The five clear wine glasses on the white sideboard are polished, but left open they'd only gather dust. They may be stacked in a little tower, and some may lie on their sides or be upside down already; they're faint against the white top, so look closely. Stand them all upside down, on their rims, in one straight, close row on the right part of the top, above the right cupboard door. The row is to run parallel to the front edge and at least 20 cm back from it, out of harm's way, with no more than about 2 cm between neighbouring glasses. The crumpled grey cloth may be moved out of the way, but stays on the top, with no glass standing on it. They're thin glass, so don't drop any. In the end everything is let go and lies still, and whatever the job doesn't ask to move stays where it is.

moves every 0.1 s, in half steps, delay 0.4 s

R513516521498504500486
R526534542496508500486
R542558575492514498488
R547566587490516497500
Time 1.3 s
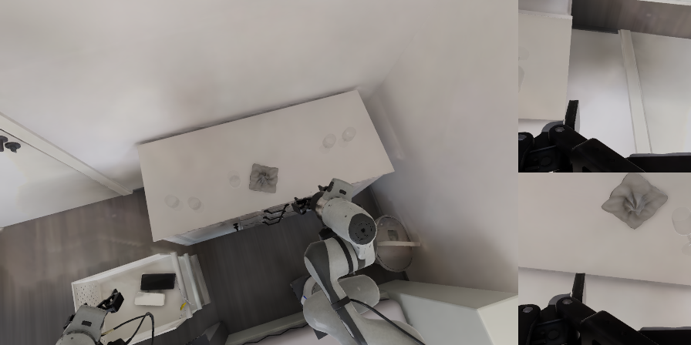C571 R546740312481587545409502459088e594696169 L382741232479588542409497459088e458698102

R553568595490518497500
R553568595490516499500
R553570593490518499500
R555570595490518497500
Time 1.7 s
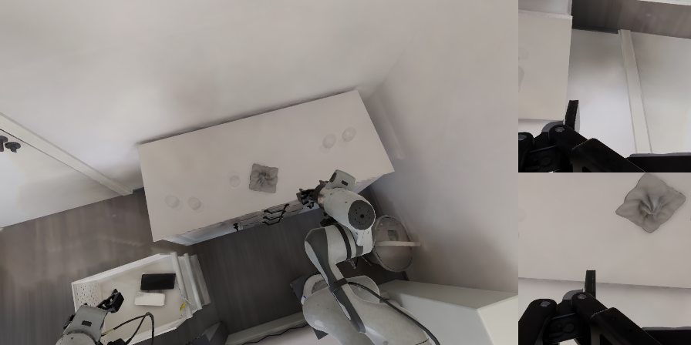C571 R552749322485589543406500466074e590688178 L382741232479588542409497459088e458698102

R553568595490518497500
R553568595490518499500
R553568595490516499500
R551568595490516499500
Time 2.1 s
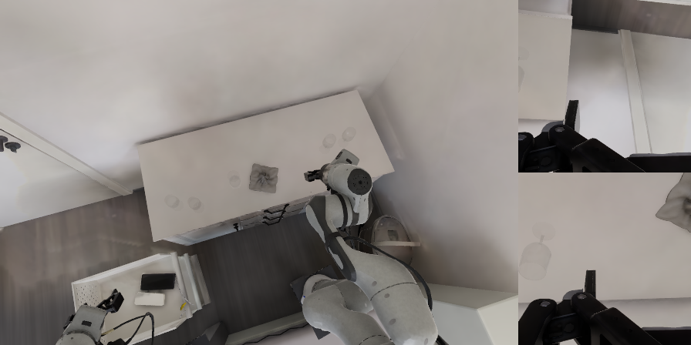C571 R563764341491592537402499478074e582675203 L382741232479588542409497459088e458698102

R549568595490518499500
R551570595490516499500
R551570593490516497500
R551568591490516499500
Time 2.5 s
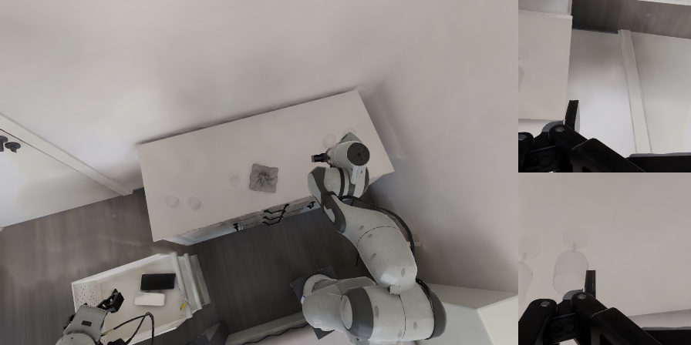C571 R575779360497595531400499492074e575672232 L382741232479588542409497459088e458698102

R540552574490514499500
R531540560492510500500
R512518529
R504506508
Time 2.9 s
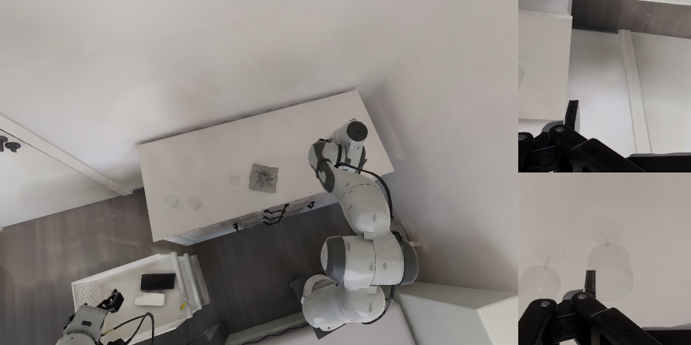C571 R586794379502597525400500505074e569678258 L382741232479588542409497459088e458698102

R498498496
R498498496
hold
hold
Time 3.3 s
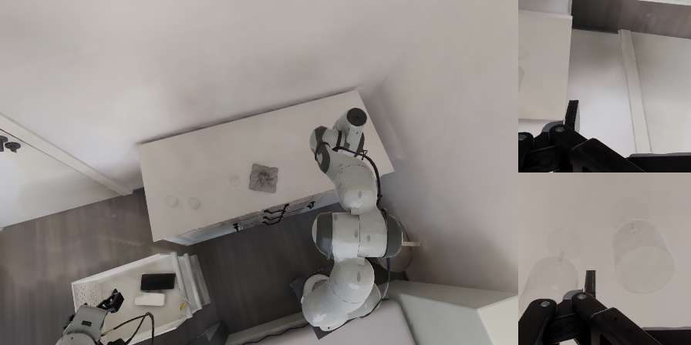C571 R591801390504598520401501511074e567686272 L382741232479588542409497459088e458698102

hold
hold
hold
hold
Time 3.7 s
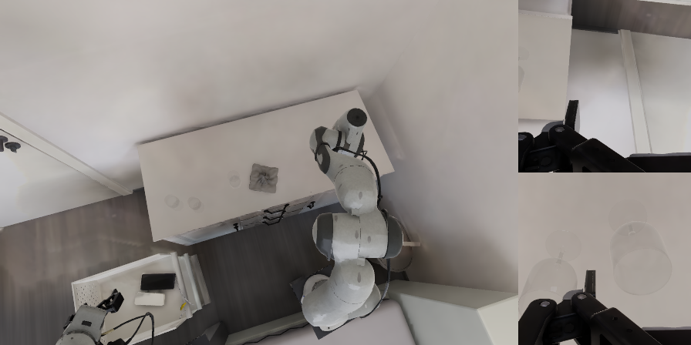C571 R591801389503598520401501511074e567686272 L382741232479588542409497459088e458698102

R498524506
R495548512
R497558516
R499548518
R499534514
R501536512
R502526508500500500460
R500510506502500500460
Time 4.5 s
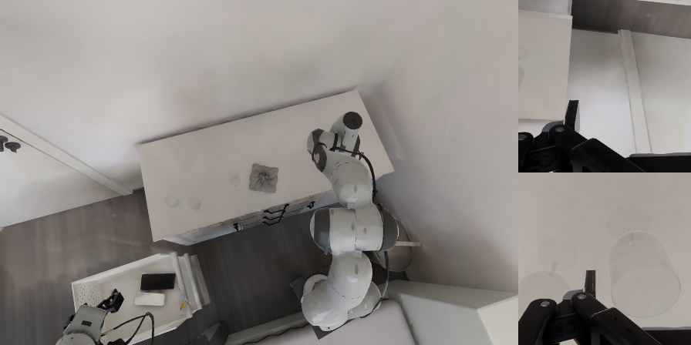C571 R590810390504598520401501511074e566690276 L382741232479588542409497459088e458698102

R498496504502500502460
R500498502500500502460
R502502500498500500460
R500502500498500500460
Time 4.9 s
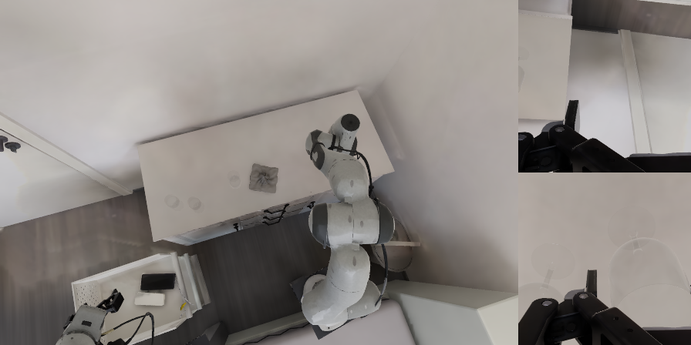C571 R590816392504598520401501511067e566693280 L382741232479588542409497459088e458698102

R500502502500500500460
hold
hold
R496482498 L523502521500496494460
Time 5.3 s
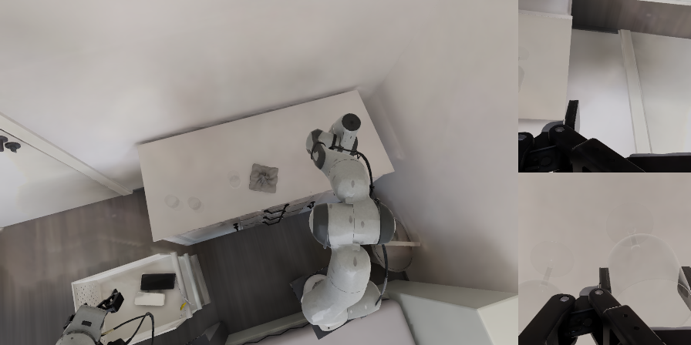C571 R590815392503598520401501511055e566693280 L382741232479588542409497459088e458698102

R494460496 L544504543501492490460
R475432483500502504490 L572506574499488484460
R460420470500504508490 L583506589501484480460
R429430450497510524490 L593506596501482478466
R409444439496516540490 L591506593501482480476
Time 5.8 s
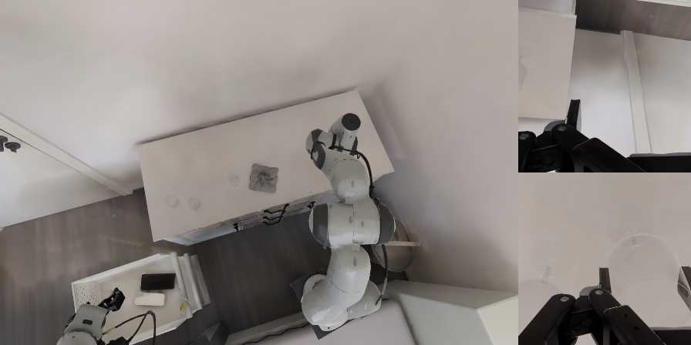C571 R590814393503598521401500511055e566692279 L385742234480588542409500458081e458697103

R398450436497518550490 L591506593501482478485
R402452436499518552490 L591506595501482478495
R400452436499518552490 L593506596501482478500
R400450436499518554490 L595506594501482478500
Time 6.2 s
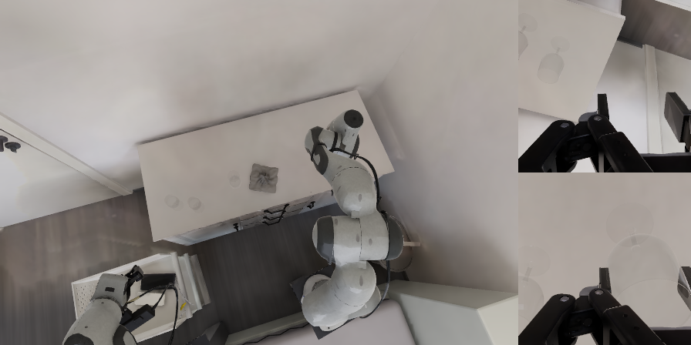C571 R578800386492598519402488518055e567684268 L403744252488590541416513447043e452687113

R400450436499518554490 L593506594501482476500
R401450438499520554490 L591506595501482476500
R401450438499520552490 L591506595501482476500
R400448436499520552490 L595506596501482478500
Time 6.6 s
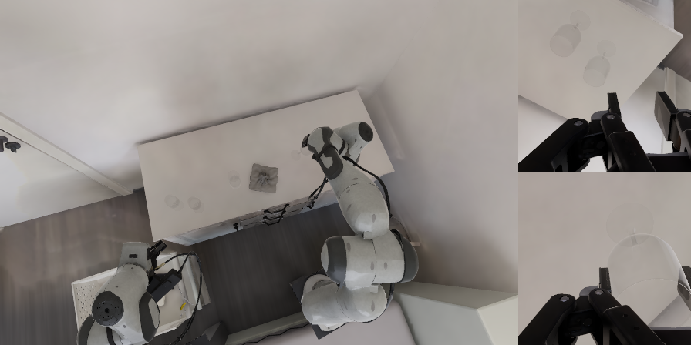C571 R557790373458589521417454532055e570677255 L423745271498591541428527436033e449678128

R400450436499520552490 L593506596501482478500
R402450436499520550490 L593506596501482478500
R403450440499520548490 L591508595501482478500
R405450440499518546490 L591506595501482478500
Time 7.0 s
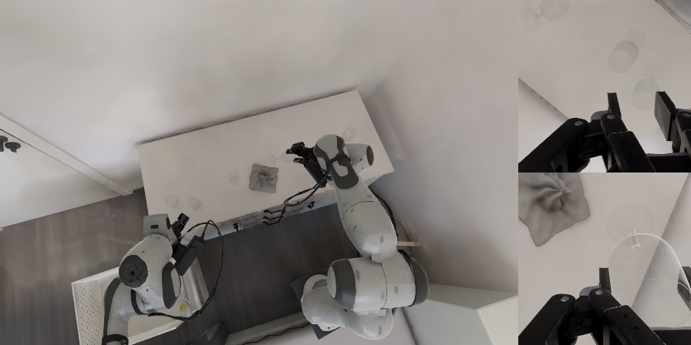C571 R535779360431567527447427544055e571673242 L443747291508590542443539428033e445672145

R423460449500514538490 L591506595501482478500
R442470461500512528490 L588506597501482478500
R473482482501506514490 L589510595501482480500
R492492494 L589512593501484482500
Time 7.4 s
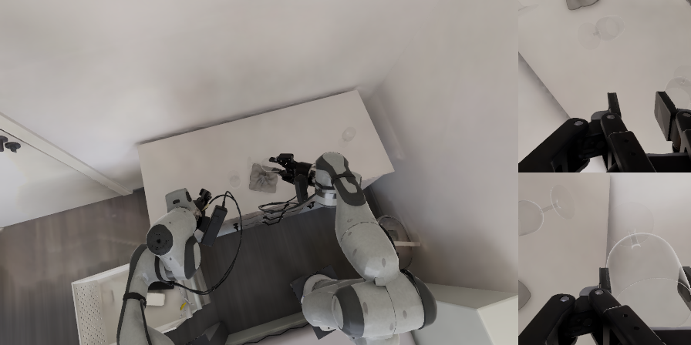C571 R514769348416539537484416552055e572671231 L463748310517588545461548422033e441671165

R504498502 L562530574501490490500
L535544554502496496500
L509530525
R500496498 L504506506
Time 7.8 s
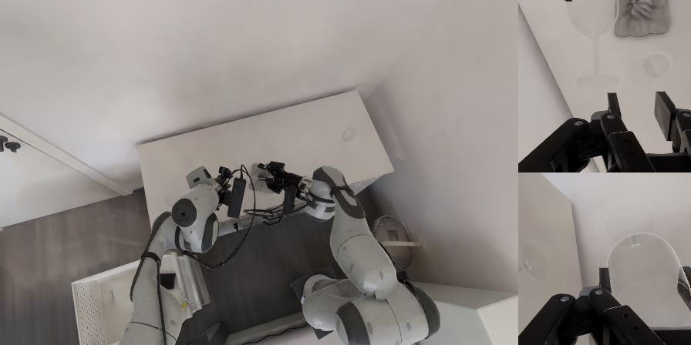C571 R504764341413524543502415552055e573670225 L482750329525584548479553418033e436676185

L498492498
L498496498
hold
hold
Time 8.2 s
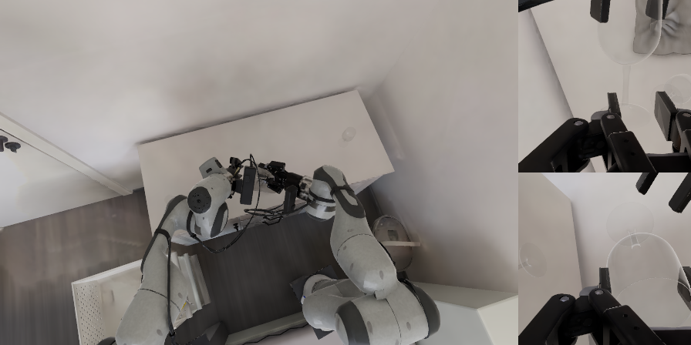C571 R505764341413524543502415552055e573670225 L489757339527582550484555418033e435681198

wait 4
L507516510
L515534521
L518544531
L514540531
L510532527
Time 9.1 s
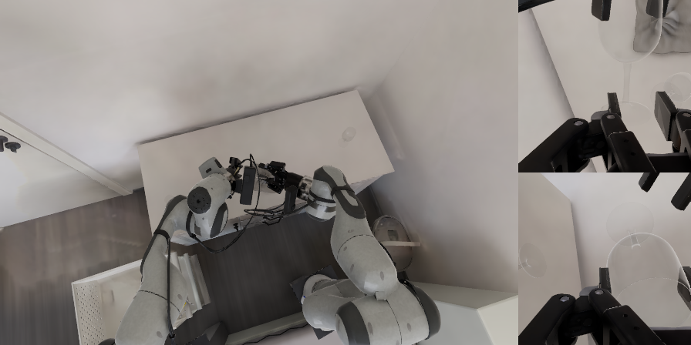C571 R505764341413524543502415552055e573670225 L488756338526583550484555418033e435681198

L513530523
L507518514502500502468
L502506508502500502468
L498494500500500500471
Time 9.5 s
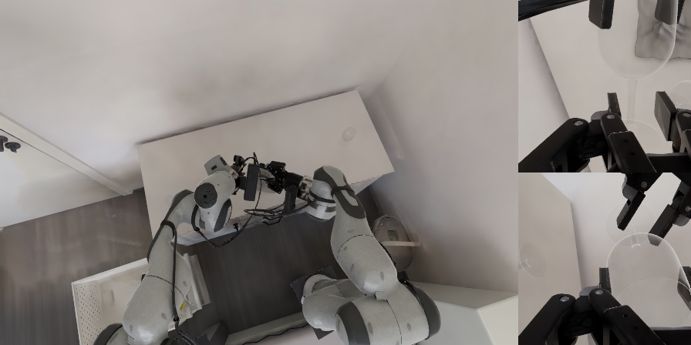C571 R505764341413524543502415552055e573670225 L492765344527583549484554418033e435686205

L498496500500500500480
L500498498500500500490
L500498500500500500493
L500498500500500500493
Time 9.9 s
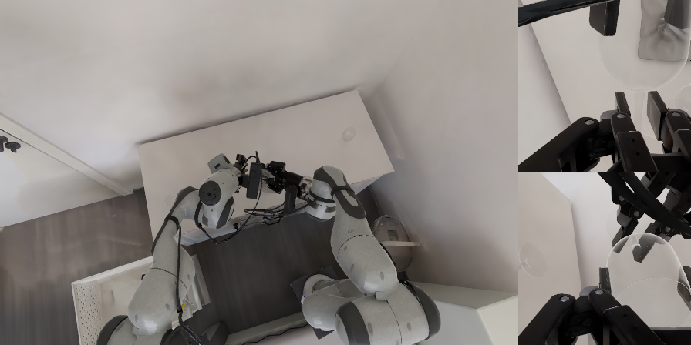C571 R505764341413524543502415552055e573670224 L493769346526583550483555418016e436688208

R500502500500500500520 L500498500500500500493
R500502500500500500520
R500502500500500500520
R500500500500500500513
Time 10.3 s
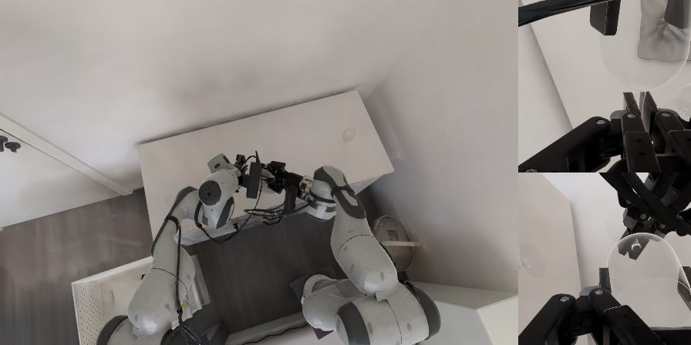C571 R505764341413524543502415552055e573670224 L493769346526583550484555418008e436688208

R523494489
R543488478
R570472468494500496500 L500500500505518510493
R578464464489496489500 L500500500511534519493
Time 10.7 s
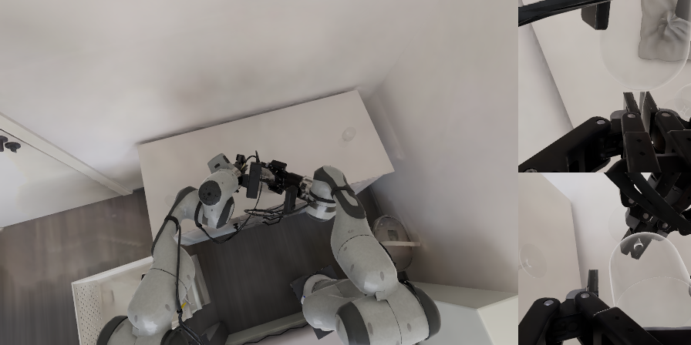C571 R505764341413524543502415552073e573671224 L493768346526583550484555418008e436688208

R541458492475492477500 L498502500514548529493
R499462516464490468500 L498504502518560537493
R470466538460488462500 L502502500520566539493
R478466539460488464500 L502500502522568539493
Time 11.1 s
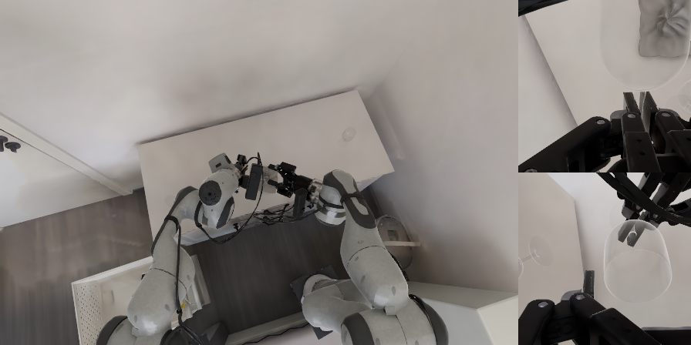C571 R515761337413527542500416554075e575671217 L493768346526583550473556421008e436688208

R490468533460488468500 L498502502522568539493
R486464533462488468500 L500502500520568541493
R486472529470490472500 L500502500520570541493
R489478523477494479500 L502500502520568539493
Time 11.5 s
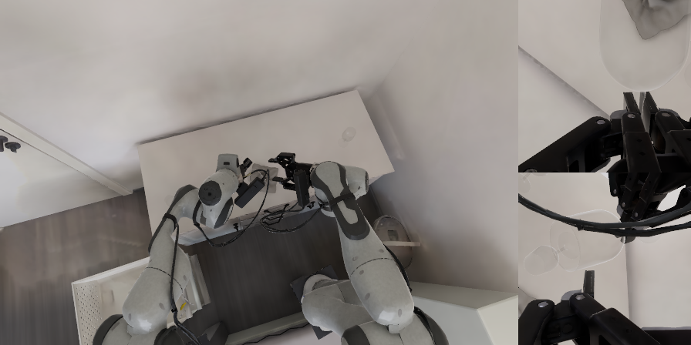C571 R515753339420555525478434572075e575671213 L493768346526583550428550453008e433688209

R497490512489498489500 L500502504522568539493
R500492504 L500502502522570541493
R494508500 L502500500520568539493
R486516499 L500500502520568539493
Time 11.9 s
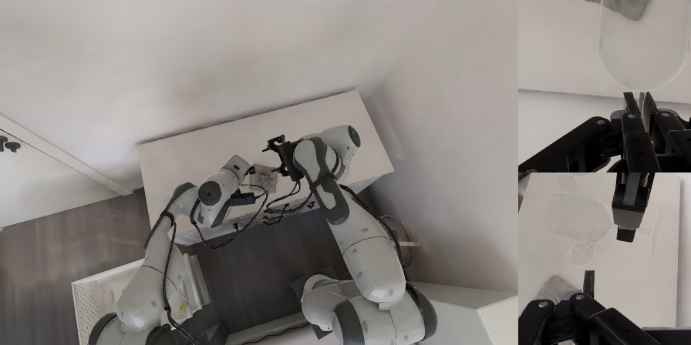C571 R512747345433574504461460583075e571670225 L492768346525583549404526505008e429689210

R476524503 L500502502520568539493
R472528504 L502502502520564537493
R476526505 L502500502516552531493
R480520505 L500500500513540525493
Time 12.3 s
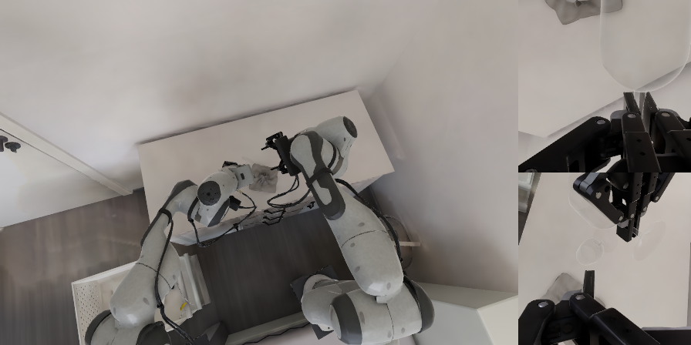C571 R511747346435576500459465584075e570671229 L492768346525583549417492556008e425691211

R490508503 L500502500505520512493
R496502502
hold
hold
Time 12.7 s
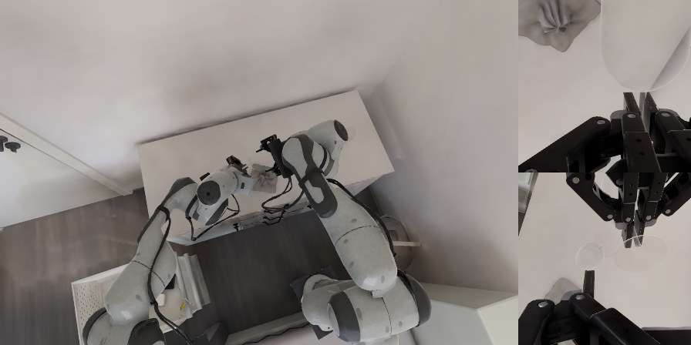C571 R507752346435576500459465584075e569671231 L492768346525583550453465581008e422693212

hold
hold
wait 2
R484516501
R470532502
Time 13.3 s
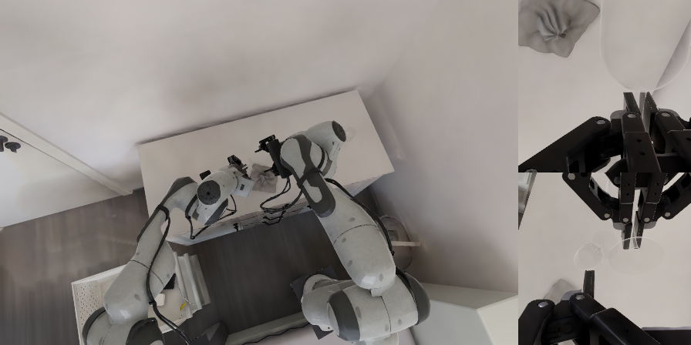C571 R506753346435576501459464584075e569671231 L492768346525583549459463583008e422693213

R462544504500498500500
R466540504
R472532504
R472532502
R482520503500500498460
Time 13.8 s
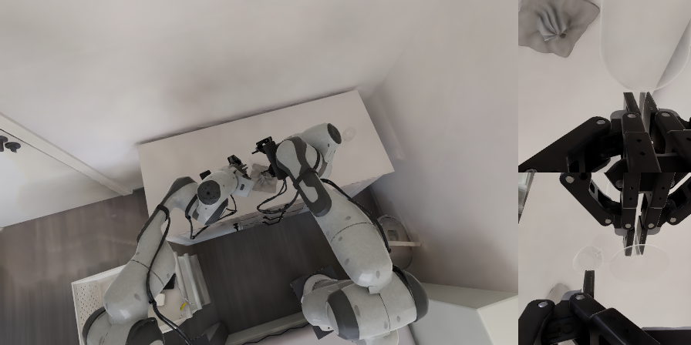C571 R502757346435576501459464584075e568671233 L492769346525583550459463583008e421693213

R494508502500500498460
R500496502500500500460
R500498500500500500460
R500500500498500500460
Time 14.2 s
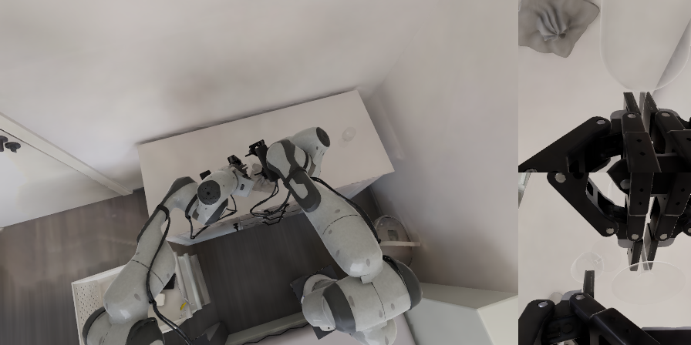C571 R496764346435576500458464583074e566672237 L492769346525583550459463583008e421693213

R500500500498500500460
R500500500500500500460 L500498500500500500525
L500498500500500500525
L500498500500500500524
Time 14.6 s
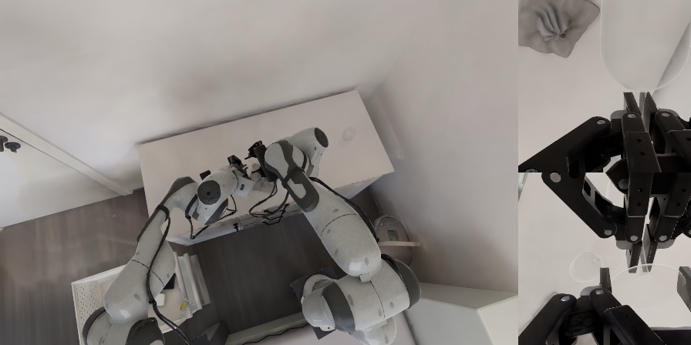C571 R496764346436576501458464583054e566672237 L492769346525583549459463583008e422693213

L500502498500502500515
L493476484500502500506
L484450469
L445430453500500500540
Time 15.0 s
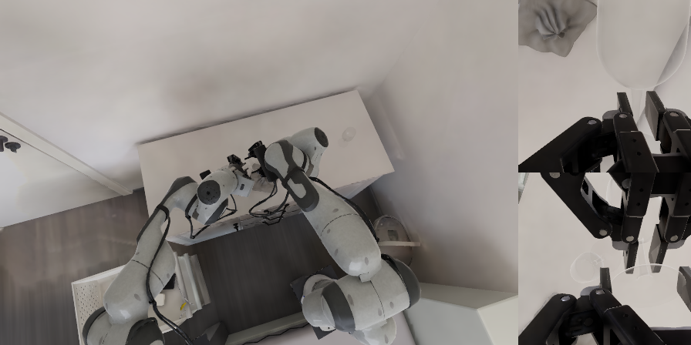C571 R496764346435576500458464583054e566672237 L492768346525583550459463583022e421693212

L419432445498500502540
R527500516504494496490 L391452452498500500539
R554500529508490492490 L384468459500500500530
R587498551511486487490 L404480468500502500521
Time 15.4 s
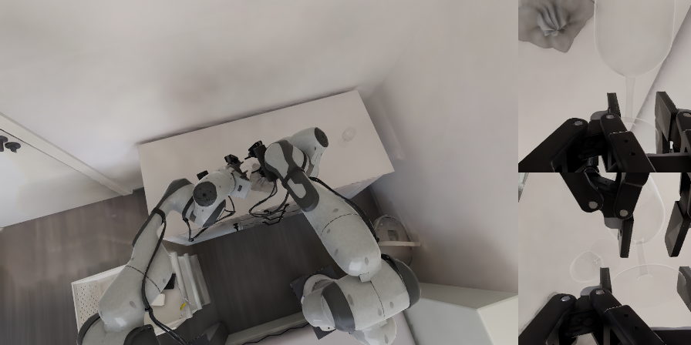C571 R496764346436576501458464583054e566672237 L489761343526583550459462583034e420689208

R601498560515480485490 L425482476500502500512
R608498566517478483490 L471490486
R610500567517480483490 L490498493
R610500567517480481490 L508502496
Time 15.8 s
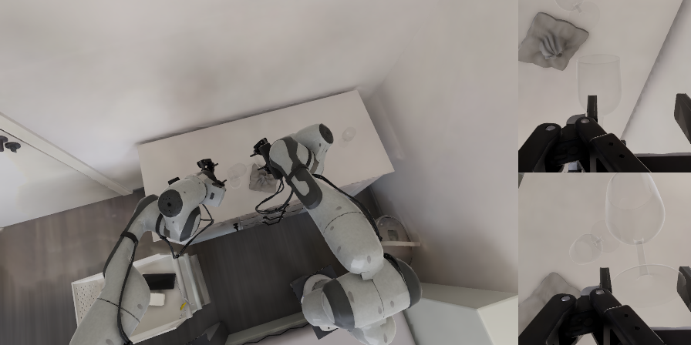C571 R504764351439579502452462579054e566672239 L467751335525583550459462583066e416681193

R608498564517478481490
R610498567517478481490
R610500567519478481490
R610500567519478481490
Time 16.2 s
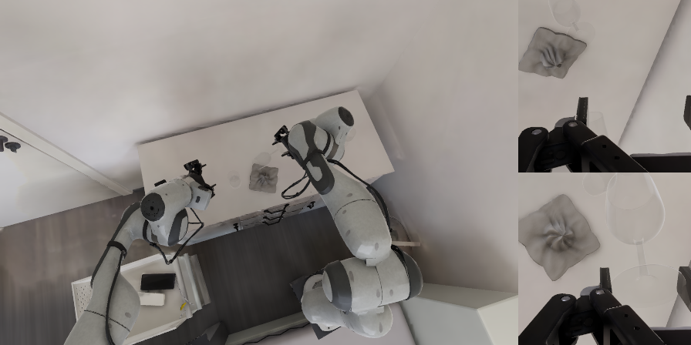C571 R527764364449586505436459565054e568674246 L461750332525583549460463584075e414679188

R610500567519478481490
R610498569519478481490
R610500569519478481490
R612500569519478481490
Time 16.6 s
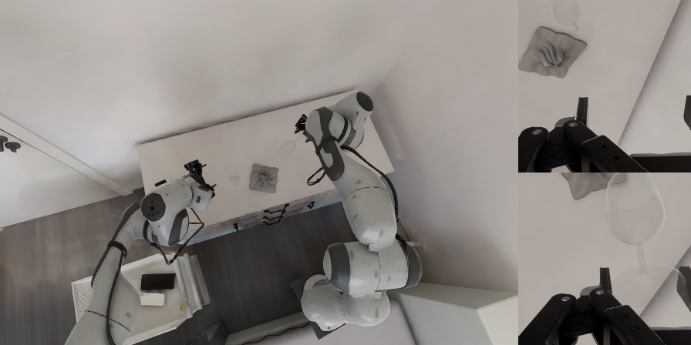C571 R551764378461592510421461548054e570676254 L461749332525583549459463583075e414679188

R612500569519478481490
R610498569519478481490
R610498569519478481490
R610498569519478481490
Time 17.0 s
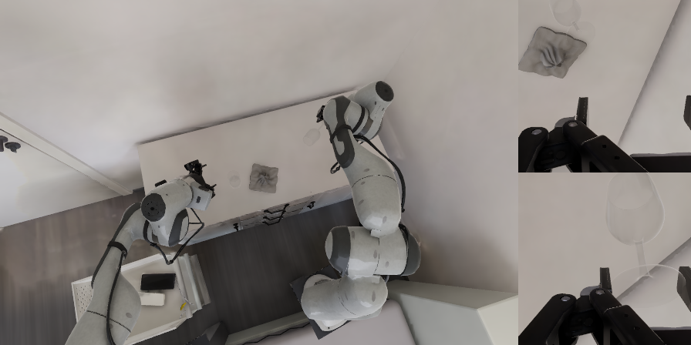C571 R575764392472594519410468528054e574680263 L461749332525583549459463583075e414679188

R610500569519478481490
R608500570519480481490
R608498572519480483490
R604512570517480485490
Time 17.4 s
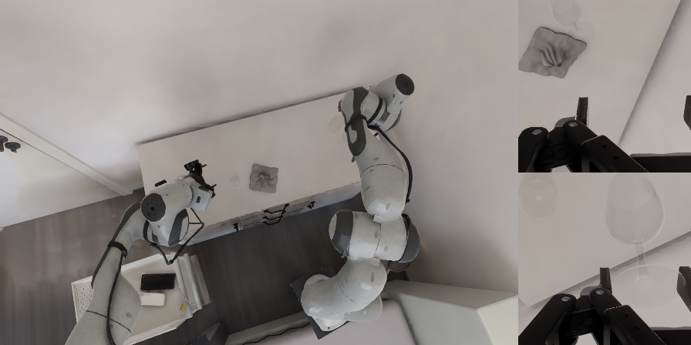C571 R599763406482594529403478508054e578687272 L461749332525583549459463583075e414679188

R602528568517480485490
R569574550513486489490
R538608532508492494490
R509626515
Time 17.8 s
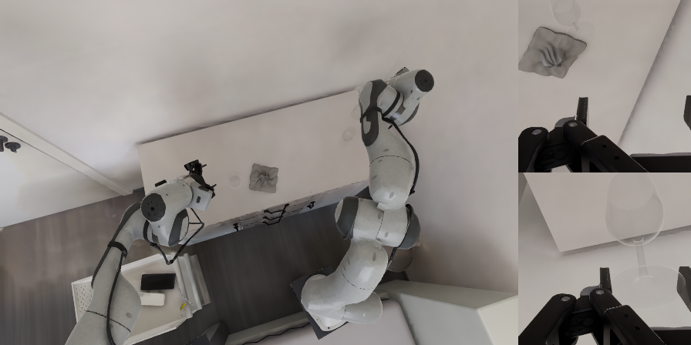C571 R623764420490591540401492491054e586697282 L461749332525583549459463583075e414679188

R502620506
R498596502
R498576504
R498536502
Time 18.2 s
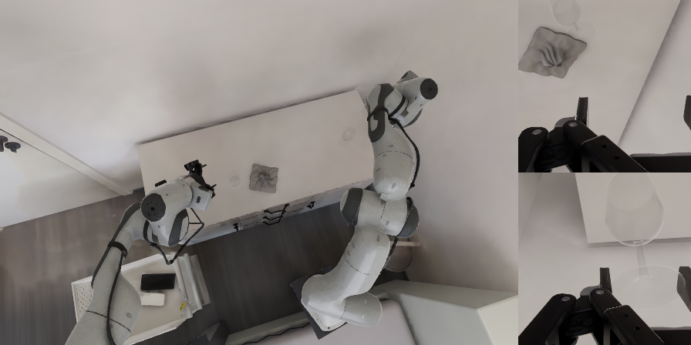C571 R637781428492589546402500482054e593710290 L461749332525583549459463583075e414679188

R498508502
R498492502
R496498500
hold
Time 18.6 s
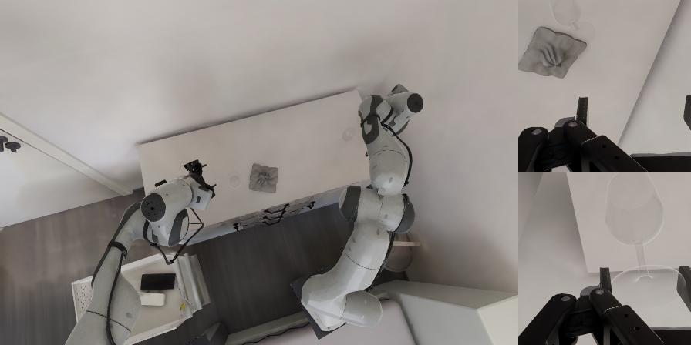C571 R637801429492588546402500482054e594716293 L461749332525583549459463583075e414679188

hold
hold
hold
R500518500
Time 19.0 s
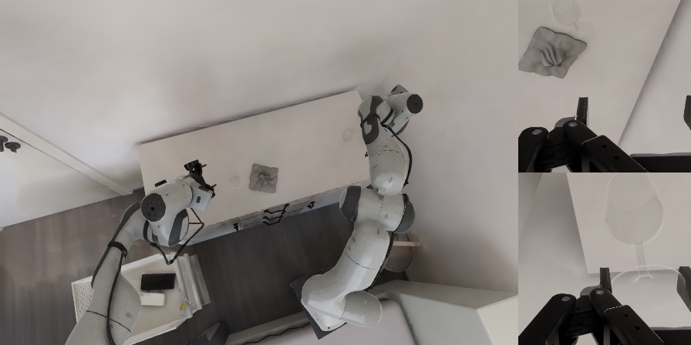C571 R637801429492588546402500482054e594716294 L461749332525583549459463583075e414679188

R500538500
R500540500
R500526502
R500512500
R500516500
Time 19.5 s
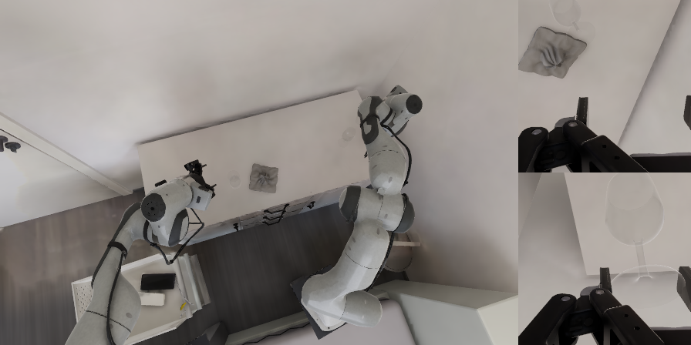C571 R637803429492588546402500482054e594717294 L461749332525583549459463583075e414679188

R500514500
R500504502
R500498500500500500514
R500500500500500500513
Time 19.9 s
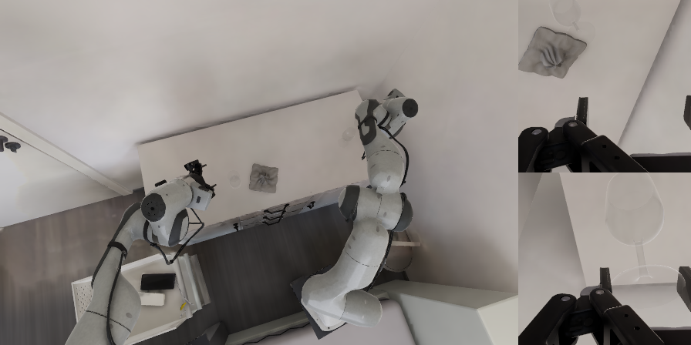C571 R636808429492588546402500482054e595719295 L461749332525583549459463583075e414679188

R500500498500500500513
R500500498500500500506
hold
hold
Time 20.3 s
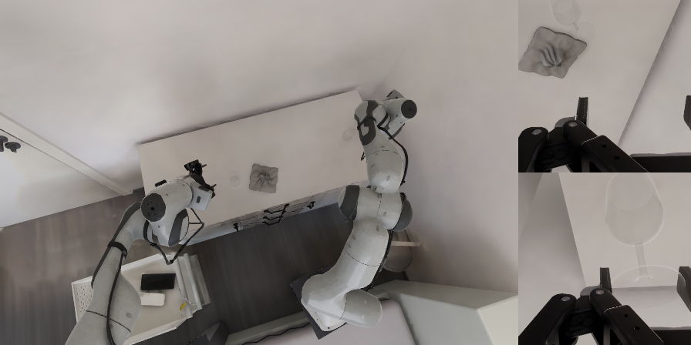C571 R637810429492588546402501482057e595720295 L461749332525583549459463583075e414679188

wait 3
R503474488
R506448474
R493424448502510500508
R480422429504520500508
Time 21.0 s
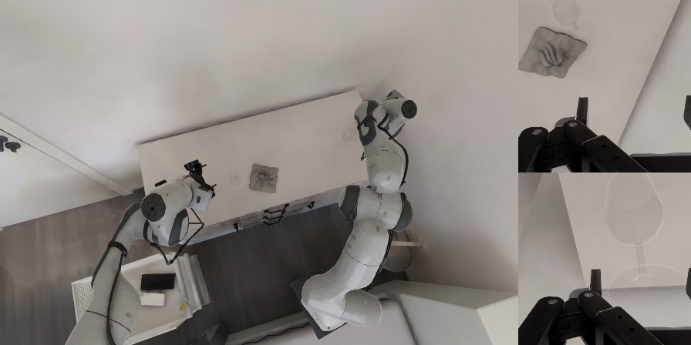C571 R637810429492588546402501482067e595719295 L461749332525583549459463583075e414679188

R454462427508540494506
R438500434512552493500
R429524442515556491500
R435516440514556493500
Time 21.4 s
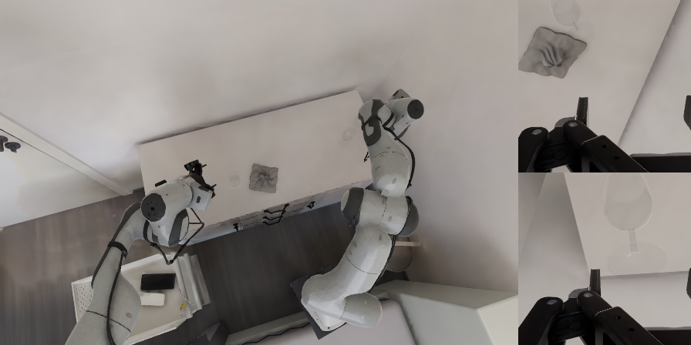C571 R637798422494587548401500487071e592709289 L461749332525583549459463583075e414679188

R447504443512552495500
R466500464508532494500
R470506470506530494500
R491500479506528496500
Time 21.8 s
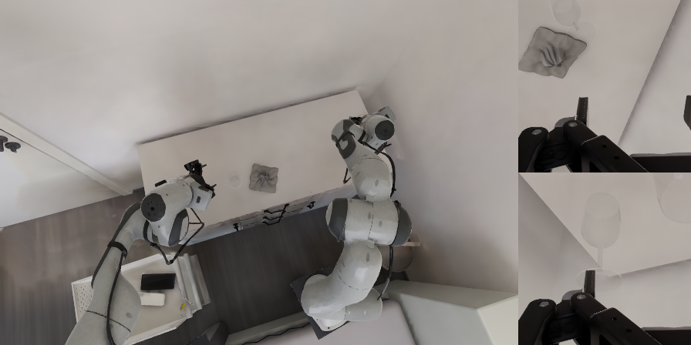C571 R624797409516582554403503523074e576694281 L461749332525583549459463583075e414679188

R462502468508534494500
R469500476508526496500
R466500466508534492500
R468498466510536497500
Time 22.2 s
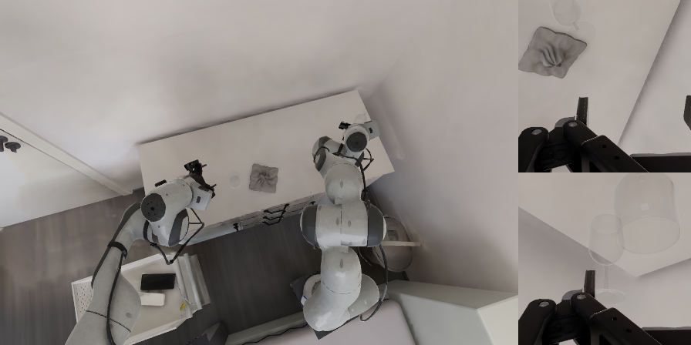C571 R616798401532578553412503548074e557693279 L461749332525583549459463583075e414679188

R456496465510534493500
R473500480506518496500
R504492496502506498500
R512490507
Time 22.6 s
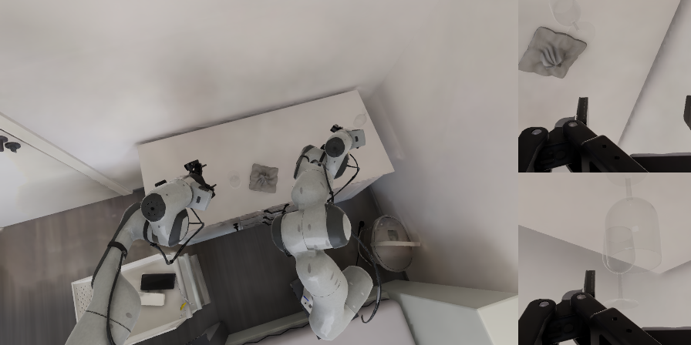C571 R609799394545575549426501567074e537699276 L461749332525583549459463583075e414679188

R502492508
R494498506
R496498506
R500496504
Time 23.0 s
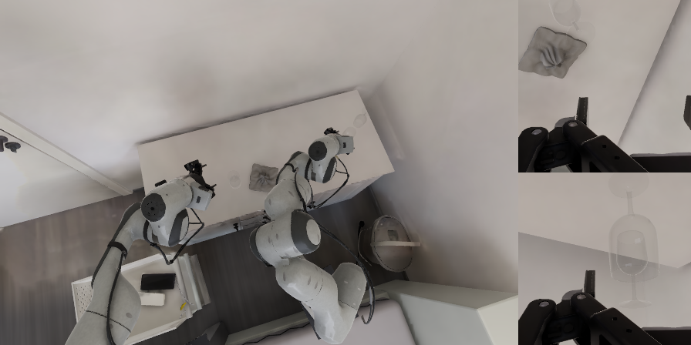C571 R605799390552572546434500575074e522707272 L461749332525583549459463583075e414679188

R500496502
hold
hold
hold
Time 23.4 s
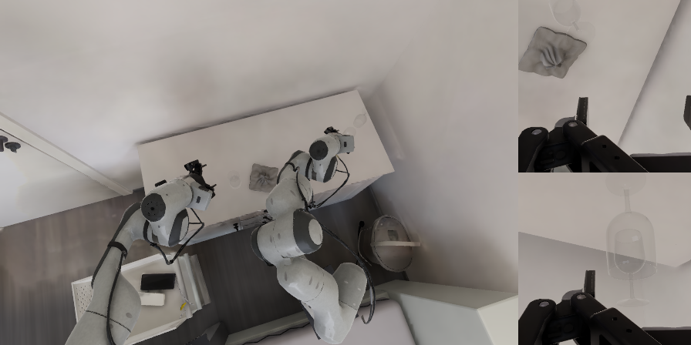C571 R604799391552572546433500575074e523706272 L461749332525583549459463583075e414679188

hold
R515522513
R530542528
R544558541
R542558542
R526546534
R520534527
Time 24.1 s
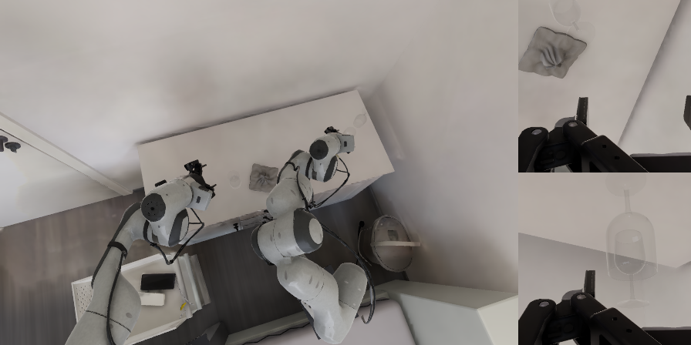C571 R606801392552572546434500575074e524707274 L461749332525583549459463583075e414679188

R519528523
R521530523
R515520517500500500460
R506506508500500500460
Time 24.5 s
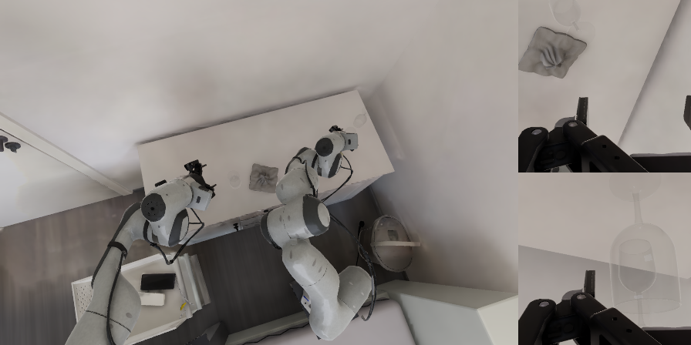C571 R613812399552572546434500575074e531714285 L461749332525583549459463583075e414679188

R494496502500498500460
R496498500500500500460
R502498498500500500460
R502498498500500500460
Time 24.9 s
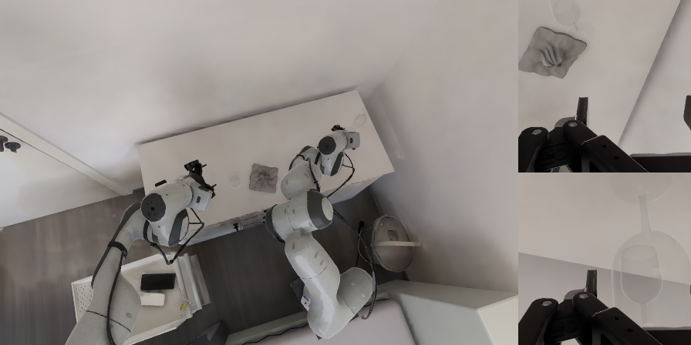C571 R617817402552572545434500575067e535718289 L461749332525583549459463583075e414679188

R500500500500500500460
hold
hold
hold
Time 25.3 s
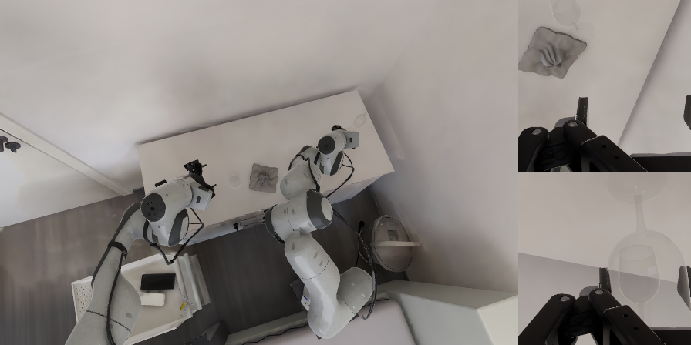C571 R617817402552572545434501575055e534718289 L461749332525583549459463583075e414679188

hold
R496478498 L506502498504510508460
R492456498 L512504499507520518460
R469434484500496502490 L522504497510528529461
R447426475498492504490 L526504500512534535471
R416436459497478512490 L524506499512538539480
R397448452497466520490 L520506501512540539490
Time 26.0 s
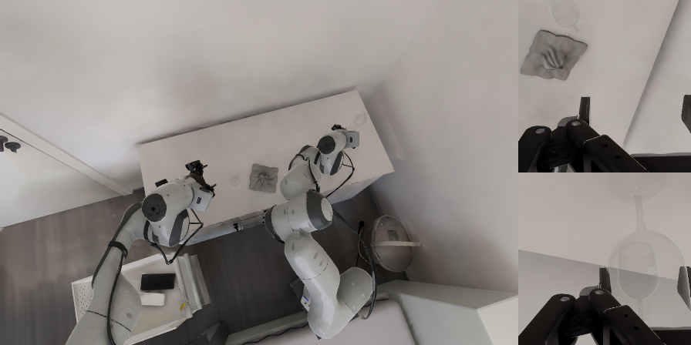C571 R616814403552572546434500575055e534716287 L462750332524583550466460585067e415679188

R391452450499460524490 L518504501512538539500
R395452452499458522490 L520504499512538539500
R388458455499458522490 L520504499514538539500
R389458453499458524490 L518504499514540539500
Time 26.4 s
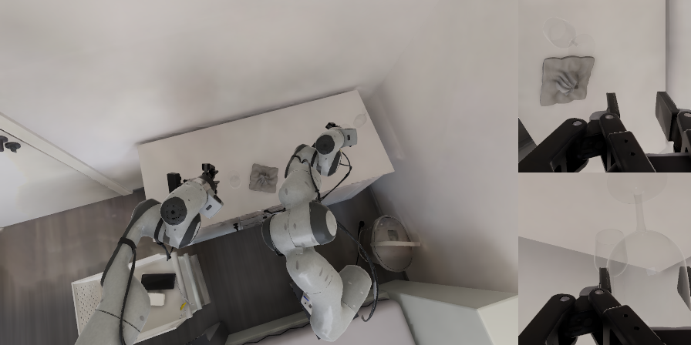C571 R602800398542575551426497567055e535702276 L467751331516584552502448585033e418678188

R398460456499460522490 L516504501514540537500
R441474473499474514490 L510504501507522520500
R434478472499472514490 L510504503507522520500
R404470464499462520490 L514504503512534535500
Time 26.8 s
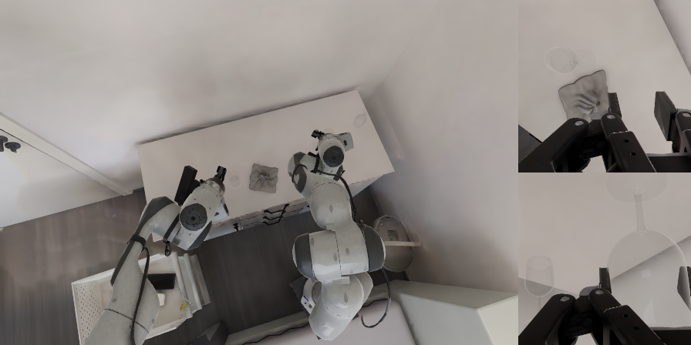C571 R578790388512581558411483541055e554681260 L471751331507582556542447573032e421677189

R376444455500454528490 L524504499514540539500
R391446454498456528490 L522504497514538539500
R395462452497458524490 L516502501514540537500
R386458455499456524490 L520504501514540537500
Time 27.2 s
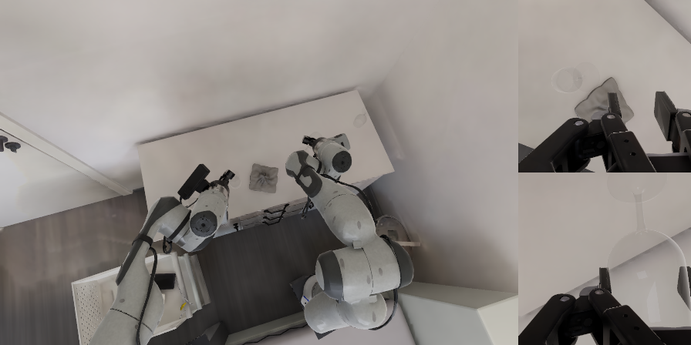C571 R561784381488581557406473519055e565675249 L474752331503580560568454557032e423677188

R386452455499456524490 L520504501514540537500
R390452456499458524490 L522502501514538539500
R392454458499460524490 L522504499514540537500
R390454458499462524490 L524504499514540537500
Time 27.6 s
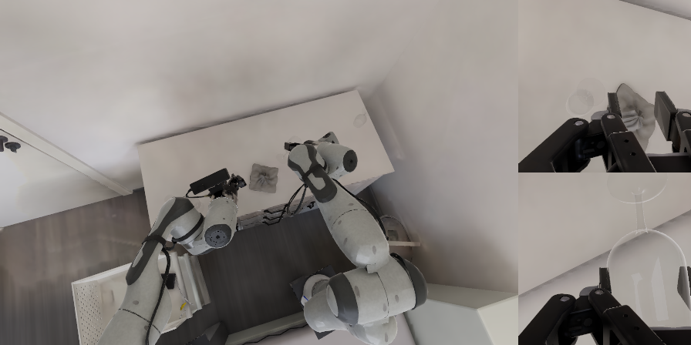C571 R536773370455576546412455489055e570672239 L479752330501574568592474528032e426677188

R392454458499462522490 L522506499514540537500
R414464469499470518490 L526506502514538537500
R431472478497478514490 L530506502512538537500
R467488490500488506490 L521522525509524523500
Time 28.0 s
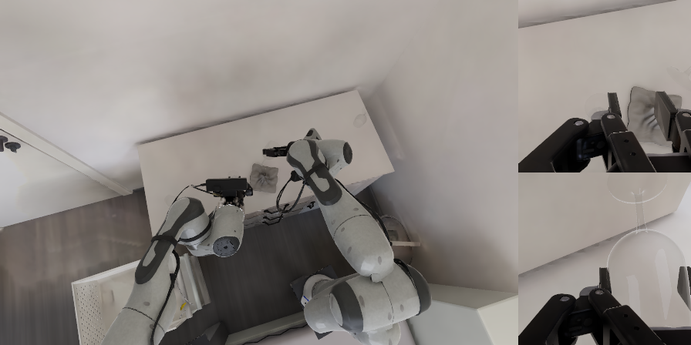C571 R512763360431567527428441464055e570671236 L484753330502567574600501496032e427677189

R488496499 L511538549504512508500
L506532542
L503510518
L500488500
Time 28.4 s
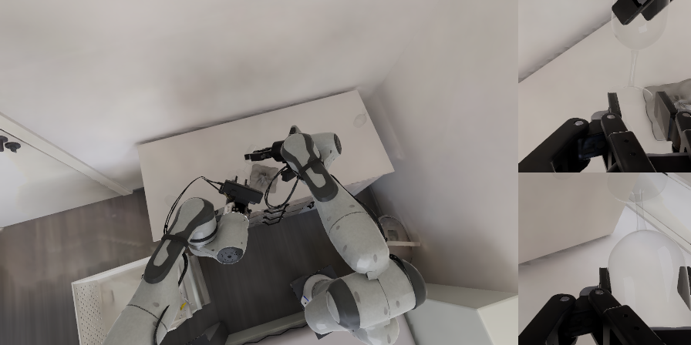C571 R495756353420559511444433452055e569672238 L489754330506561579591529471032e427678191

L504494496
L500506500
L500504502
hold
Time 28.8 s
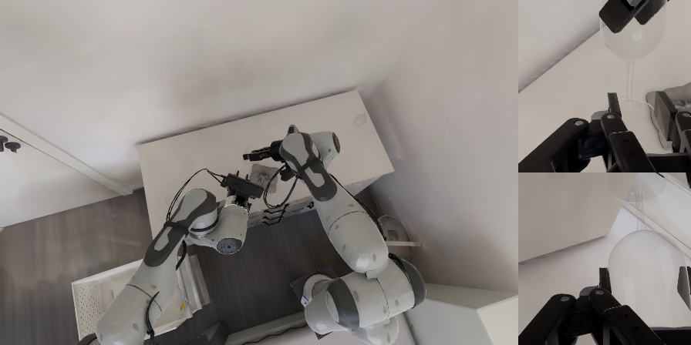C571 R494756353420559511444433451055e569672238 L490758336508560579590531468032e423683199

hold
hold
hold
hold
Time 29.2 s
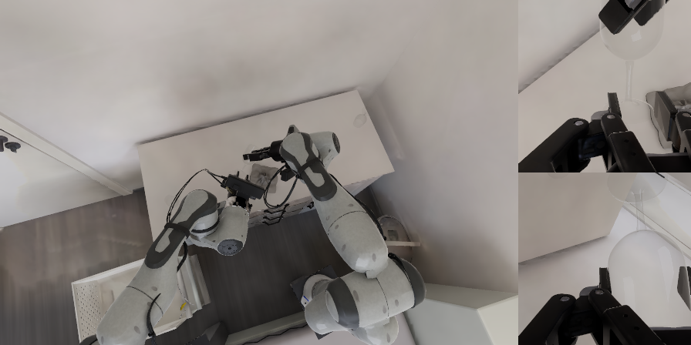C571 R495756353420559511444433451055e568672238 L490758335507560579590531468032e423682198

hold
L501512518
L504524536502498498500
L507534548
L507530547
L504520540
L504520536
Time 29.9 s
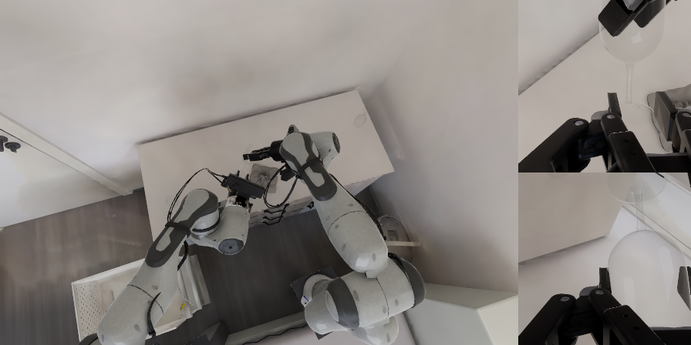C571 R494756353420559511445433451055e568672238 L490759337507560580590531469032e423683200

L503514520502500500468
L502504508502500498468
L500494498502500498471
L500494498500502500480
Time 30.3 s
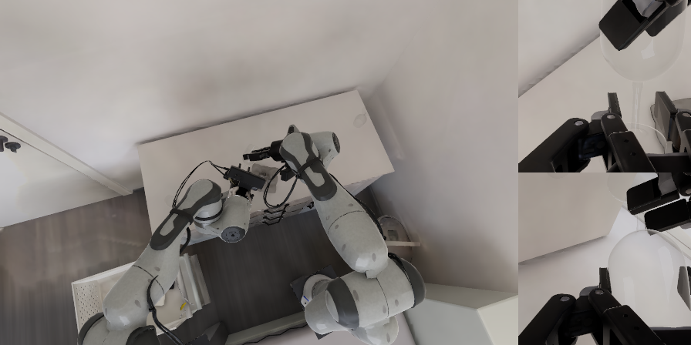C571 R494756354420559511445433451055e568672238 L491766346507560580590530469032e421691210

L498498498500500500490
L498498498500500500493
L498498498500500500493
L500498498500500500493
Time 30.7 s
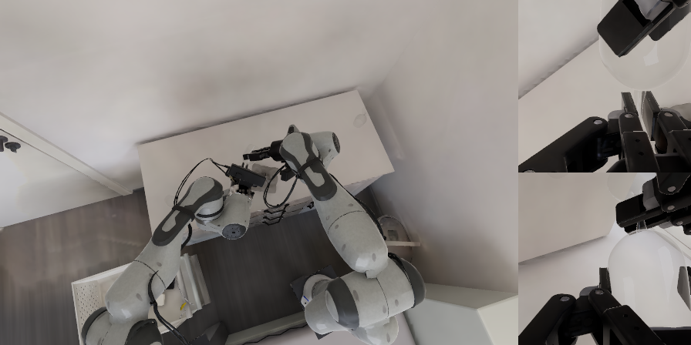C571 R494756354420559511445433451055e568672238 L492767348507559580590530469010e421693212

R502500500500502500520
R502500500500502500520
R502500500500502500520
R500500498500500500513
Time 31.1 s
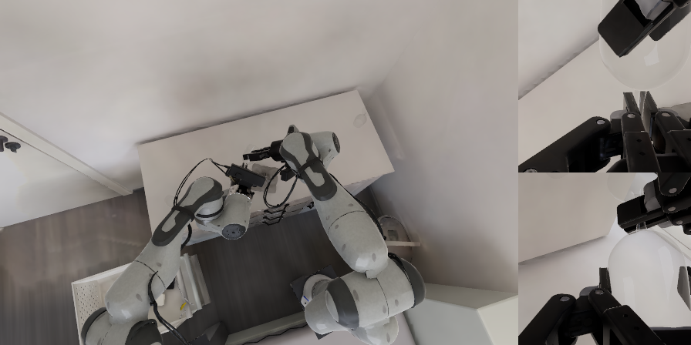C571 R494756353420558511445433451055e568672238 L492767348507559580590530469008e421693212

R522482493
R547466491
R575450484488508501500 L500502502499488484493
R581448479480516501500 L500502502496478468493
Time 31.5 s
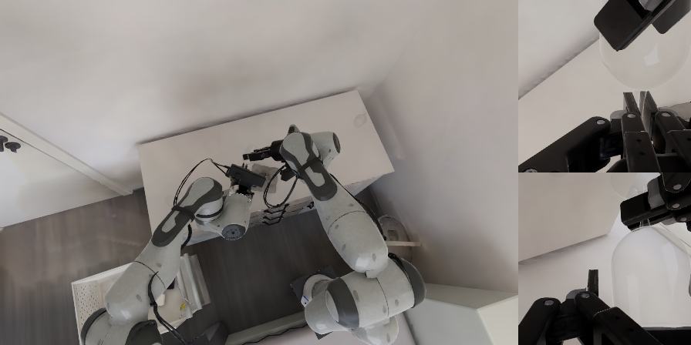C571 R495756354420558511444433451072e569672238 L492767348507559580590530469008e421692212

R549472479468526500500 L500500502495466454493
R517496479458534502500 L500500502495456442493
R501514482456536499500 L502500500496452438493
R507506486458538500500 L502500500496452436493
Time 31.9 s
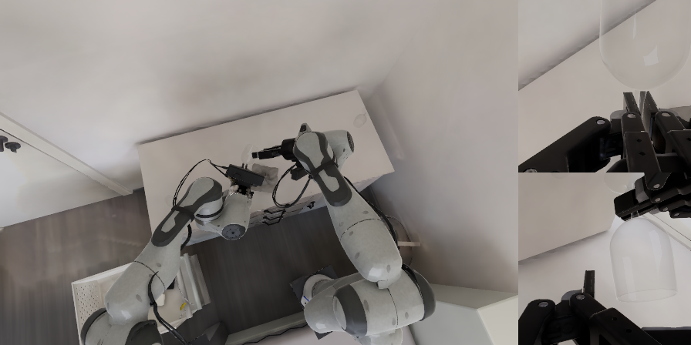C571 R506748352420558512443430457075e573671233 L492767348507559580594522475008e421692212

R513498483458538500500 L502500500494452434493
R511502483456538499500 L500500502494450434493
R509506484458538500500 L502502500494452436493
R507504484458538500500 L502500500496450436493
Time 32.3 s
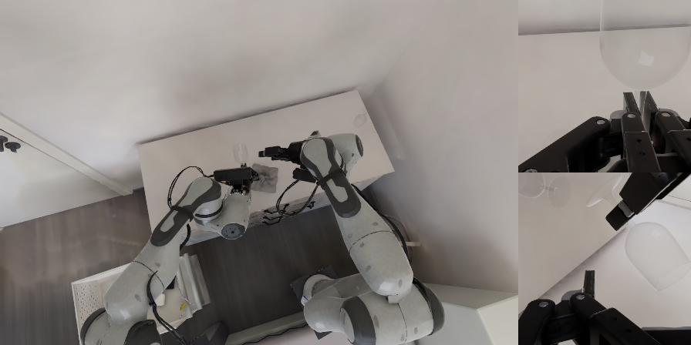C571 R510747349422561514438422495075e576671226 L492767348507560580597478508008e420693212

R507504484466530500500 L500500500496450434493
R507502488474522498500 L500502500496452436493
R498510496488512499500 L500502500494452436493
R486516501 L500502502494452434493
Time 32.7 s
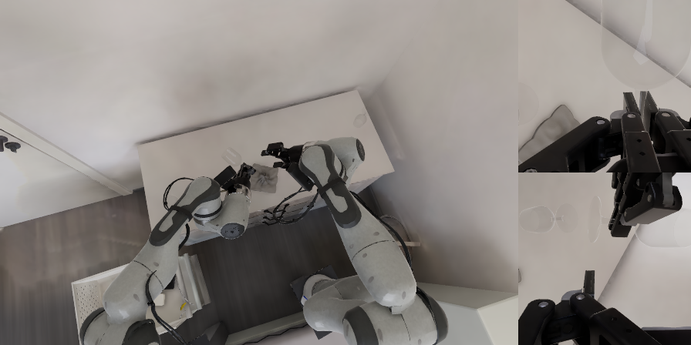C571 R512747345426565515444427538075e577671222 L491767348507560580565436542008e420693212

R476524507 L500500502496452436493
R471526508 L502500500496454438493
R473522508 L502500500497464452493
R478518507 L500500500496472464493
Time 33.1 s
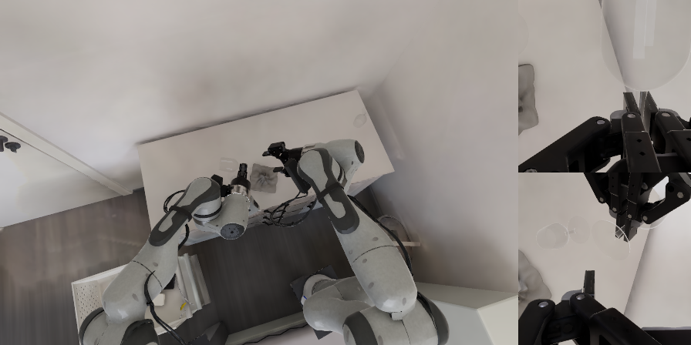C571 R512748343428567515450434556075e576671220 L491767348507560580507420560008e419693212

R490510505 L500500502499484480493
R498504504 L502502500500496496493
hold
hold
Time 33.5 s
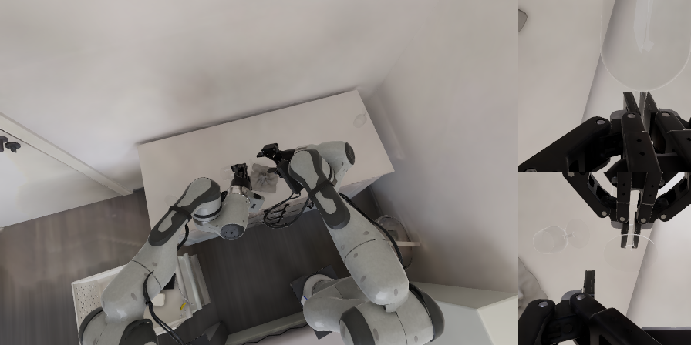C571 R507753344428568515450434556075e575671223 L491767348507560580456430557008e418693212

hold
hold
R484512501
R468526502
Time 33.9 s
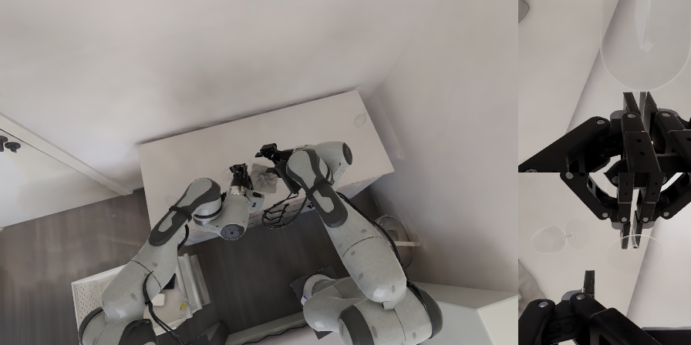C571 R506754345428567515450434556075e574671224 L491768347507560580451433555008e418693212

R458540506500502498500
R459538508
R465530508
R469528508
R482518507500500498460
R492506504502500498460
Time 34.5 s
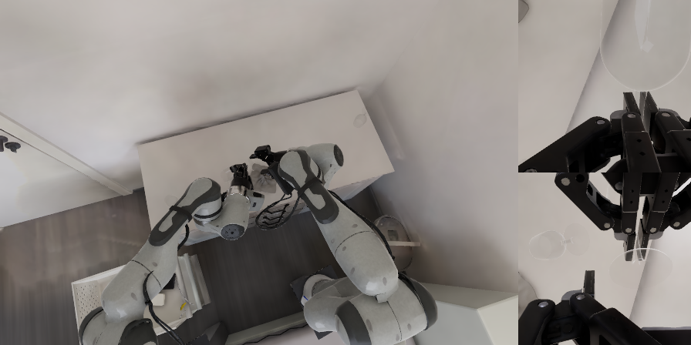C571 R500759345428568516450434556075e572671228 L491768348507560580451432555008e418694213

R498496502502500500460
R500500500500500500460
R500502500500500500460
R500502500500500500460
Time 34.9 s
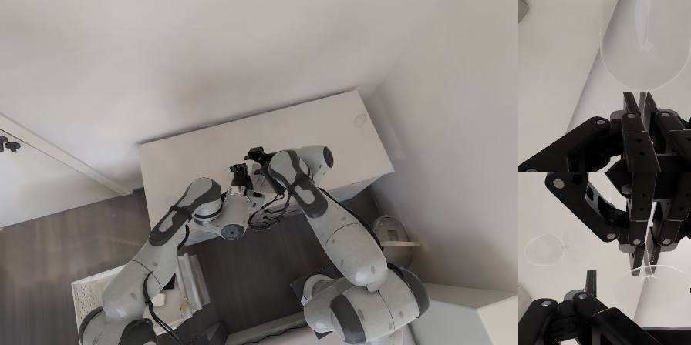C571 R495764346429568516450434556067e569671232 L491768348507560580451432555008e418694213

R500502500500500500460 L500500500500500498525
L500498500500500498525
L500498500500500500523
L498500500500500500514
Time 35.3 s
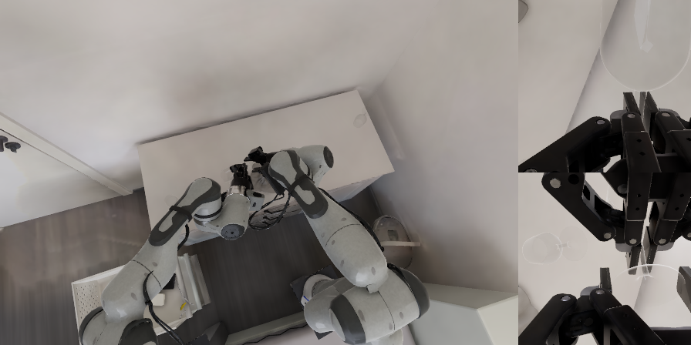C571 R495763347428568516450434556054e569671232 L491768348507560580451432555008e418694213

L495484476500500500505
L495466452
L467452420498486494540
L443452407497474486540
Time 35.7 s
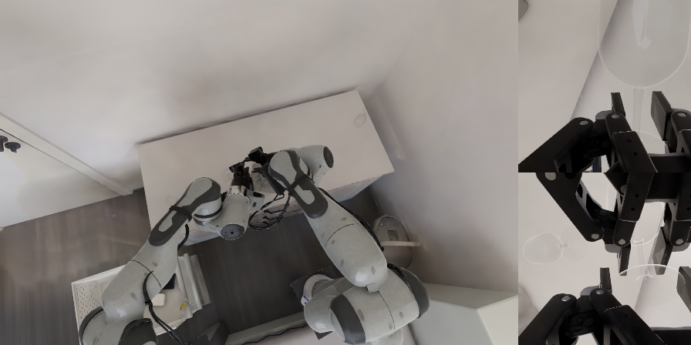C571 R495764347428568516450434556054e569671232 L491767348507560580451433555030e418693211

R523506515500502494490 L417472409497462478539
R548514531501502488490 L404484420498454472530
R583526549501502480490 L406492428498450470522
R597530560501504476490 L414488429498450470513
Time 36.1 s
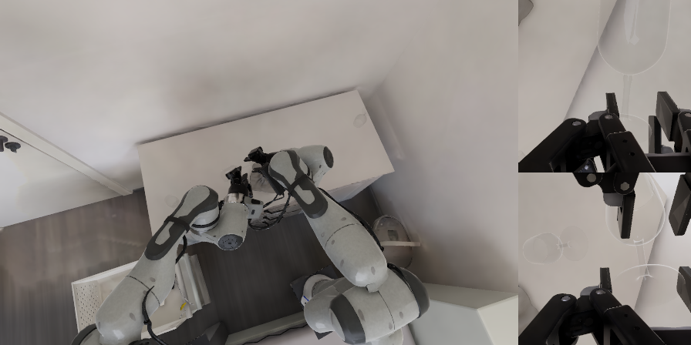C571 R495764347428568516450434556054e569671232 L488760337505560580444435552039e422684201

R604532564502504472490 L418486431498450472500
R602532564504504472490 L420488433496450470500
R604532566504506472490 L422492437496452468500
R606532566504506474490 L421490439496452470500
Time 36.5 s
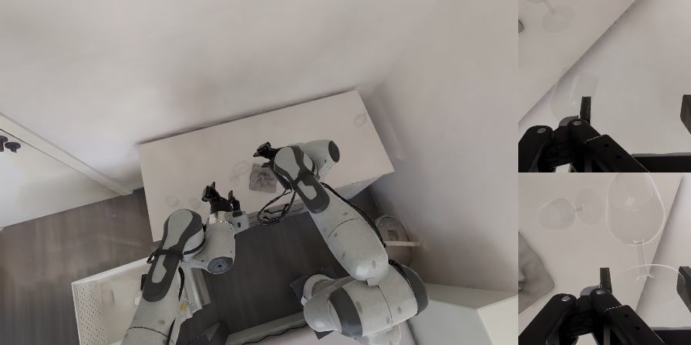C571 R508767354436575519444438555054e569671235 L469757321490562578418451529073e438673176

R606532566502504472490 L424486437498450472500
R606532566502504472490 L428486436498450470500
R606532566502506472490 L427488438498452470500
R604530566504506472490 L423490439498452470500
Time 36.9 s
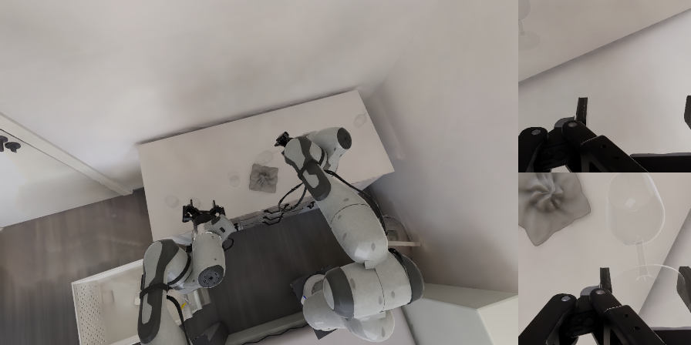C571 R530774368453585524435448556054e568673244 L451755308477567570404472495075e452673158

R606532566504506472490 L424488437498450470500
R606532566504506472490 L426486436498450470500
R606532566504506472490 L422486433498452468500
R606530566504506472490 L420486433498452468500
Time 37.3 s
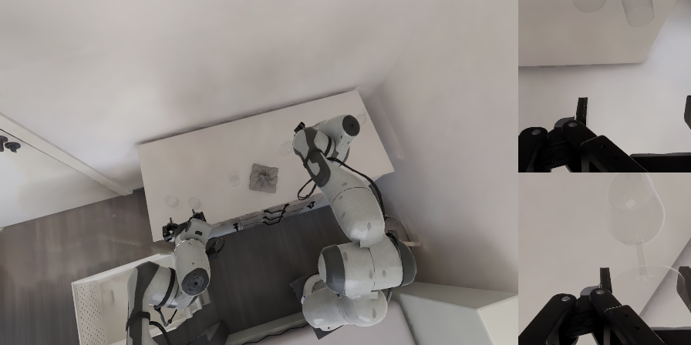C571 R553781382472592527428461557054e567677254 L435753296468575558409493460075e453674146

R606530568504504472490 L416488431498452470500
R608530568504504472490 L416486431498454470500
R608532568504506474490 L429486444499462476500
R606532566504506474490 L443488455499470480500
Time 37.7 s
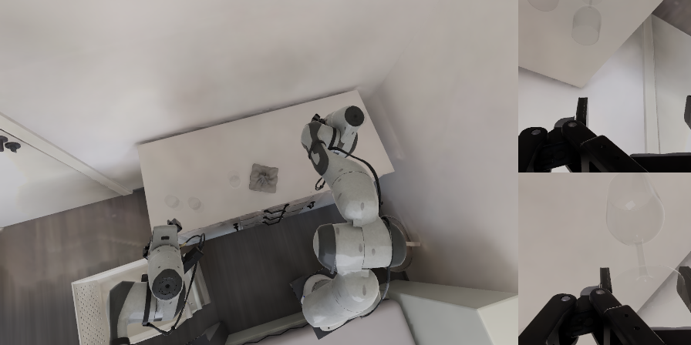C571 R575788396492595532423474559054e566683267 L418751282467583544431511428075e453675138

R606530566504506474490 L475494477499486490500
R604528566504506474490 L494496492
R585522555501506478490 L506498502
R568518544501504484490
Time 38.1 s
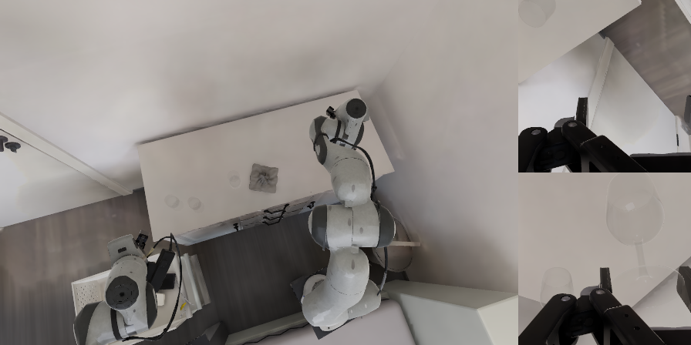C571 R598794410511593534421487560054e566693280 L401749269472590533460520411075e454677134

R531508520500502492490
R512502505
R500498496
R502500496
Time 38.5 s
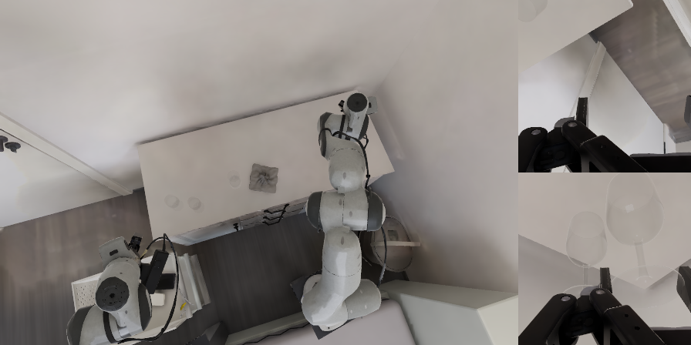C571 R617800422528589536422499563054e567705291 L399748268473591532463521409075e454677134

R504502494
R502502496
hold
hold
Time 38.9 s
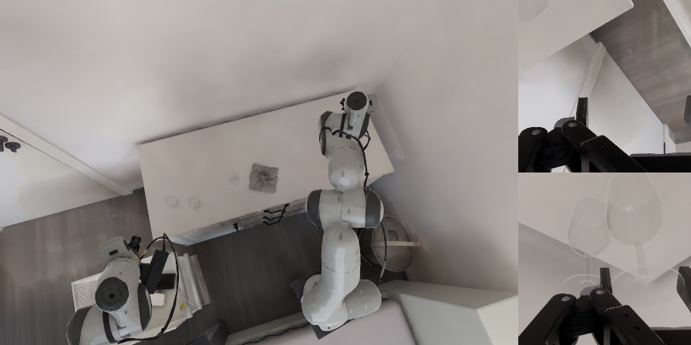C571 R620800424530588536422500563054e567709293 L399748268473591532464521409075e454677134

hold
hold
hold
R506518500
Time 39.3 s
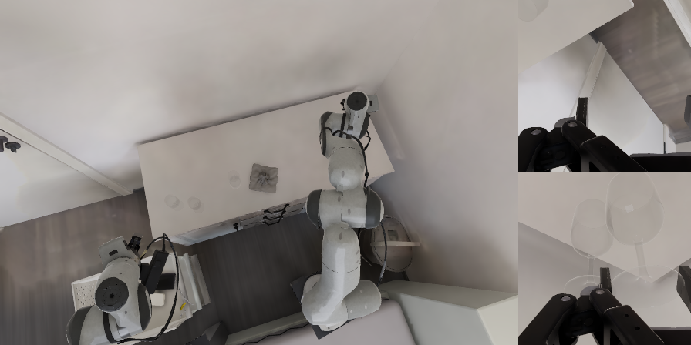C571 R620801424530588536423501563054e567709293 L399748268473591532464521409075e454677134

R510538503
R512540505
R506530508
R500516506
R500516504
R502512504
R502504504
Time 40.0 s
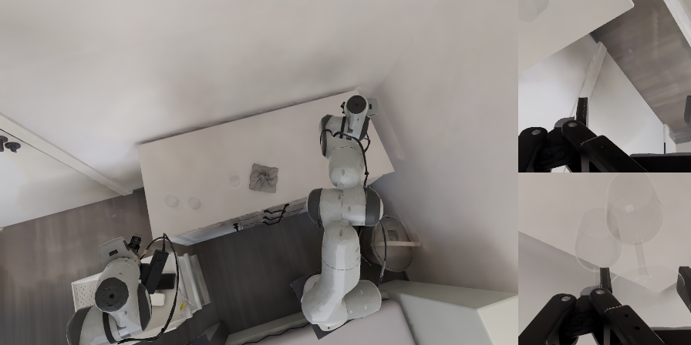C571 R622807423531588536423501564054e568711295 L399748268473591532464521409075e454677134

R500500504500500502514
R500502502500500502513
R500500502500500500513
R500502502500500500507
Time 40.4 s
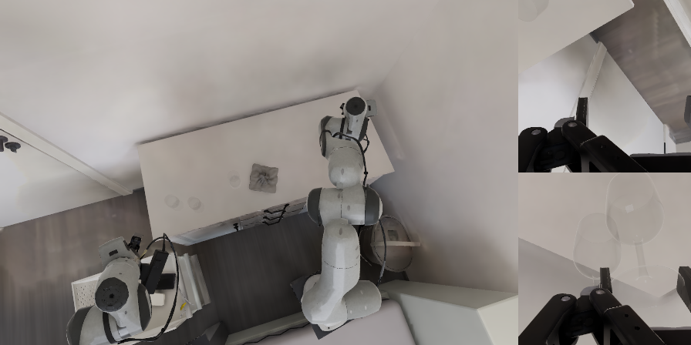C571 R622810424531588536423501564054e568713296 L399748268473591532464521409075e454677134

hold
hold
hold
hold
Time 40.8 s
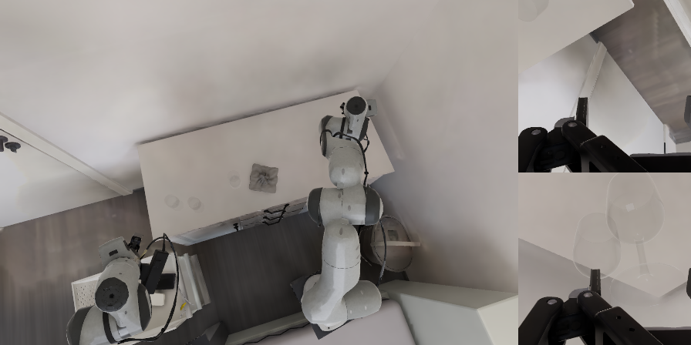C571 R622809424530588536423501564067e569713296 L399748268473591532464521409075e454677134

hold
R489474489
R479446477
R439442450496498502500
R410458435494498504500
R386486431494498504500
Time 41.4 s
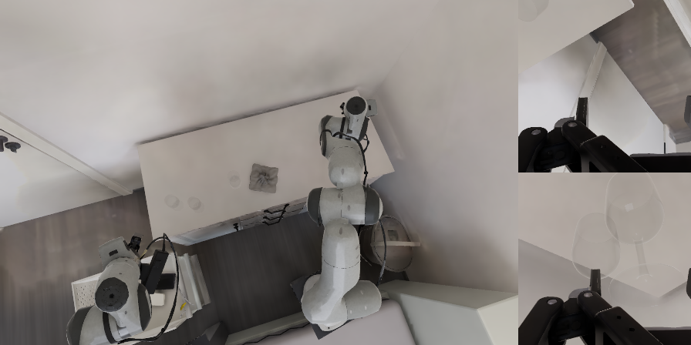C571 R622809424530588536423500564067e568712295 L399748268473591532464521409075e454677134

R386494433492498504500
R388498433492496506500
R388494435492496506500
R388494433492498506500
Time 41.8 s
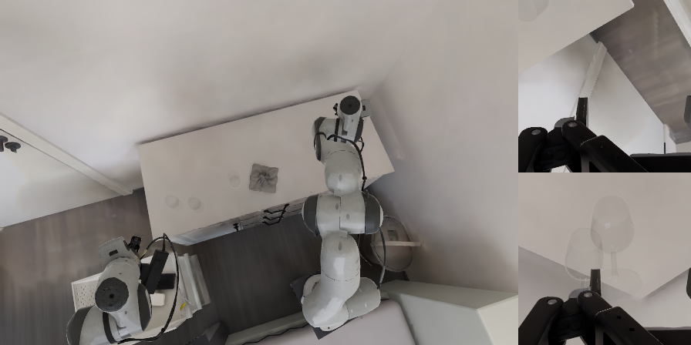C571 R607799415528590534422501562067e562701287 L399748268473591532464521409075e454677134

R388496433492498504500
R386496435492498504500
R388496435492498506500
R388494435492496506500
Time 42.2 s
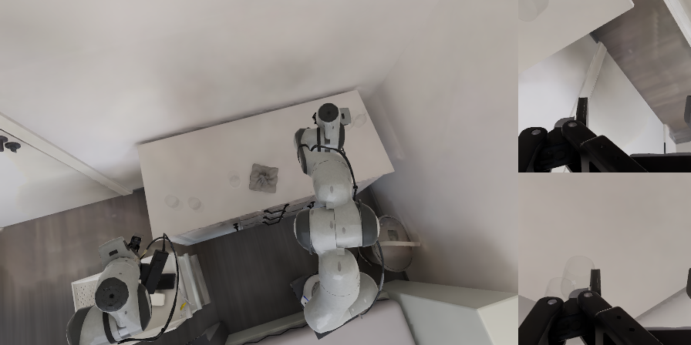C571 R582799402523593529420501560067e555691276 L399748268473591532464521409075e454677134

R388496435492496506500
R388496435492498506500
R385496437494498506500
R387496437494496504500
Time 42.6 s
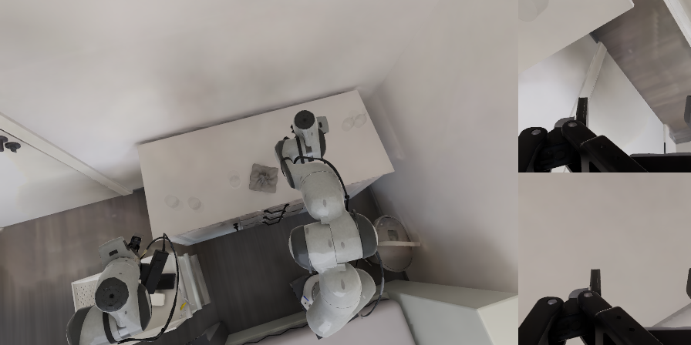C571 R557798389518595523419501558067e551685267 L399748268473591532464521409075e454677134

R388498435492496504500
R387496437492498506500
R387494439492498506500
R385494439492496506500
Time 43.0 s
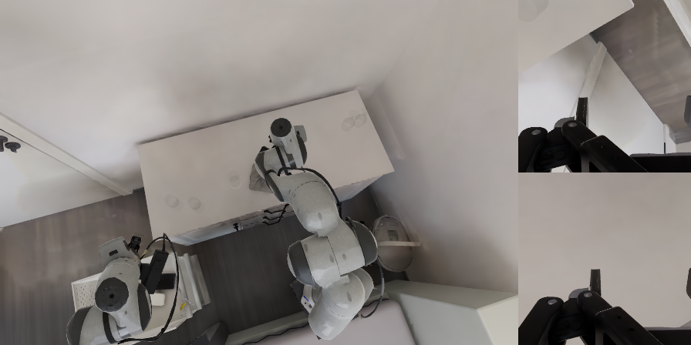C571 R533797376514597518417501556067e549682260 L399748268473591532464521409075e454677134

R385494439492496506500
R387496441492498506500
R391498444492498506500
R408498455494498504500
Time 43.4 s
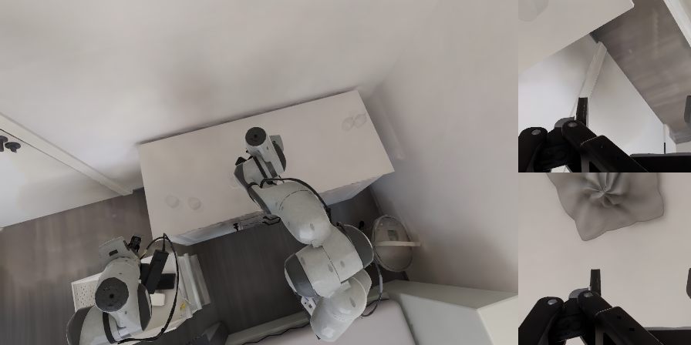C571 R508796363509599513415501553067e546681256 L399748268473591532464521409075e454677134

R428498464496498502500
R469498484
R492500496
R506500502
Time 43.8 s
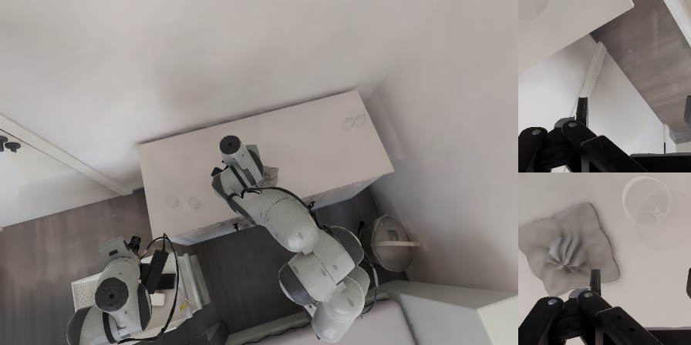C571 R484796351505600507414501551067e541682254 L399748268473591532464521409075e454677134

hold
hold
hold
hold
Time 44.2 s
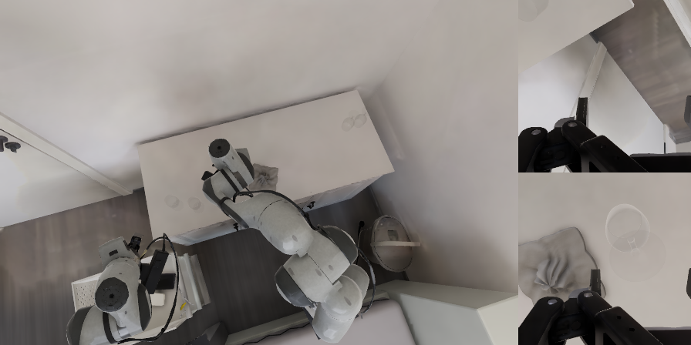C571 R478796348504600506414501551067e539683253 L399748268473591532464521409075e454677134

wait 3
R498522500
R496544500
R494556502
R494548504
R498536504
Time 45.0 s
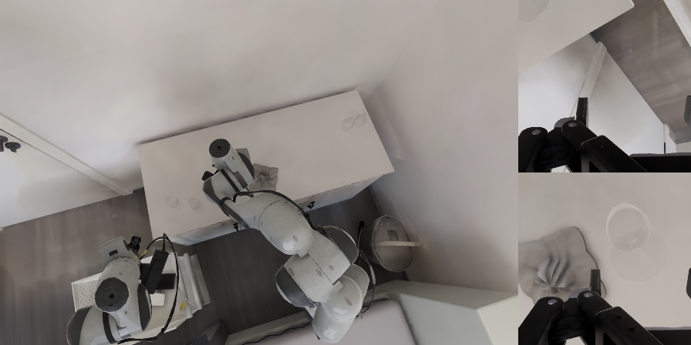C571 R478796347505600506414501550067e539683254 L399748268473591532464521409075e454677134

R500536504
R500526504498500502460
R498510502498500502460
R498496502500500502460
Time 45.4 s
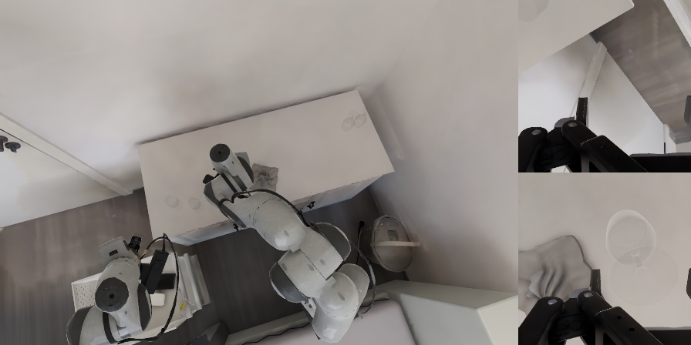C571 R478806347505600506414501551067e536685256 L399748268473591532464521409075e454677134

R498498500500500500460
R500500500500500500460
R500500500500500500460
R500500502500500500460
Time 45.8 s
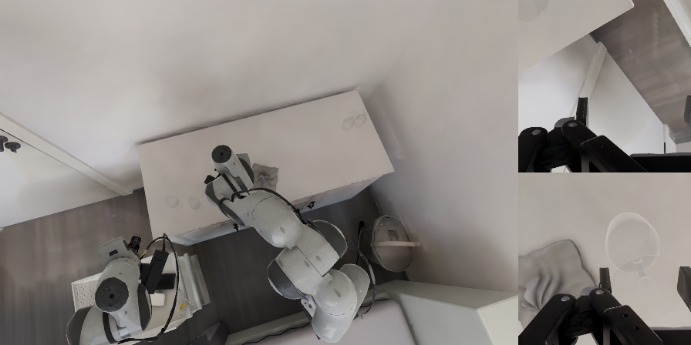C571 R478810348504600506414501551054e534687257 L399748268473591532464521409075e454677134

hold
R502480502 L513518517498510502500
R506460504 L526538534498522504500
R520428509 L543566561496534506500
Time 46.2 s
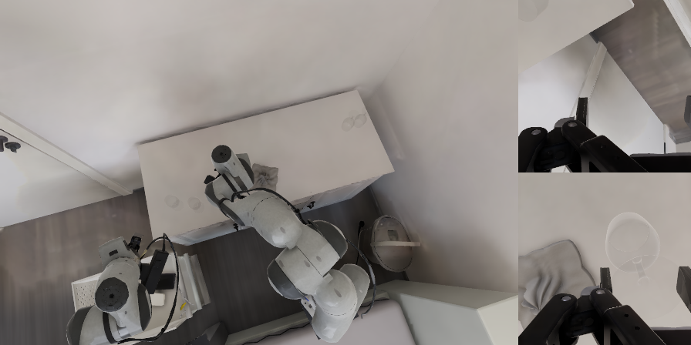C571 R478809348504600506414501551054e535687257 L399748268473591532464521409075e454677134

R531416514 L546578573494542506500
R560420532 L553582579492546506500
R584434545 L553580579494548506500
R605470558 L555580579494548508500
R607496558500502500490 L555582579494548508500
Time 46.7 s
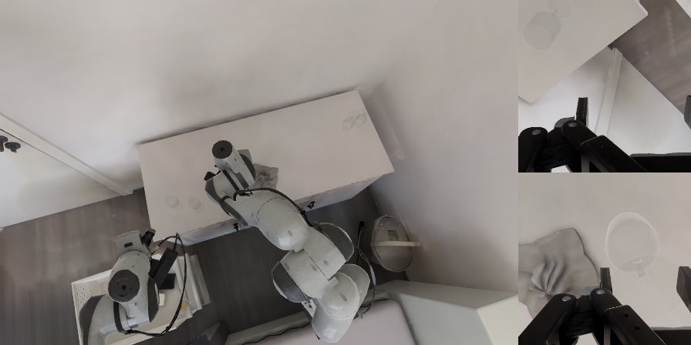C571 R480799349504600506414500551054e538684255 L406757275477591534446517418075e449674140

R607516558 L553580581492548506500
R607516560 L553580581492548506500
R607514562 L553580579494546506500
R604512564500502500490 L555578579494544506500
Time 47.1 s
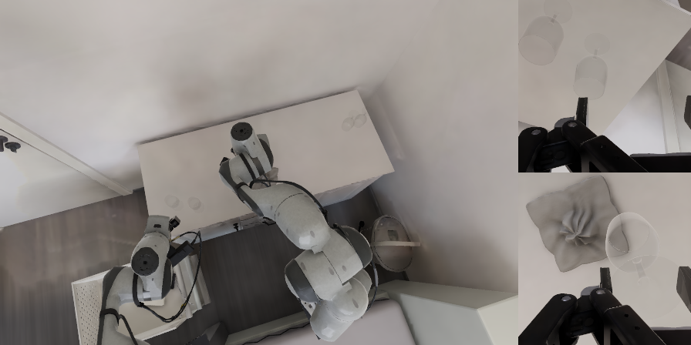C571 R498788359504600506414501551054e546681255 L418775291485592536419510442075e440671160

R604514564 L542564565496536506500
R605514562 L531548552496526504500
R607512562 L513520525498514502500
R606512564500502502490 L504504508
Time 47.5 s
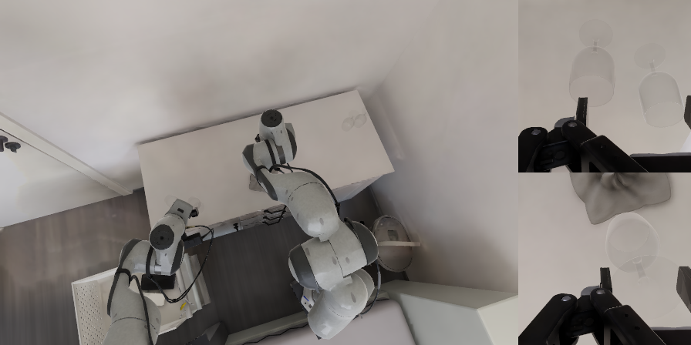C571 R522791372504600506415501552054e550682260 L430792306494594535403503474075e431674182

R604512564 L498496500
R604514564
R605512562498502500490
R604512564
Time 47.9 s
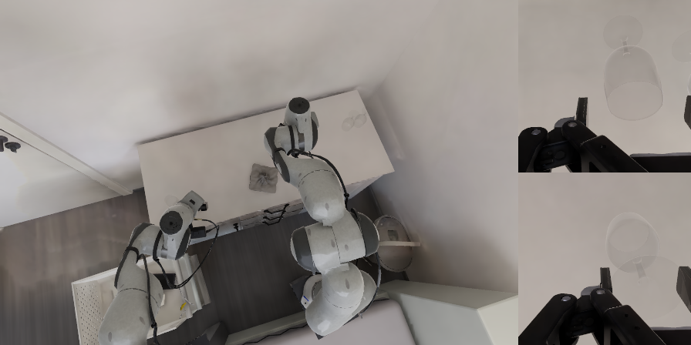C571 R546794385505600506416501554054e552687269 L436801315497594533400500490075e427680195

R604512566
R604514566
R604512564500502502490
R600510564
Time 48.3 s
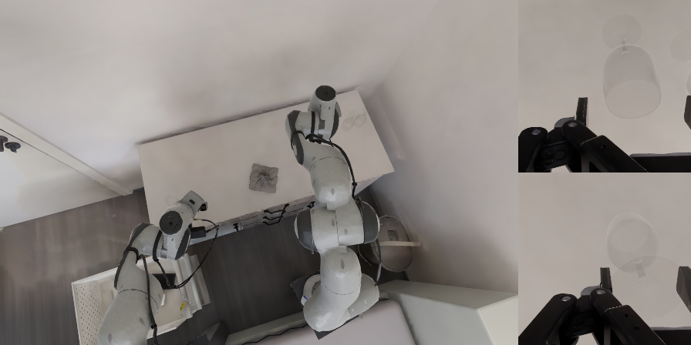C571 R569797398505600505417501555054e557695280 L435800315497594533400500490075e427680195

R581508553
R562508542
R527502522
R504498508
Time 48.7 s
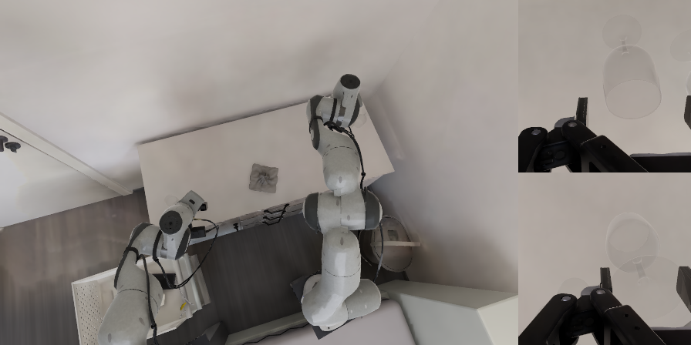C571 R592800411505600505417501556054e565707292 L435800315497594533400500490075e427680195

R492498500
hold
hold
hold
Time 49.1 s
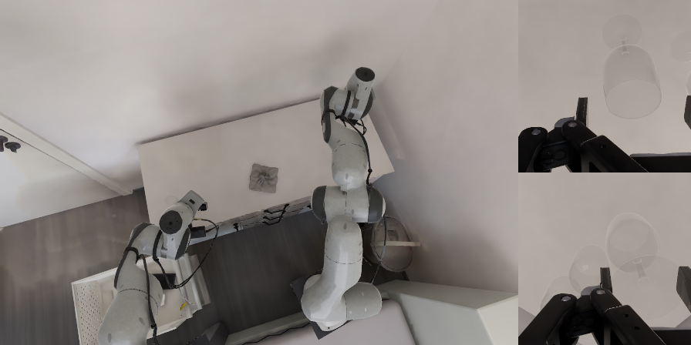C571 R603801418504600505417501556054e573718298 L435800315497594533400500490075e427680195

hold
hold
hold
hold
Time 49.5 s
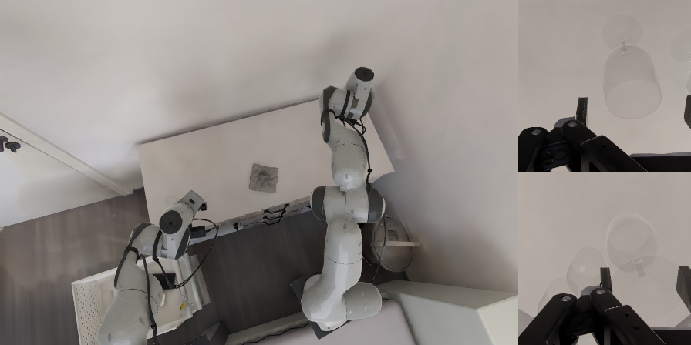C571 R603801418504600505417501556054e573718298 L435800315497594533400500490075e427680195

hold
R506518502 L497524510
R512538503 L493550518
R512542505 L493560524
R508530504 L497548522
R502514504 L499534518
R500516502 L499534516
R502516502 L499526512502498502460
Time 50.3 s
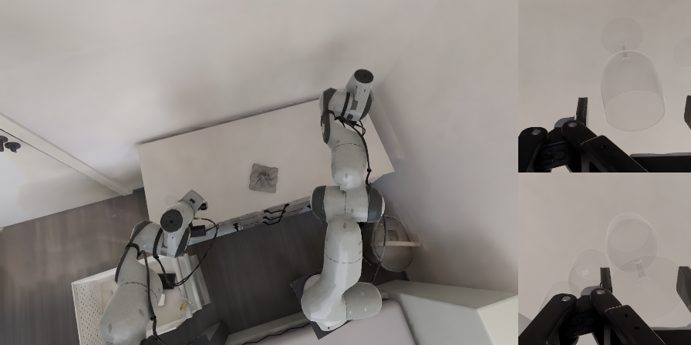C571 R604806418504600505417501556054e573719299 L435807317498595533400501490075e426682199

R500506502 L498508506502498502460
R500500502500500500514 L500494500502500502460
R500502502500500500513 L498496498500500500460
R500502502500500500513 L498500498500500500460
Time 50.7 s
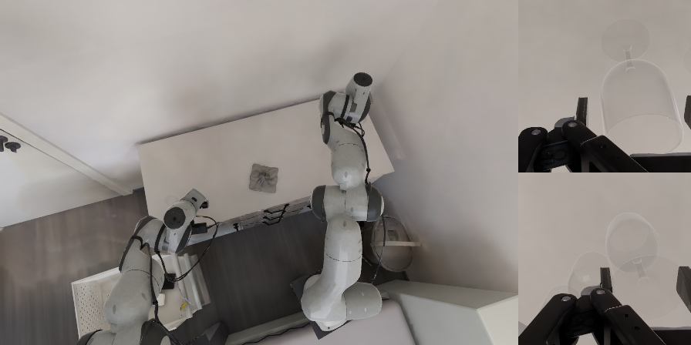C571 R605810418504600505417501556054e573721299 L434815320497594533400501490074e425687206

R500500500500500500507 L500500498500500500460
R500500500 L500500498500500500460
R500500500
R498470498 L500478498
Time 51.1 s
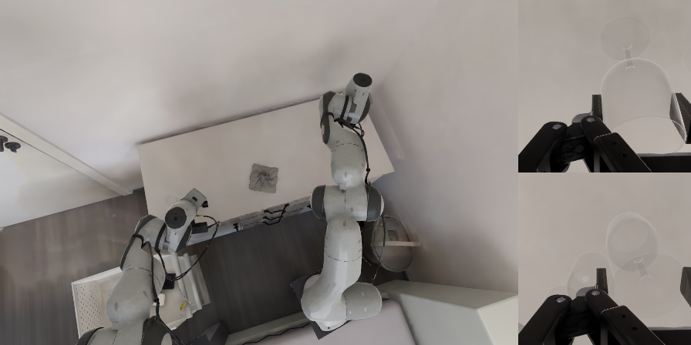C571 R605810418504600505417501556063e573721300 L434816320497594533401500490056e425688207

R496440496 L500458500
R466424460499506518500 L512428505498498494490
R438434430498510534500 L521418509495494486490
R417456407501510546500 L551428523488486467490
R413468405503512548500 L570444536483480455490
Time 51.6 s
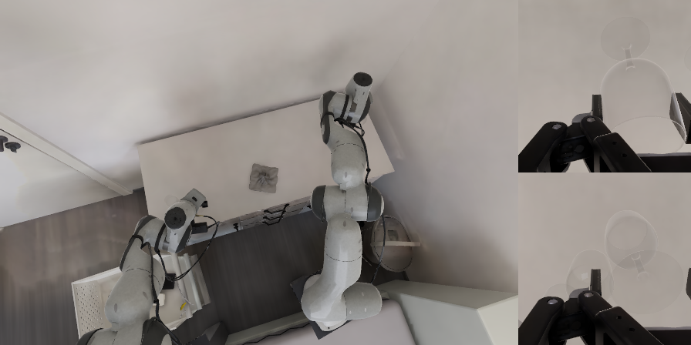C571 R604807418504600506417500556067e573719298 L434813320497594534401500490056e425687206

R410476403503512552500 L584454543481480449490
R409472405503512552500 L576456544483480449490
R409468405503514554500 L574450540483478449490
R410468403503514554500 L574450540483478449490
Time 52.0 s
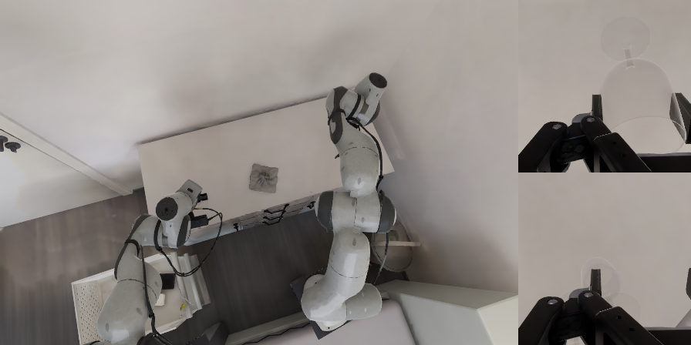C571 R590794405479598506424480562067e574702288 L442798323509595529403515481056e424684201

R409470405503514556500 L576452540483478449490
R409468405503514556500 L574452542485478449490
R409468405503514554500 L572450540485478449490
R411466405503514552500 L574448540485478449490
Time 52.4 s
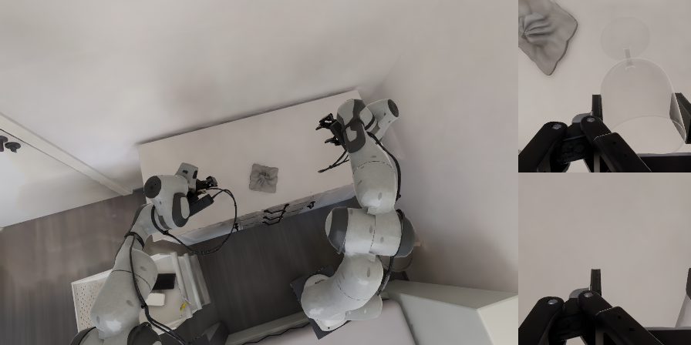C571 R571787385444582511445453569067e576686272 L458788331540589521419545461056e420689207

R411466405503514552500 L574448540485478451490
R411466405503514552500 L574450542485478451490
R411468409503514550500 L560456536488482461490
R411470413503514546500 L546464531492486469490
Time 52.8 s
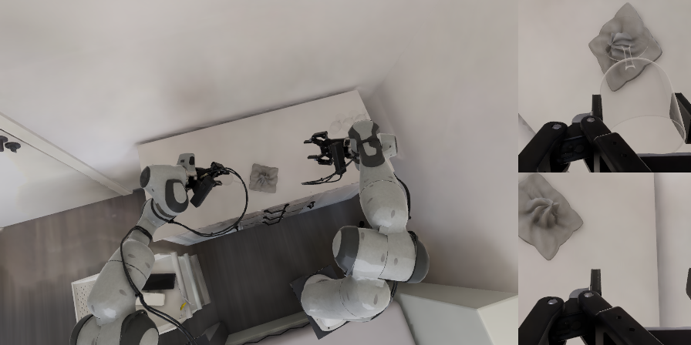C571 R552780366417553519475436573067e577678258 L474778339567572520448564443056e416695213

R419484453502508526500 L521480517495492484490
R424498492501504510500 L506492508
R455500513 L496500504
R488504503 L498496502
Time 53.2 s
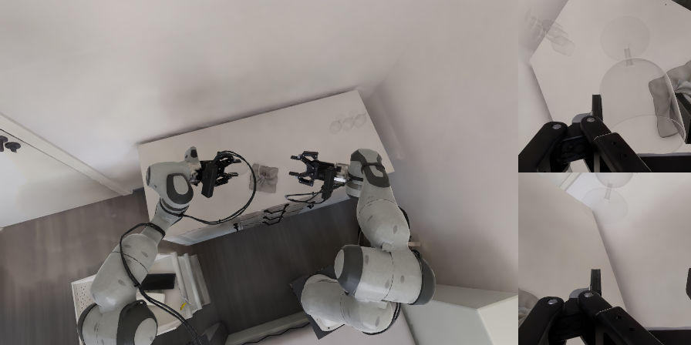C571 R533772347406518528509432573067e576674248 L488769346583551524478568430056e414701218

R510502499
R502500496
R496502496
R498502496
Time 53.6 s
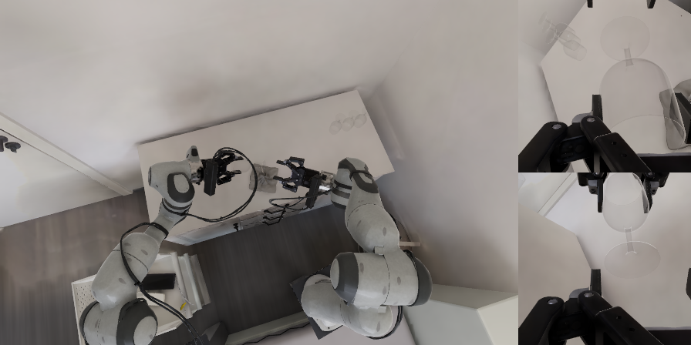C571 R521771345405510531516432572067e573673246 L490768348584547525483568429056e413702219

hold
hold
hold
hold
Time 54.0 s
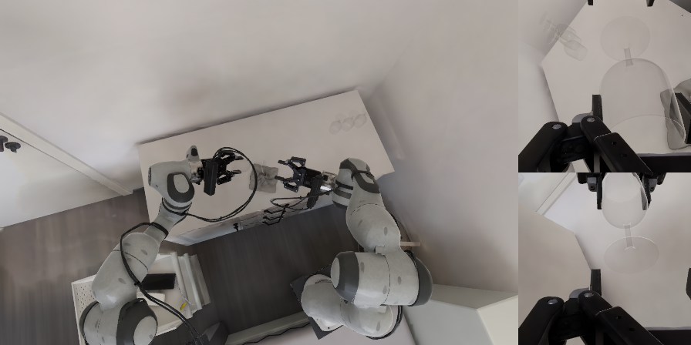C571 R522771345405509531517432572067e573673246 L490768348584547526483568429056e413702219

R480502505
R459502512
R445504519
R449506521500498500500
R457506520
R461506518
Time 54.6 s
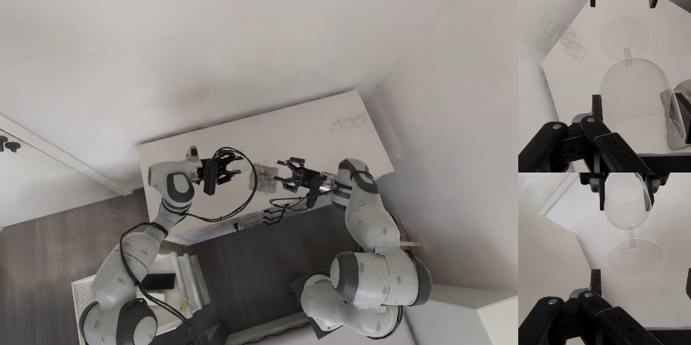C571 R519771344405510531516432572067e573674246 L490767348584547526483568429056e413702219

R477504511500502500460
R492502506500502500460
R504500504500502500460
R500500502500500500460
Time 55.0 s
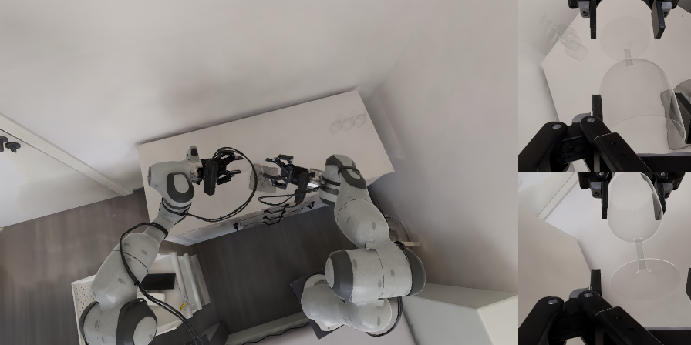C571 R509772347405510529515432572067e571674249 L490767348584547526483568429056e413702219

R500500502500500500460
R500500500500500500460
hold
hold
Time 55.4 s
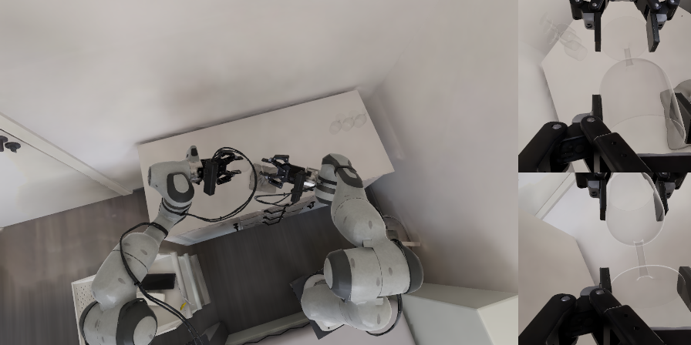C571 R507772349405510530516432572054e570675250 L490768348584547526483568429056e413702219

L500500500500500500519
L500500500500500500519
L500500500500500500519
L500502500500500502512
R525512511 L473490490
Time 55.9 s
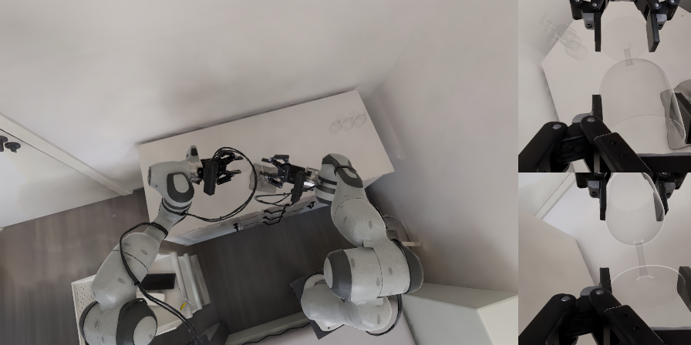C571 R507772349405510530516432572054e570675250 L490767348584547526483568429056e413702219

R551526519 L449476483
R582540543501500482490 L412482467497498514500
R591540559502498464490 L396502460494496528500
R584524575501498448490 L396536456489490545500
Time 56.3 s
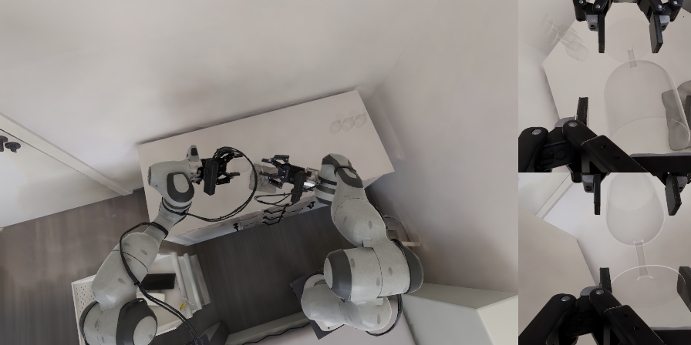C571 R507773349405510530516432572054e570675250 L489767348584547526483569429075e413701218

R580524575499500444490 L404554458489488553500
R578528571499500440490 L408568461489486559500
R574526570499500442490 L408566463489486557500
R576526571499500442490 L404560464489486557500
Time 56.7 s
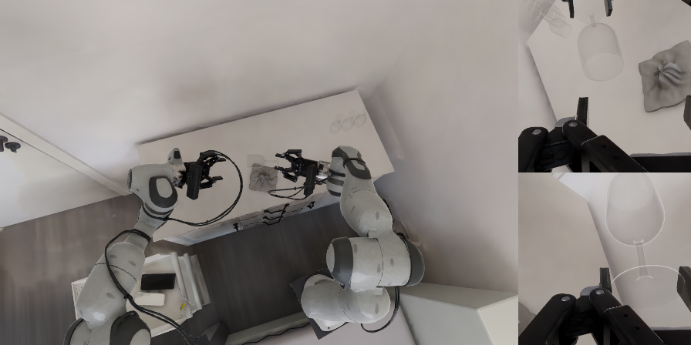C571 R524781358409527531503429571054e572677255 L470766342576559526476564427075e413694211

R576528571499500440490 L402560464491486560500
R574526568499502440490 L404560464491486560500
R574524568499502442490 L406558462491486558500
R578526569499502440490 L400556462489486557500
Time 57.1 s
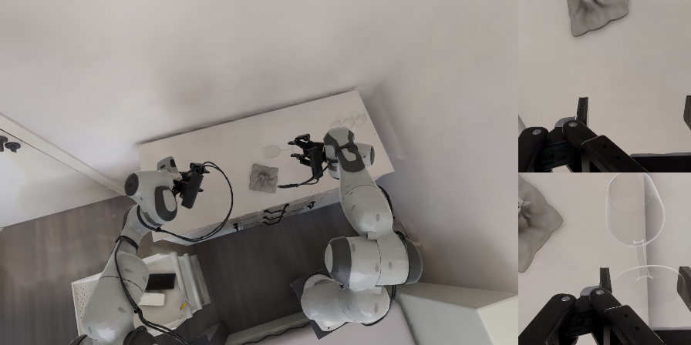C571 R541786373429563531473434570054e571677257 L450778334543586526461544419075e420686204

R580524571499502440490 L402556464491486558500
R580522573499502440490 L422546471493490548500
R582524573499502440490 L437538480494492536500
R586522575501502440490 L465518490497496518500
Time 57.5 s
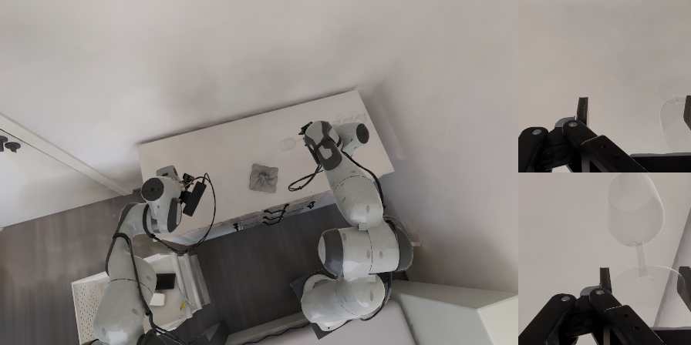C571 R557792388462587532447451570054e568681263 L430791326501598520456519412075e426684202

R584520577501502440490 L488504499500500506500
R570516564501502452490 L504496502
R559512554500502462490
R533502526501502482490
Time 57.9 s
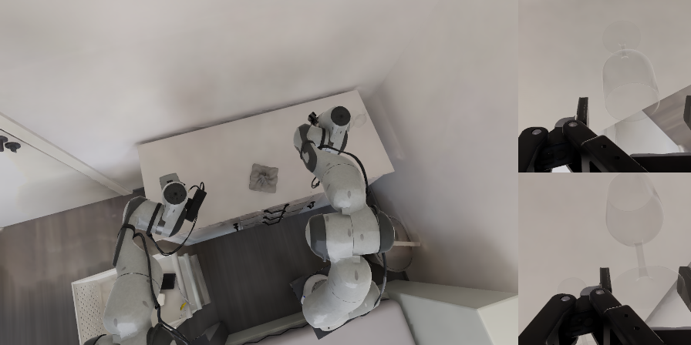C571 R574797402503595532431478569054e561689274 L414800319471595513459500409075e429685204

R512496509500502494490
R498494498
R498496498
hold
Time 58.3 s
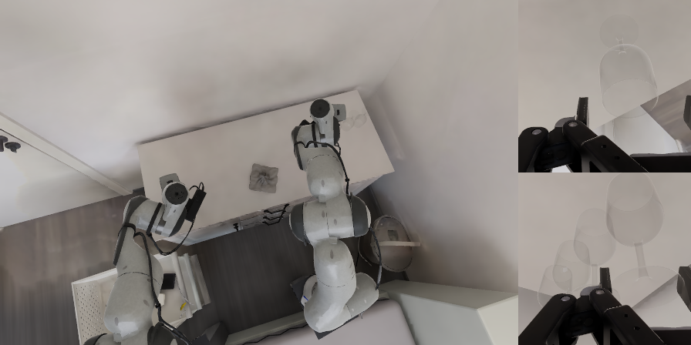C571 R587801414532589533428500570054e553699284 L414800320470594514459500409075e429685204

hold
hold
hold
R506518500 L492526506
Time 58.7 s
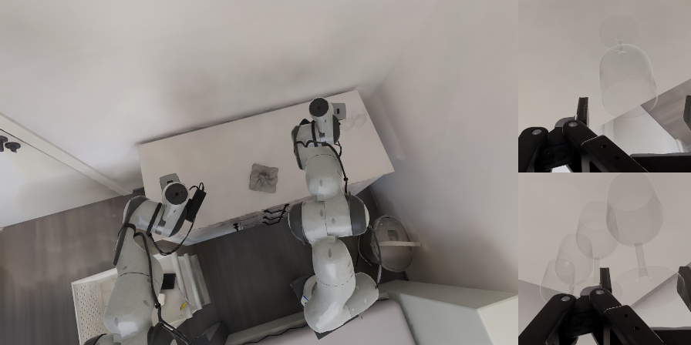C571 R588801415533589533429501570054e553701285 L414800320470594514459500409075e429686205

R512538503 L483550509
R512540505 L481562515
R506528506 L483552515
R498514504 L485536513
R498518504 L485538511
R502516504 L491528510502500500460
R502506506 L498512506502500500460
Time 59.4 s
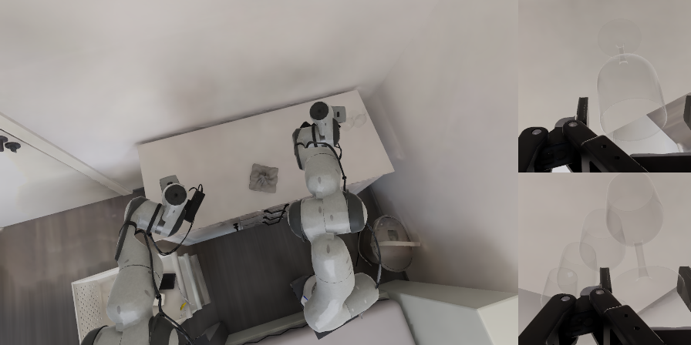C571 R590807415534588533429501570054e553703287 L411809320470594513459500409075e428689209

R500500502500500500514 L500496504502500502460
R498500502500500500512 L500498502500500502460
R498502502500500500512 L500502500500498500460
R500502502500500500507 L498502502500498500460
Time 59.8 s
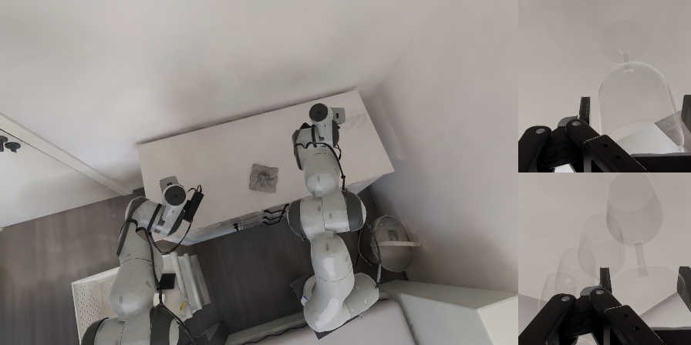C571 R590810415533588533429501570054e552704288 L409816322470594514459500409067e427692213

R500502500 L500502502500500500460
hold
hold
hold
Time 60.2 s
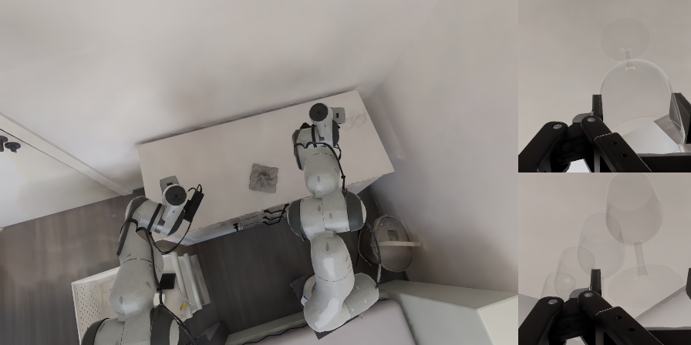C571 R590810415533588533428501570067e552704288 L409815322469594514459500409055e427692212

R490474491 L500482500
R479448481 L500462500
R453428449495500516500 L510430501500500494490
R436430426492500530500 L520414499501500488490
R425440415487498543500 L552428507506498468490
R421452413485500549500 L577448513509496452490
R413458415485498553500 L589460517509496442490
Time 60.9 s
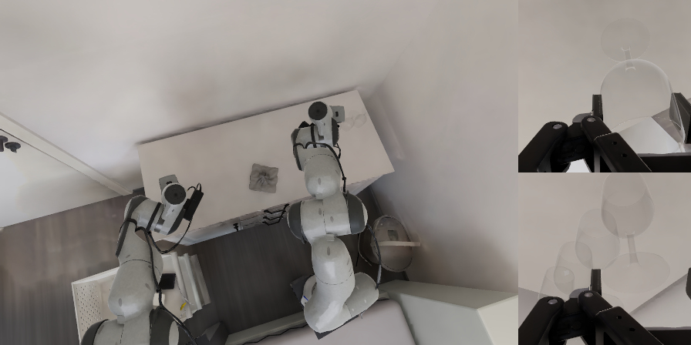C571 R586803413532589533429500570066e553700284 L409811323470594514459501409055e427691211

R415454415485498553500 L585456515509496444490
R415452413485498555500 L585452515511498445490
R415452415485498557500 L583454515513498447490
R415454415487498557500 L579456515513496447490
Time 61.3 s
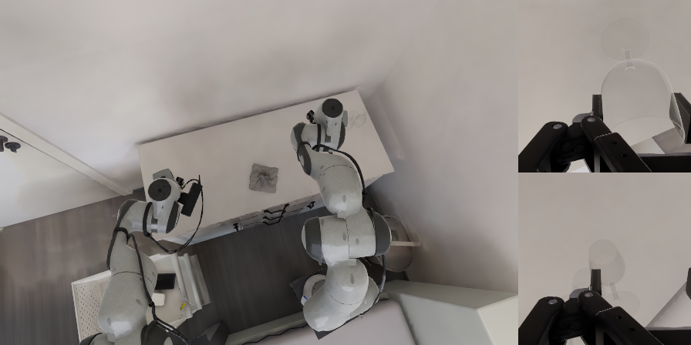C571 R570790396503597524432484571066e561685269 L421797325494598518464515408055e426686205

R415452415487500555500 L581456515511496447490
R415450415485500555500 L583456517511496445490
R417450413485500555500 L581456519511496445490
R419450417487500553500 L579454519513496445490
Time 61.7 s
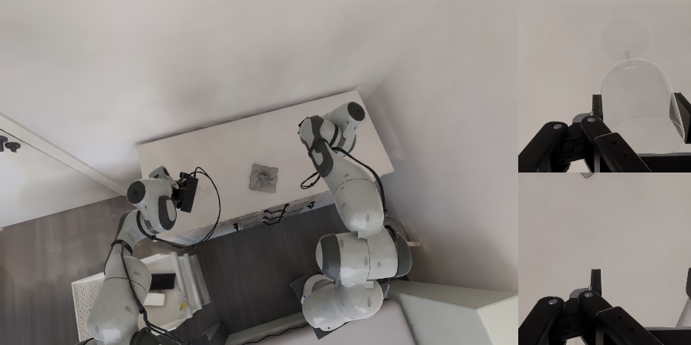C571 R552780378463592513442467574066e567678258 L439788329532591526477534409055e422685202

R417450415487500551500 L581452517513496447490
R415452419487500549500 L581454519513496447490
R416458423489500547500 L581454519511496449490
R427488452494502528500 L565462516510496459490
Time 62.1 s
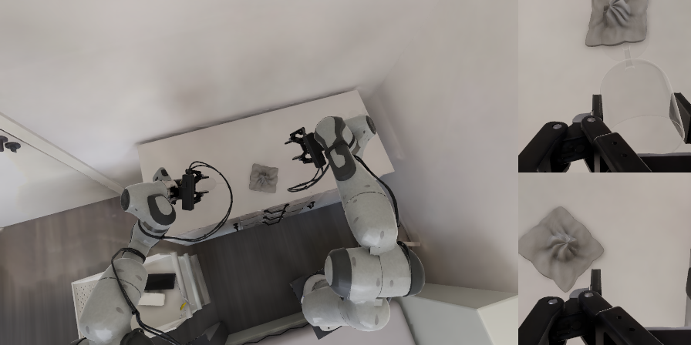C571 R534769361429571503458455579066e571674248 L456779333563570534497546411055e417686203

R433512478499502510500 L551468513508496468490
R460514498 L526482506505498484490
R488506499 L506494502
R508500500 L494498500
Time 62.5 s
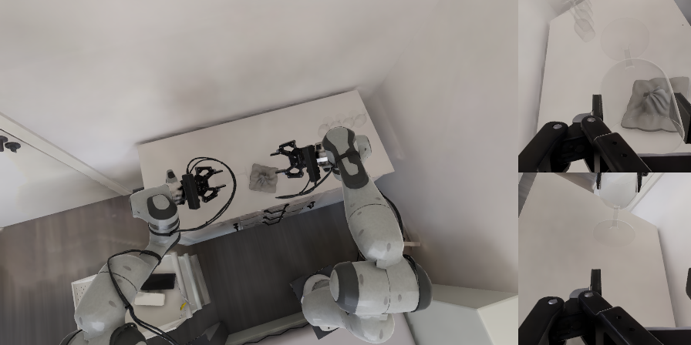C571 R516759345410543497474451583066e572672242 L473770336583539540518550415055e412690206

hold
hold
hold
hold
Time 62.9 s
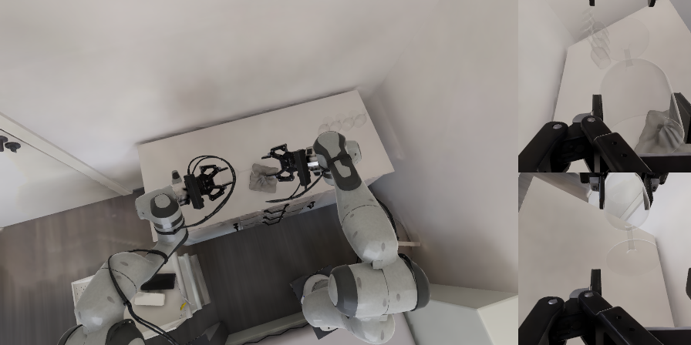C571 R509761344409541498476451583066e571672241 L478767338586529542524550417055e410692207

hold
hold
hold
R482510501
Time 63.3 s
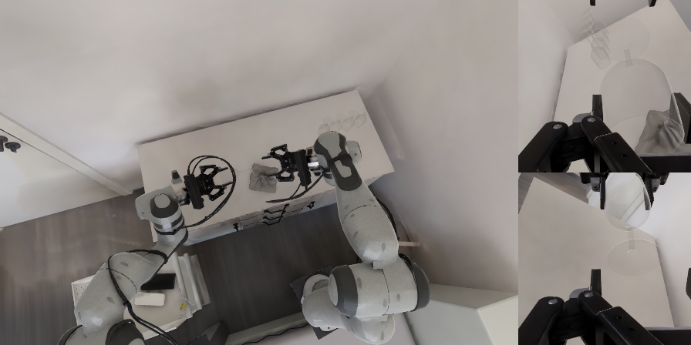C571 R509761343409541498476451583066e571672241 L478767338586529542524550417055e410691207

R462518500
R448526501
R452524501
R460518502
R462518502
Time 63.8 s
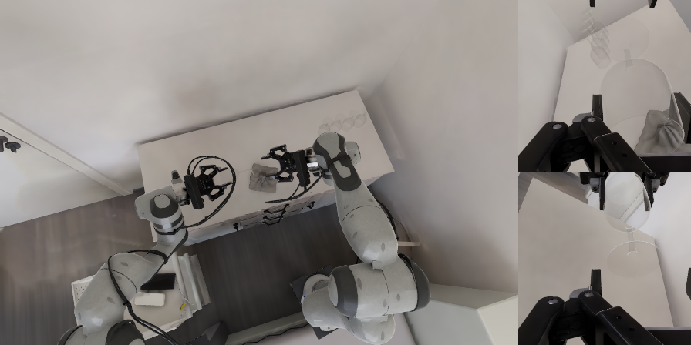C571 R507762343409541498476450583066e571672241 L478767337586529542524550417055e410691207

R476512503500498500460
R492506504500498500460
R504498504500500502460
R502498500498500500460
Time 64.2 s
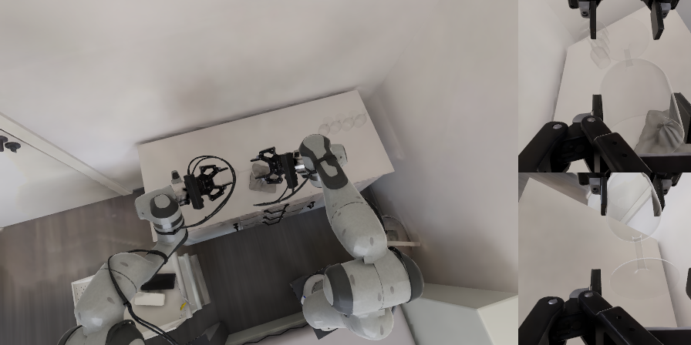C571 R498766343409541498476450583066e568673244 L478767337586529542524550417055e410691207

R502500500498500500460
R500500500498500500460
hold
L500500502500500500520
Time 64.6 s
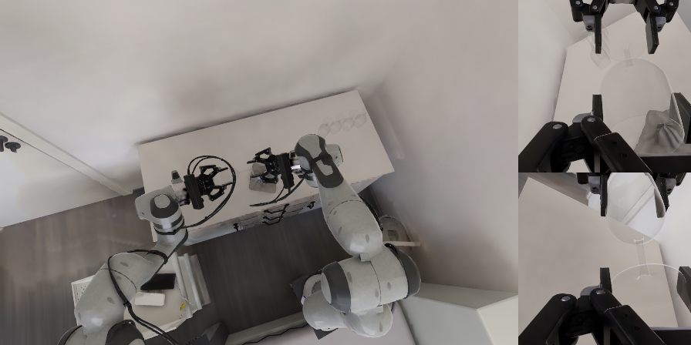C571 R495767343409541498475450583054e567673245 L478767337586529542524550417055e410691207

L500500502500498500520
L500500502500498500520
L500502498500500500513
R523508511 L481494487
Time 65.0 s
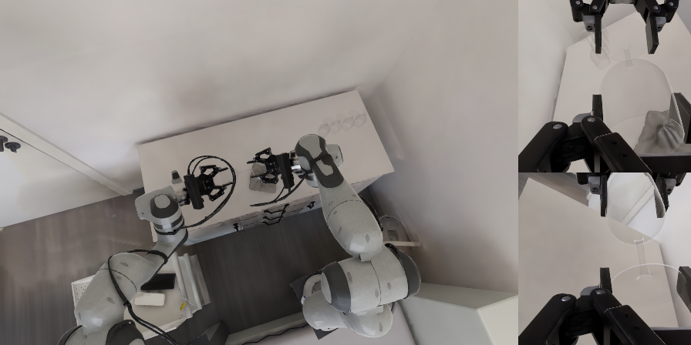C571 R495767343409541497475451583054e567673245 L478767337586529542524550417055e410691207

R547516525 L459486478
R575528548501504486490 L426478466
R583534561500508474490 L412476459
R578532571496514458490 L404480462
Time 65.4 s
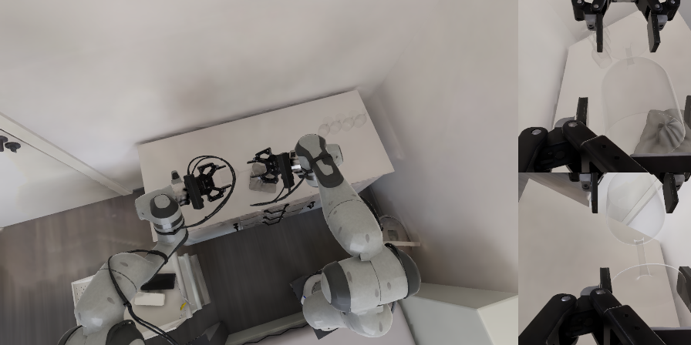C571 R496767343409541497475451584054e567673246 L478766337586529542524550417075e410691206

R576534573495516450490 L404484468
R572536572497518446490 L425492478
R570536570497518448490 L441494483
R574536568495518448490 L475496491
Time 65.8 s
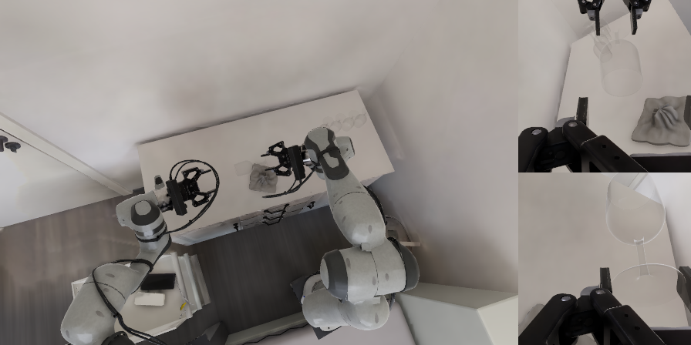C571 R512774354415553502473455585054e568675251 L462762331586529543524551417075e409686199

R572532568495518446490 L494498498
R570530570497518446490 L506500500
R570532568497518446490
R574532568495518448490
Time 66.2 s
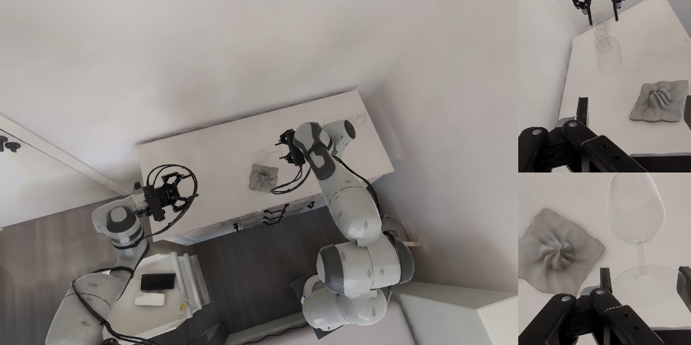C571 R528782369442581509470469590054e566677255 L447760327586529542524551417075e407684195

R574530570495518446490
R574528570497518446490
R574526572497518446490
R574526574497518448490
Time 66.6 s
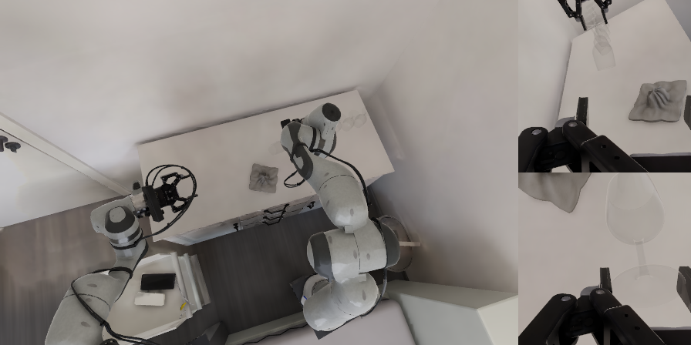C571 R544789383479597512473483595054e560682264 L447760327586529542524550417075e407684195

R574526576497518448490
R560522564498514458490
R547514551498510468490
R525498525499506486490
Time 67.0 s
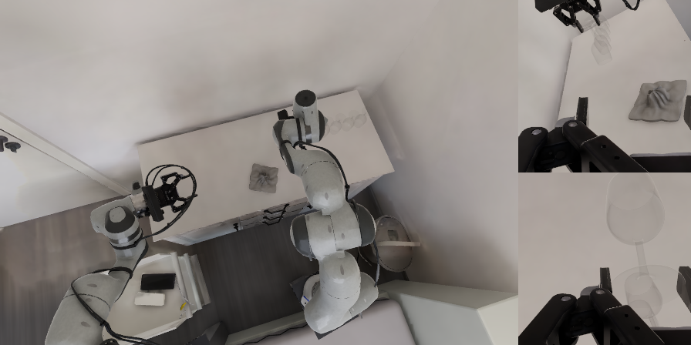C571 R560796397520598509481495598054e552693277 L447760327586529542524550417075e407684195

R505492510
R494494500
R494496498
R496500498
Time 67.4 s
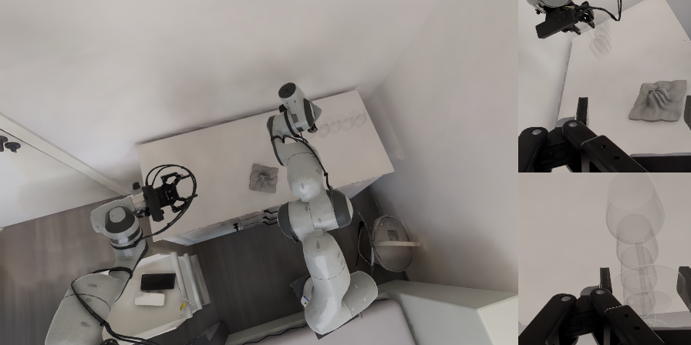C571 R572801408546589504490501600054e545710289 L447760327586529542524550417075e407684195

R496498500
hold
hold
hold
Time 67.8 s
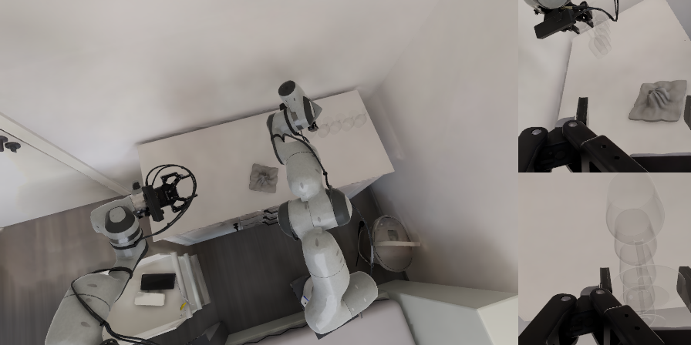C571 R573801409547588503491501600054e545711290 L447760327586529542524550417075e407684195

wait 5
R506518502
R514538503
R514542505
R508530506
R498514504
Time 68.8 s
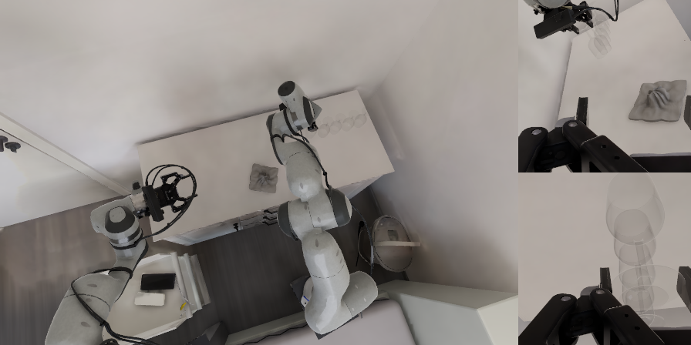C571 R572801409546588504491501600054e545711290 L447760327586529542524550417075e407684195

R500516502
R500514502
R500508502
R498500502500500500514
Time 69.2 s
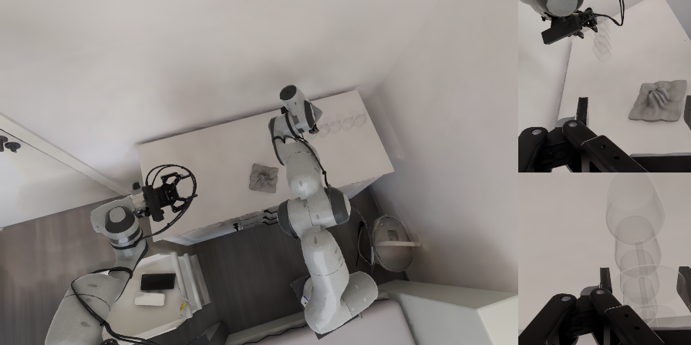C571 R574808409547588504490501600054e545714292 L447760327586529542524550417075e407684195

R500502502500500500513
R500502502500500500513
R500502502500500500507
hold
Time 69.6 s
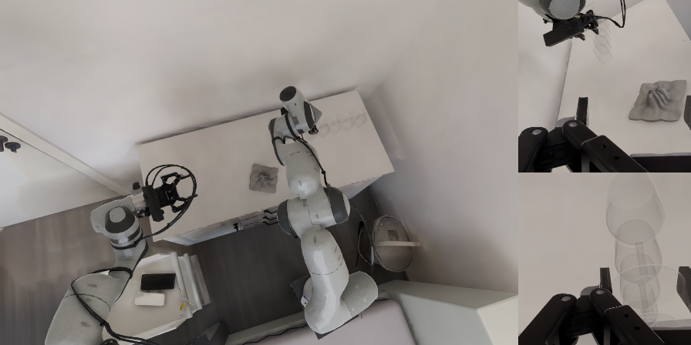C571 R575809409547588504490501600054e545714292 L447760327586529542524550417075e407684195

hold
hold
hold
hold
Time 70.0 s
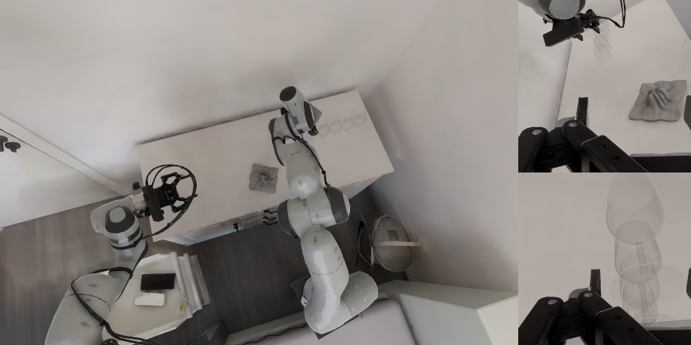C571 R574810409546588504490501600067e545714292 L447760327586529542524550417075e407684195

R488476497
R474450496
R460414494
R458396492
R464390492
R468392492
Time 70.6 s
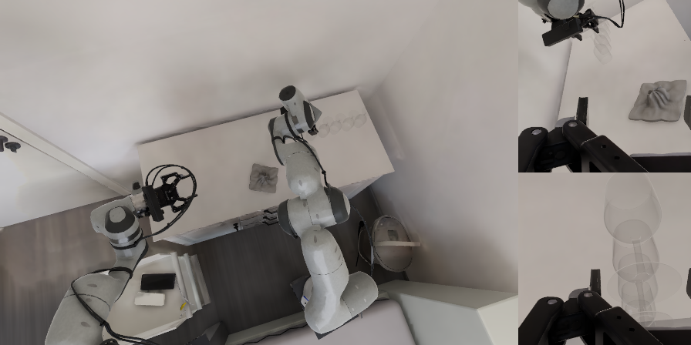C571 R573807410547588504490500600067e545714291 L447760327586529542524550417075e407684195

R476414495
R482432497
R492470500
R498492500
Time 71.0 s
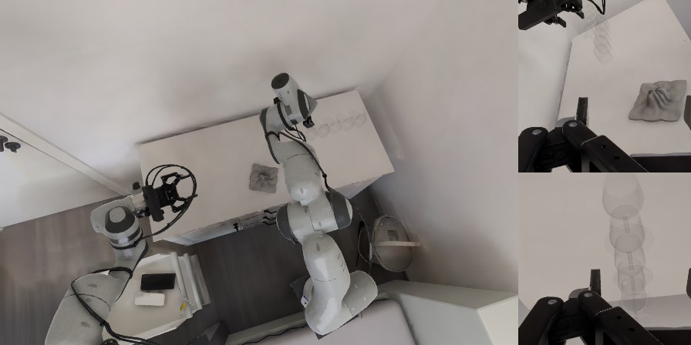C571 R565785409546588504490500600067e544708287 L447760327586529542524550417075e407684195

R502506500
hold
hold
hold
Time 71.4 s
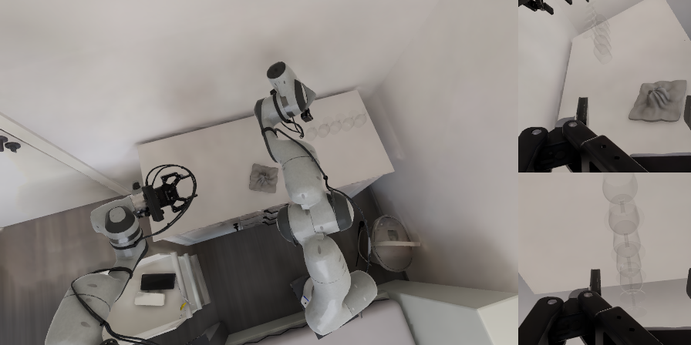C571 R561774408547588504491500600067e544706286 L447760327586529542524550417075e407684195

hold
hold
hold
hold
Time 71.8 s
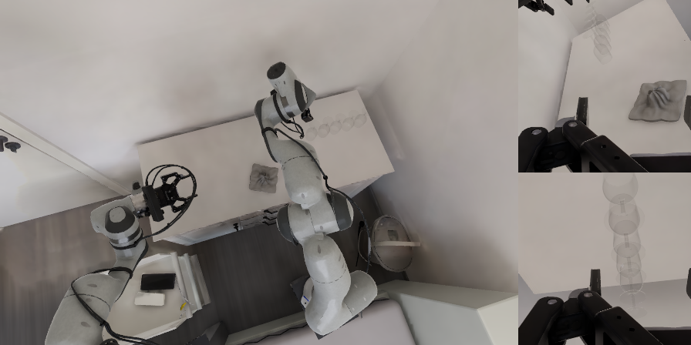C571 R562774409547588504490501600067e544706286 L447760327586529542524550417075e407684195

hold
hold
hold
hold
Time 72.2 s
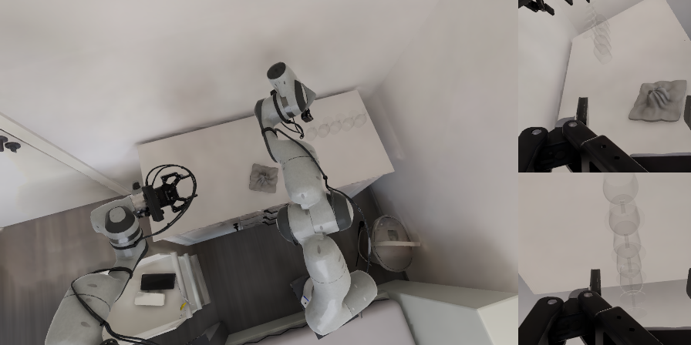C571 R562774408547588504490501600067e544706286 L447760327586529542524550417075e407684195

hold
hold
hold
hold
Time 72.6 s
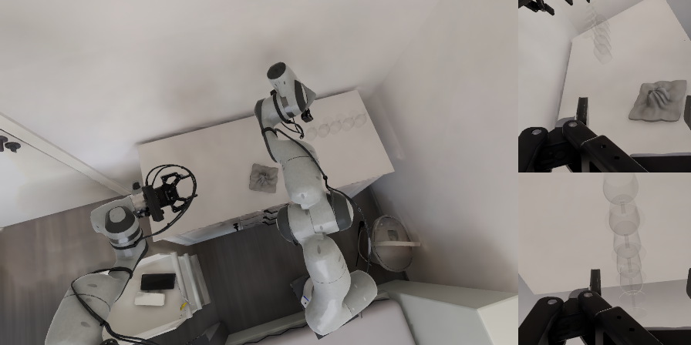C571 R562774408547588504490501600067e544706286 L447760327586529542524550417075e407684195

hold
hold
hold
hold
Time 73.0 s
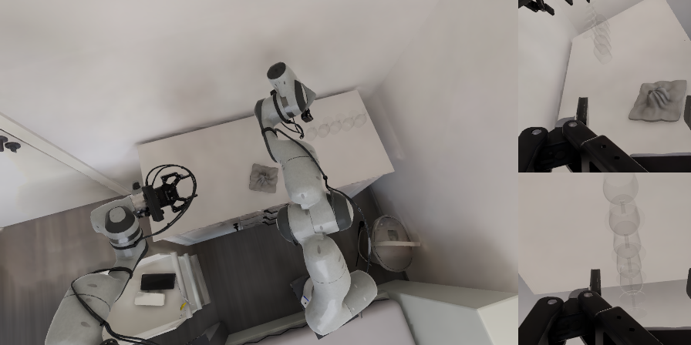C571 R562774408547588504490501600067e544706286 L447760327586529542524550417075e407684195

done
